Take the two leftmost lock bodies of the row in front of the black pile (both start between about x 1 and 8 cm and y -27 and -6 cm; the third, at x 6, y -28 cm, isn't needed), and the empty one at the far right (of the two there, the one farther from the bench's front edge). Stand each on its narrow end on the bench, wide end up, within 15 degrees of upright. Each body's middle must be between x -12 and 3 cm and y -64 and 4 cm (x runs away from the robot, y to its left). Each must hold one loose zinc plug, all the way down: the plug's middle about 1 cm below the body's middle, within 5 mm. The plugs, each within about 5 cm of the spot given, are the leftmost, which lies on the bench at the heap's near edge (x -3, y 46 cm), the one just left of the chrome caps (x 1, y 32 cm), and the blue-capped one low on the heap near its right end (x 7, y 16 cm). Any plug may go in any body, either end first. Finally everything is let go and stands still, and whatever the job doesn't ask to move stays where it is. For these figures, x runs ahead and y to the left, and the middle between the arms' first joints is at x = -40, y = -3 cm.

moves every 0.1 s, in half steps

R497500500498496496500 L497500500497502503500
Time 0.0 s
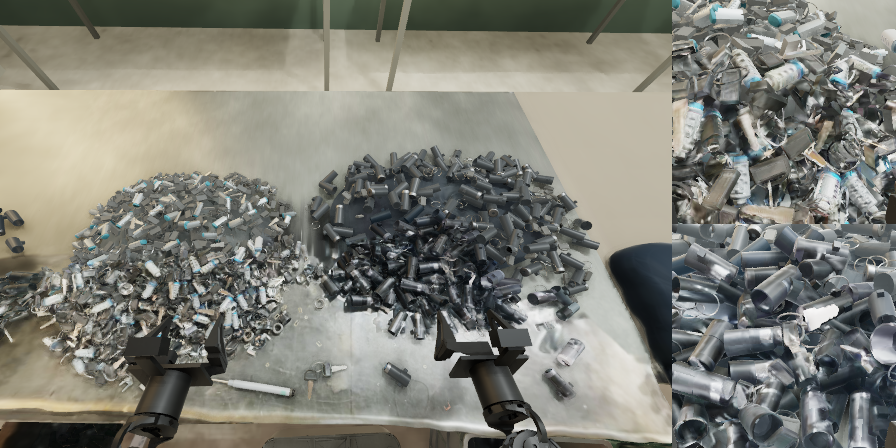C561 R562631279498536593600499502089e562619120 L441631276498536593600499502089e451620117

R498500499497494492500 L495500496495506503500
R494498498496486483500 L490500494489512509500
R491498498495478478500 L482498493484516515500
R488496498494472474500 L475494492482522521500
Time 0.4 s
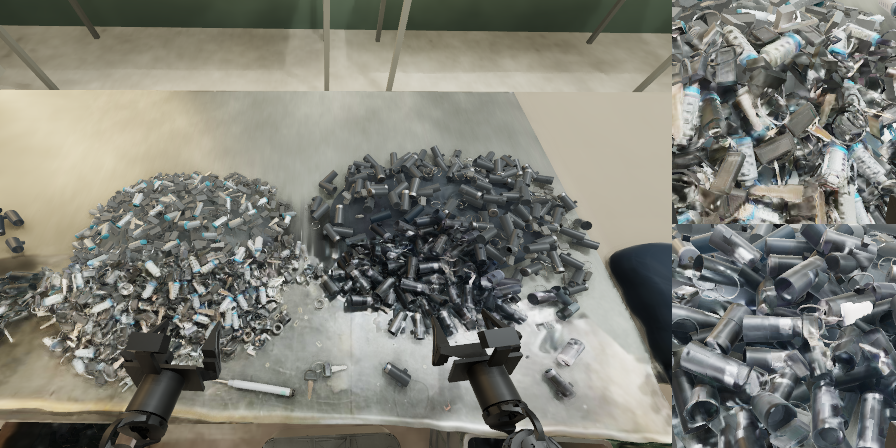C561 R560632278492540591599490514089e570619121 L440633275504545589600505493089e442619118

R491494498492472469500 L473492495481526523500
R490492499493470468500 L470494492479526524500
R487492500495470469500 L470492492478528526500
R490494499493470468500 L470492492478528526500e361466534
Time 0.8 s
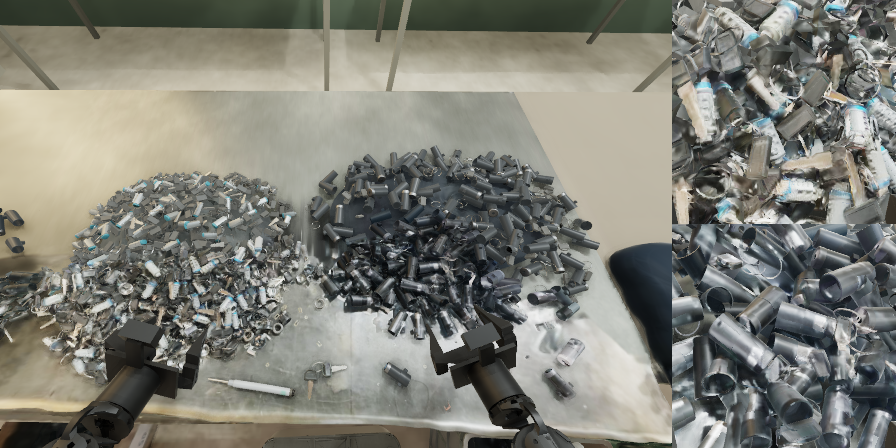C561 R556632277482548586590472534089e589617125 L434633273511559580595517475089e421616123

R490492499493470468500 L470494492477530527500e356456540
R489490501493470468500 L468496491474532528500e349446547
R492492501496470468500 L464496490473534529500e343432555
R490492502496470468500 L459494489471534533500e336418563
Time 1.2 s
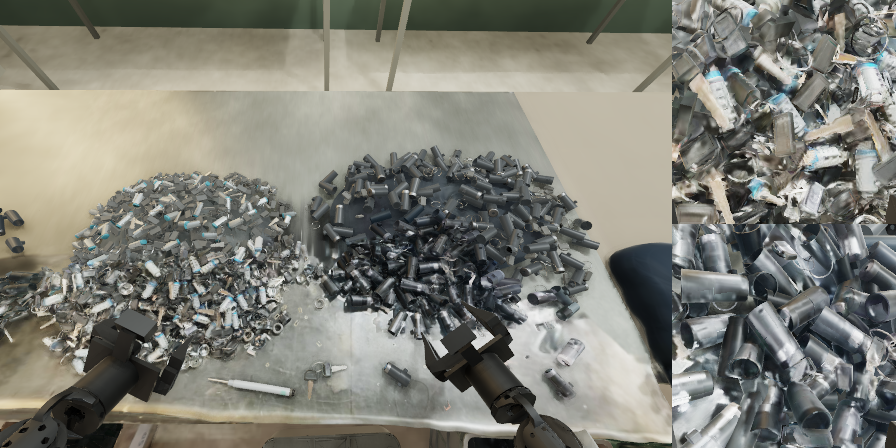C561 R553633276475557579574458553089e607613134 L430632273514569571588524458089e400610129

R492494501493472468500 L458498488469536534500e333404573
R493490502493472468500 L456498486466538537500e322378582
R493486505496470468500 L452496485465540538500e297334603
R493488505496470468500 L446498483459544542500e270270637
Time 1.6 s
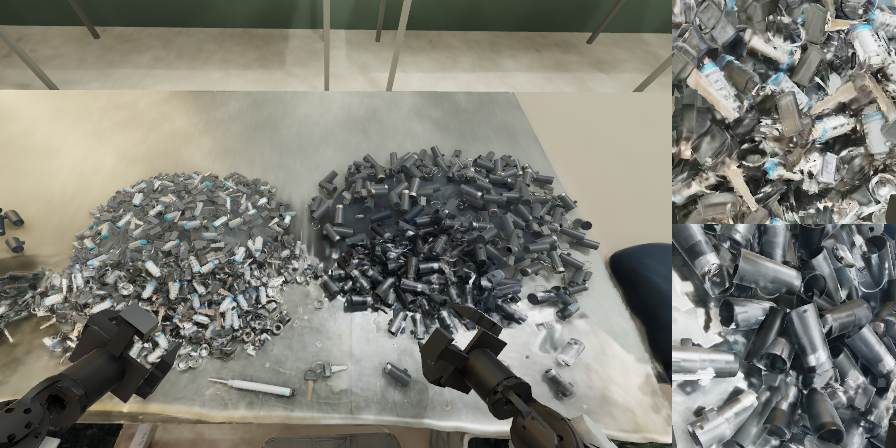C561 R549633274472567569551450570089e623606147 L427631272515577561578529444089e382599137

R495488506496472468500e560466575 L439500479454548545500e268228665
R495486506496472468500e550468574 L427498477450552552500e280208681
R494486508496472471500 L413496476446556557500e298200688
R490488505495472472500 L396496471445560561500e323208680
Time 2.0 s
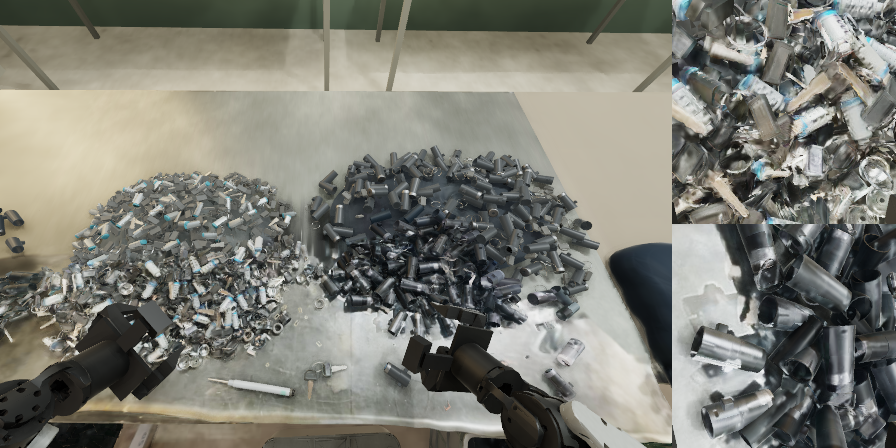C561 R545634273472576558524447581089e632600161 L429632272517583552567529432089e368586148

R498486512498472469500 L377494469444562565500e346222665
R497484513498472469460 L357494465446566567460e367232641
R500486513500484479460e505492544 L354492468454556560460e390260614
R507486514502494488473e491508511 L354488470462544554460e410290587
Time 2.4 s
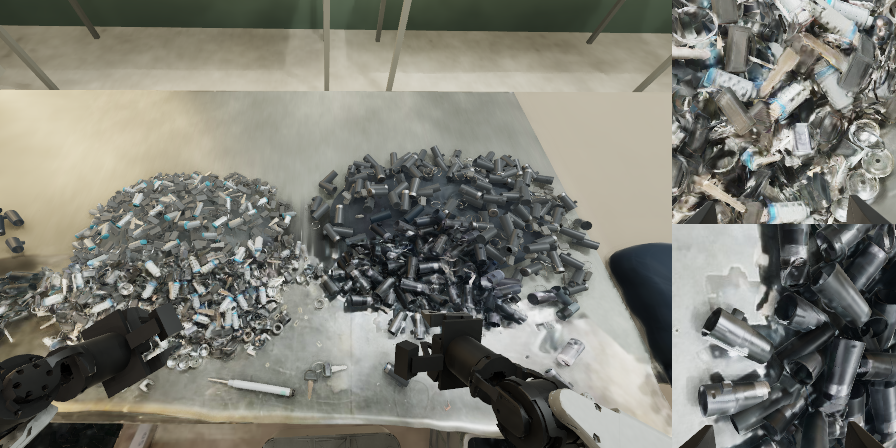C561 R544633273477582552503447585055e637595173 L429633271516590541551528419055e358574160

R496494507500488487493 L348488468464548551473e424308564
R481510489493476478500 L346490468470554548489e437320543
R481504497492472472500 L350490472476560540500e449340522
R493486520499472470500 L360492473481562534500e461362509
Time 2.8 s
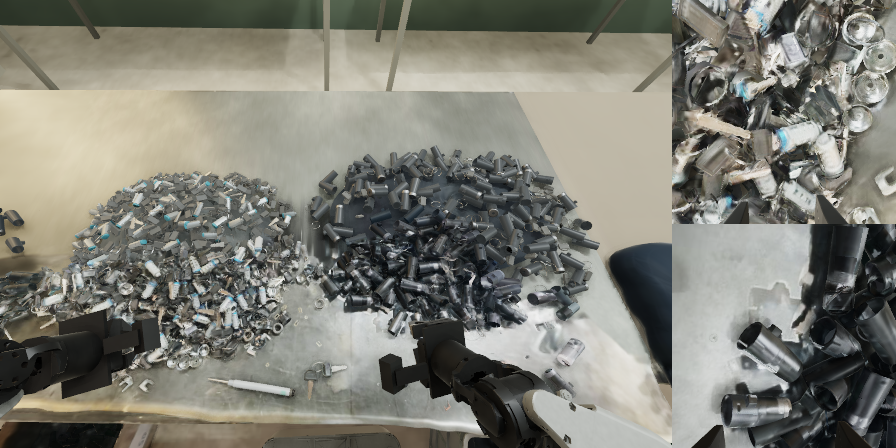C561 R540636269480587544486453587047e636595179 L417633267509596527527524407028e351556167

R492488519499470467500e485500564 L375494477484562528500e472390499
R485496508496470468500e476508556 L401496481487556521500e482420493
R478498505495472472500 L431496491494544513500
R473502501494472474500 L456500496498538506500
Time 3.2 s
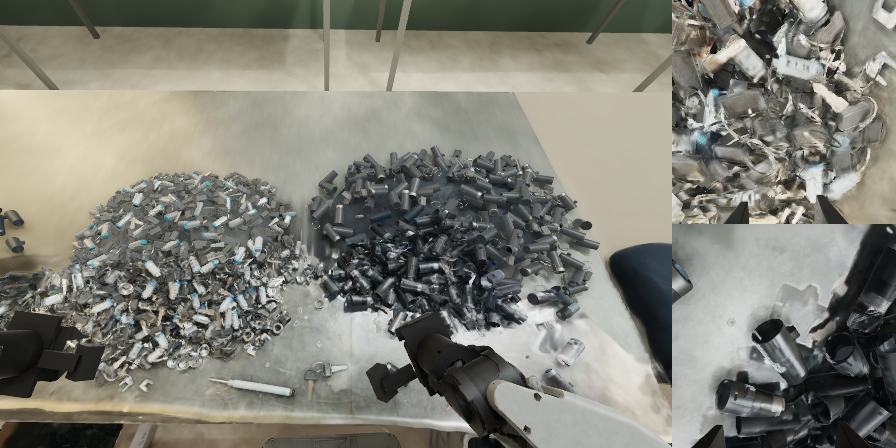C561 R538637269493593536455465582047e632595191 L396632265503598518484518403028e347538166

R481494513496472473500 L465512483493540505500
R481492513498472475500 L462512480492540506500
R479494509496472473500 L453510484494538508500
R480500504495472472500 L458512485491538508500
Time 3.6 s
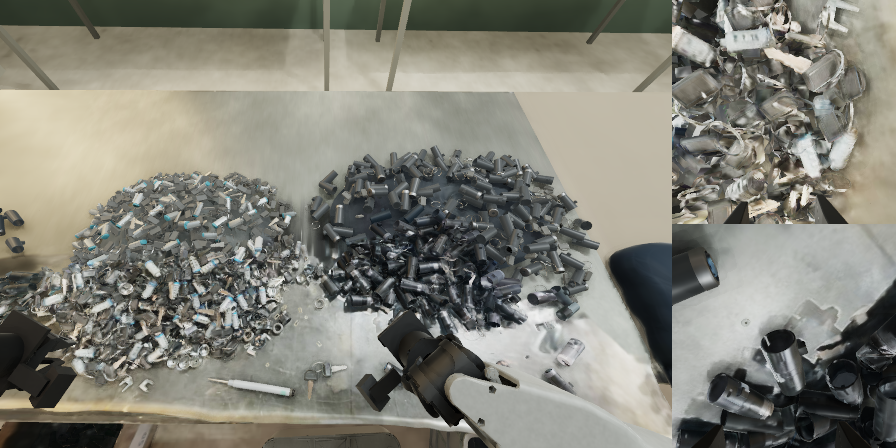C561 R535638269504595531433480572047e628595202 L389633263503599513456513411028e346535165

R481500510496472473500e477486564 L460514482491538508500
R488502514497474476500e484478562 L470522485492534509500
R500504518497476476500 L482528487492528509500
R504500520500488484500 L494524492495518506500
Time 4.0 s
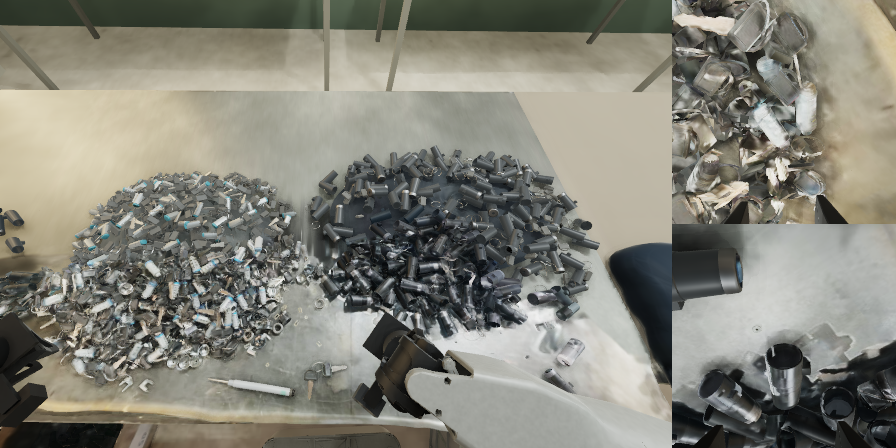C561 R533641269514595528420494560047e624593211 L382635261497600508438505422028e346534165

R501504514501494493500 L506526492496510502500
R502512507498494493500e502480525 L508526494496508502500
R505514507498494493500e505474528 L505526494496506502500
R509504518502496494500 L505526494496506502500
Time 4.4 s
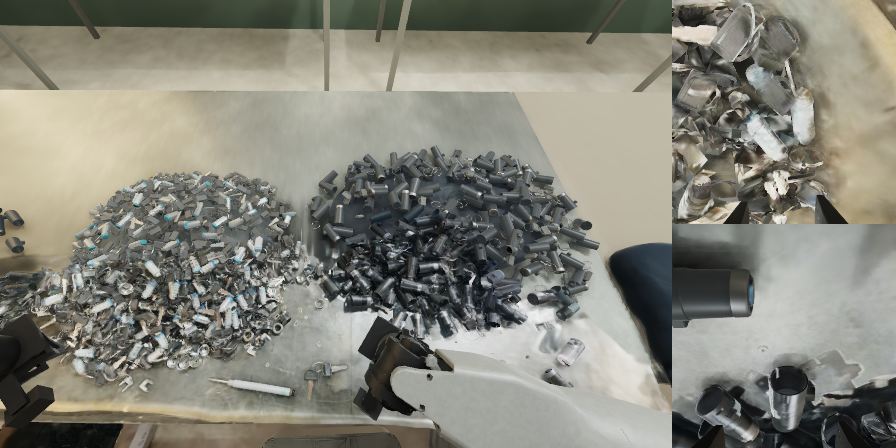C561 R532644269518595526416501555047e623591215 L382639261495600506433501426028e347539166

R509498526505500497500 L505522494
R507508514 L507522495
R505510507e508480515 L507520495
R505506504e508480515 L505514494
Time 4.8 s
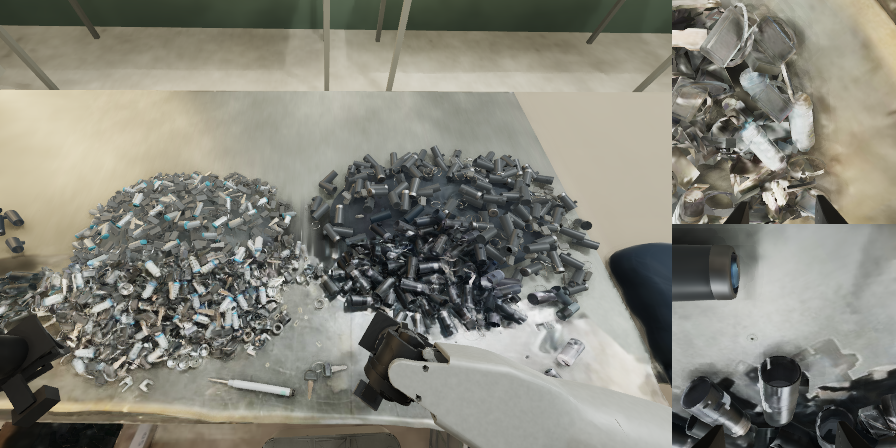C561 R533646270519595527416502554047e623590217 L382641261494600506432500427028e347542166

R505494510 L505510494
R507486519 L505508494
R506496508 L505508494
R506500502 L507508495
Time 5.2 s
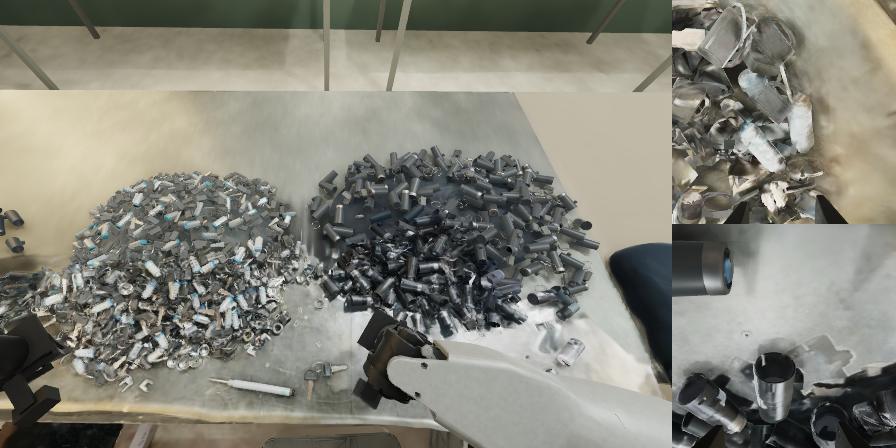C561 R533645272519594528416501554047e623589218 L382641261494600506432500427028e347542166

R506500502 L508508494
R506498502 L505506494
L504504495
hold
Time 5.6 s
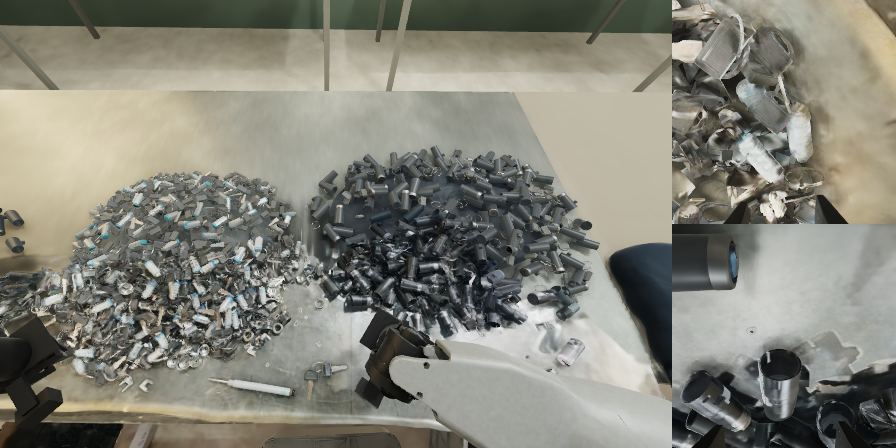C561 R534645272519594528416501555047e624588218 L382642260494600505432500427028e347542166

hold
hold
R500506503 L501504498
R500510506 L501508496
R503510505 L500510494500498500500
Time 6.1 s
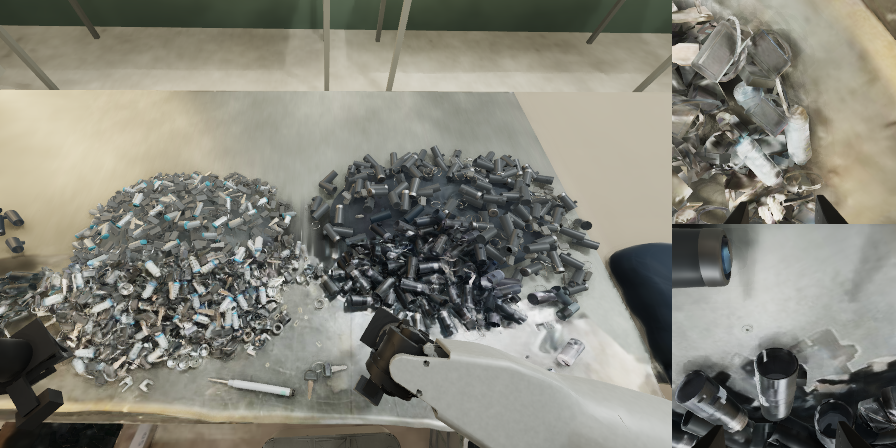C561 R534646273519594528417500555047e624588218 L382643260494600505432499427028e347542166

R503512505e504486514 L501510496
R502514504e504482517 L501510496500496500500
R507510511 L501512496
R506502521503504500500 L501514496500496500500
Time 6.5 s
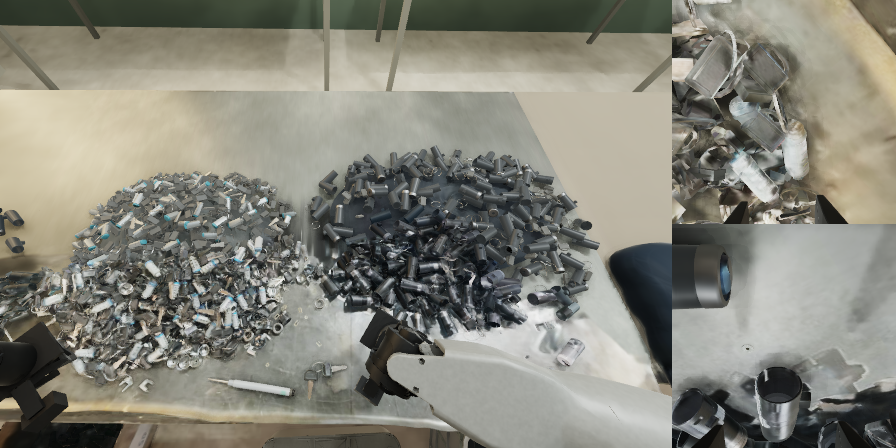C561 R534649273519594528416501555047e624587220 L383645259494600504433499426028e348543166

R505508512 L500514494
R503512508 L500512494500494500500
R502514507e502486513 L500512494
R503516505e503484515 L500512494
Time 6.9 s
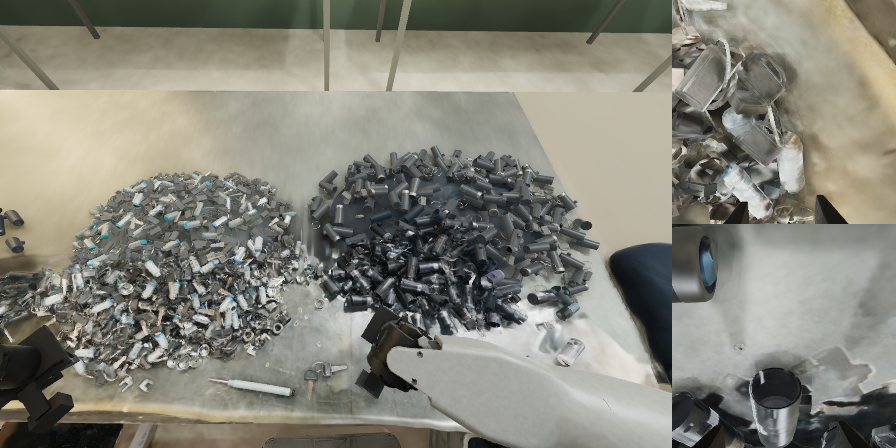C561 R535652274520594527417501555047e624586220 L383647258494600504434499424028e348544166

R503508508500502500500 L500514494500496500500
R503504515 L500514494
R502510510 L500514494500494500500
R502512504 L501512496
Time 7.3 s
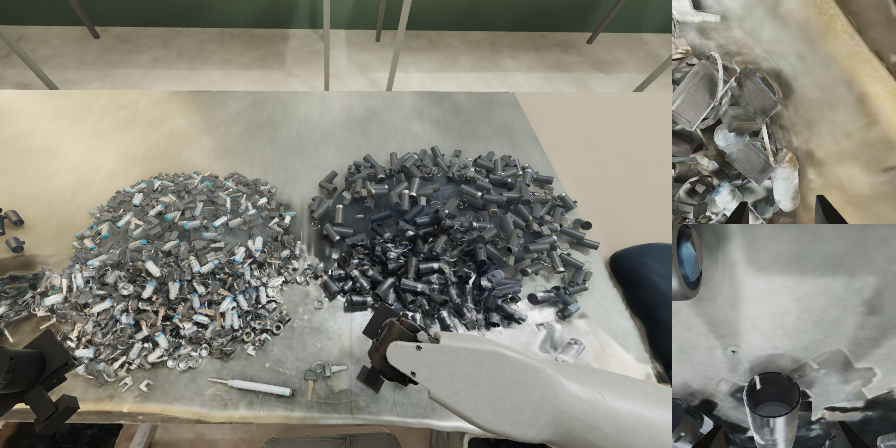C561 R536653276520594528418500557047e624585221 L383649257494600504436499423028e348545166

R500512503e499490510 L500512497
R503514503e501488511 L500514500
R503510505 L498512499
R501504514 L499514502
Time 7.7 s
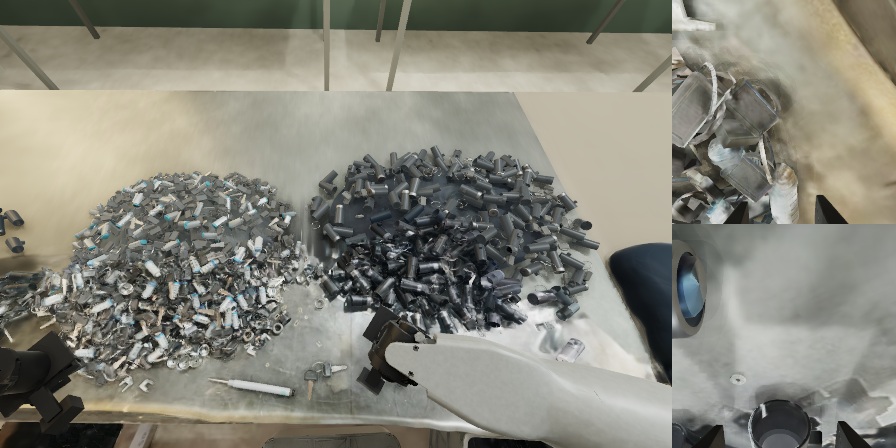C561 R536657276520594527417501556047e624584222 L383652256494600504437499423028e348546166

R501508508 L499516502
R500510506 L499514502
R499506502 L500514500
L499514502
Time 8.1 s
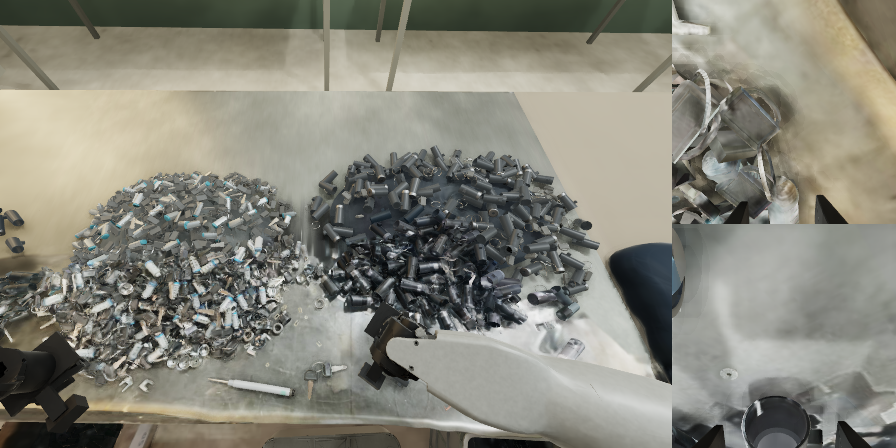C561 R537658278520594528418501557047e624584223 L383654257494600504437499422028e349549166

Re501488511 L497512500
Re501486511 L500514500
R499496504 L499514502
R499496504 L499514502
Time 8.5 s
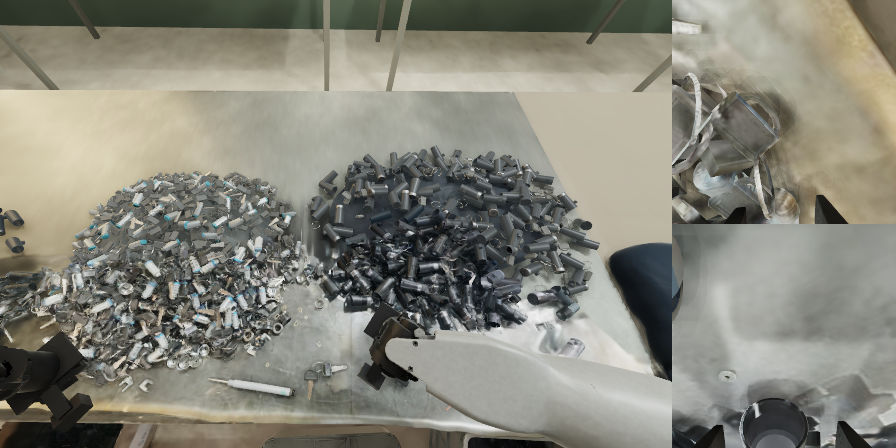C561 R537658278520594528418500557047e624583224 L382656257494600504437499422028e349550166

L499512502
R500502497 L499514502
L499510502
L501506498
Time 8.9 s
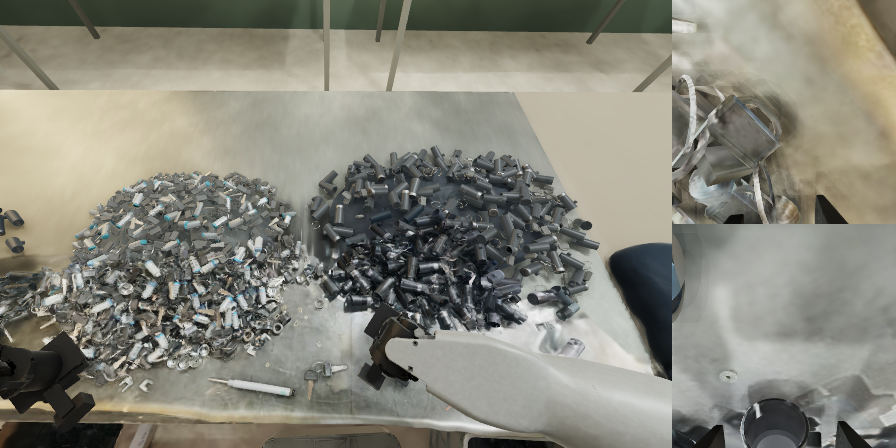C561 R537658278520594528418501557047e624583224 L382658257493600504437499422028e350552166

L500500500
hold
hold
hold
L500498500
L500494500
L500496500
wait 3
R500500500500500500460 L503498500500500500471
R500500500500500500460 L501498498500500500471
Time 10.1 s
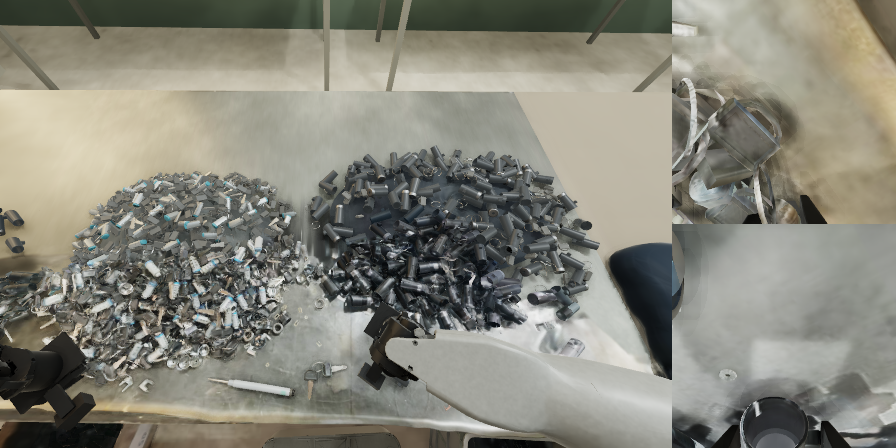C561 R537658278520594528418501557032e624582224 L382658257494600504437499422014e350552166

R500500500500500500466 L498498499500500500485
R500500500500500500470 L497498500500500500486
R499500502500500500470 L499498502500500500486
R500500500500500500470 L499498502499500502486
R500490500 L500492500
R497482497 L500486500
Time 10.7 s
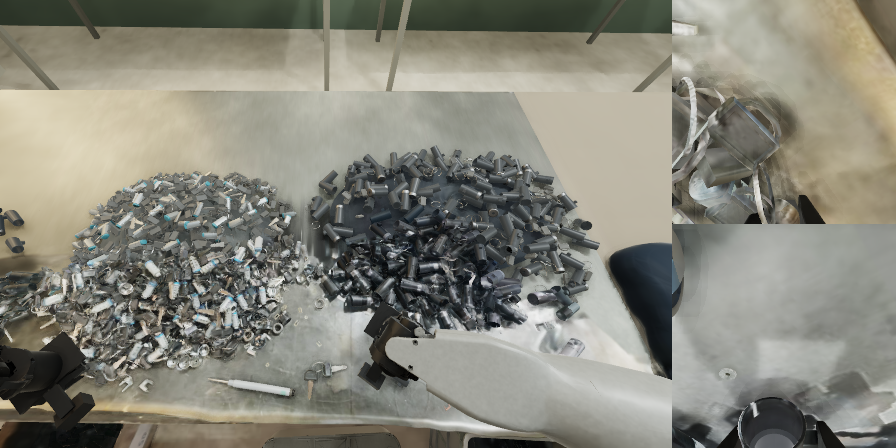C561 R537657278520594528418501557030e624582224 L382658257494600504437499422014e349551166

R493466496499502504490 L505470497500498497490
R488454492501506508490 L508458497500496494490
R482450493500512516490 L518444500502492488490
R481454492496516523490 L528440501501488483490
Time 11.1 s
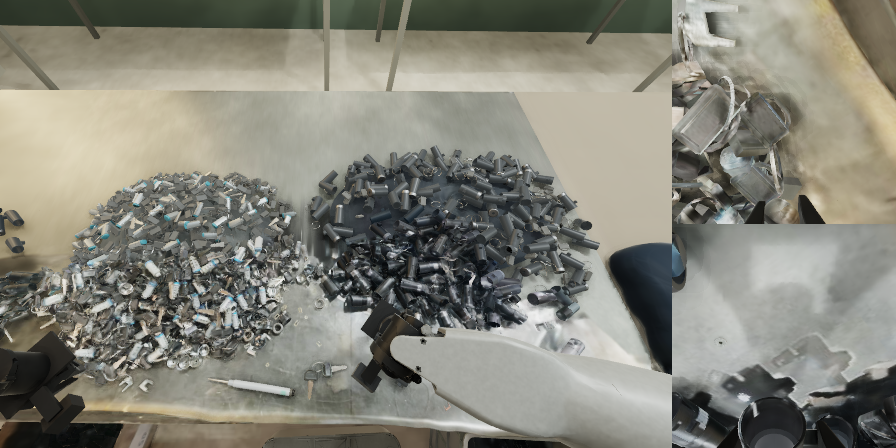C561 R533648276513596526421494561030e626581224 L386650256501600503441503419014e348544165

R477462491497520529490e518492489 L545442499501482477490
R475470486495524530490e518496482 L551448499501480474490
R489486485496514517490 L533468499501488483490
R484482491497514519490 L533468499501488483490
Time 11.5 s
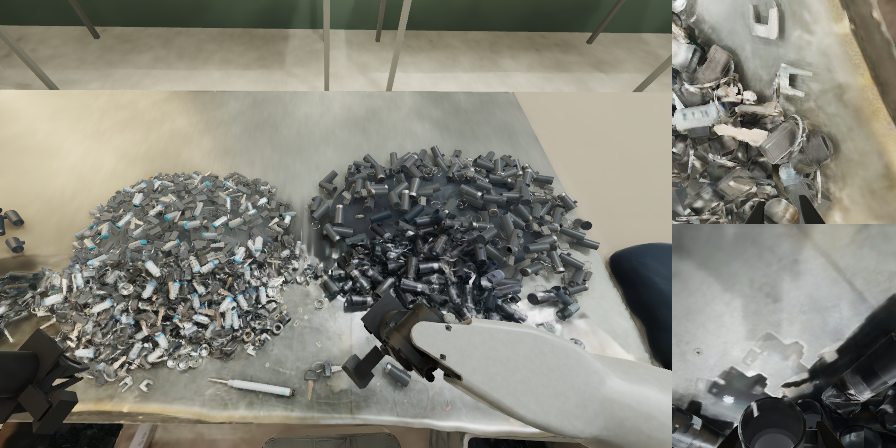C561 R529643275500597523431484571030e628580222 L394641256515599505451512414014e346537165

R478476489496518526490 L545460499501482474490
R483482489496514520490 L535468499500486482490
R488490487496514520490 L533472499501486483490
R479492485494520526490 L548470499501482474490
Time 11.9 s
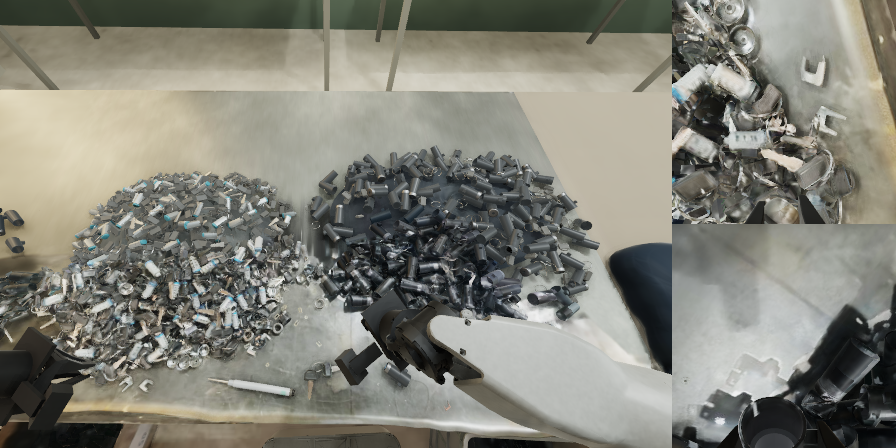C561 R524638274485597522445474579030e630582218 L403634257531594509465520408014e346531164

R475494484494524532490 L565470498500478466490
R476502482494524532490 L561480497500478469490
R477510478491524532490 L563494494500478469490
R478512476491522532490 L567500492500478469490
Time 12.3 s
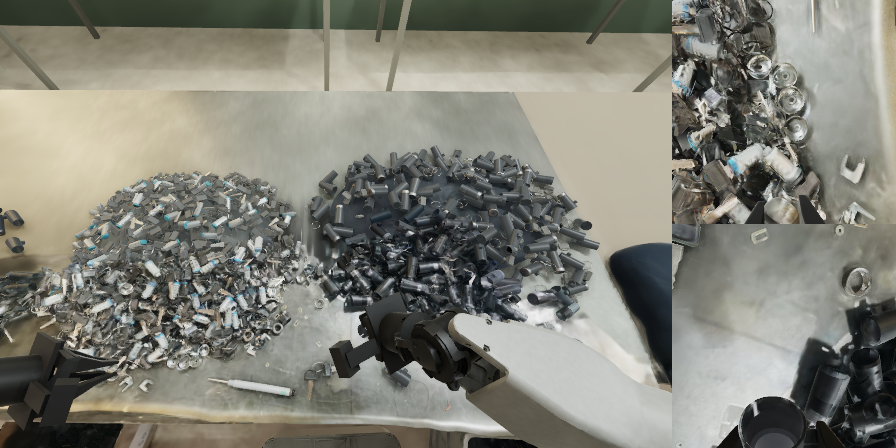C561 R518636273467591523467466588030e631587209 L416630257551585517486528405013e346529163

R476510479492522530490e495548432 L569502493499478467490
R474510478492524530490e490550428 L570500494499478467490
R468510476491526535490e485552425 L573500494500478466490
R461510472492524538490e482552422 L576502491500480466490
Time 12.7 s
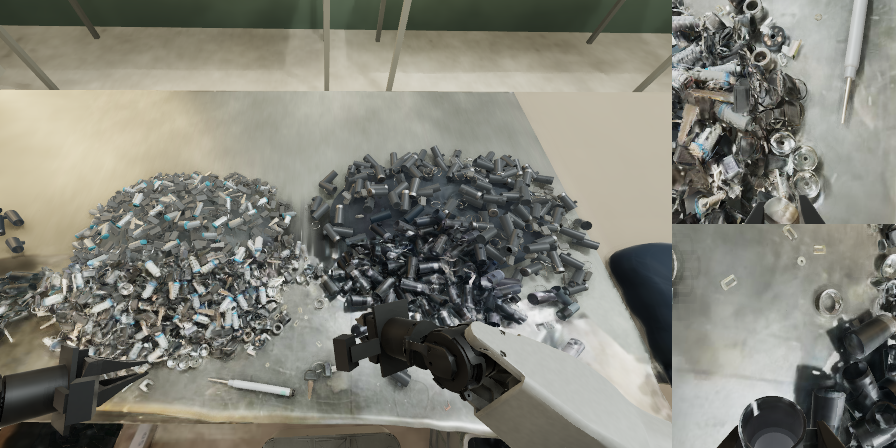C561 R515636273453584527489464593030e630595198 L429630257564571528509529405013e346532163

R461510472490524539490e478552418 L573502491500480466490
R464508474490526539490e474552417 L575500493500478466490
R463508476490526539490e469552413 L576500494500478466490
R461508475492526538490e463552411 L577500492500480466490
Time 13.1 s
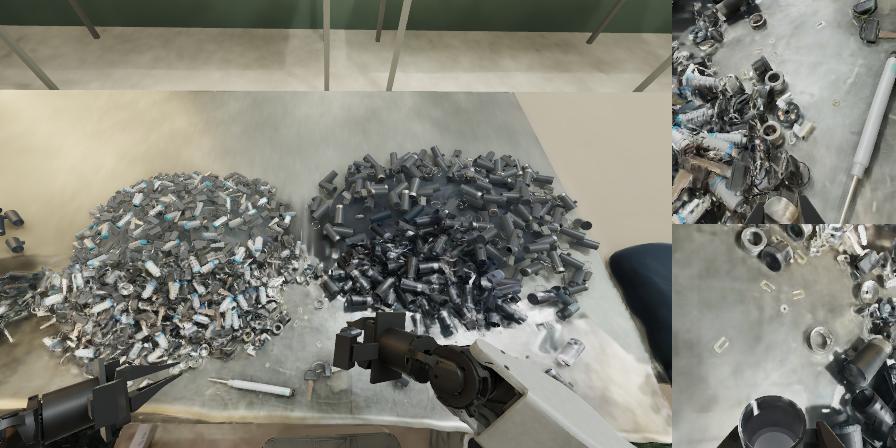C561 R509637271440572534513467594030e626603184 L442630257573555540530526408013e347540162

R461506475493526539490e459550410 L576498494500480463490
R461506475492526540490e454546409 L577498492500480463490
R461504475492524538490 L576500494500478466490
R463506476492524538490 L577498492500478466490
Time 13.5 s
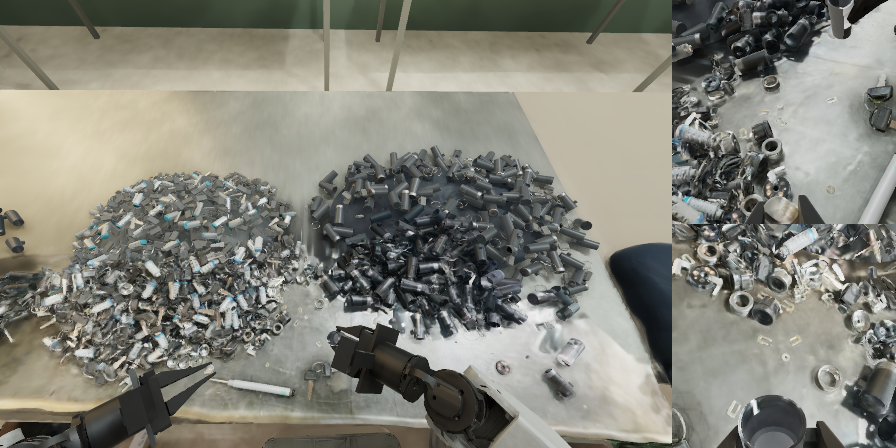C561 R503636269430557543537477590030e618611169 L456629257577537552549517415013e350552160

R463506479493524536490 L580498492500478463490e533596470
R466510481491524535490 L579500494500478463490e540604466
R460518479493520533490 L576512488499480467490e545602465
R460522482495518527490 L570518483499486473490e544590470
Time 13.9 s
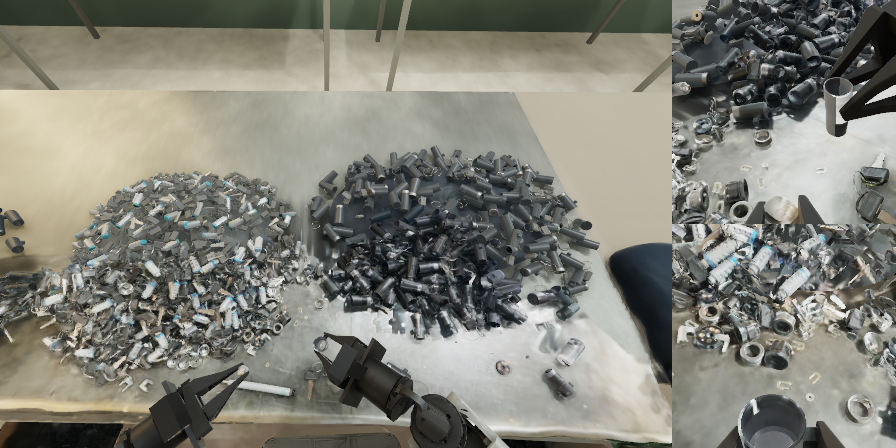C561 R496638266426542553554490584030e607617155 L469629255575520562563506422013e356568156

R469522484496514520490 L554518483499492483490
R478520489495510515490 L531514492499494492490
R485520495498506509490 L515512497501496496490
R488518498499506507490 L514510496
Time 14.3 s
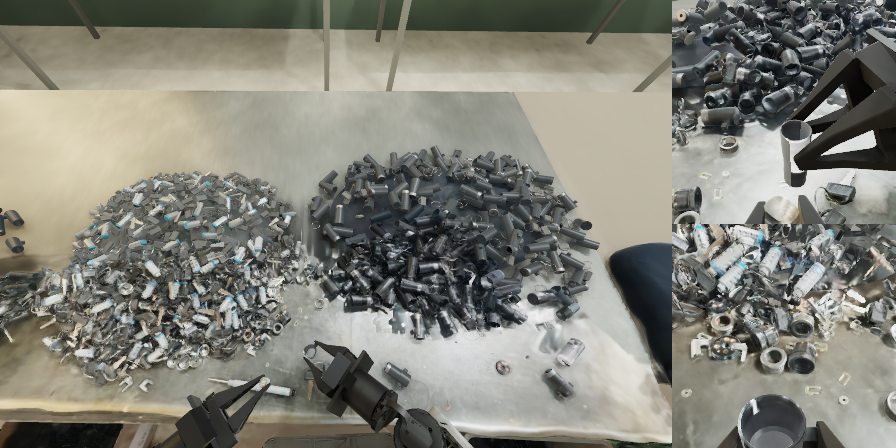C561 R492643264426537556560497580030e601620149 L476633253575516564565501424013e360576153

R490516497499504507490 L513510498503498497490
R488512495499504507490 L514506496
R493508496 L510506498
R497508497 L505506497
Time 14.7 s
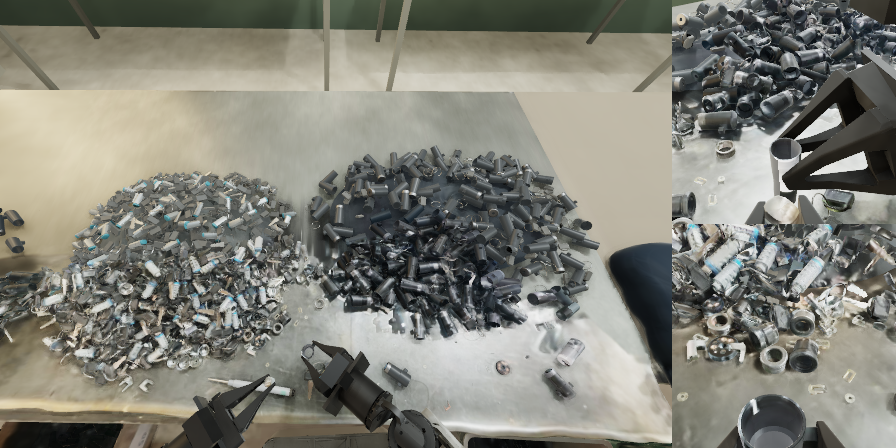C561 R491645264426536558561499579030e598620148 L477633253574515565566501425013e362579153

R497510497 L505508497
R497512497 L505510494
R498510499 L505506494
R497504497 L503502497
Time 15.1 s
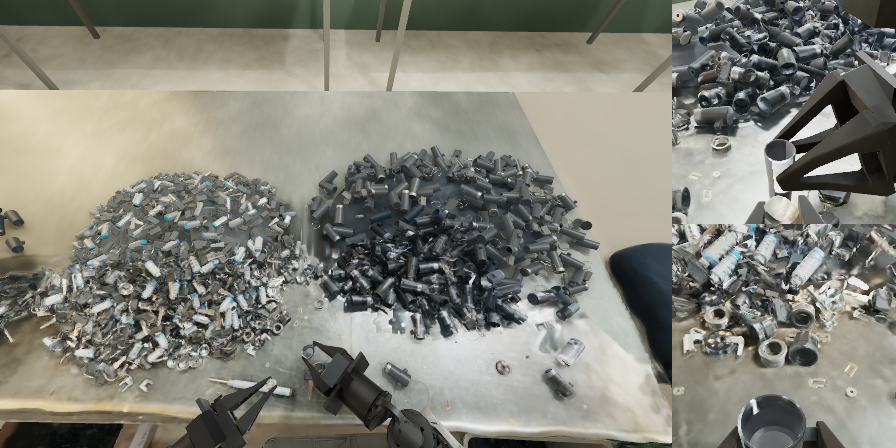C561 R491647264427536558562499579030e598620147 L478635252574515565566501425013e362580152

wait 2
R498496499
hold
Re491502492
Re491502492
hold
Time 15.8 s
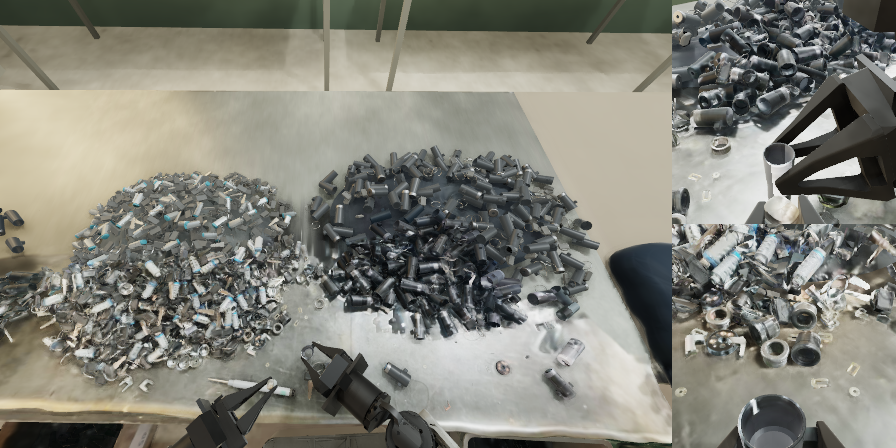C561 R491647264427535558562500578030e597621146 L478635252574515565566501425013e363580152

hold
hold
R500504500
R500512500
R502516501
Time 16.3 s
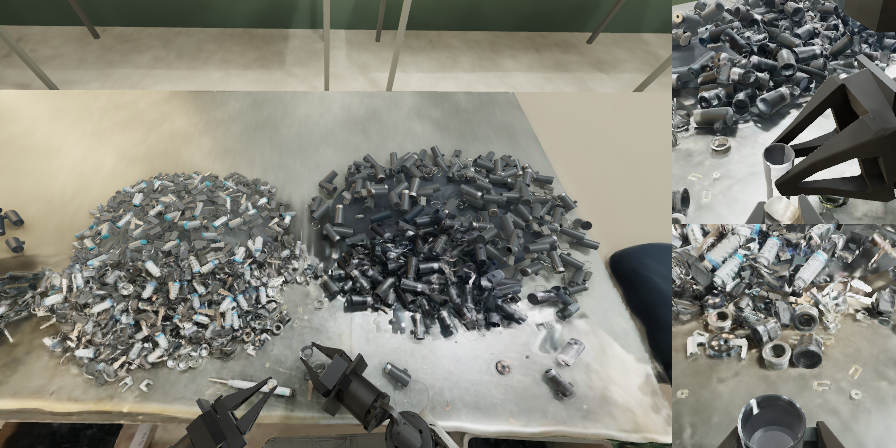C561 R491648264426534558562500579030e597621146 L478635252574515565566501425013e363580152

R500518500
R500516500
R499514502
R499516502
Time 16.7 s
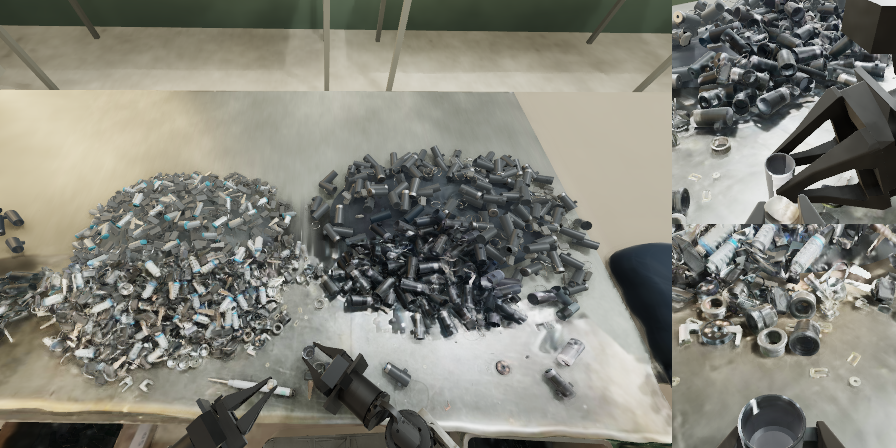C561 R491650264427535558562500578030e597621146 L478635252574515565566501425013e363580152

R497516500
R498518499
R500500500500500500490
hold
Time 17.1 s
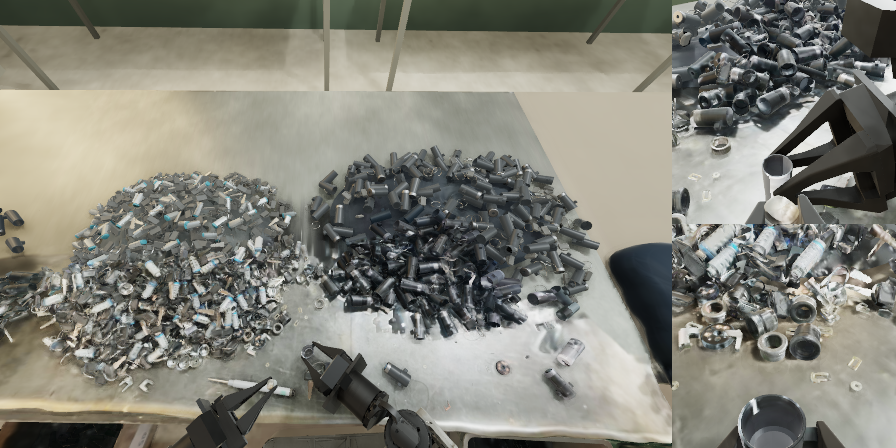C561 R491651265426533559562499578030e596621146 L478635252574515565566501425013e363580152

hold
R500504500
R500504500500500500519
R500504500500500500519
R500502500500500500518
hold
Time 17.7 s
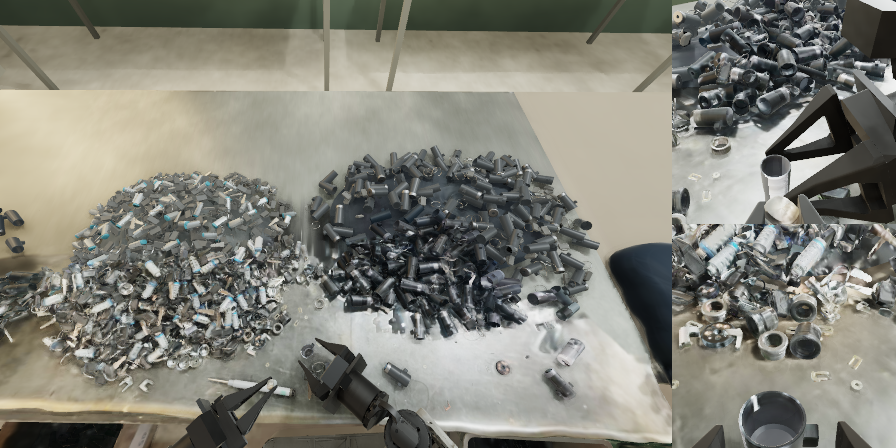C561 R491651265426533559562499578047e596621146 L478635252574515565566501425013e363580152

hold
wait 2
R513494488
R528490476
R536486467502492504500
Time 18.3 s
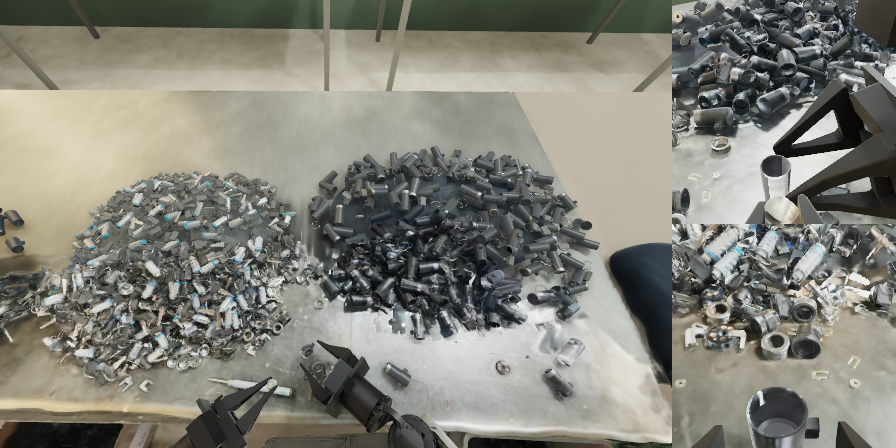C561 R492649262425531558561500579048e598620144 L478635252574514565566501425013e363580152

R539492467502486504500
R538494477503486503500
R530492483503488503500
R515494489502492501500
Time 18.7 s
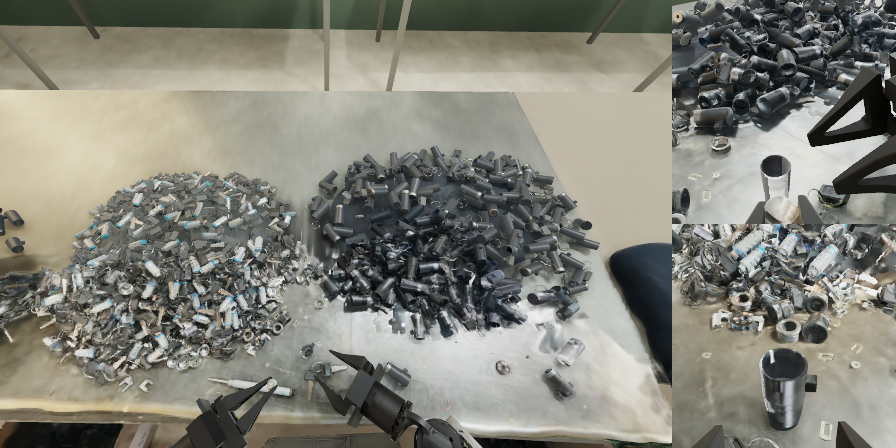C561 R498647258420529552554500584048e606616144 L478635252574514565566501425013e363580152

R512496489502494501500
R512494489503492503500
R513494488502492504500
R516498490502492501500
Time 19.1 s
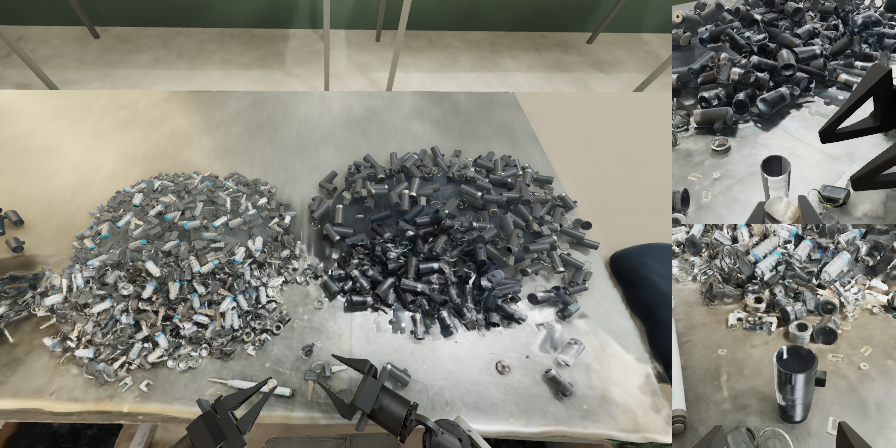C561 R500646256416526548550500587048e609614144 L478635252574515565566501425013e363580152

R516496490502492501500
R515496489503492503500
R512498495
R508502497
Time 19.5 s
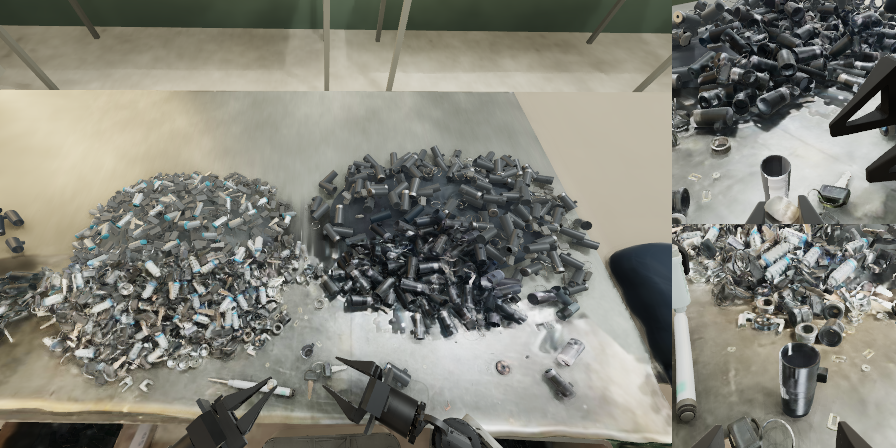C561 R502645255414524545546499589048e612613144 L478635252574515565566501425013e363580152

R503502497
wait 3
L514498527
L528494553
L528490547
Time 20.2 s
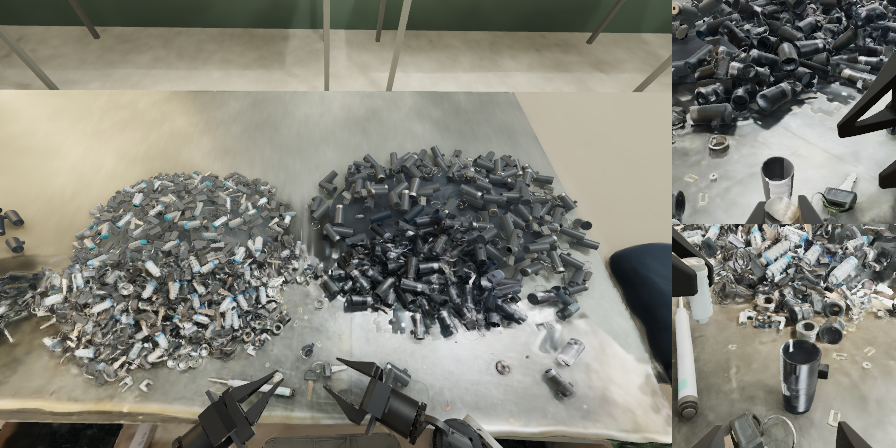C561 R502645255414524545546499589048e613613144 L480637254574516565566501425013e365583153

L528482547
L527494539
L529496537
L527492533
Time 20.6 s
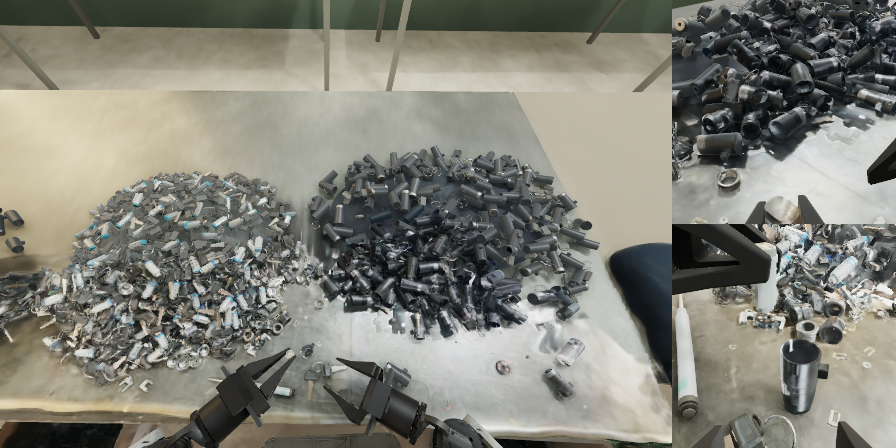C561 R502645255414524545546499589048e613613144 L486634263574514566566502425013e370590157

L517494520
L515504510
L515510505
L516510503
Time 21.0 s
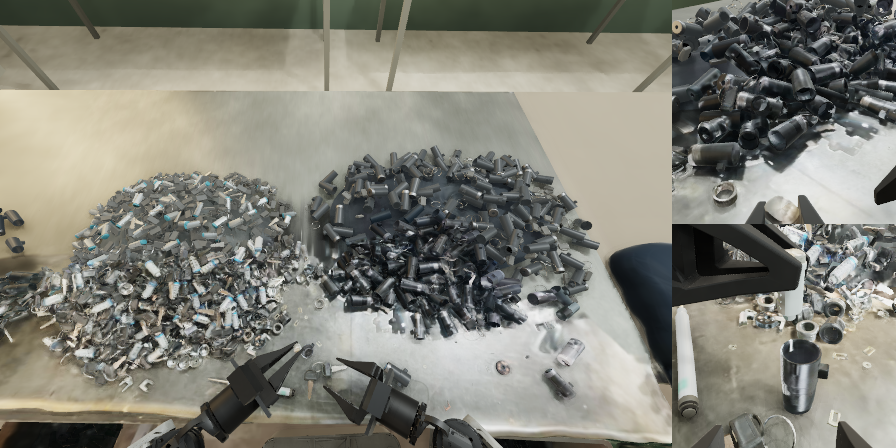C561 R502645255414524545546499589048e613613144 L488635265574514566567501426013e372593158

L514506502
L510506501
L510508498
L510512495e512512492
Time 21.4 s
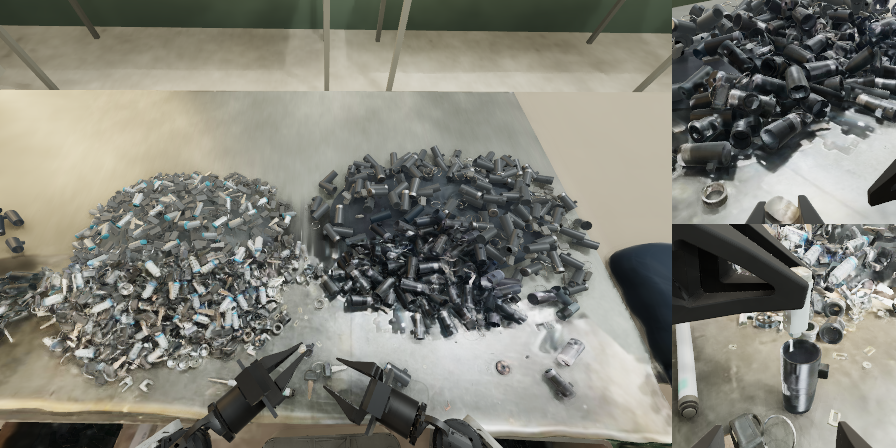C561 R502645255414524545546499589048e613613144 L490636265574514566566501425013e374595158

L507508495e509510492
L504502498
hold
hold
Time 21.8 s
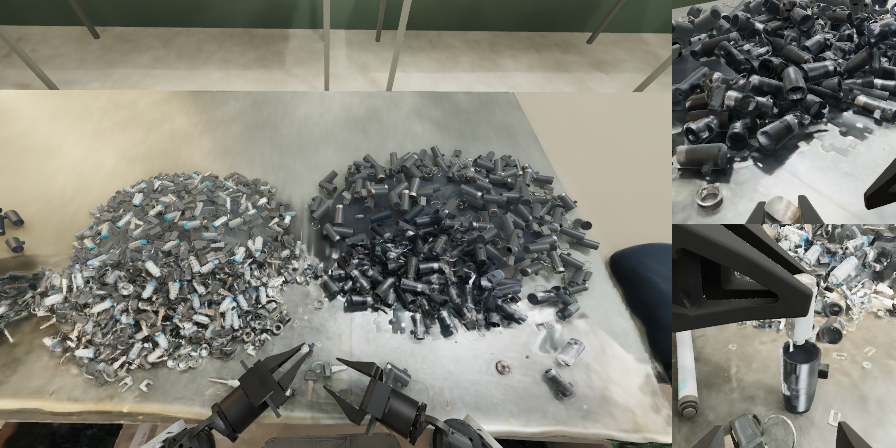C561 R502645255414524545546499589048e613613144 L491637265574514566566501425013e375596158

hold
L500506500
L502510501
L502514501
L502514501
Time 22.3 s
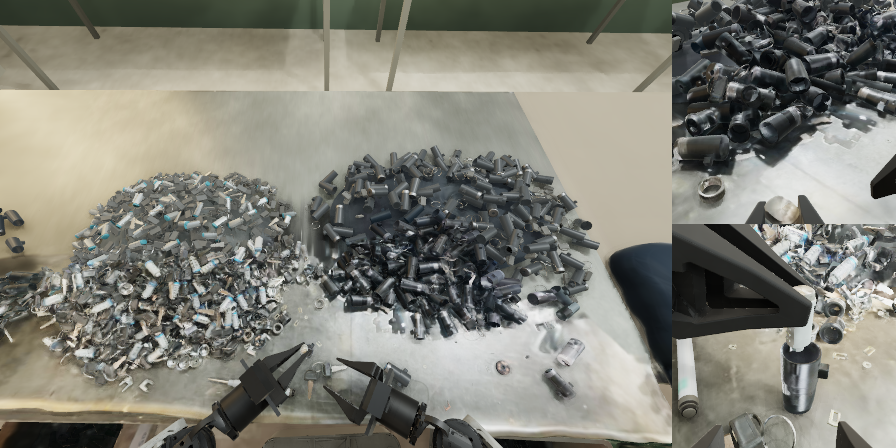C561 R502645255414524545546499589048e613613144 L491639265574515566567501425013e376597158

L503512500
L501512498
L503512500
L502506501
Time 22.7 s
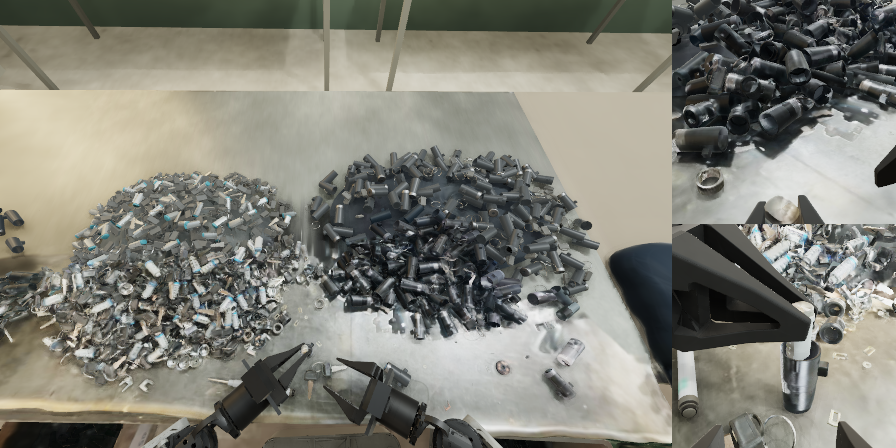C561 R502645255414524545546499589048e613613144 L491642266574515566567502425013e376598158

hold
L501498498500500497514
L503498500500500497508
L502498501500500500506
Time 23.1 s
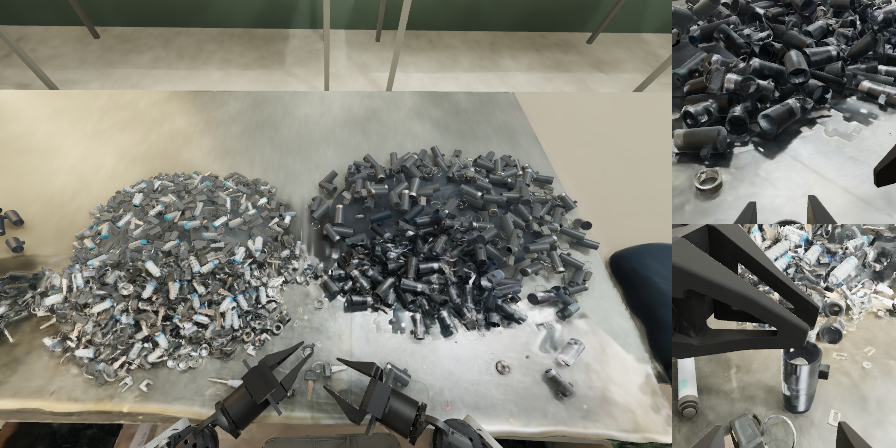C561 R502645255414524545546499589048e613613144 L491641265574514566566501425021e377598158

hold
hold
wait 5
R504496501500498497500 L497492497
R506492502502494494500 L494484495
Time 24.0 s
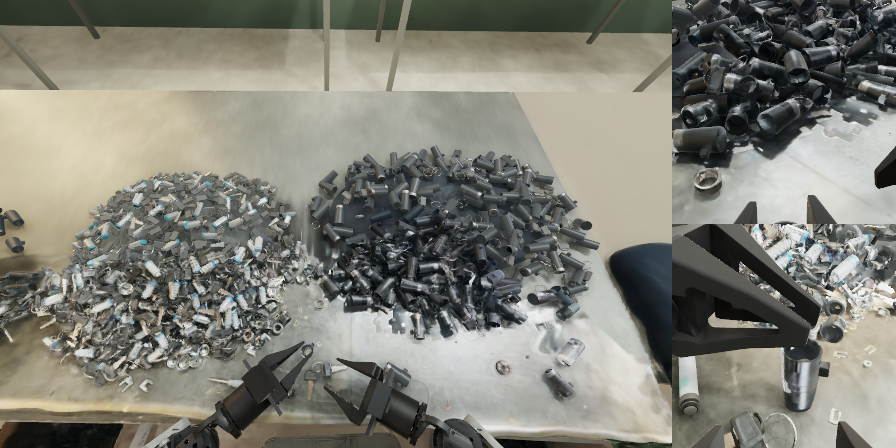C561 R502645254414525544545499589048e614612145 L491641265574514566566501425021e376597158

R512484505508488488500 L485468484502504507500
R516476509513484482500 L474456475505510512500
R525468514515480476500 L459454471507516522500
R528464513518478473500 L453460465509520529500
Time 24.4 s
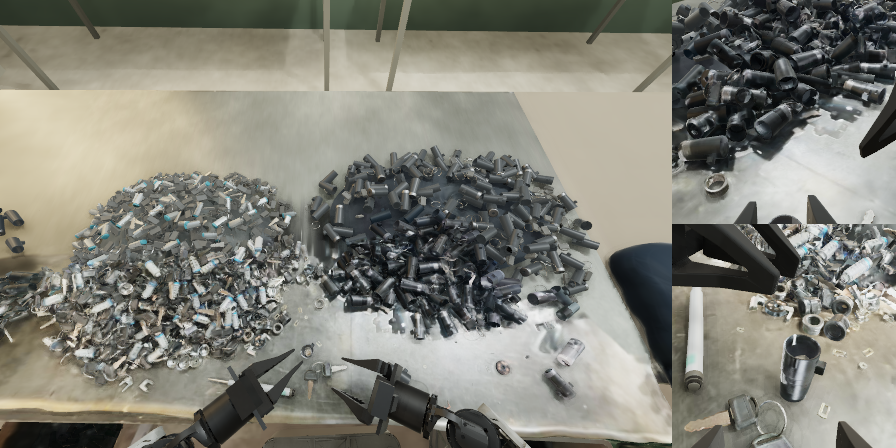C561 R505643254413532537535490593048e619610150 L488634261576518562562507422021e369590158

R530462515519476472500 L460468473511524533500
R528464513518476473500 L465476486510524535500
R530468515518476473500 L472484505513524534500
R530472515519476472500 L480486512514524533500
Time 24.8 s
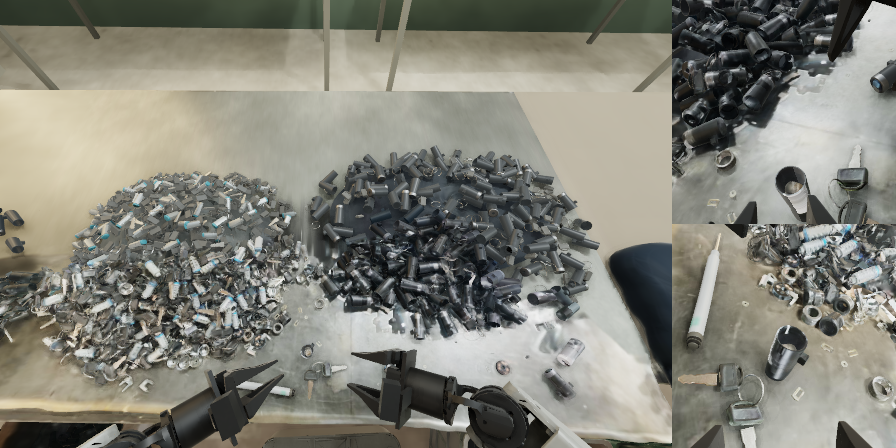C561 R511636256415546525513472595048e630603161 L480631257580535549541527413021e360576162

R528480513519476472500 L481490516512524532500
R528482516518478473500 L483488517512524532500
R528488516518478473500 L481492516512524532500
R528490516518478473500 L482492518512522532500
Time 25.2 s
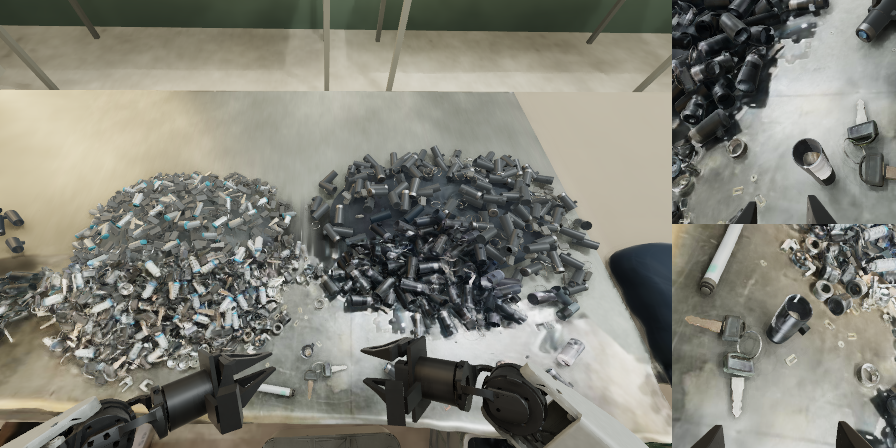C561 R517635258422560517491461592048e636597171 L477630260578550538518541410021e358572167

R528492516518476473500 L483492517512522532500
R527490515518476473500 L483488517512522532500
R528488516518476473500 L483488517512524532500
R527488518519476474500 L483490517512524532500e503500524
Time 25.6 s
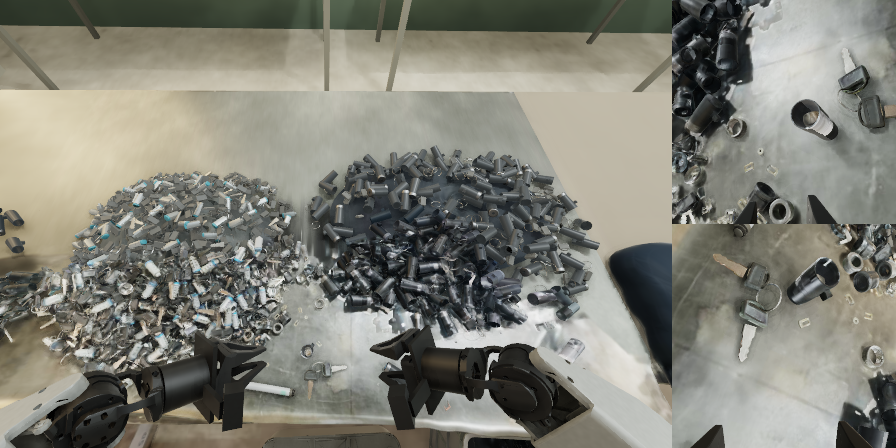C561 R523634259432572512467455583048e639592179 L473630261570565529492548413021e357570173

R527488518519476474500 L483490520512522532500e505504525
R527490515518476473500 L486490517512522532500
R527490515518476473500 L491492513511524530507
R527490518519478474500 L489488519514524530507
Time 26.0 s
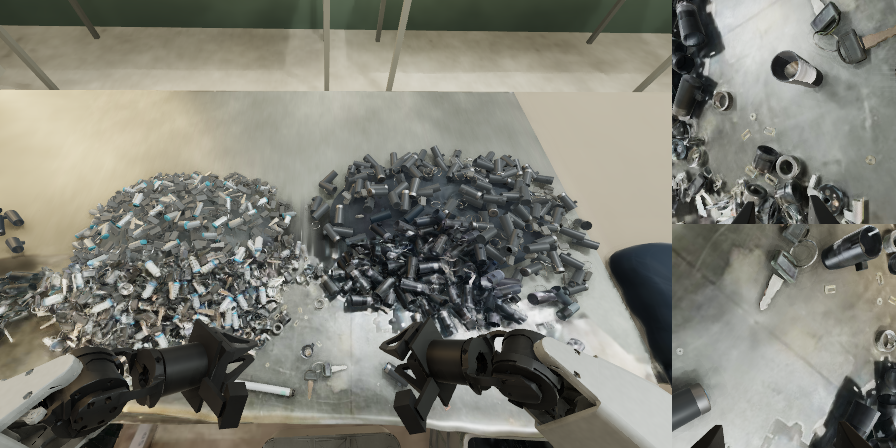C561 R528634261445583510445455570048e641588185 L469630264557578524467549419024e358570178

R528494516519478474500 L486492522514524530505
R530498515518476473500 L486494520512524529500
R530500515516476475500 L487496518512524529500
R531500516518476476500 L484498518512524529500
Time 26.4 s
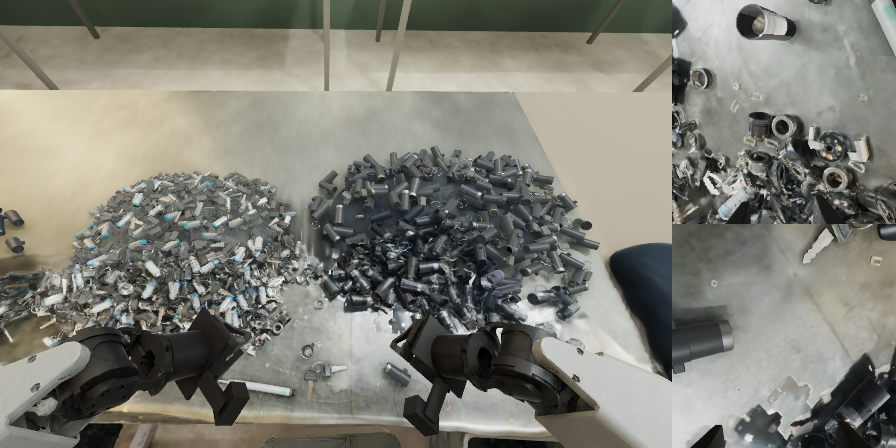C561 R534635263459591512426460554048e642585190 L465630266543588521443544431027e360571184

R532500514518476473500 L484500518512524529500
R534502513518476473500 L484500518511524530500
R530500515518476476500 L486500520512524532500
R531502513516478475500 L487498521514524530500
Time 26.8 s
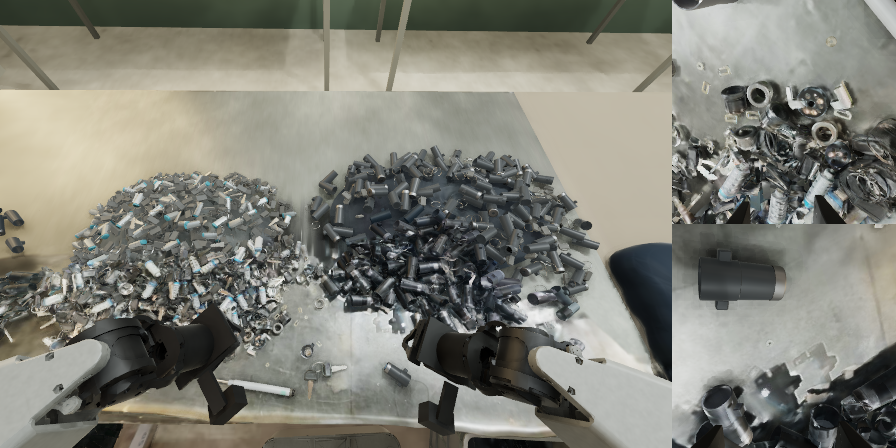C561 R541637265474595517412470536048e643583192 L461631269526594522424534445027e362572189

R531504513516478472500 L486500520511524530500
R528502513518476473500 L484500518511524530500
R525502514518476476500 L485500521511524530500
R525504514516476475500 L483500520511524530500
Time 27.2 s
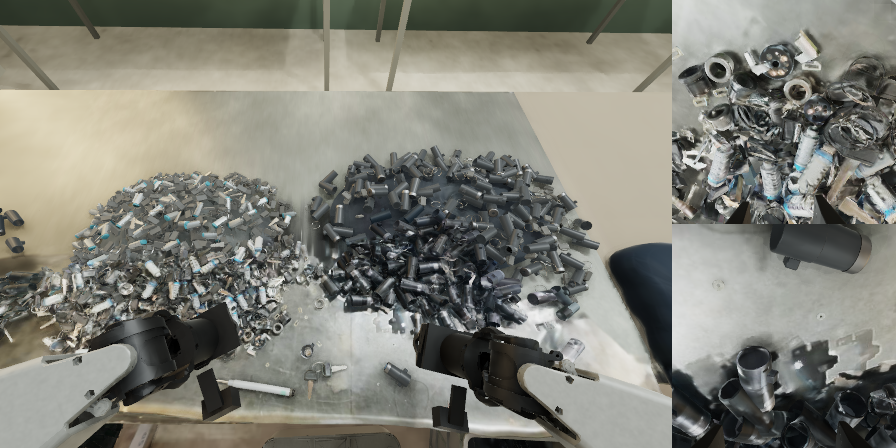C561 R547639267489596525403485517048e643581194 L457632271508596526410518461027e364573194

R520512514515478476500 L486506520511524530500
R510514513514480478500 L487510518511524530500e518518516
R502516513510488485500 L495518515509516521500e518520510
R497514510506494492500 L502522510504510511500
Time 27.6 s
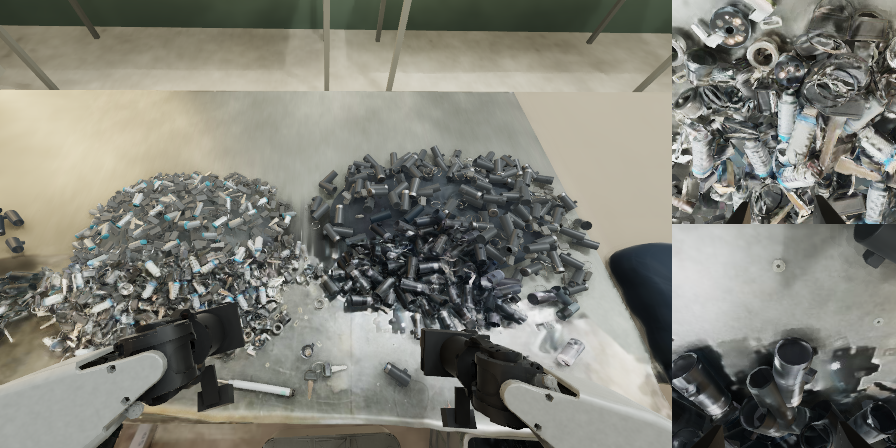C561 R551642269500595532400498506048e643582194 L454633275495594532403503474027e367575197

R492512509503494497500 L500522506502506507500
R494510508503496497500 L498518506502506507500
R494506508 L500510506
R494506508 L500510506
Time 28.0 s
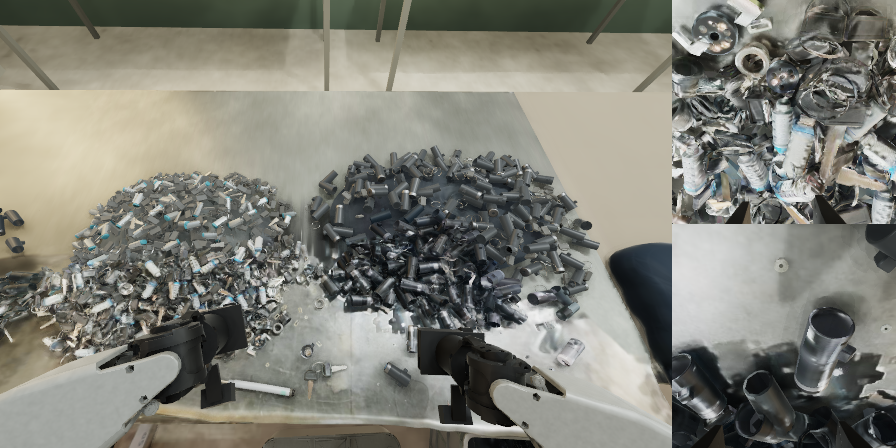C561 R551644270502594533400500503048e642583195 L454636276492594533403500477027e368577198

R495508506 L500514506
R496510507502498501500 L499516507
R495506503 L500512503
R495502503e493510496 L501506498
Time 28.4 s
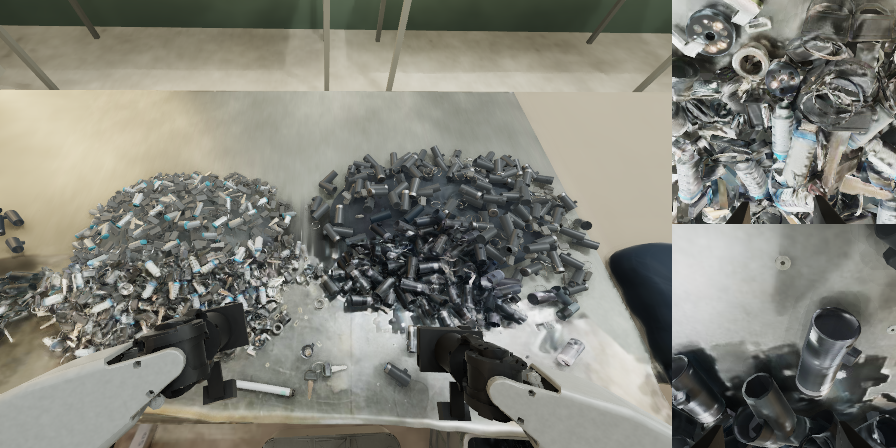C561 R551645271501594534400500503048e642583195 L454638277492594533403500477027e368577198

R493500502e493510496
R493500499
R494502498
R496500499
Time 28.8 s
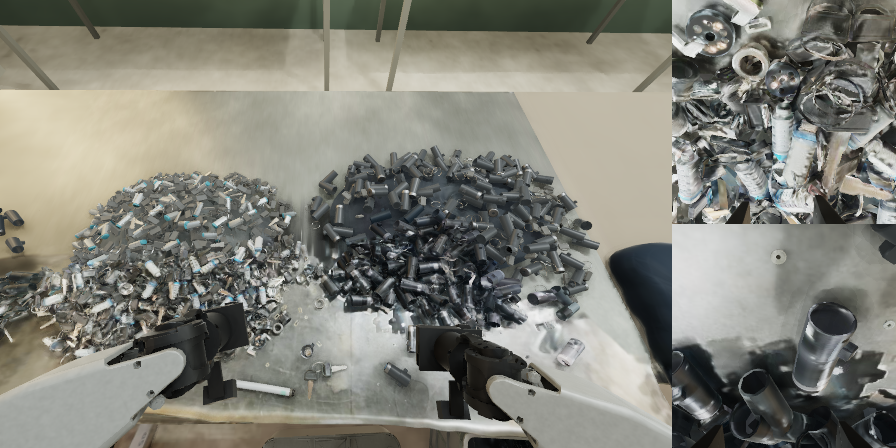C561 R551645271501594534400500503048e641584194 L454638277492594534403500477027e368577198

hold
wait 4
R497504497501502498500 L500504500
R494510495501504498500 L500508500
R490510494500506500500 L500508500
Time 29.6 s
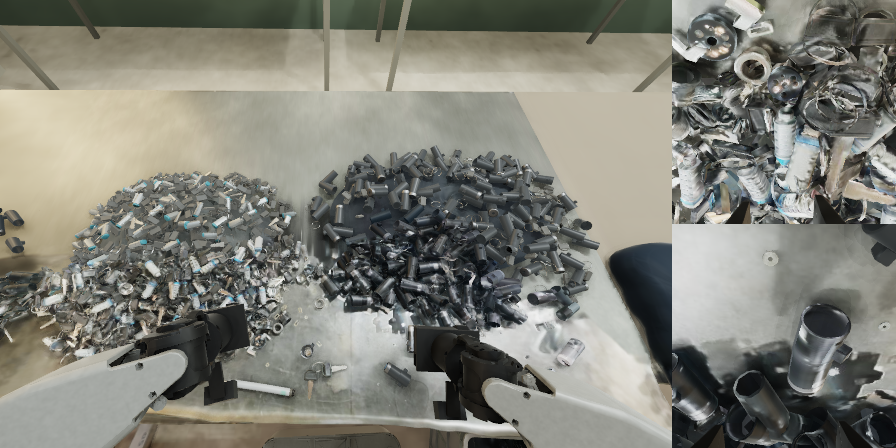C561 R549646271502594535400500504048e640585194 L454639277492594534403500478027e369578198

R488512492 L500510500499502502500
R491510495500506500500 L500510500
R494512495500506500500 L500512500
R491512492500506500500 L498512499
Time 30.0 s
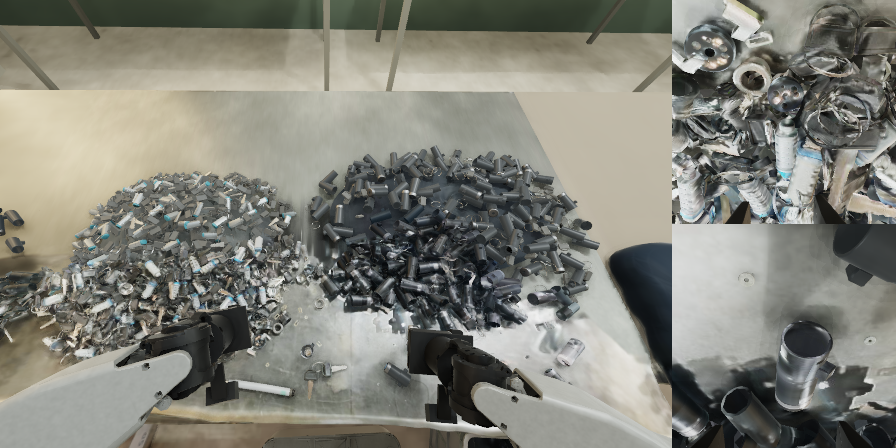C561 R548648270503594535400500508048e638588194 L454641276492594533402499479027e369578198

R491514492498506499500 L498512499500502500500
R491512492497506500500 L498512499
R490512494499506502500 L497512497
R492512494500508500500 L496512499
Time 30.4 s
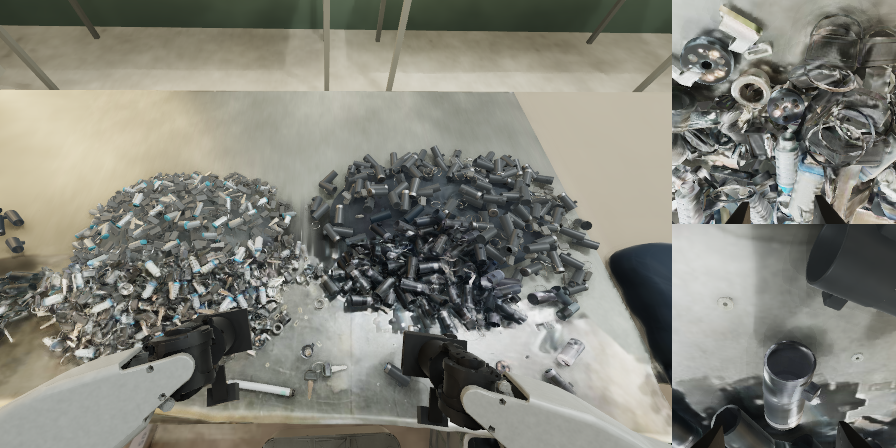C561 R546649269503594534401500511048e637590194 L454643276493594534402499480027e369579197

R492512494500508500500 L498512499
R492514494 L498512499500500500500
R494514495500504500500 L498514499
R497512497 L498512499500502500500
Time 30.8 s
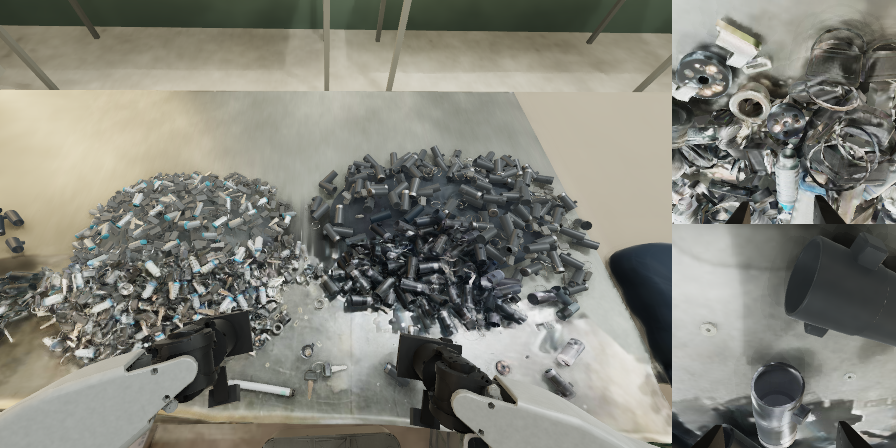C561 R544652267505594534401500515048e635592194 L454646276493594534402500481027e369579197

R497514500 L497512500
R500514506 L498512499
R503514505 L497512500
R502514504 L499512502
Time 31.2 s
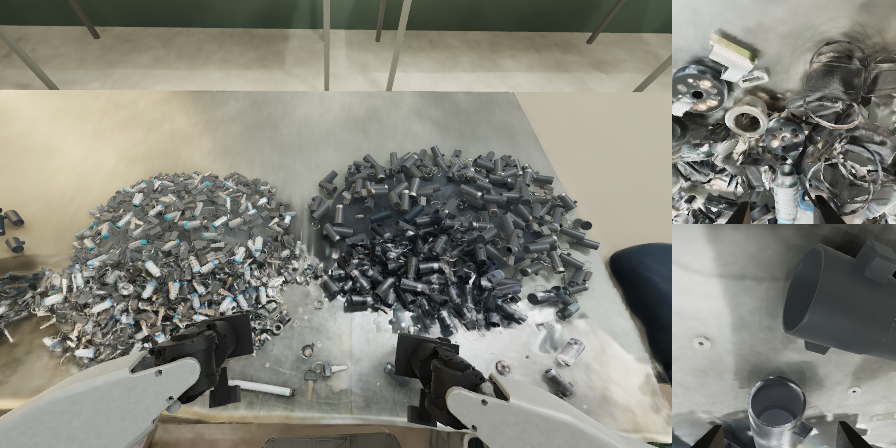C561 R545654268506594534401500516048e634593194 L454648275493594534402499482027e369580196

R502514504 L499510504
R500514503 L499510504
R499514504 L497512503
R499514504 L497514503
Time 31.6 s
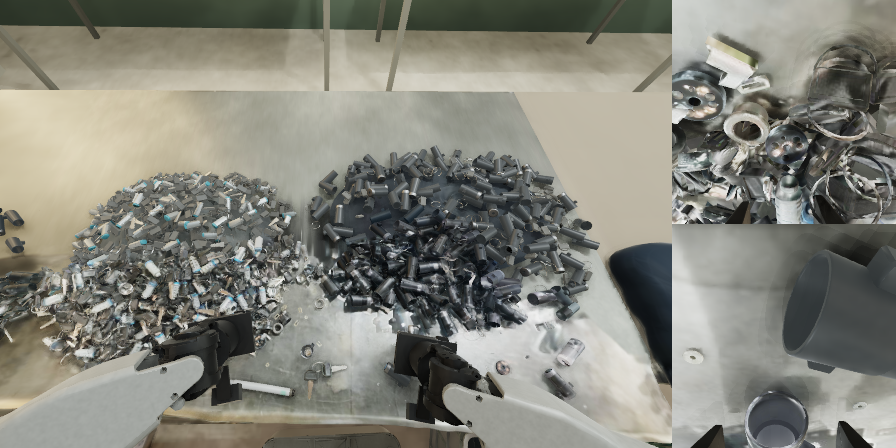C561 R545657269506594534401500516048e633594194 L454650276493594534402500482027e370580196

R499512504 L496510505
R502506501 L498512506
L498514506
L499510504
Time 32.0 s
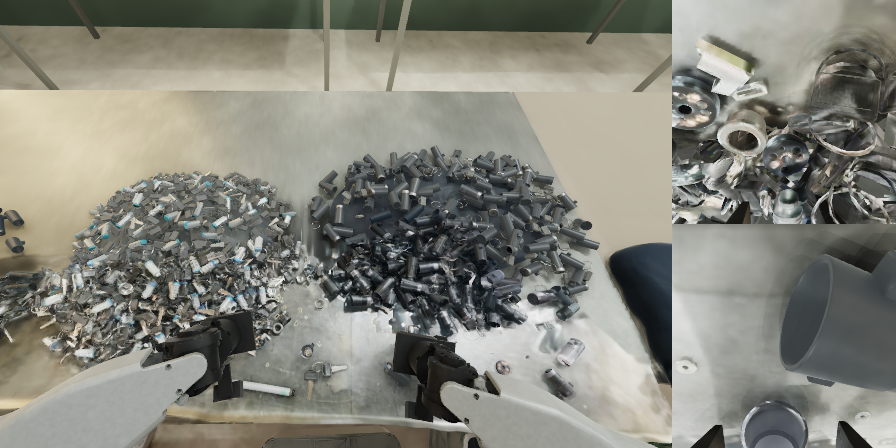C561 R545658269506594534401500516048e633594194 L454652277493594534402500481027e370581196

L499510502
L499514504
L497514503
L500500500
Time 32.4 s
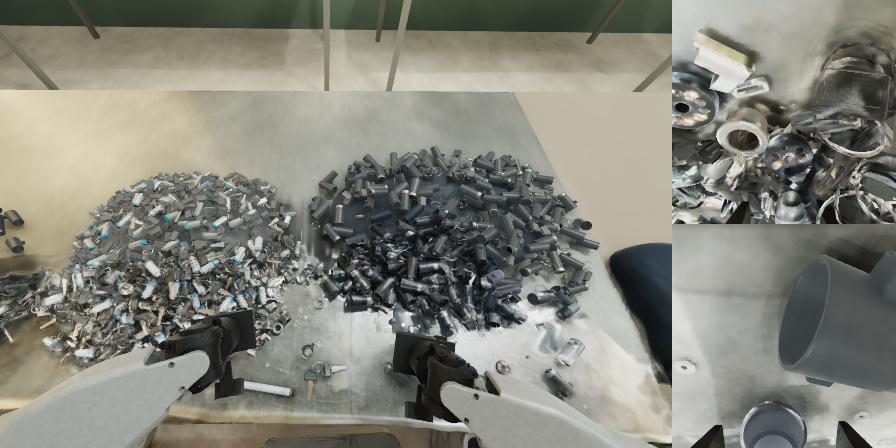C561 R545658269505594534401500516048e633594194 L454652278493594535402500482027e371582197

L500500500500500500500
hold
hold
L498498499
L500496497
L498496499
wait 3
R500500500500500500460 L498500499500500500472
R500500500500500500460 L500500500500500500472
R500500500500500500465 L503500500500500500485
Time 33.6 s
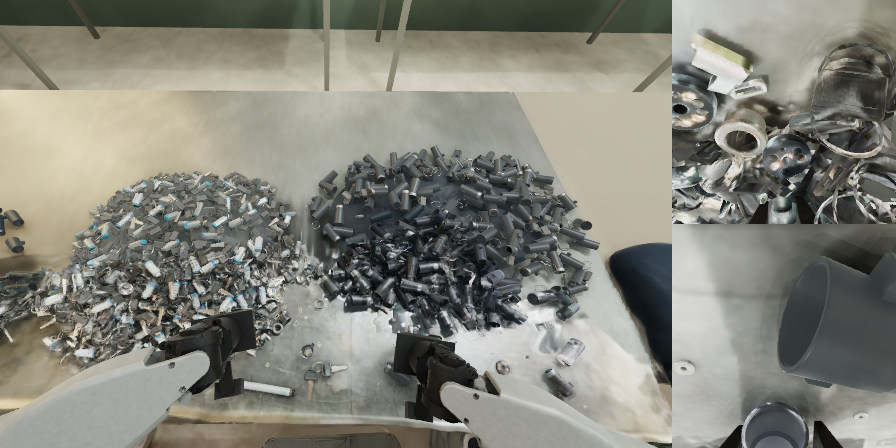C561 R545658269505594534401500516028e633594194 L454652278493594535402499482011e371582197

R500500500500500500472 L500500500500500500489
R500500500500500500472 L500500500500500500489
R500500500500500500472 L498500499500500500489
R500492500 L501492498
R500486497 L500482497
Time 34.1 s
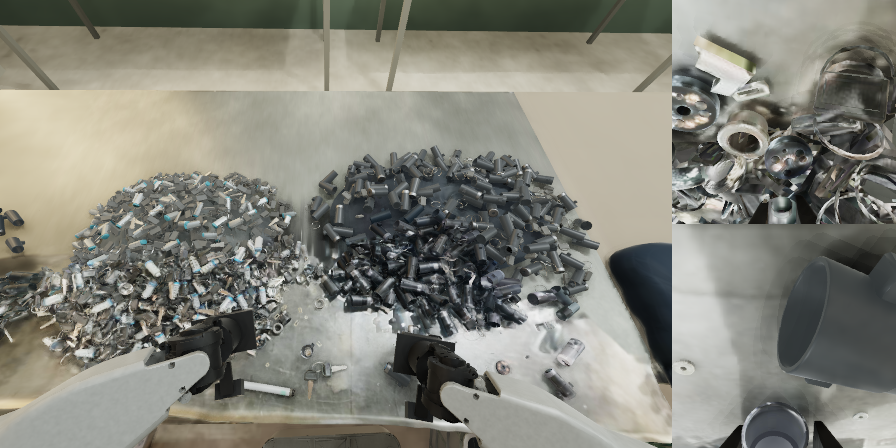C561 R545658269505594534401500516028e633594194 L454652278493594534402499482011e371582197

R497472497499502502490 L504466495500498497490
R494462495499504504490 L502454494500494494490
R493456499497510510490 L505450497497488485490
R493456499495514515490 L508454497497482479490
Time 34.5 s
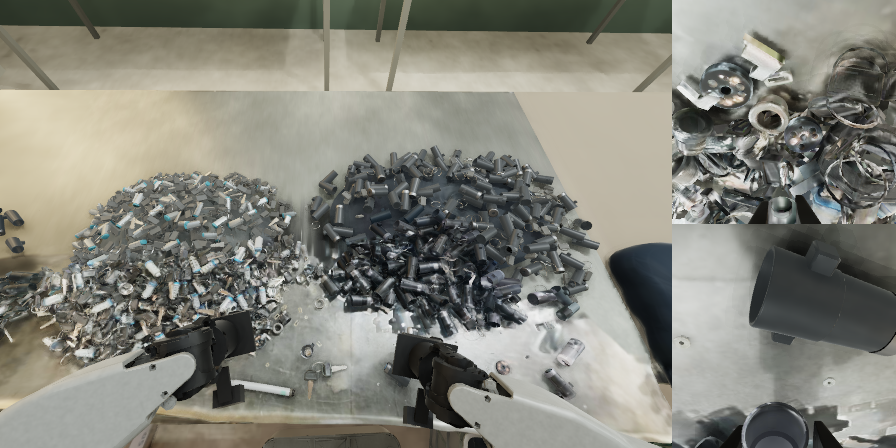C561 R542651268501595531402495520028e634593194 L456645275499595531403506476011e369579196

R487460500494520519490 L509464492496478473490
R483466496491522523490 L513472488495478469490
R481472494489524525490 L513476482492476469490
R480472496489524525490 L510478482493476471490
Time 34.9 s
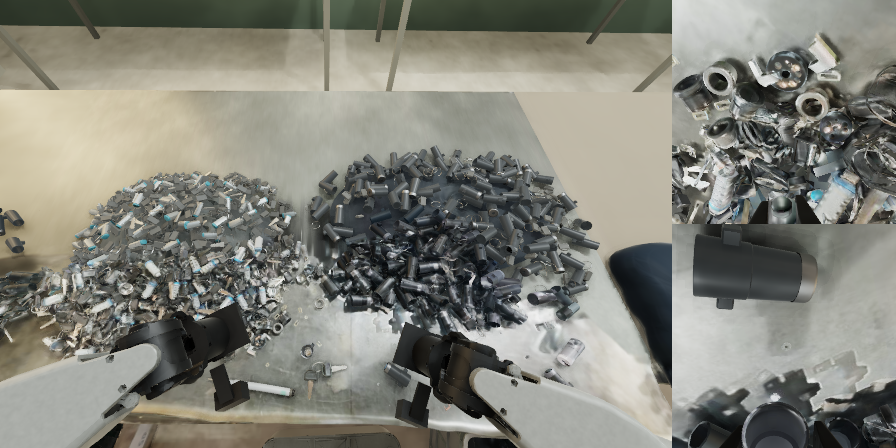C561 R539644267490596526409481536028e634593193 L460638273515595528412526460011e366576192

R480472496491524526490 L514474486495476469490
R477474496491524526490 L513474485492476469490
R478480495489524525490 L512478486492476469490
R478484495488524526490 L512482486493476471490
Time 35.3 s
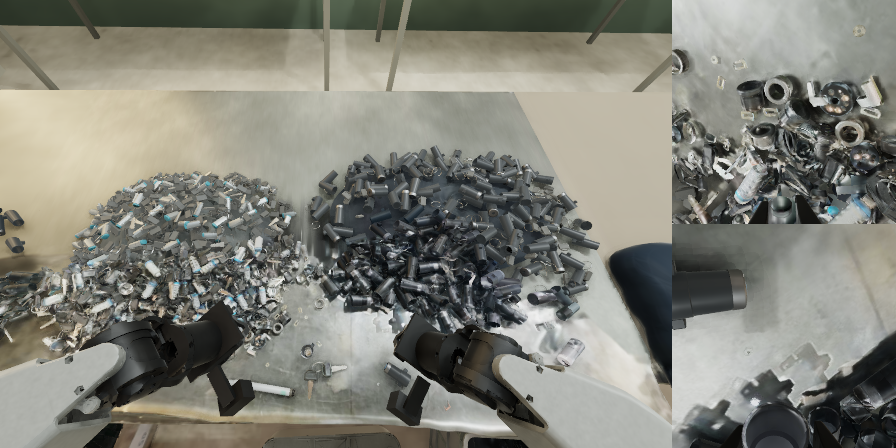C561 R535640267477595522421468553028e634594190 L464633271532591528428542445011e363574187

R478488495489524528490 L511490483493476471490
R480494493491524526490 L513494482492476469490
R478500492488524526490 L513500482492476469490e491504458
R478502492488522526490 L511504483492476469490e494506458
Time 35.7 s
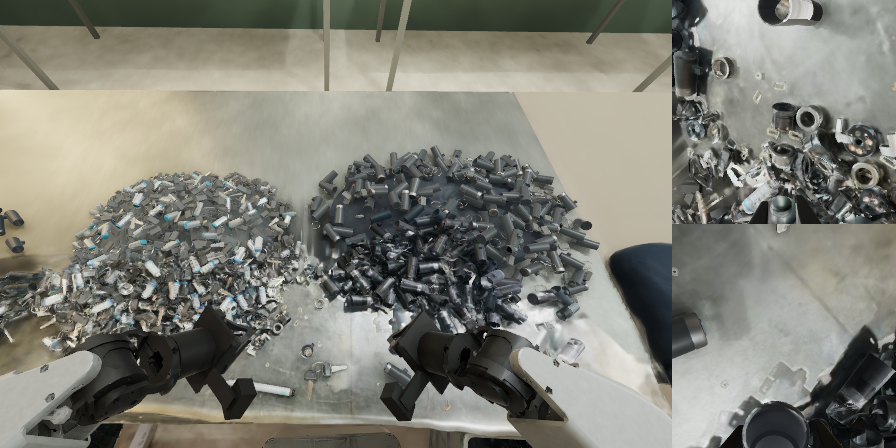C561 R531638266463590521439459568028e634596185 L467630270547583531450554432011e361574181

R478502495488524526490 L515508479490476468490
R481504494488524526490 L514510475489476470490
R480504493488524526490 L513506479492476469490
R480504493488524526490 L513502485492476469490
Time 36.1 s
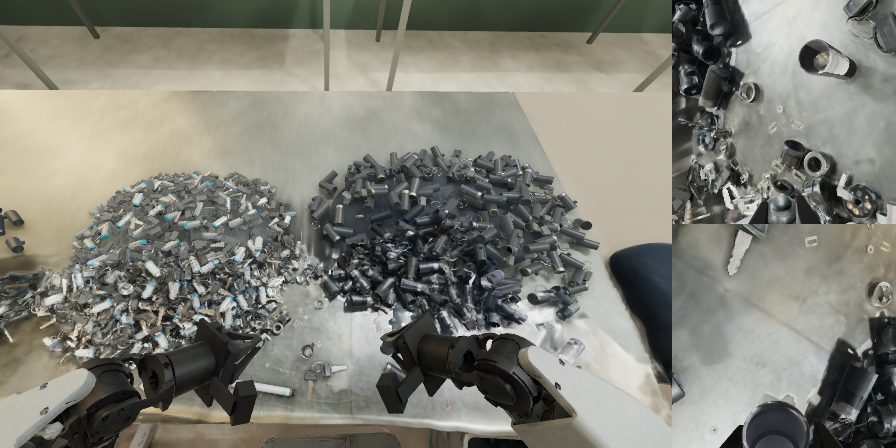C561 R527638266450584522460455579028e632599179 L471631266560572536476559423011e360574174

R478504495488524526490e476530454 L513506482492476469490
R478504495488524526490e473532451 L514506483492476469490
R475504492488524526490 L514508480491476471490
R477504491488524526490 L516504482492476469490
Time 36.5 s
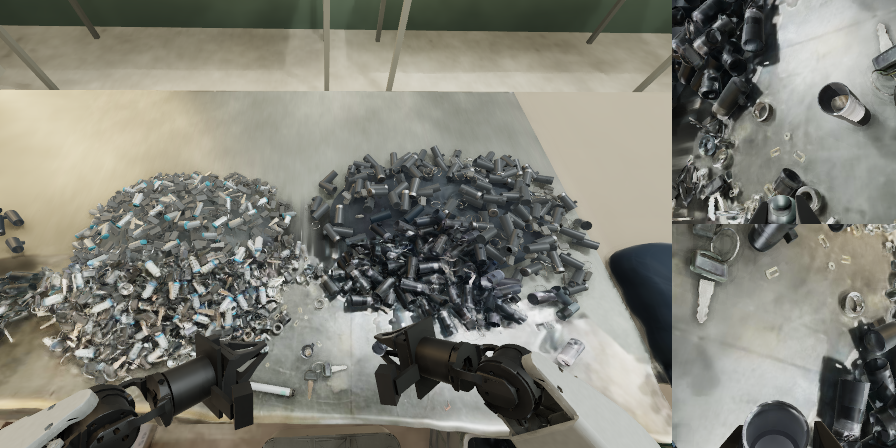C561 R524637266440576525479455587028e628604172 L474631265567561543500557418011e360575168

R478502492489524528490 L517504483492476469490
R478502495489524528490 L517504480490478468490
R480504493487524528490 L523502480492478467490
R477504493487524528490 L521502481493478468490e519530456
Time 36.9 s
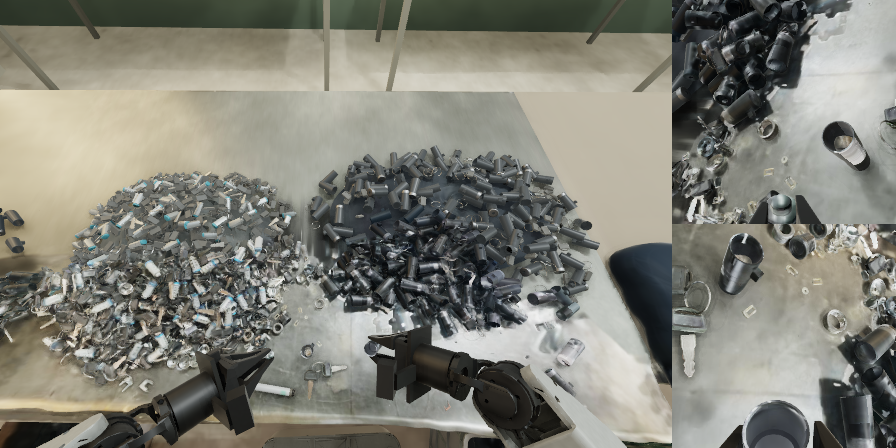C561 R519637266431565532506461592028e621609161 L476631262571546553529549418011e361578160

R478502495488526526490 L520502483492478467490
R477502493487526528490 L521504481492476467490
R477502493488524529490 L521506481492476467490
R478502495489524528490 L521504481492476467490
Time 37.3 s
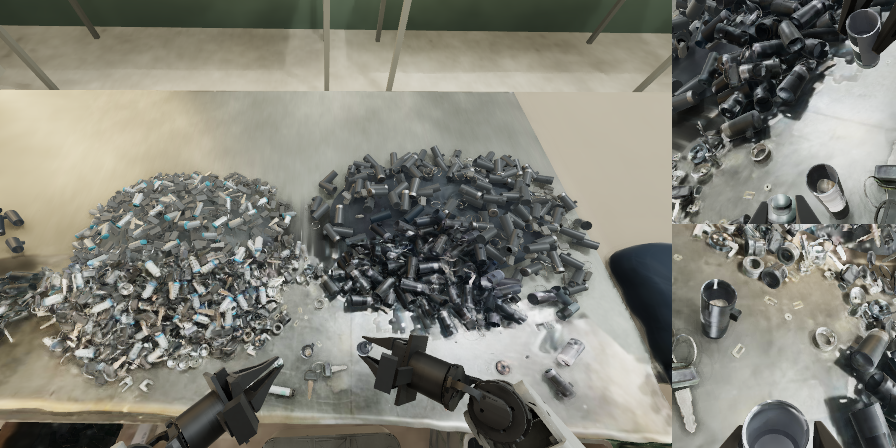C561 R516637265426555539526469592028e613614152 L480631259571534562550537422011e365584153

R478502495489524528490 L519500484492476467490
R477500496488524529490 L517500486493476468490
R473506495487524528490 L521502484492476467490
R469512497487524528490 L523506483492476467490
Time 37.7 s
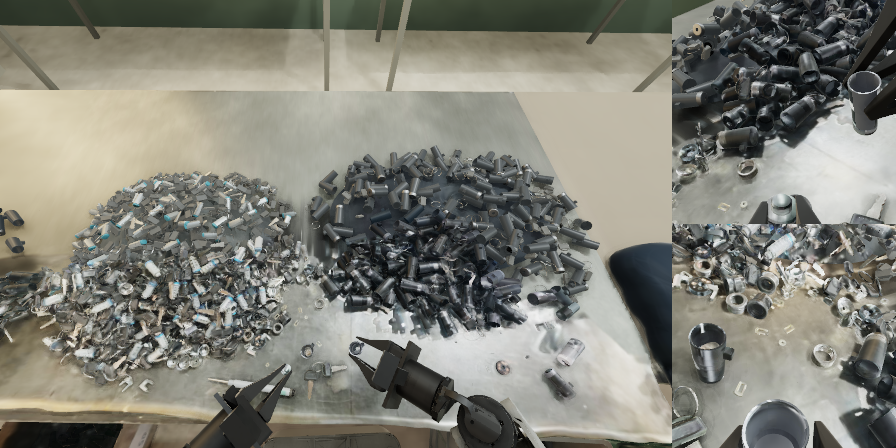C561 R511638265425543549548485586028e600618141 L485630256565520573571517432011e372591144

R464522496488522526490 L529510478493478471490
R467528496492520522490 L532514475494482476490
R475522495495512515490 L527512481496488483490
R484516497497508510490 L519514487498494490490e535522472
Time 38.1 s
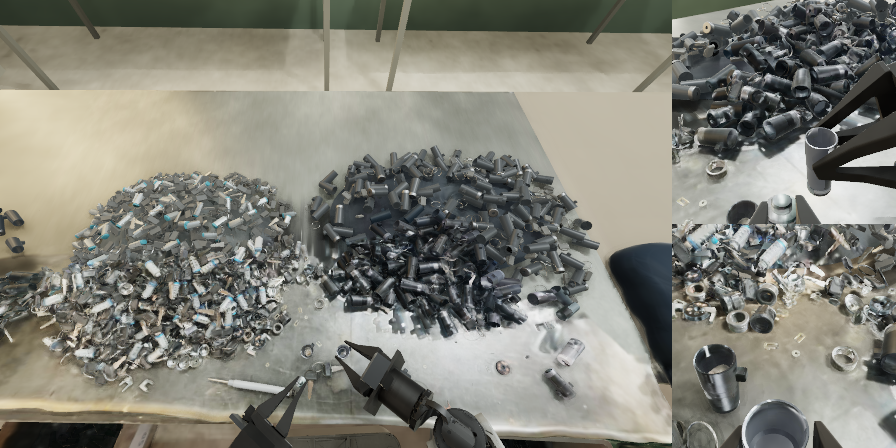C561 R506643264426537556559495581028e589620134 L490632252560514579579504439011e380597137

R489514501498506506490 L513514490500496494490
R492512501498504506490 L511514493
R493508502499502504490 L512510492500498497490
R493508502499502504490 L511508493
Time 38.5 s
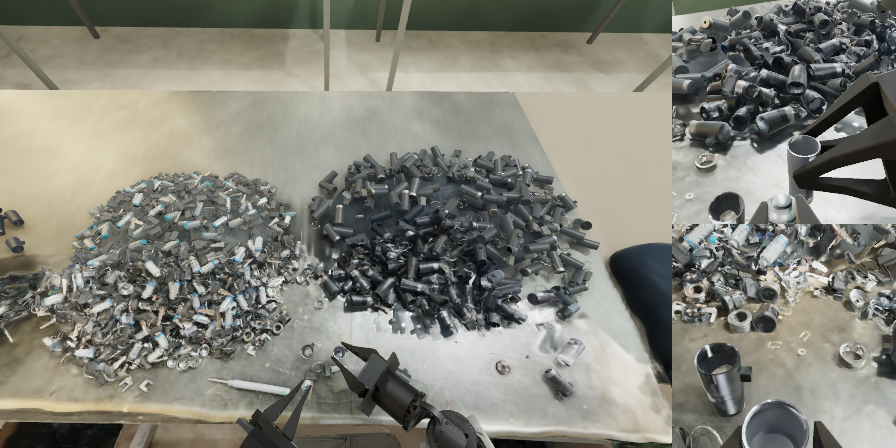C561 R505645264426535557561498579028e586621132 L492634251558513580581501441011e384600134

R496506502 L507506495
R499508502 L505506497
R499510502 L505508497
R499512502 L507508495
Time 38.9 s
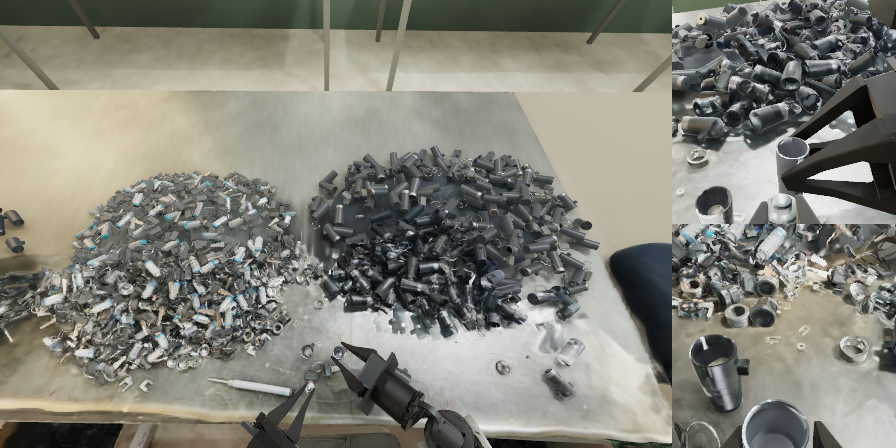C561 R505647264426535558561499579028e585621132 L494636250558513580581501441011e385601134

R497504500 L504506498
R496498502
R497496503
R499496502
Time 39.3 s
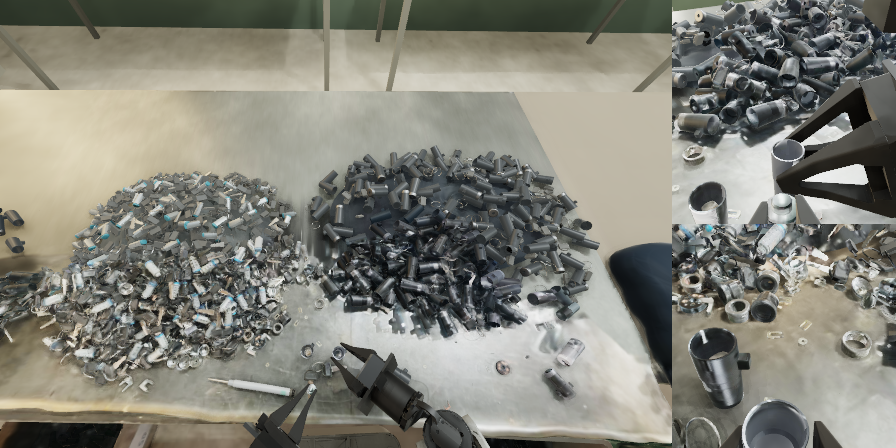C561 R505648264426535557561499579028e585621132 L494637250558513580581501441011e386601133

R499496502
hold
R499496502
R499504502
R500510503
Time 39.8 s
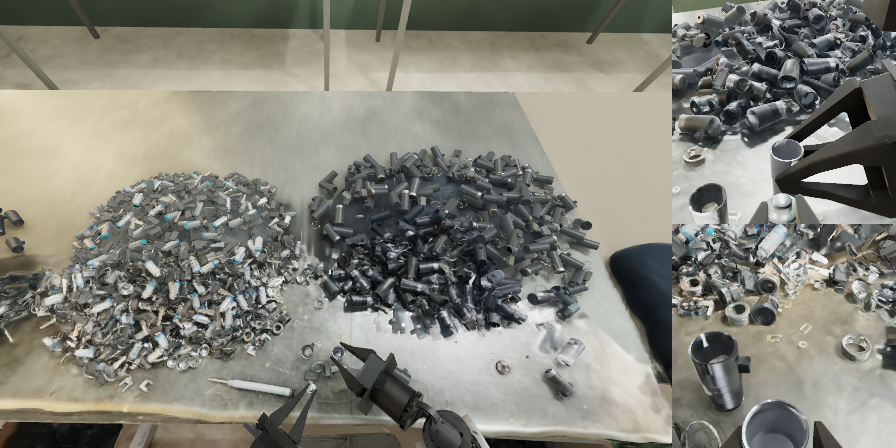C561 R504648264426535558561499579028e585621132 L494636250558512580581501441011e386601133

R500512500
R500516500
R500516500
R500514500
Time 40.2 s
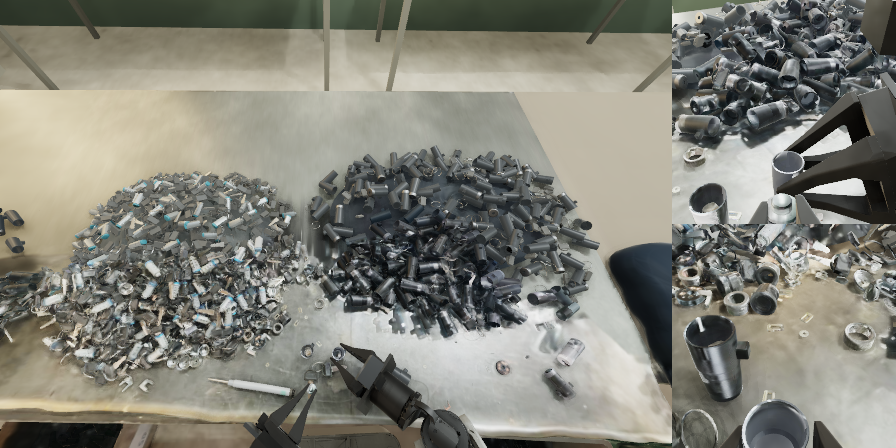C561 R504651264426534558561499579028e584621132 L494636250558512580581501441011e386601133

R500516500
R500518500
R501522498
R500500500500500500490
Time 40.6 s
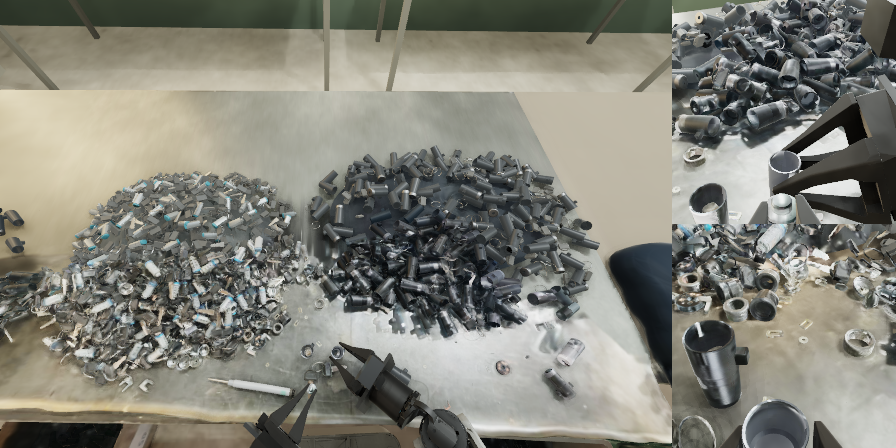C561 R504651265425532558561499579028e584621132 L494636250558512580581501441011e386601133

R500500500
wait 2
R500504500500500500521
R500504500500500500521
R500502500500500500519
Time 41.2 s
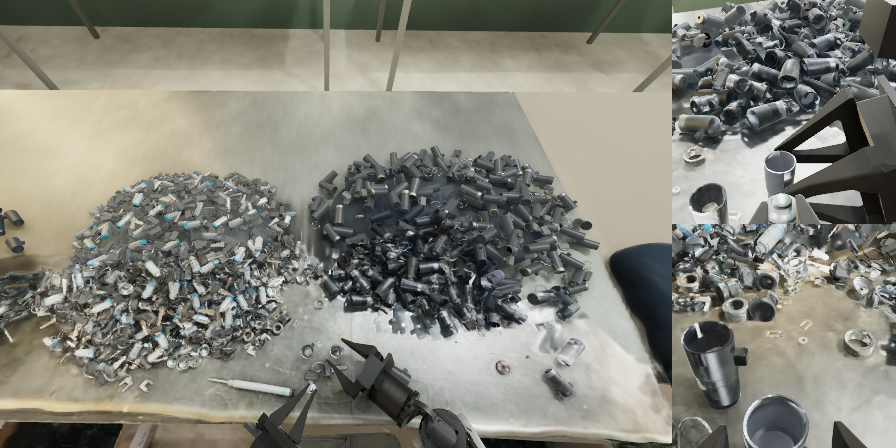C561 R504651265425532558561499579046e584621132 L494636250558512580581501441011e386601133

hold
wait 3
R515494489
R529488478
R537486469502492501500
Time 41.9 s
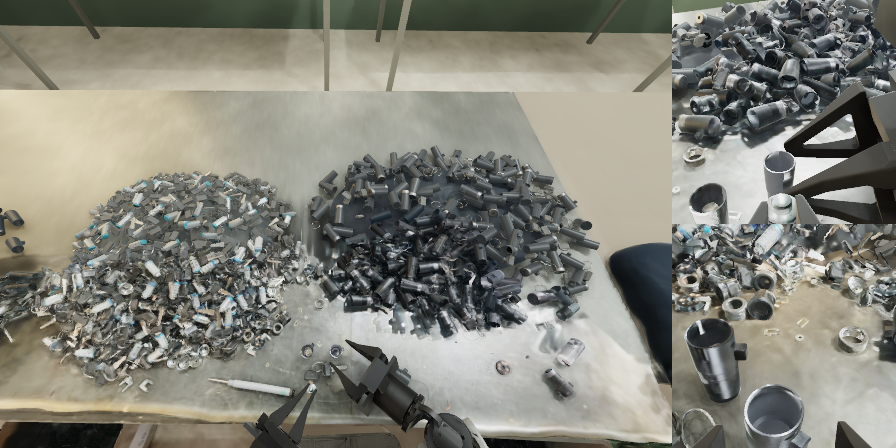C561 R506649263425531558561499579047e585620130 L494636250558512580581501441011e386601133

R534490466503484505500
R532492475505484504500
R527494481503488503500
R514496486502492501500
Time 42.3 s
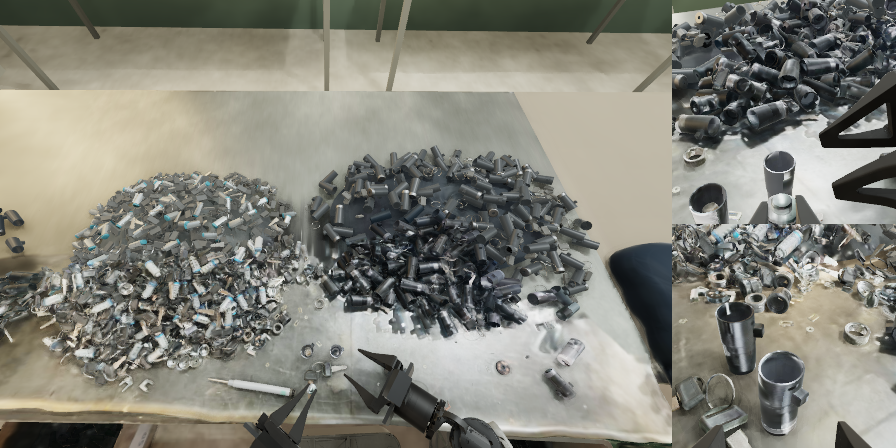C561 R512647259419528552554499584047e593617129 L494636250558512580581501441011e386601133

R512498486500492503500
R510496488500492503500
R513496488502492501500
R515496489502492501500
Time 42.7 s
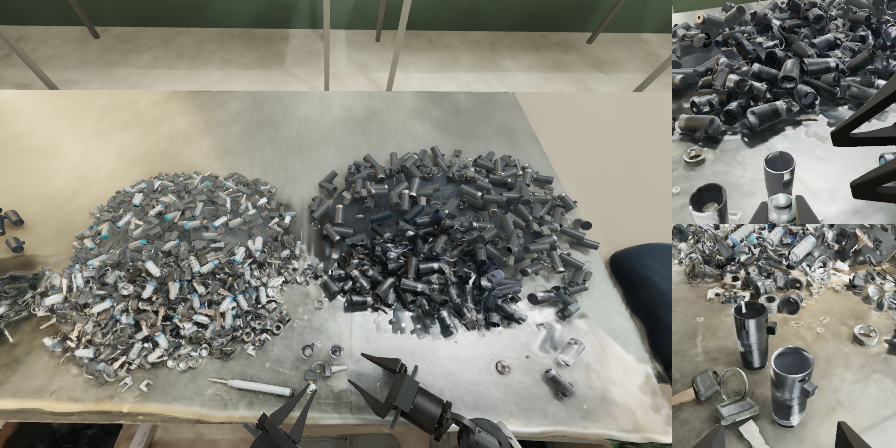C561 R513646257416526548550499587047e596616129 L494636250558512580581501441011e386601133

R513494488503490503500
R513496488502490504500
R512500492
R507502495
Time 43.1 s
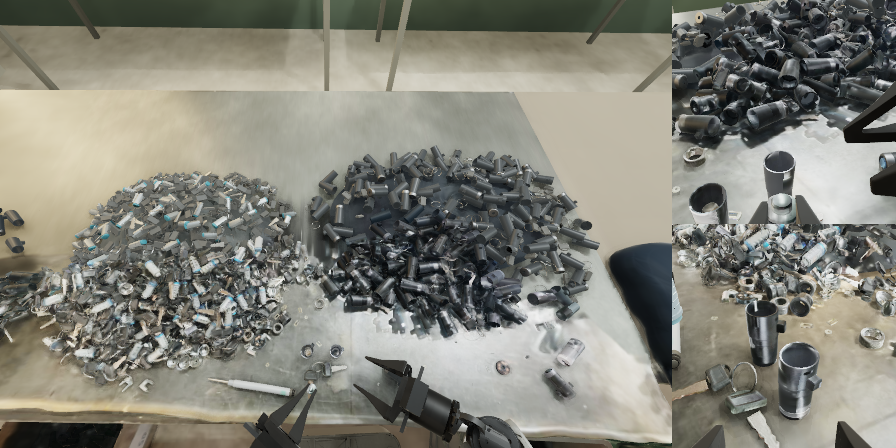C561 R515645255414523545546499589047e599616130 L494636250558512580581501441011e386601133

hold
hold
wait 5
L509498529
L519498555
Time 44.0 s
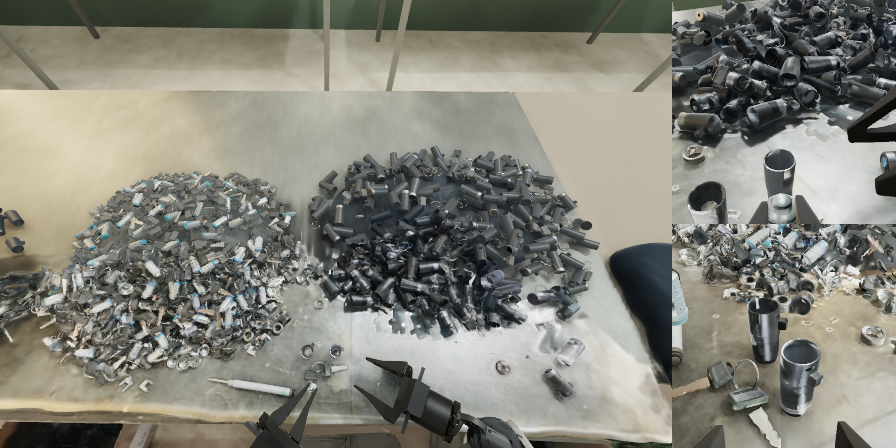C561 R516646255414524544545499589047e599615130 L495638251558513580581501441011e387602134

L517494551
L517486551
L521496544
L520498541
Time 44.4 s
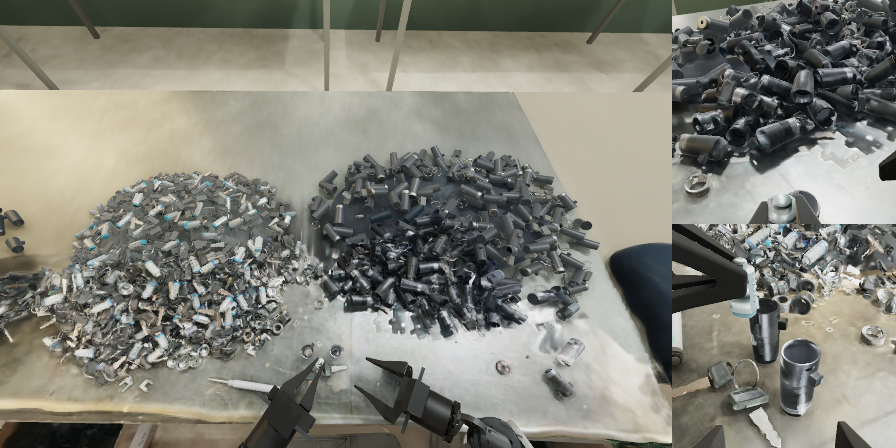C561 R516646255414524544545499589047e599615130 L498637260557513581581502442011e392608139

L520496538
L513494524e522516511
L512502513e520514504
L516508506
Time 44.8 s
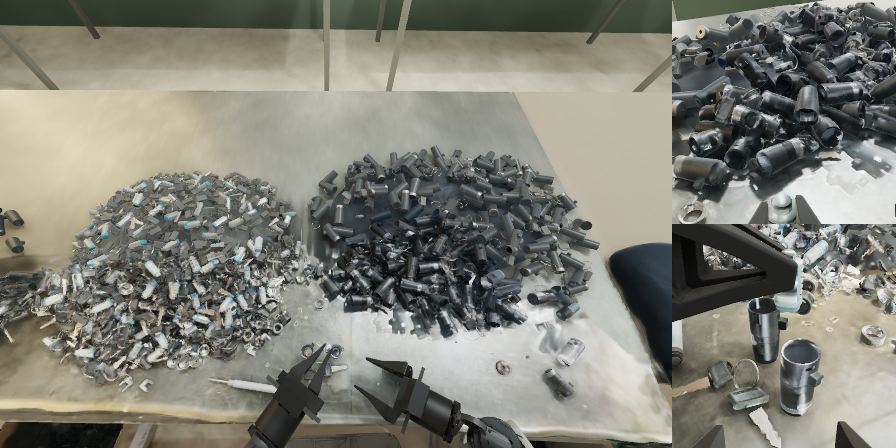C561 R516646255414524544545499589047e599615130 L501636265557512581581501442011e396611142

L515514505
L512510505
L512508502
L510508501
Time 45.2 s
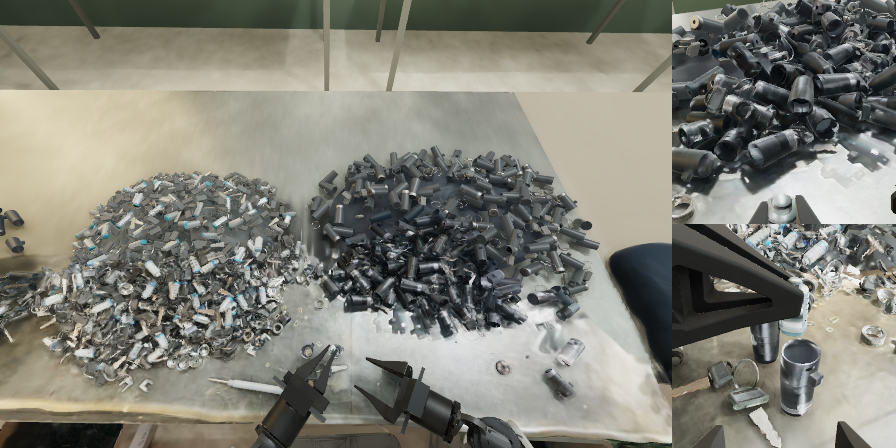C561 R516646255414524544545499589047e599615130 L503639265557512581582501442011e398613142

L510510498
L507508498
hold
hold
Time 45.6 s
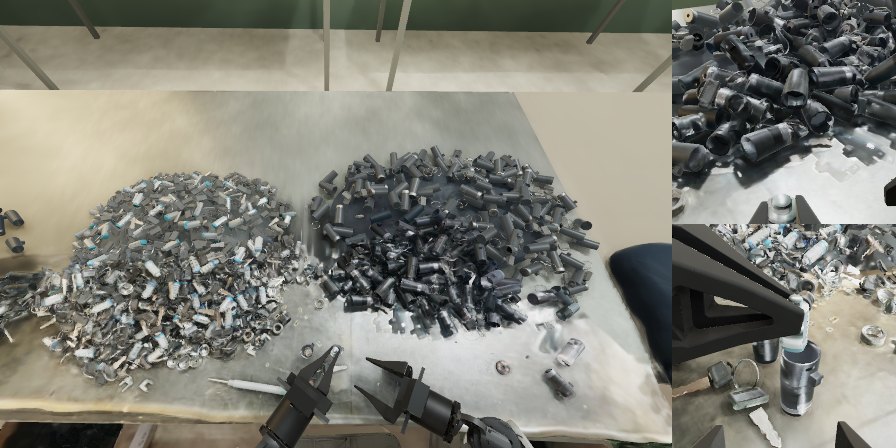C561 R516646255414524544545499589047e599615130 L504640264558513581581501442011e399613142

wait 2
L502498504
L505500507
L503508505
L503512503
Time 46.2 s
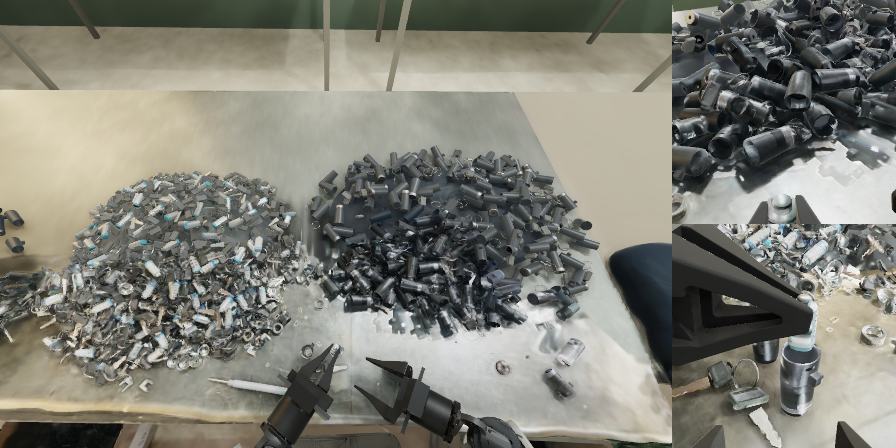C561 R516646255414524544545499589047e599615130 L504641266557513581582501442011e400614143

L503516500
L503514500
L503508500
hold
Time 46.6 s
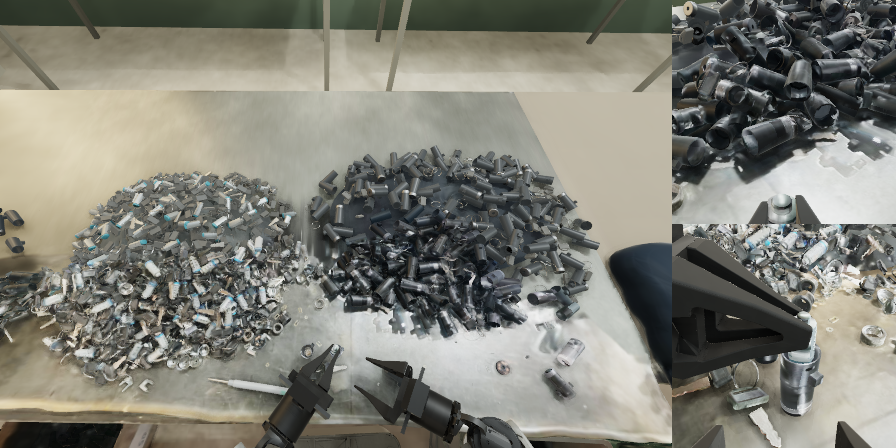C561 R516646255414524544545499589047e599615130 L504643266557513581582501442011e401614143

L501498498500500500514
L501498498500500500510
L501500498500500500509
hold
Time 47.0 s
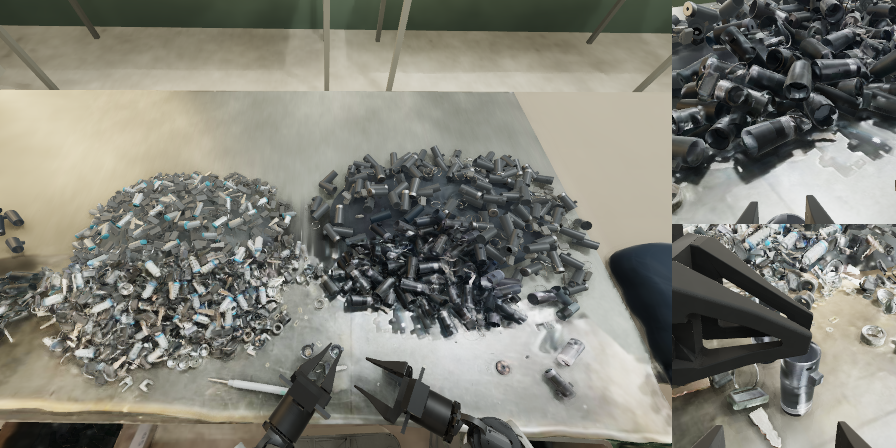C561 R516646255414524544545499589047e599615130 L504643266557513581582501442020e401614143

hold
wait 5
R516492503501496496500 L497494497
R533486504501492493500 L497488495
R558476510502488486500 L491480489497500500500
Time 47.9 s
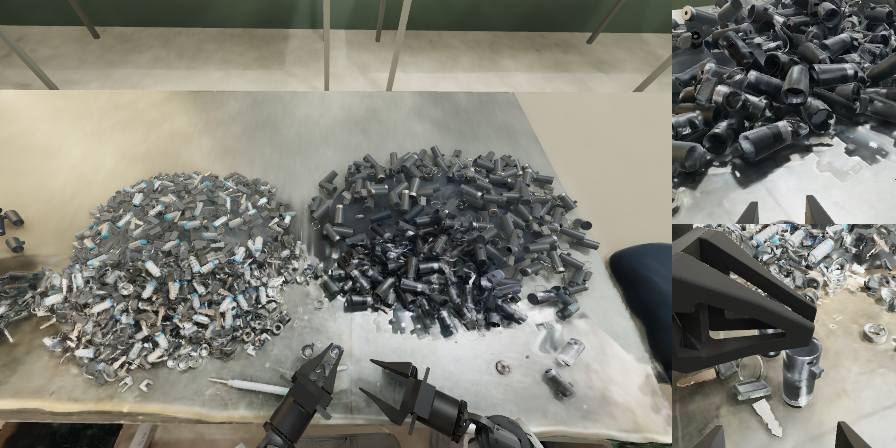C561 R519644254412526541542498591047e603614131 L505641265558512581581501442020e400614142

R571472513501486483500 L489472482496500502500
R571466513503484484500 L483474477493500505500
R571466516503484484500 L475474474491502508500
R569470512501482483500 L471470473489504509500
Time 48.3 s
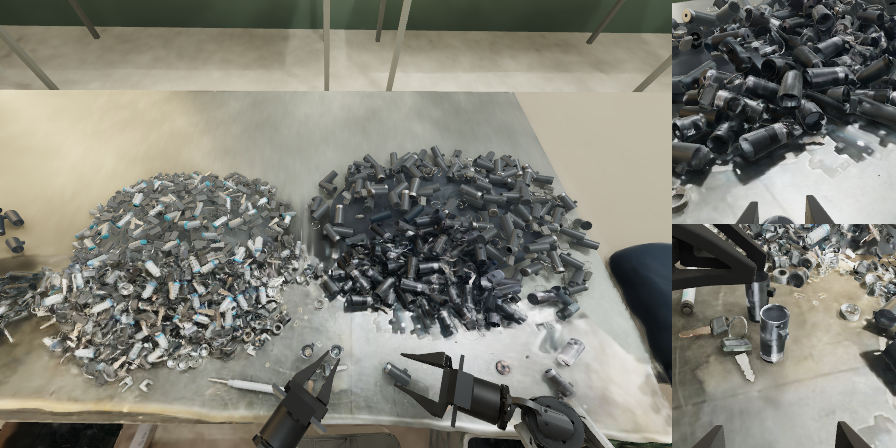C561 R533639256412535531531494595047e617608137 L502636261558518579581501441020e395610141

R569470512501482483500 L467468471490504512500
R572474514501476483500 L457474474484504515500
R573482513500470484500 L450478476479504519500
R554490517501480490500 L462486486486504514500
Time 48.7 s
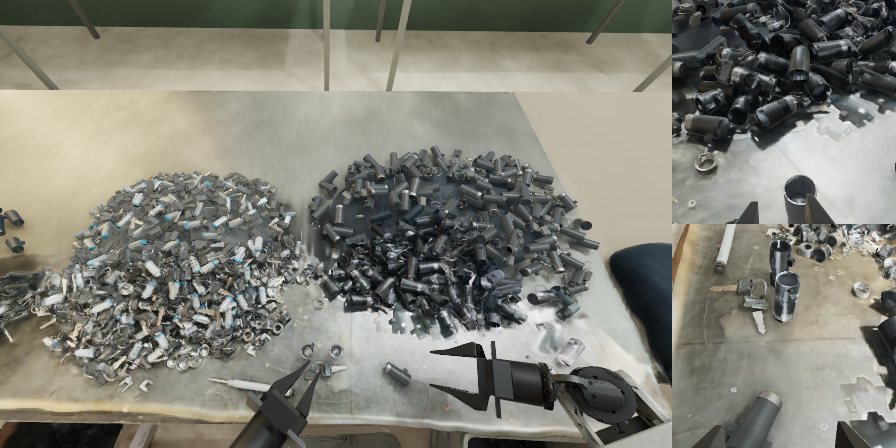C561 R545635256411543516514492599047e628602145 L495631257557531576579503439020e386604140

R554494517499478489500 L459492496484504515500
R556496511499468489500 L449498501477504520500e464472514
R566496515498462487500 L436500504475506523500e459468520
R579490528500464484500 L433492508478506523500
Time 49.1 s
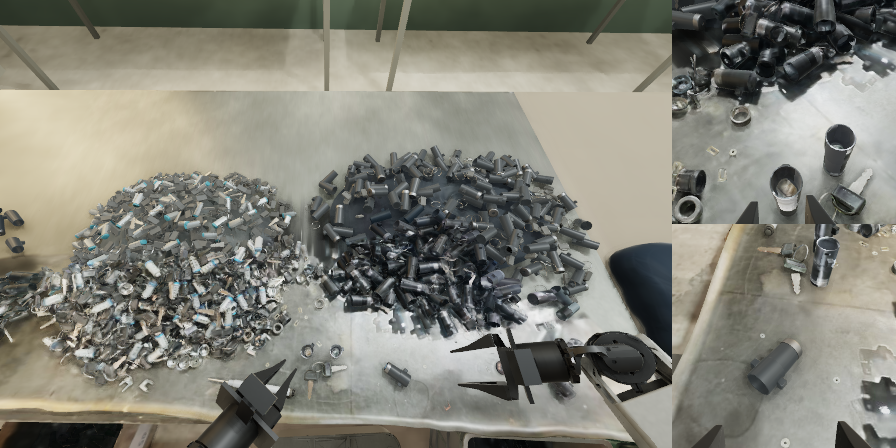C561 R558635257414550493488495599047e636596158 L483631257553552568577504437020e378597143

R577488526500464484500 L436496504474506525500
R571490521499464486500 L438492508475506526500
R571492521499464486500 L438490511476506525500
R571490524500464487500e535446580 L436490511476506525500
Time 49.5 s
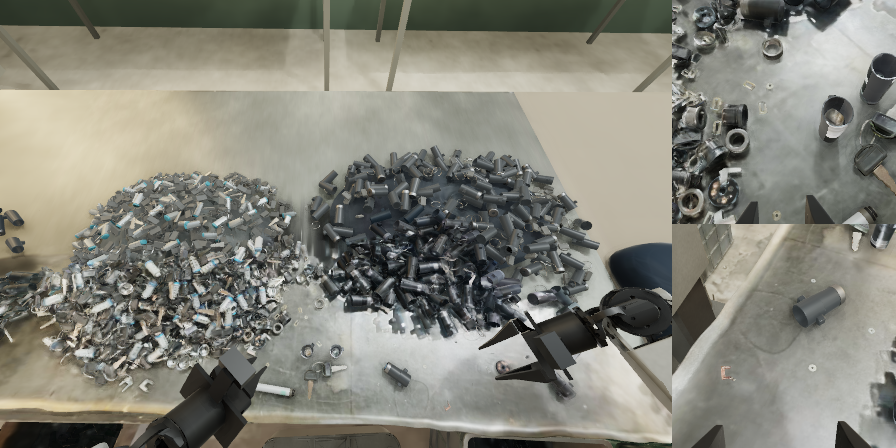C561 R570635258423557471464499593047e641591170 L472631258545570556574505433020e372592150

R573488525500464487500e536440578 L433492511476506522500e446440564
R584488522500462484500e530444576 L433492511476506522500e443430570
R594488528504468483500e525448560 L420494516481506523508
R595490531506476484500e529442549 L415496522485506521508
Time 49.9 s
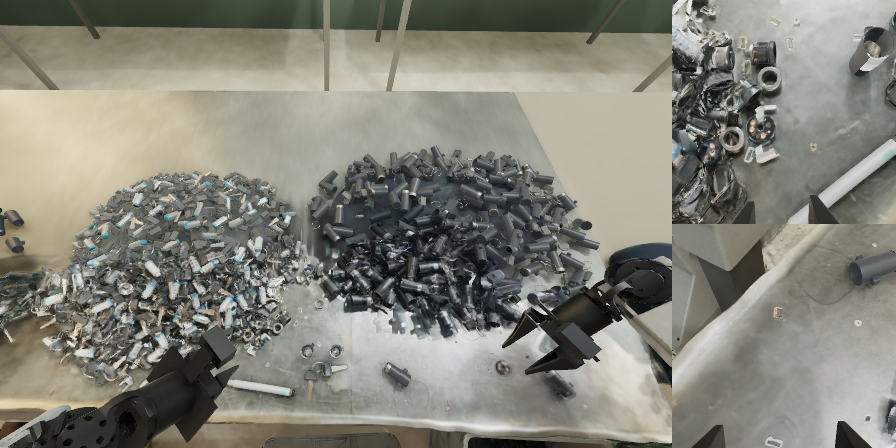C561 R585635260438563453442503581047e647581182 L459630259536584540570504429025e362579161

R574490527506488487500 L435498518490504515505e450410552
R567494523509498489500 L437500512490502512500e458416540
R568500519512502489500e531444500 L430498517492502512500
R575512511510504488500e537432497 L422498523492504512500
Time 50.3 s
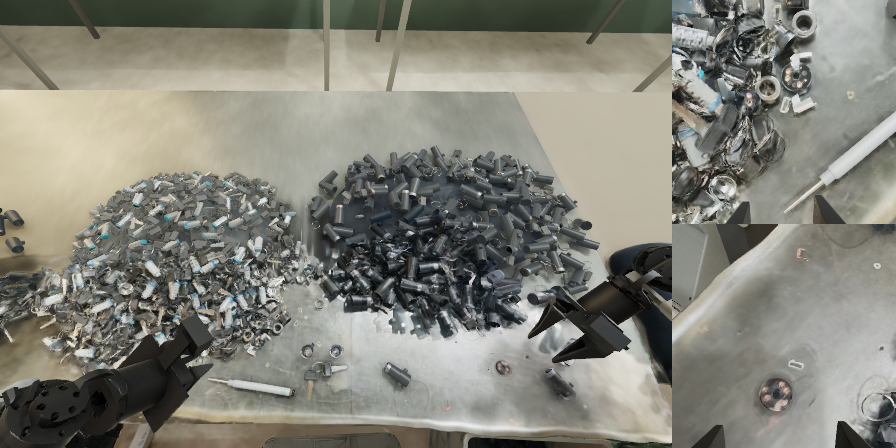C561 R598636263444570455440503580047e651573185 L447631260531590531568502426027e355565168

R563504506506504490500 L445500516495502509500
R564490523513506490500 L448502511495500509500e483452514
R564498520513504490500 L443506509492502509500e483448514
R575508511512504489500e521452494 L431504510489504509500e482446511
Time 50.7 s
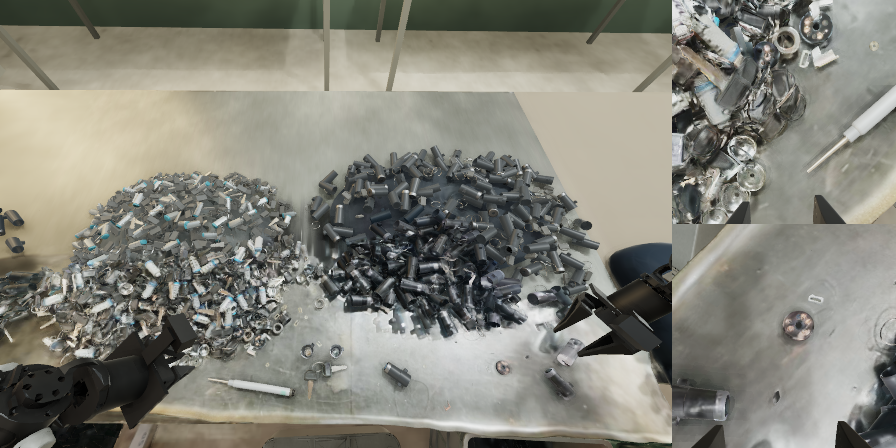C561 R610635266447576462442500582047e656564184 L439634259528593523565500424027e352558170

R554512504506504492500e518458497 L433490529498500512500
R562502508508504488500 L440494525498502512500
R569492527515506489500 L447504510491504508500
R575500520515506489500 L438510505489502509500
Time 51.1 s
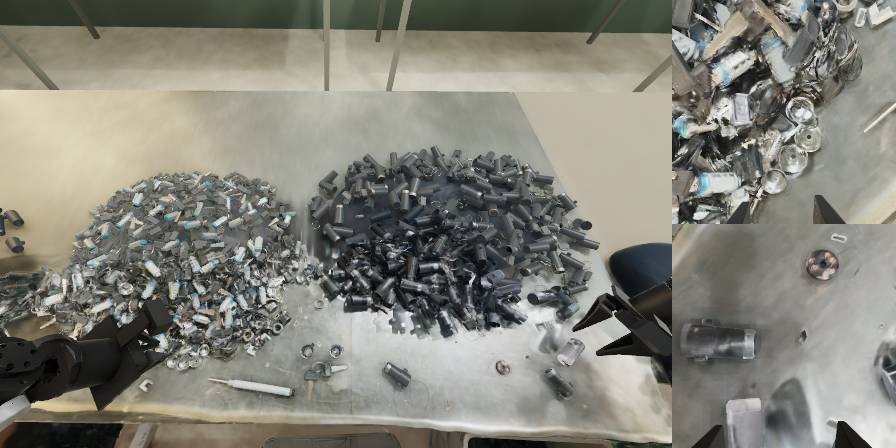C561 R620637267451581468444499583047e658558183 L429633263523595521563501423027e350552171

R559506508508504491500 L447504510495500509500
R550510503506502490500 L456502518497500510500
R549512507509500489500 L465510510494502508500
R547512506508500491500 L462514510491502508500
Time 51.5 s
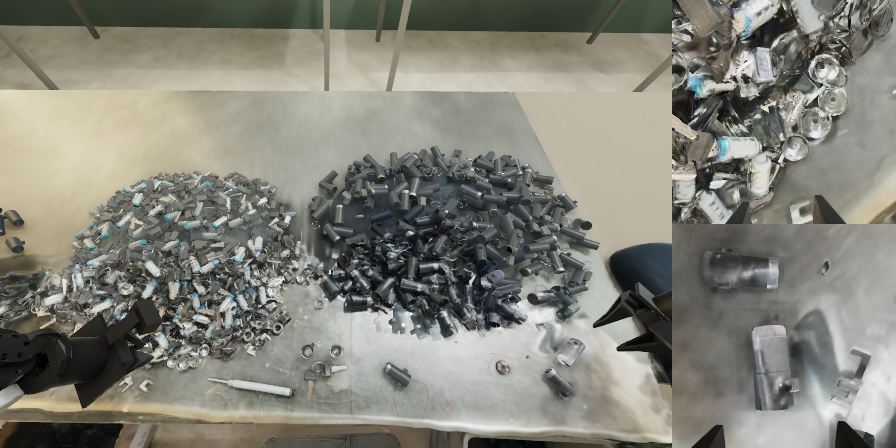C561 R633639269457587474445498583047e660554181 L421636262519597515562500422027e349549172

R537510503505500494500 L458506522495502509500e496478526
R523514501504498493500 L466508524495502509500e498482530
R508520499502494491500 L473510522496502507500e501484533
R500522497502494494500 L479514519496502507500e501486533
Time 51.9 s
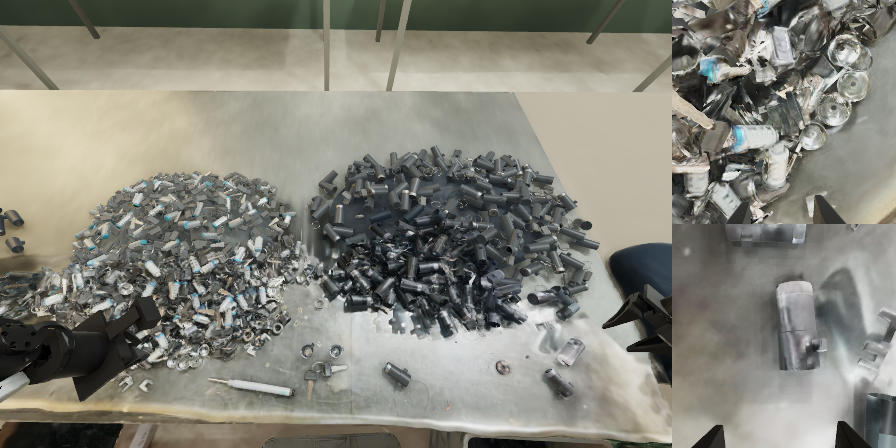C561 R639641269464590476443499582047e660554181 L418638263515598512561500421027e349547175

R497520497504496495500e500500503 L482514518496502507500e502488531
R493516496 L484508518498500506500e502490525
R494512498 L492504519e503494521
R495506506 L497502519
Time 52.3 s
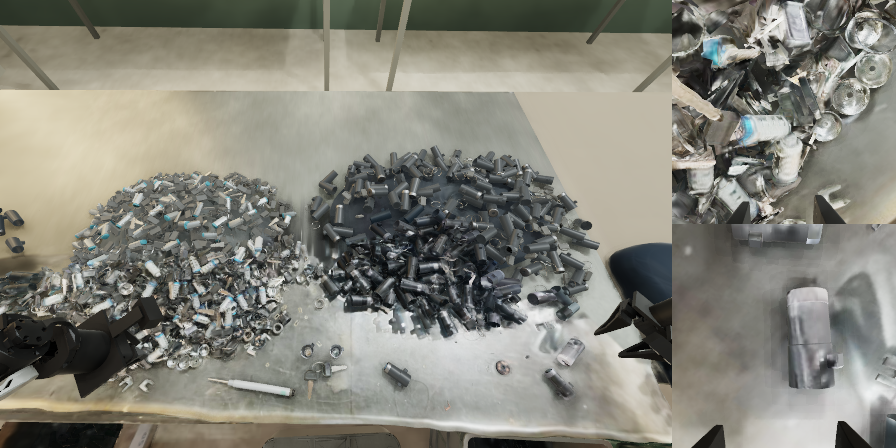C561 R637645267465590475442500581047e660554181 L416641264513599509561500421027e349546178

R492510503 L501500514
R492512501500498500500 L499500510
R494506500
R493504505
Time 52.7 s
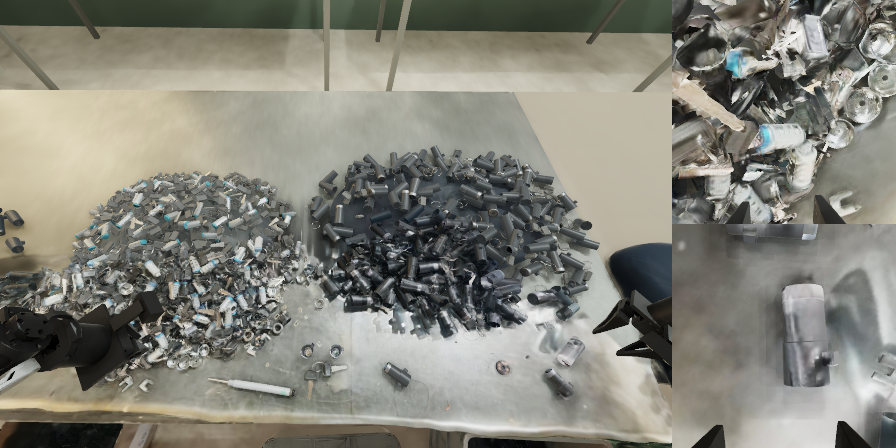C561 R637646268466591476441500581047e660555181 L415641266512599511561501421027e350546179

R496502502
R496502502
R496502502
hold
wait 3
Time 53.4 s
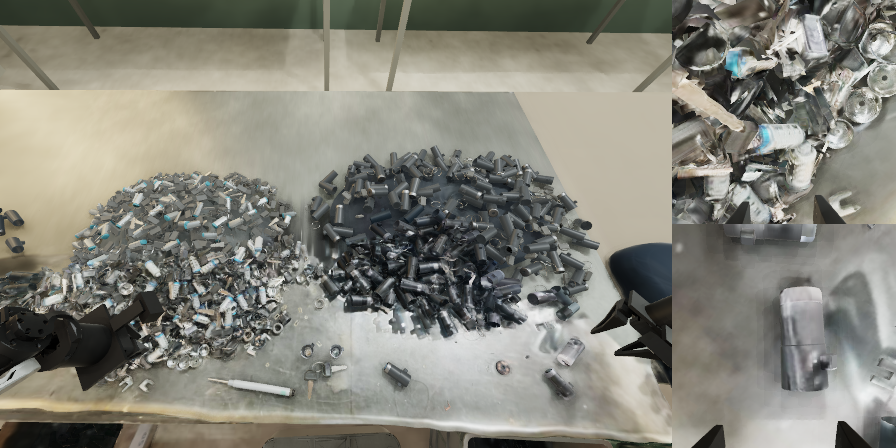C561 R637646268466591475441500581047e660555181 L415641266512599510561501421027e350546179

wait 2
R497502500 L501504498500502500500
R494506500 L503508497
R490508499 L503508497500504500500
R486510498500498500500 L503508497
R486510498 L500508497500504500500
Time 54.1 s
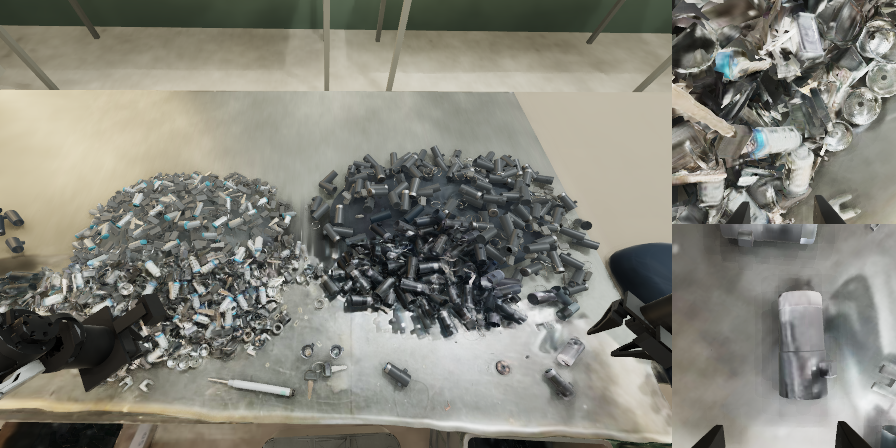C561 R635648267466591475440500580047e659556181 L416642266512599510560501420027e350547180

R484510500500498500500 L503508497500506500500
R486510498 L503510497
R486510498500498500500 L503508497
R487510500 L501508498502504501500
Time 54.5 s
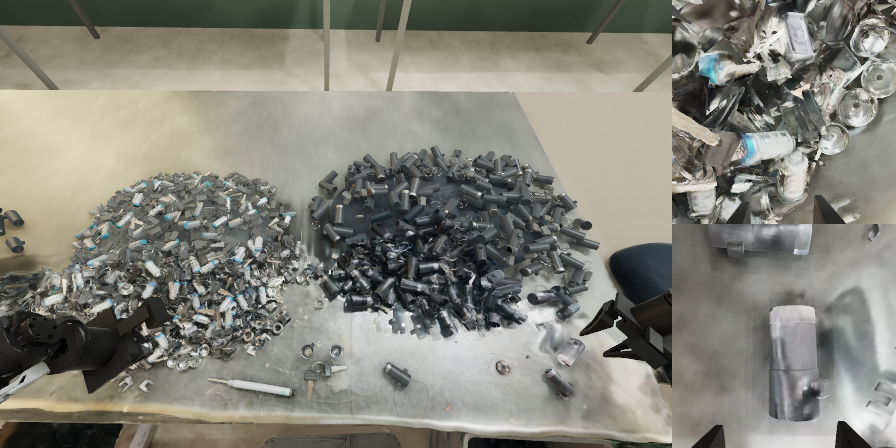C561 R633649267467591474439500579047e659558182 L416644265513599510558501419027e350547180

R487510500500498500500 L501510496
R486512498 L501510496500504500500e499492507
R486512498500498500500 L504510495501506498500e499492507
R488512498 L502504501
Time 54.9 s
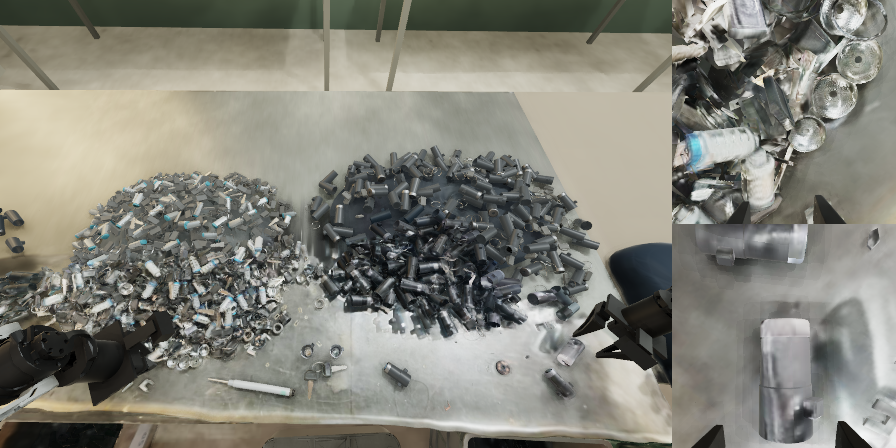C561 R631652267468591474438500579047e658560182 L417649261513599507556498417027e350547180

R491512498 L500492516503504500500
R493512496 L499500510
R493514496 L502506504
R494514495 L503508500
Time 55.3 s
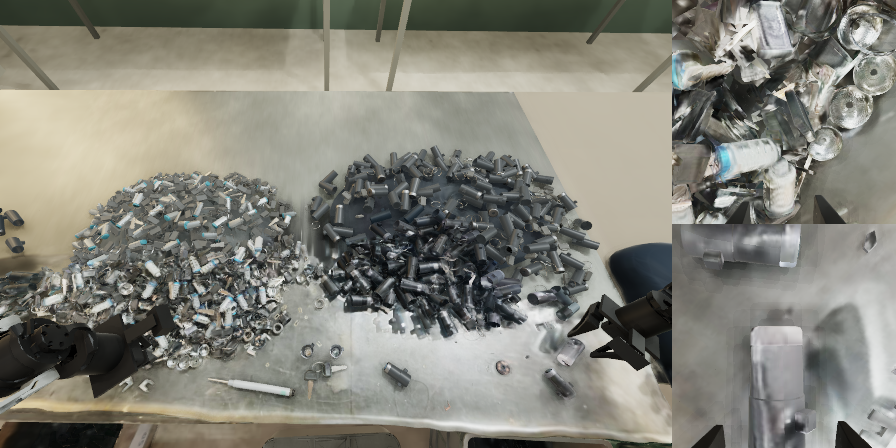C561 R630653267468591474438500578047e658561182 L417648263513599508555500416027e350547181

R494514495 L503508500
R494516492 L502508501
R495514493 L502508501
R495514493 L502512501
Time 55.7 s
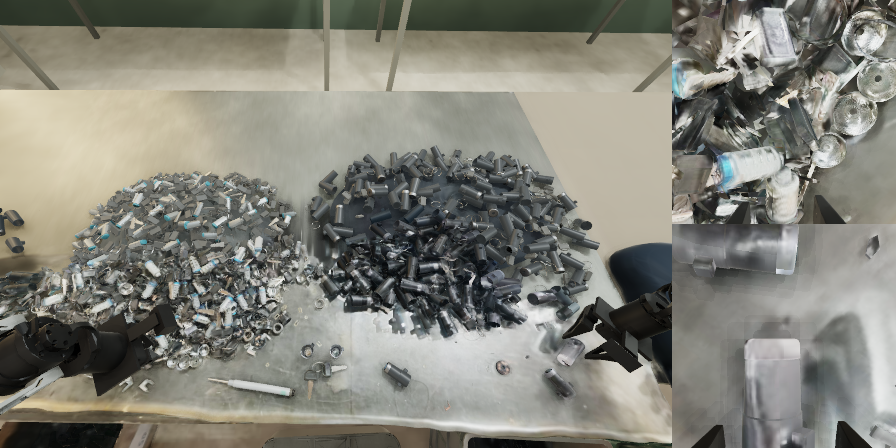C561 R628655267467591474438500578047e657562182 L417649264513599509555500416027e351548182

R497514495 L501514498
R498510496 L501516498
R500506494 L503514500
R501504496 L502516501
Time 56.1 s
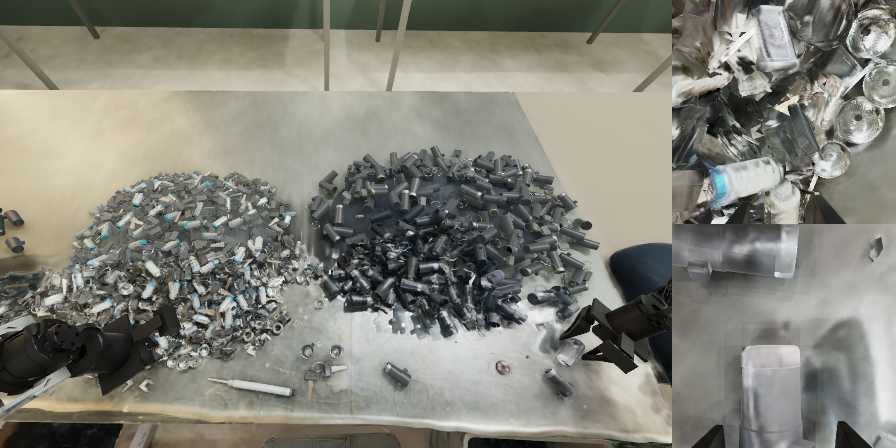C561 R628657266467591474438500578047e657562182 L417652264513599509555500416027e351549183

L504516501
L503512500
L503510500
L502512501
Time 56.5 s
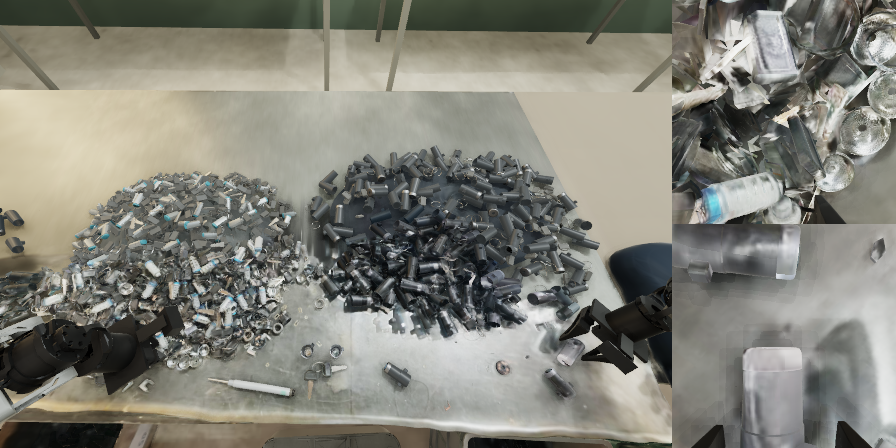C561 R628657266467591474438500578047e657563182 L418654264513599509555500416027e352550184

L500508500
L501506498
L501498498
L501494498
L500494497
L498496499
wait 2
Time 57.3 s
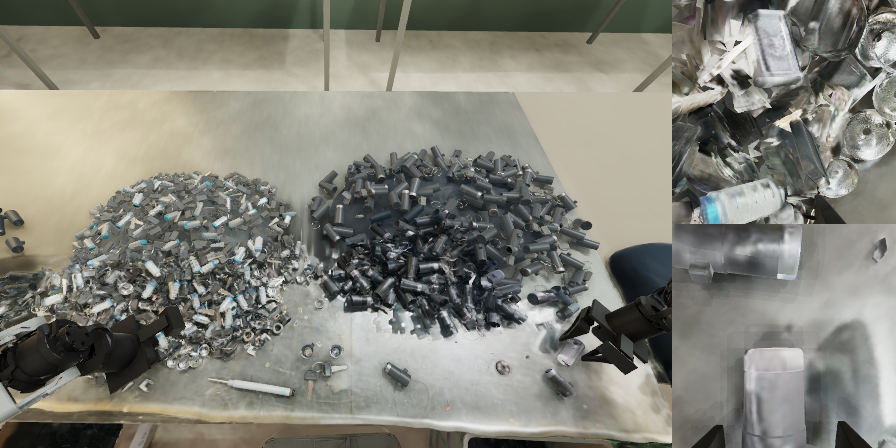C561 R628657266467591474438500578047e657563182 L418655264513599509555500416027e352551184

R500500500500498500460 L500498500501502498472
R500500500500498500460 L500500500501502498472
R500498500500500500466 L499500502502500501486
R500498500500500500469 L497500500502500501487
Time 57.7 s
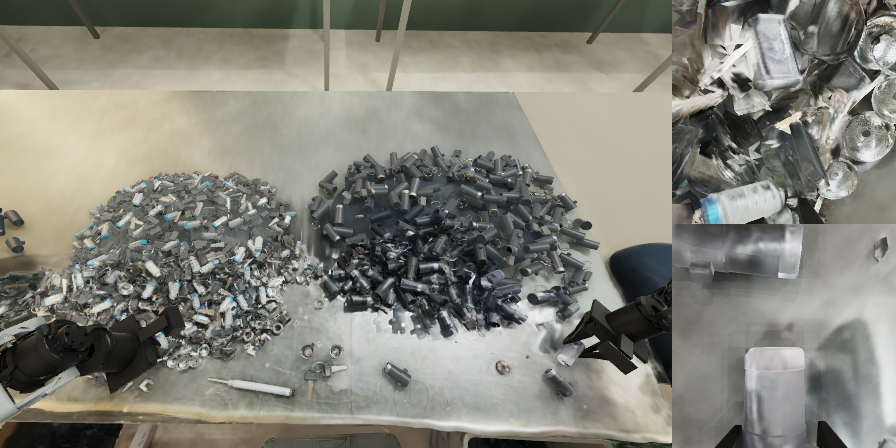C561 R628657266467591474438500578031e657563182 L418655265514599509554500416013e352551184

R499498502500500500469 L500500500500502500487
R497500500499500502469 L498500499500500500487
R499490502 L499494502
R503482503 L498488499
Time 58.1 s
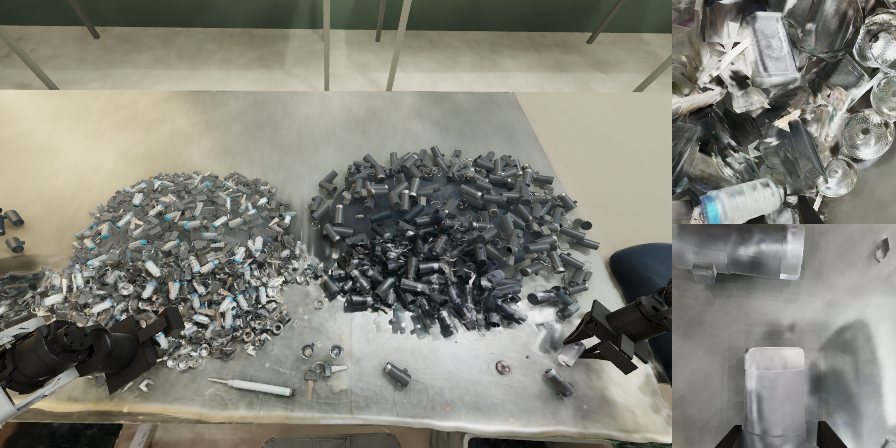C561 R628657266467591474438500579031e657562182 L418654264513599509554501416013e351550183

R496466502506496500490 L501476498
R486454501510494498490 L503466497501500498490
R467444498518490494490 L515454492504500493490
R451446493525484492490 L524446494508500488490
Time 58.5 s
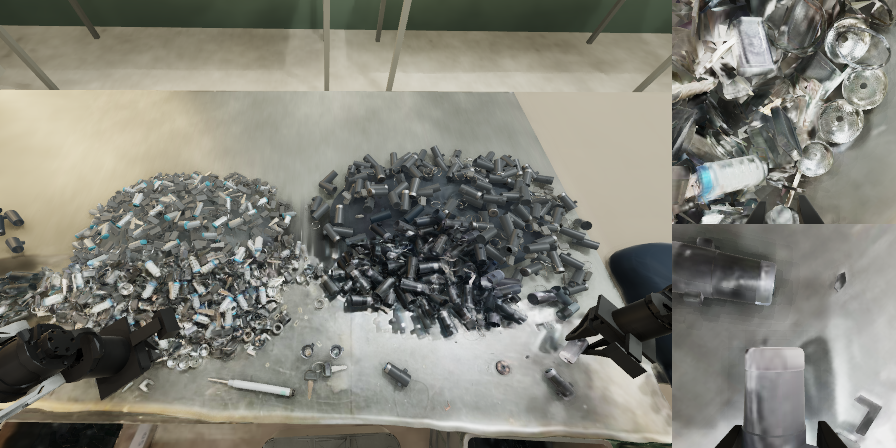C561 R624650267469593479435495576031e659556180 L419649263515598510554500416013e350548181

R436456482524480494490 L529452491509500484490
R437464478524482494490 L533460489511500483490
R448470484521486494490 L532468488510500485490
R449472480519484493490 L536468486510500482490
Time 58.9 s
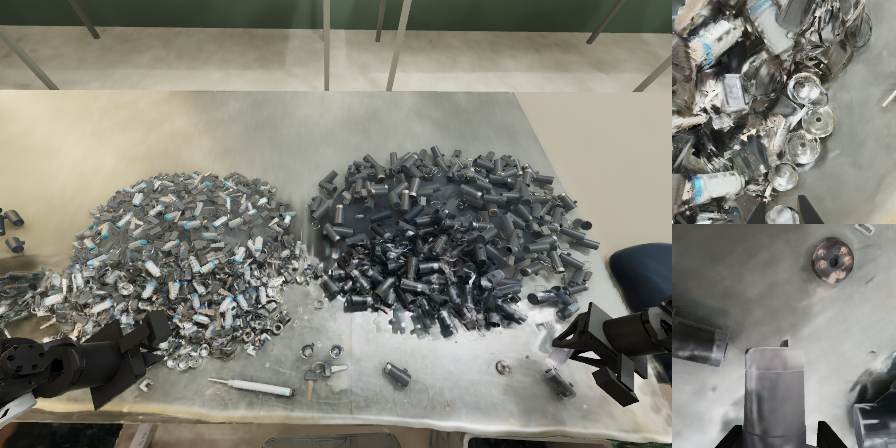C561 R610642264475597494425484565031e663545176 L426640262527595518554501416013e348543176

R442470485524484494490 L540468484511500481490
R442472485520486496490 L536472483510500482490
R441480483520484496490 L538476483510500482490
R438486486524484494490 L543476484511498481490
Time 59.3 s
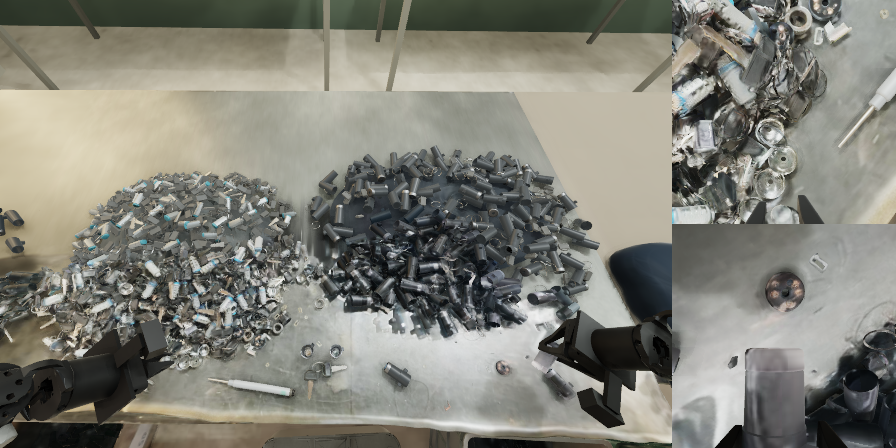C561 R599637263479597508418478553031e664540175 L434634259539589526554501416013e347540172

R442488485520486496490 L537480484509500484490
R437494481521484497490 L538488483510500482490
R435498487525484495490 L543492484514498480490
R441500483518486497490 L541496480509500484490
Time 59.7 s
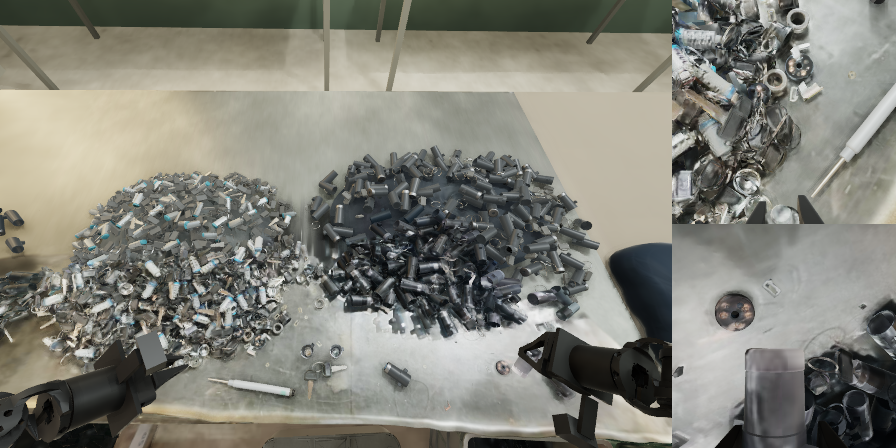C561 R590635261482596521412475541031e664540174 L441631258548581534555503416013e347539169

R433500483520486498490 L544500477507502482490
R427500487524484497490 L547498485511500481490
R434500485520486498490 L541498485510500482490
R429500482520486498490 L544500479508500481490
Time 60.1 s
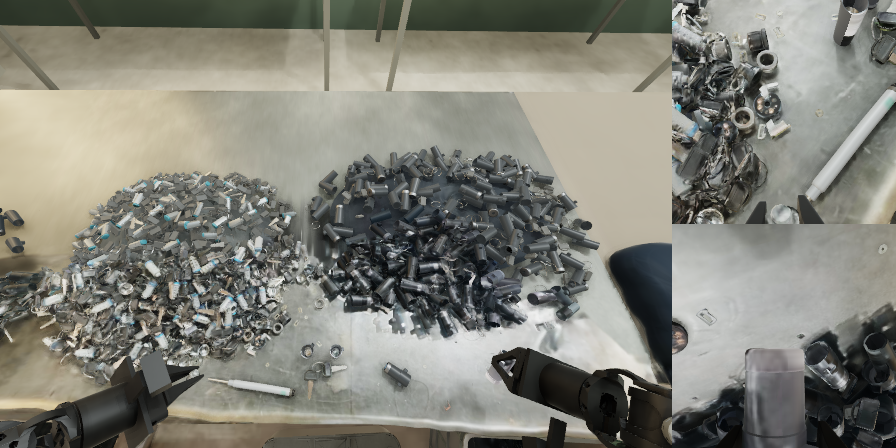C561 R576635259482592534408472526031e663547174 L449630255558571540555502417013e347540168

R429500487525484495490 L550500482511500481490
R438500486518486497490 L545500481509500484490
R426502482518486500490 L548498481510502482490
R428500486524484497490e476572485 L551496483513502479490
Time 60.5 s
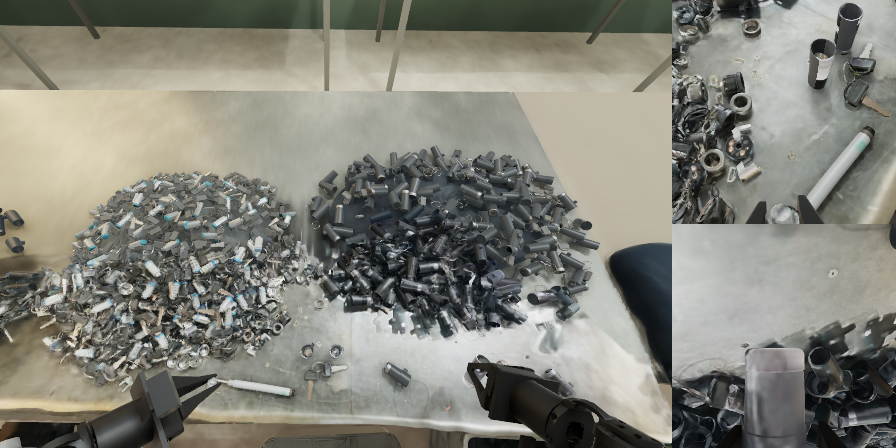C561 R565635257482586547404474511031e660557173 L457630252566560545555502417013e348542168

R437498488520486498490e477564483 L546500484510502482490
R427504477517486501490 L547502479510500482490
R426504479521484497490 L548498483513500479490
R437498488521488497490 L544500482509502484490
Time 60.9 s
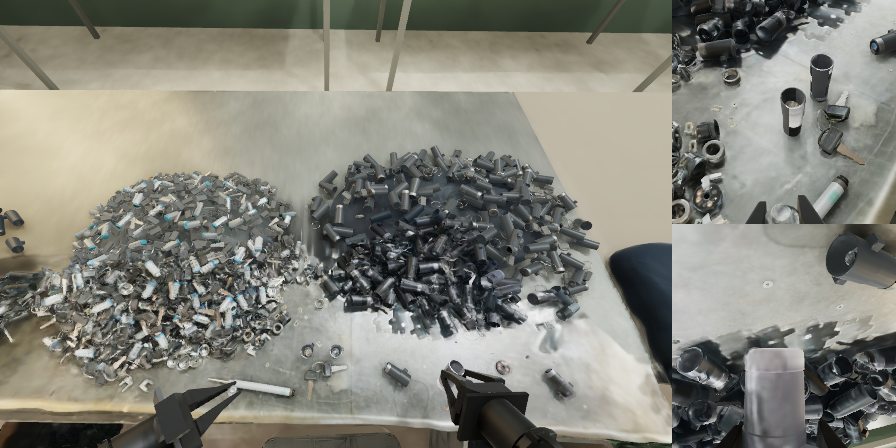C561 R554636255480580557403476499031e656567170 L465629250572548550556502417013e348546170

R429496487521486500490 L547502482509502484490
R428498486524484497490 L550498485513500479490
R438498486518488497490 L544500485510500482490
R432498487518486500490 L545504481509502484490
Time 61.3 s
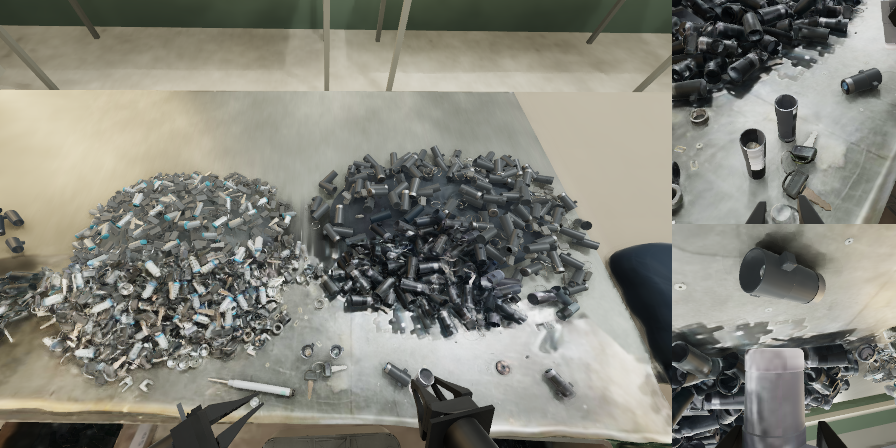C561 R539635252474570567403480484031e649580169 L475628246578534552555501417013e351553172

R430494490524484497490 L548500483511500481490e517550501
R440496491521488497490 L541502485510500482490e517548499
R434502488520486498490 L551508478508500481490e520554501
R430500493527484496490 L554514470508500481490
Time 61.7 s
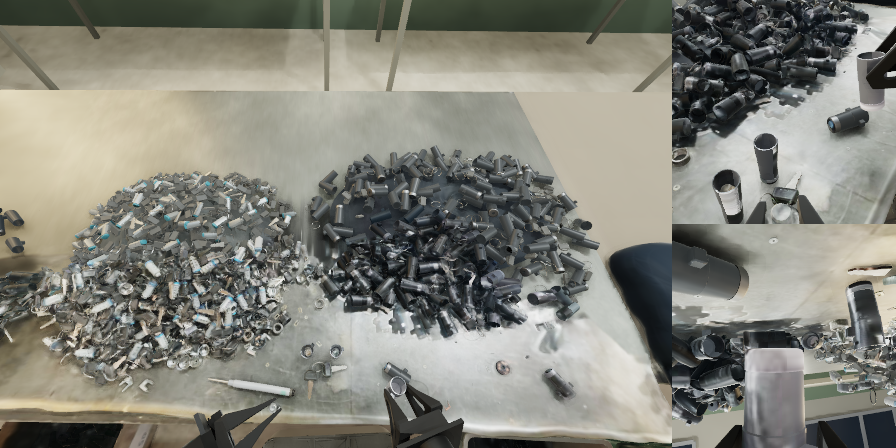C561 R529635250470561574405486472031e644587167 L482627244581522555556502417013e353560173

R443502496521488497490 L545510478506502487490
R443512493518488497490 L538512483505502491490
R449516498521486497490 L533514483504500493490
R454520498518488497490e480518533 L529516485504498493490
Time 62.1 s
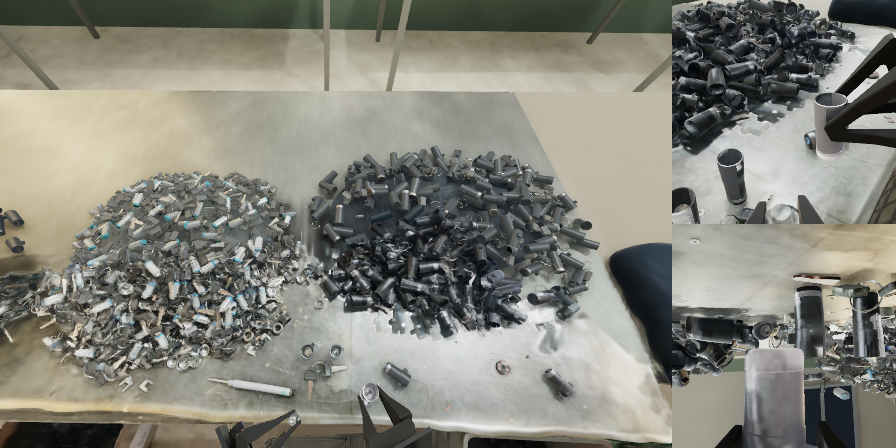C561 R517639247463550579408496460031e638595168 L490630240582513555556502417013e357568174

R467524498514492499490e489508541 L524514484
R480516512514494499490 L517514486
R490510521511498499490 L509512492
R491512508506498500490 L507508495
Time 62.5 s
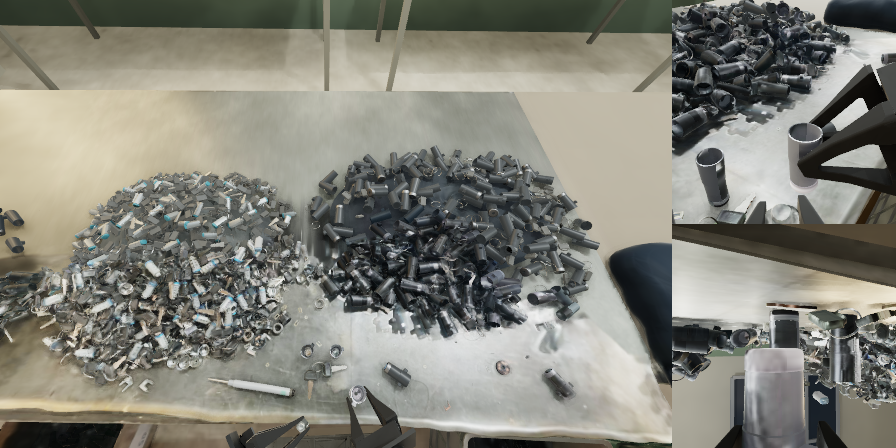C561 R513643247461545580410499456031e636596173 L492632238582512555556501417013e358572175

R489510501506498500490e500492552 L507508495
R494502510506498500490e500492550 L508506494
R496500520506500500490 L505506494e505512491
R500502518 L505506494e505512488
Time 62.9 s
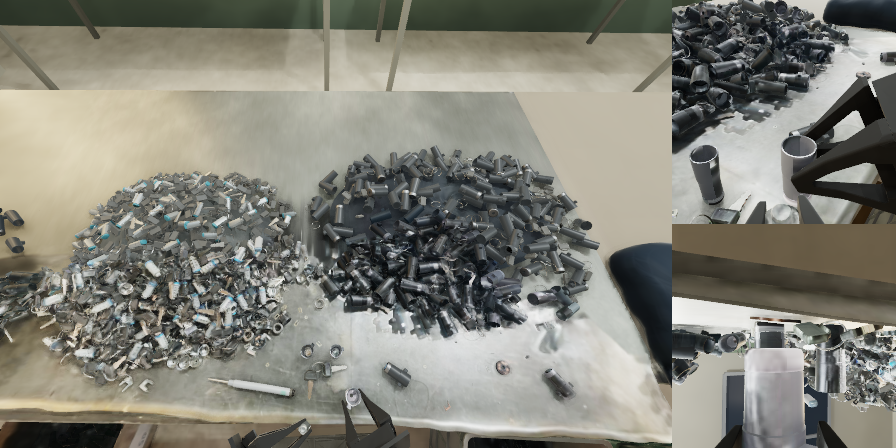C561 R512645247459543580411501455031e636595180 L493633237582512556556501417013e359573174

R499512507e497494531 L505512491
R497508500e500490540 L505508494
R498498509 L504504495
R500484524507502501490
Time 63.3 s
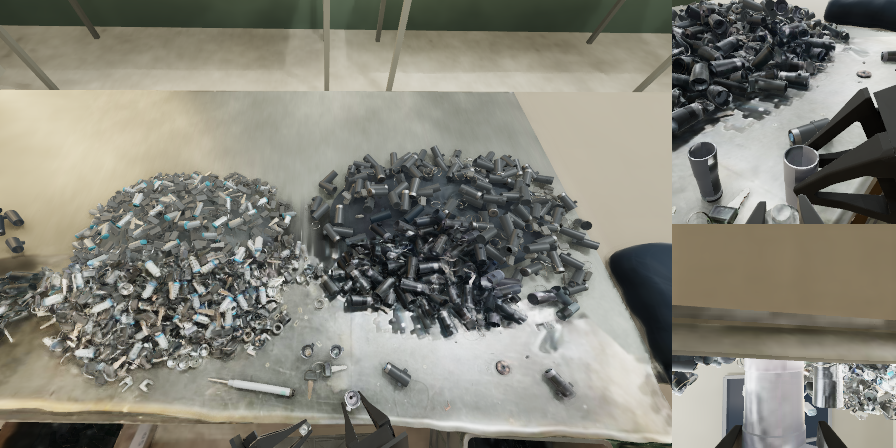C561 R511648245459545580411501454031e636594184 L493634237582512556556501417013e359574173

R500492513
hold
hold
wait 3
R500506500
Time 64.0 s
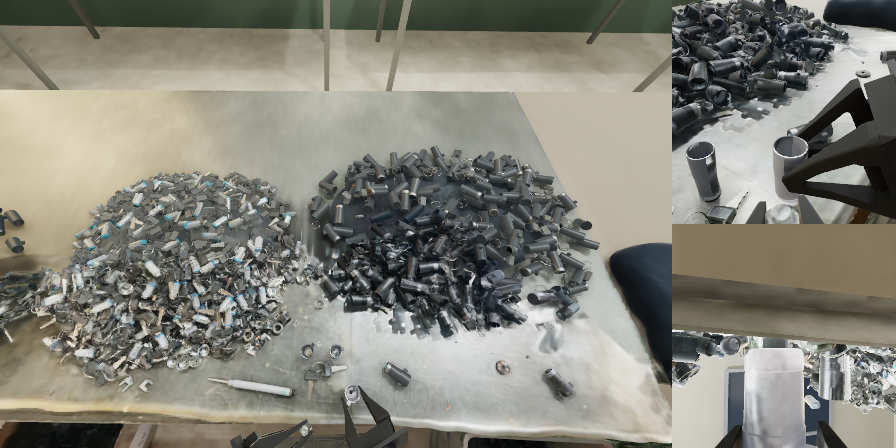C561 R511647247460542581411501455031e636594185 L493634237582511556556501417013e360574173

R500512500
R500514500e499494523
R500512500e498492530
R498508509
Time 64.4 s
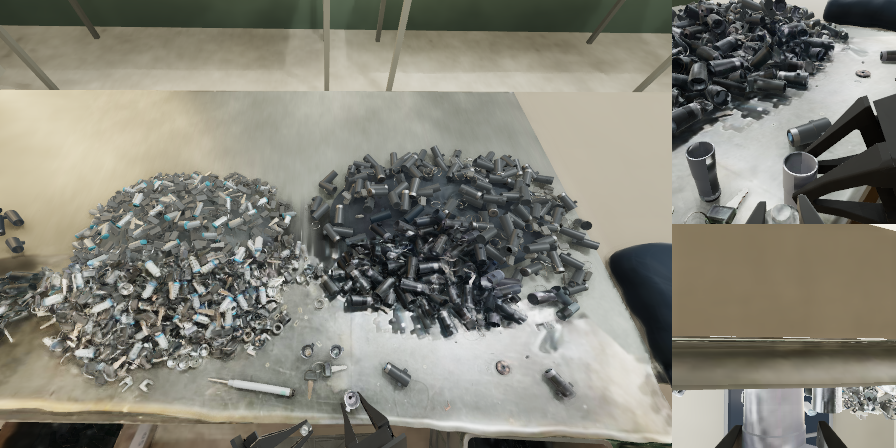C561 R511650246460543581411501455031e636593188 L493634237582511556556501417013e360574173

R501508514
R500500500
R500500500
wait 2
R501502498500500500518
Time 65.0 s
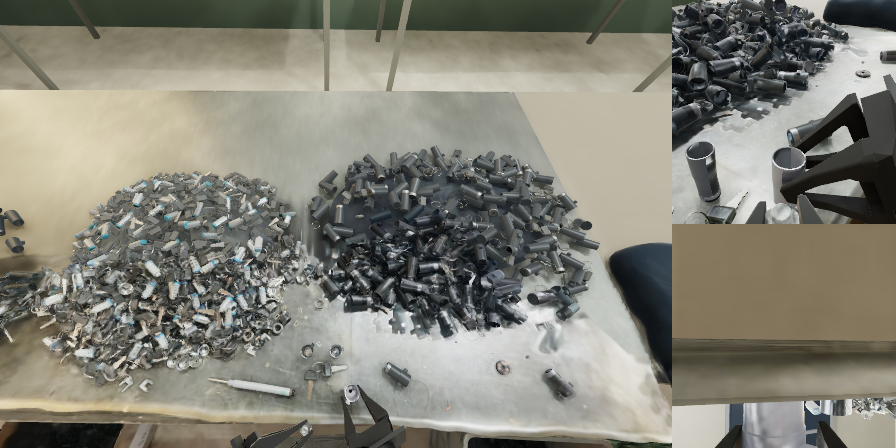C561 R511650248460542582411501455031e635594189 L493634237582511556556501417013e360574173

R501502498500500500518
R500500500500500500516
hold
hold
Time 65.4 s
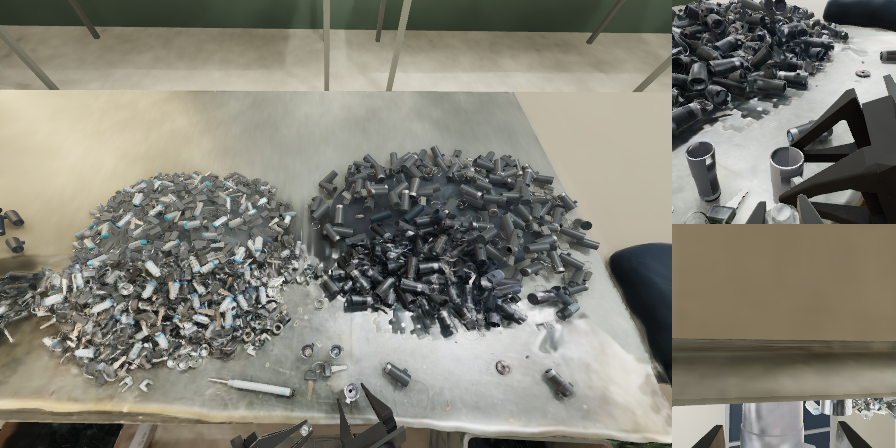C561 R511650248460542582411501455047e636593188 L493634237582511556556501417013e360574173

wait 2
R506496490
R510494479
R521490466495498506500
R532488462492498512500
R533492473492498509500
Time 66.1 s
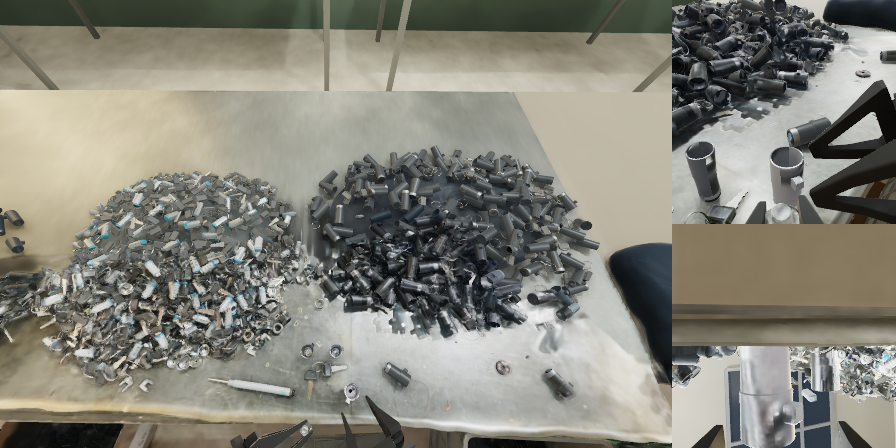C561 R513647243456541580411496454047e639591186 L493634237582511556556501417013e360574173

R530496481491498511500
R523492485491498513500
R521490484491498513500
R522494487494498510500
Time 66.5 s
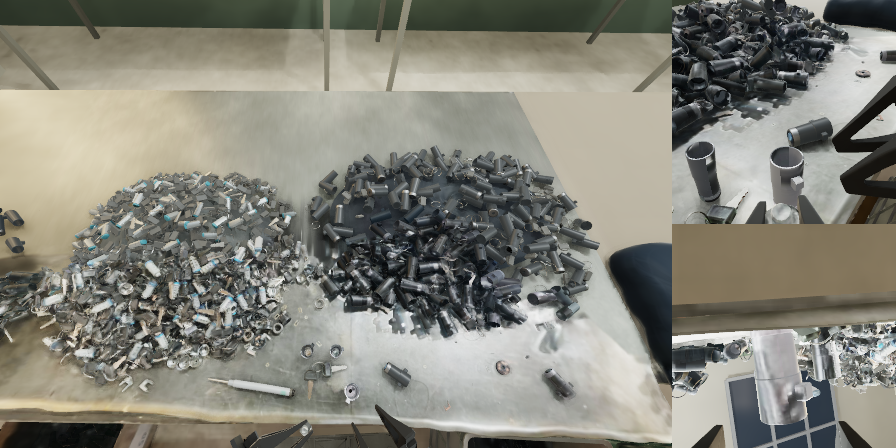C561 R517646239451542577413485453047e644585183 L493634237582511556556501417013e360574173

R521496491495498509500
R512498495496500505500
R511496493495500506500
R511496491494498508500
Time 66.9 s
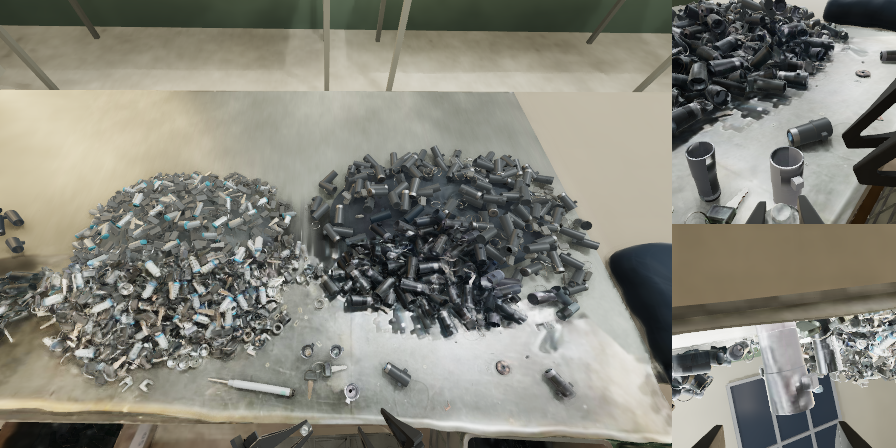C561 R519645237448542574415478453047e647581182 L493634237582511556556501417013e360574173

R513494490495498509500
R517498496
R508498497
hold
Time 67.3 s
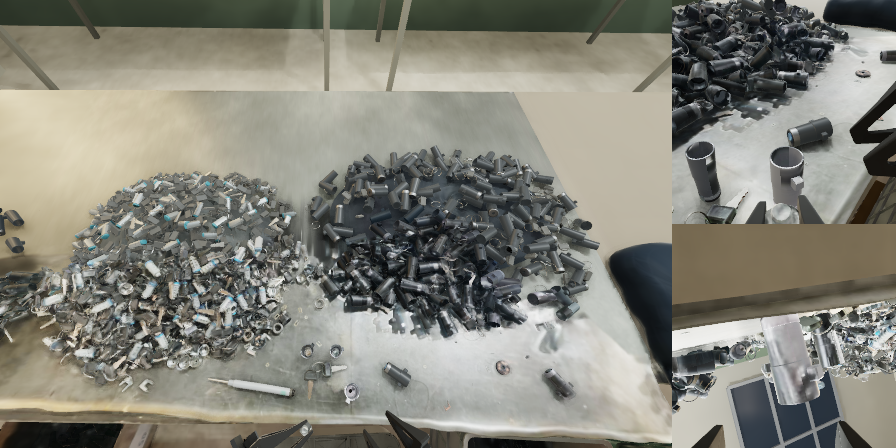C561 R521645237447542574415475453047e649579181 L493634237582511556556501417013e360574173

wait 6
R500500500474518533500
R500500500450538568500
R502500501441548581500
R503502497437550586500
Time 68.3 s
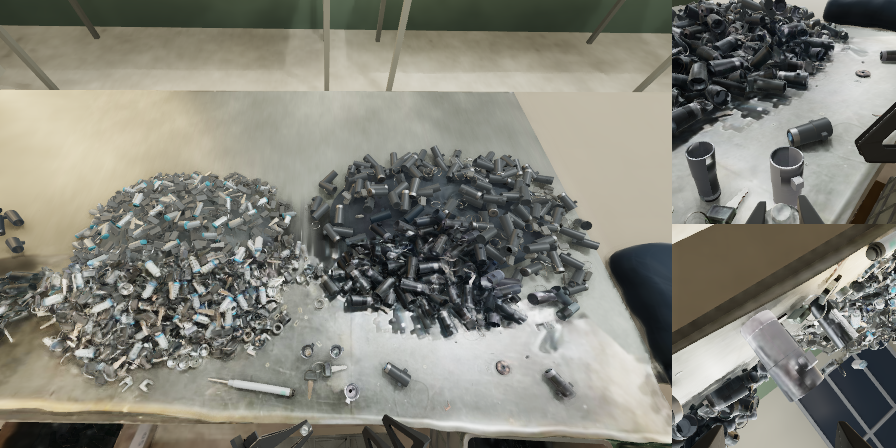C561 R521645236445542572427435482047e649579178 L493634237582511556556501417013e360574173

R504504498432554592500e496518449
R504502501427560601500e492522433
R506504500418568612500e489526417
R508506497410574621500e485530406
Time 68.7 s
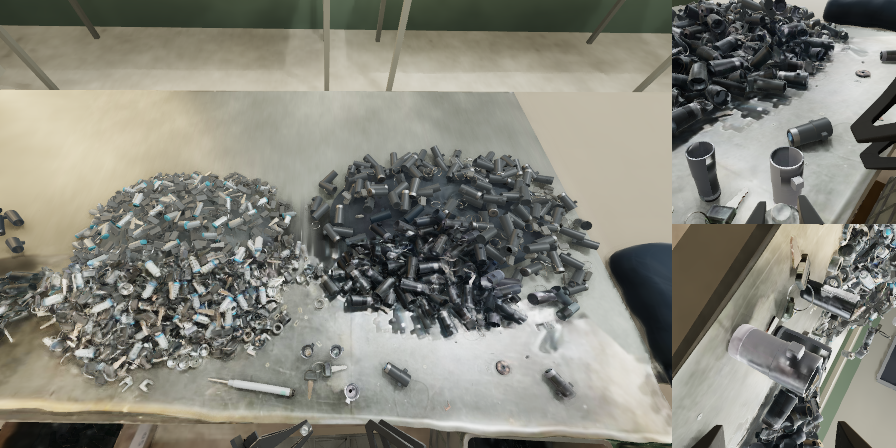C561 R521645236444542572457411518047e649581172 L493634237582511556556501417013e360574173

R508506497405578624500e482530404
R508502499418570609500e483528415
R513502500414574613500e482526411
R514504502430564595500e484522423
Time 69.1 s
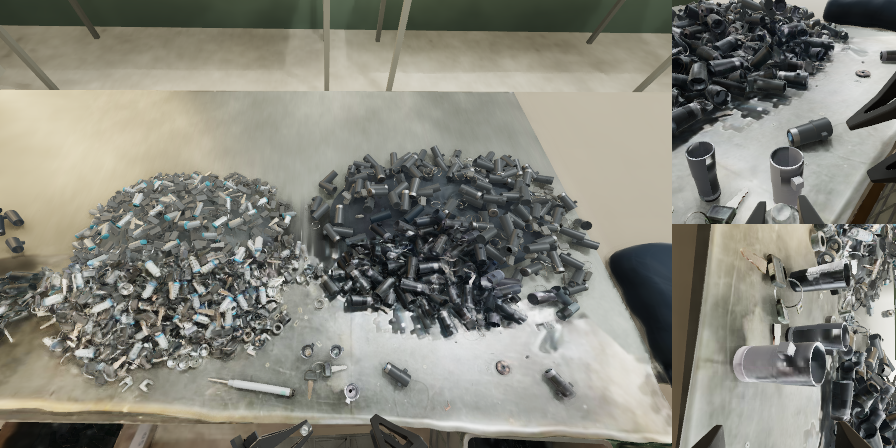C561 R520645236443542571495412548047e647583165 L493634237582511556556501417013e360574173

R513504500426566600500e480522422
R511504499441554578500e482518438
R508506497436554585500e481518436
R501504493434552586500e479518435
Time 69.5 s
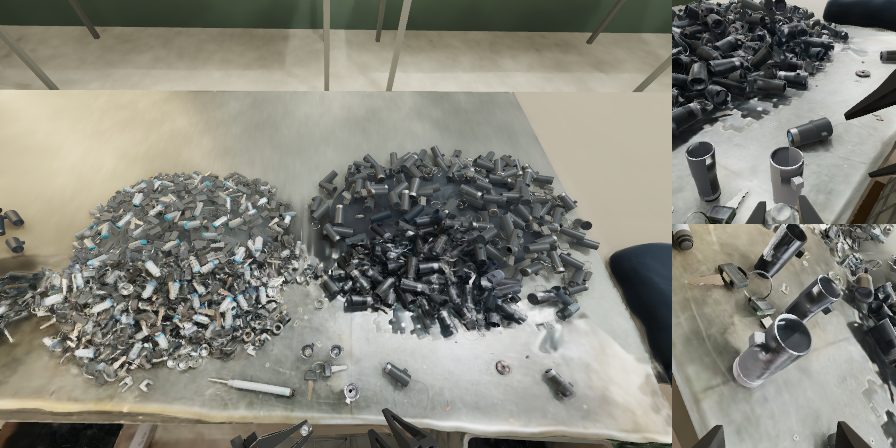C561 R522645237446542573554450568047e645586155 L493634237582511556556501417013e360574173

R498502490453538565500e482516450
R497502492452540569500e479516451
R494502492470512548500
R492500494494484526500
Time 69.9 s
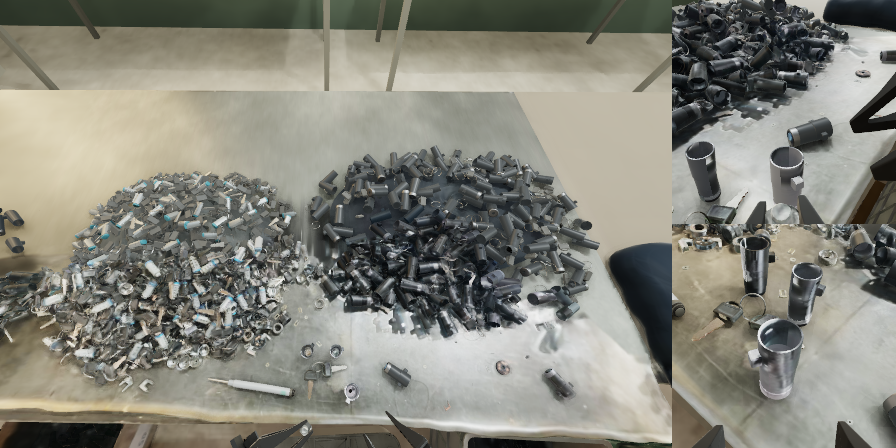C561 R520645235441539571576495565047e643587148 L493634237582511556556501417013e360574173

R498500499504468517500
R511502509508466515500
R508500512508468515500
R507500511507472514500
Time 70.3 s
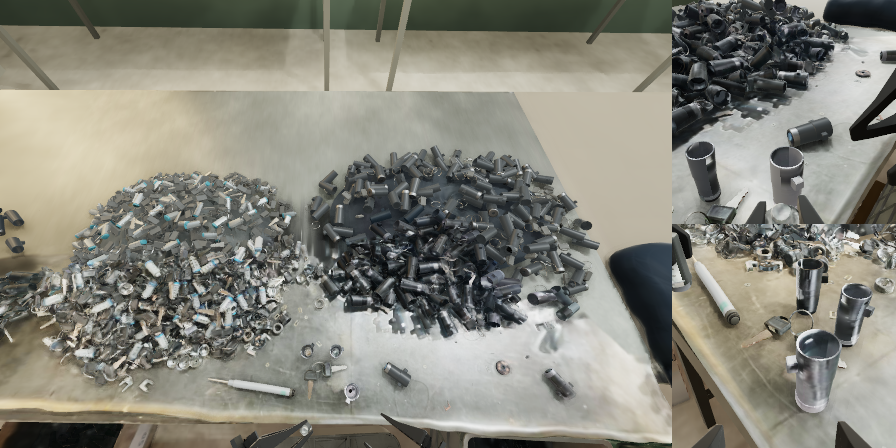C561 R520645234424530558561500579047e647583153 L493634237582511556556501417013e360574173

R503500508503486508500
R503500508
R499498504
hold
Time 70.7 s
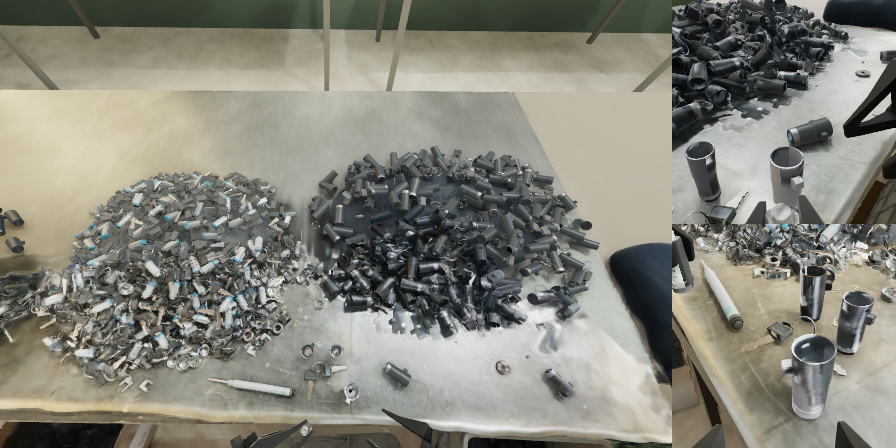C561 R521645235420526554556500583047e648582155 L493634237582511556556501417013e360575174

hold
L524498521
L544498540
L550496540
L549488544
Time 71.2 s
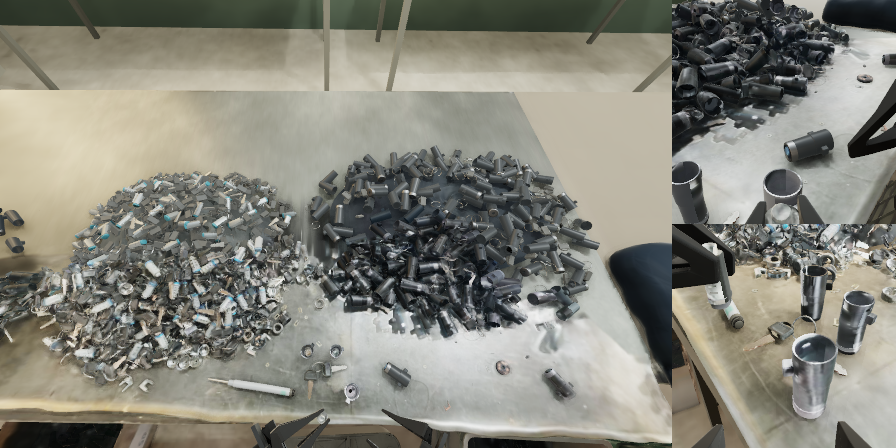C561 R521645235420526554556500583047e648582155 L501635241583512555556500417013e364580177

L544494540
L540498537
L535494530
L520494517
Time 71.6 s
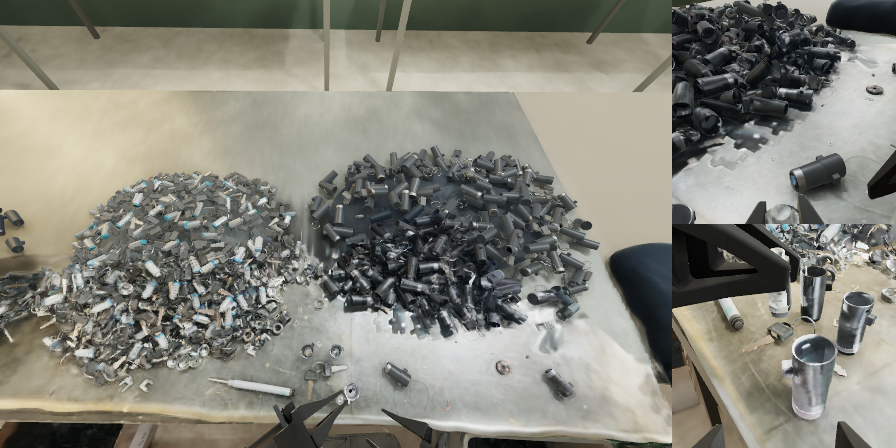C561 R521645235420526554556500583047e648582155 L508634247582511555556500417013e368585182

L515502510
L515506507
L516508509
L518502507e514518499
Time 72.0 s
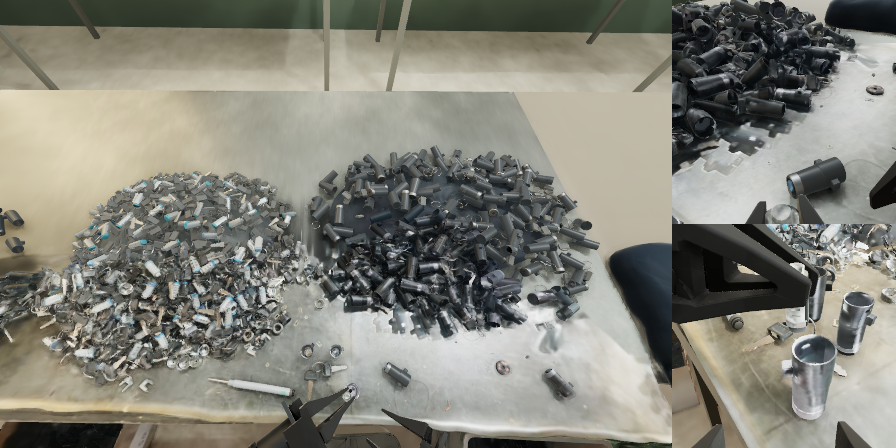C561 R521645235420526554556500583047e648582155 L511636248583512555556501417013e371588183

L514504502e511516493
L507508498
L507518485
L505514491
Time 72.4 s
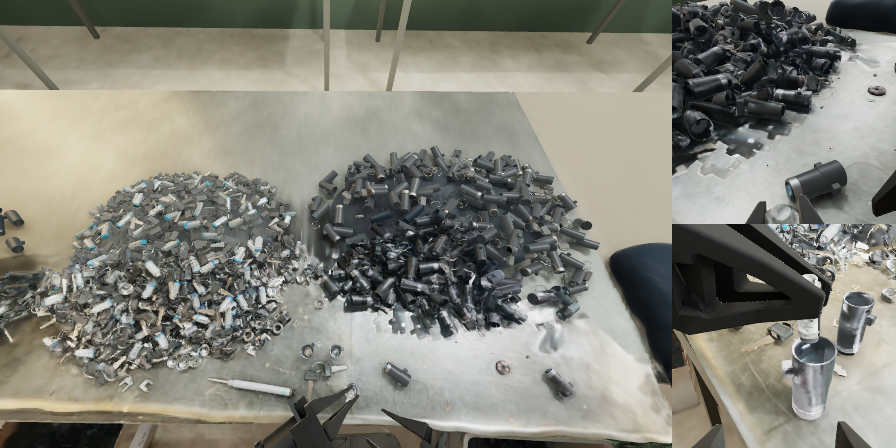C561 R521645235420526554556500583047e648582155 L512637248582512555556501417013e372590183

L503504497
hold
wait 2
L499498507
L500498513
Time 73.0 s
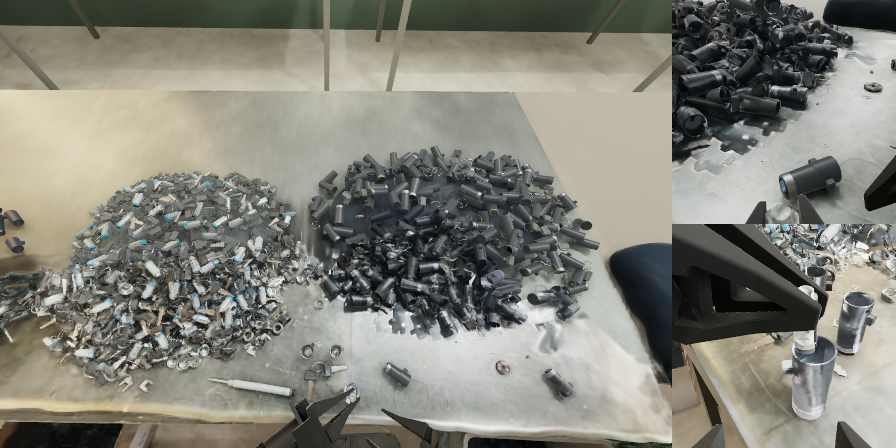C561 R521645235420526554556500583047e648582155 L512638247583512555555501417013e373590182

L498498514
L501500508
hold
hold
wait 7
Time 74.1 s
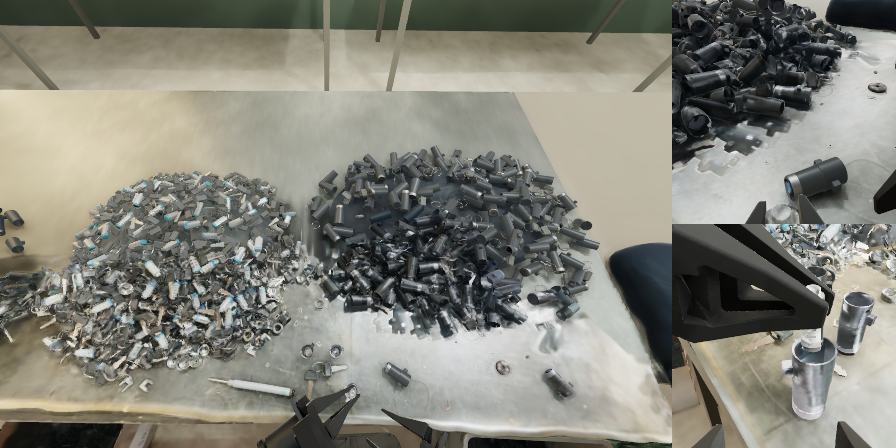C561 R521645235420526554556500583047e648582155 L512638248582512555556500417013e373590183

L499506502
L502510501
L502514501
L503514497
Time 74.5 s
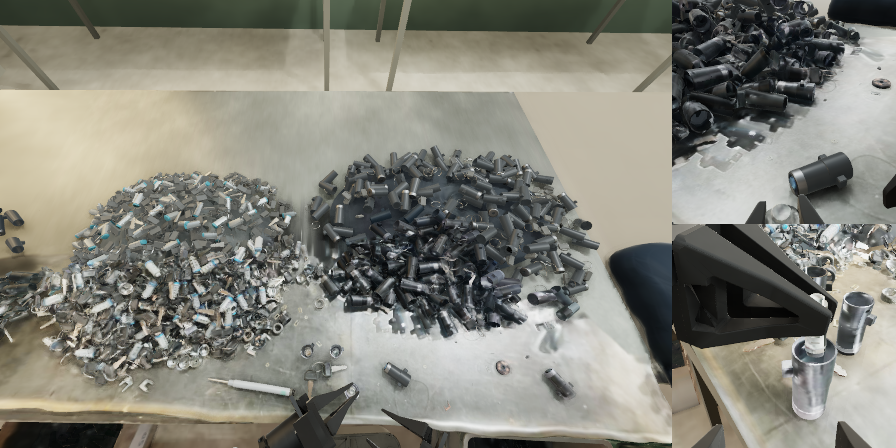C561 R521645235420526554556500583047e648582155 L512640249582512556556501417013e373591183

L501512496
L500506497
hold
L501500496500502500514
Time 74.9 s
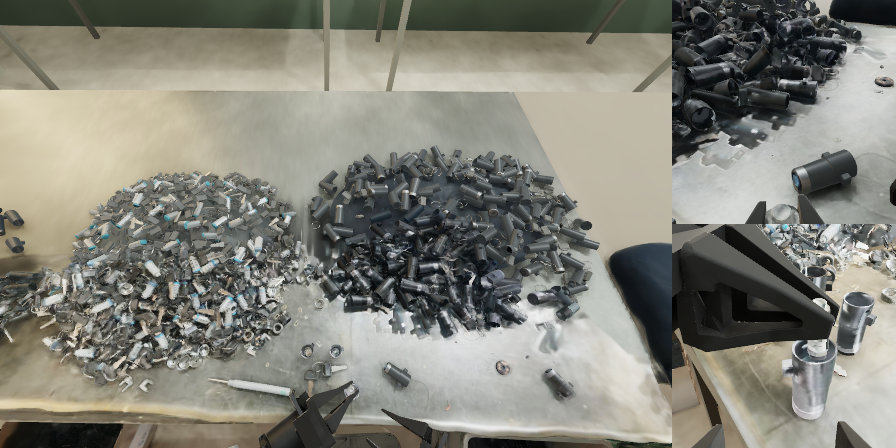C561 R521645235420526554556500583047e648582155 L512641250582512556556501417013e374591183

L501500496500502500508
L500500497500500500507
hold
hold
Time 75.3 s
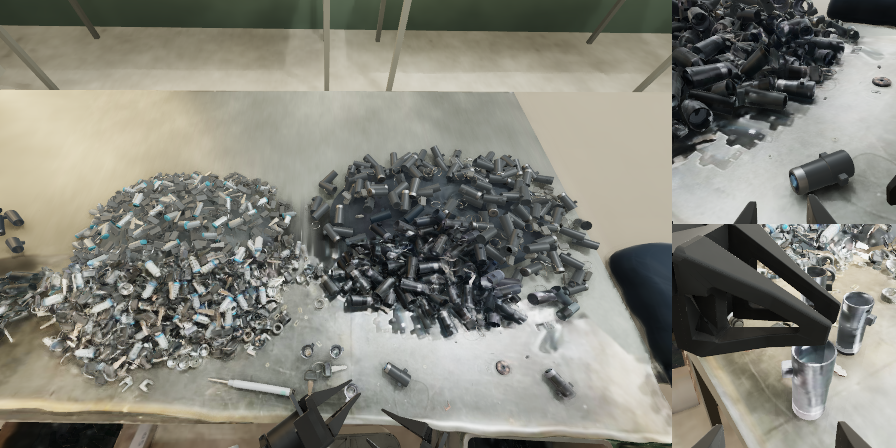C561 R521645235420526554556500583047e648582155 L512641250582512555556501417021e374591183

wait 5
L496488499
L493474496
L479448485
L464428477
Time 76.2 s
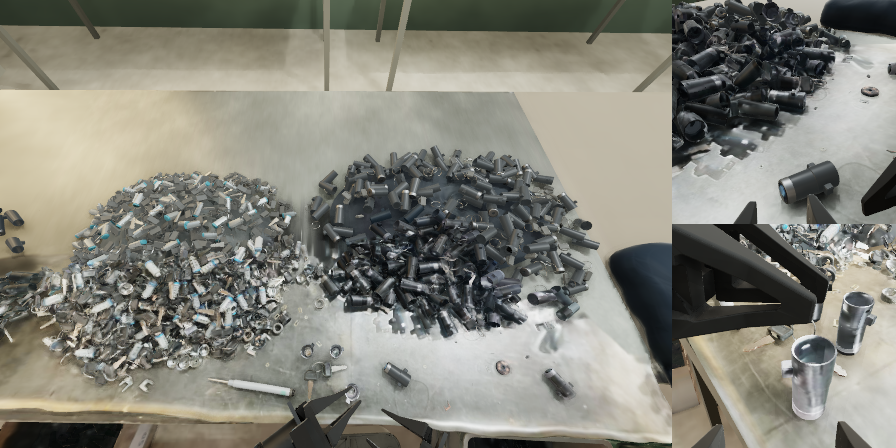C561 R521645235420526554556500583047e648582155 L511634246583511554555500416021e371588182

L459434481
L462450486
L480478493
L491496498
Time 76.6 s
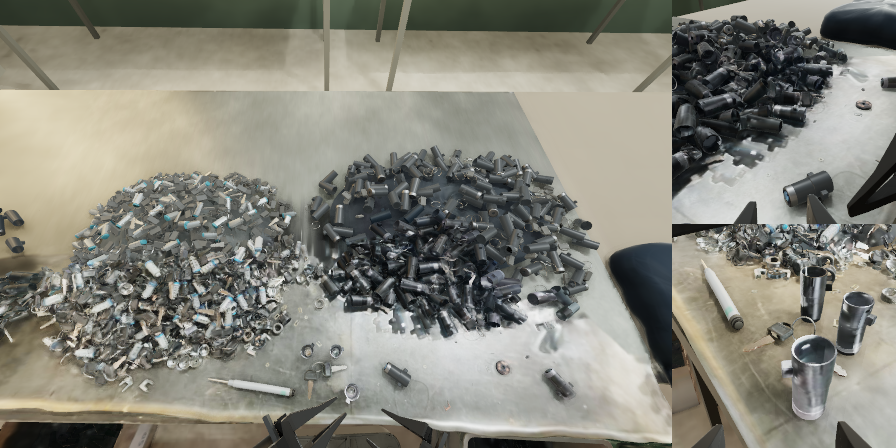C561 R521645235420526554556500583047e648582155 L505626244583511555555501416021e364581179

hold
hold
hold
hold
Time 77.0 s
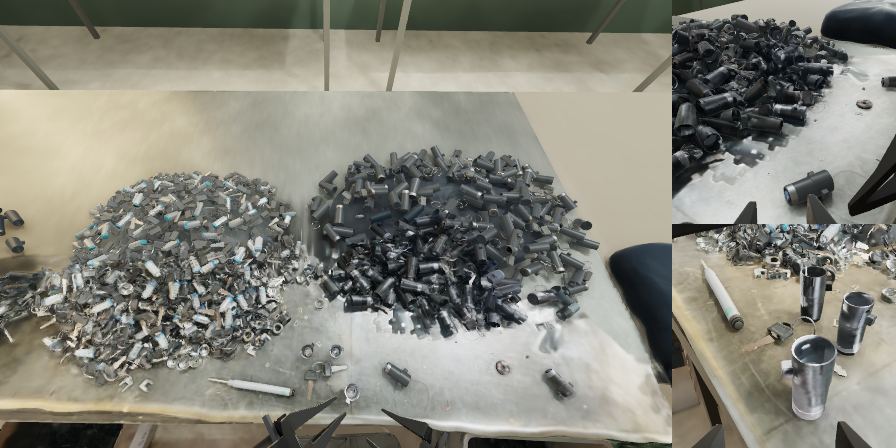C561 R521645235420526554556500583047e648582155 L505626244583512555555501417021e364581179

hold
hold
hold
hold
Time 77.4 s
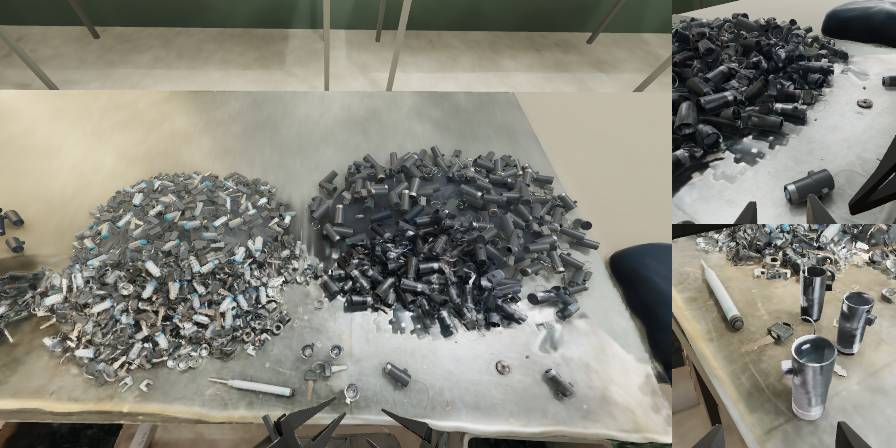C561 R521645235420526554556500583047e648582155 L505626244583512555555501417021e364581179

hold
hold
hold
hold
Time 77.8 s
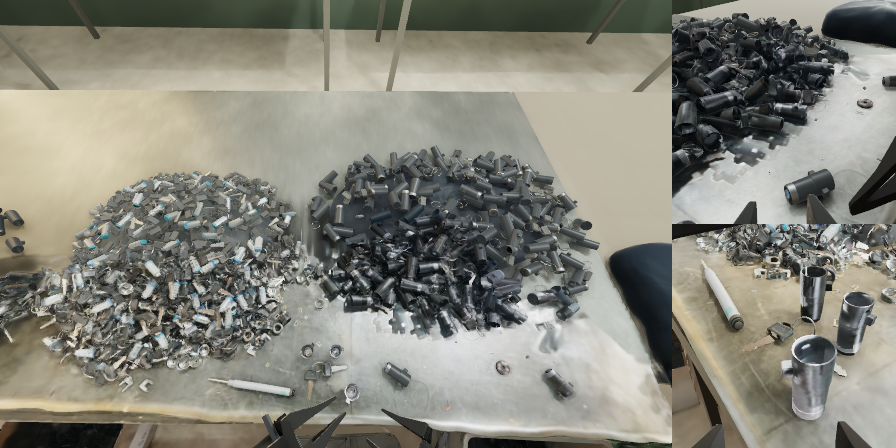C561 R521645235420526554556500583047e648582155 L505626244583512555555501417021e364580179

done
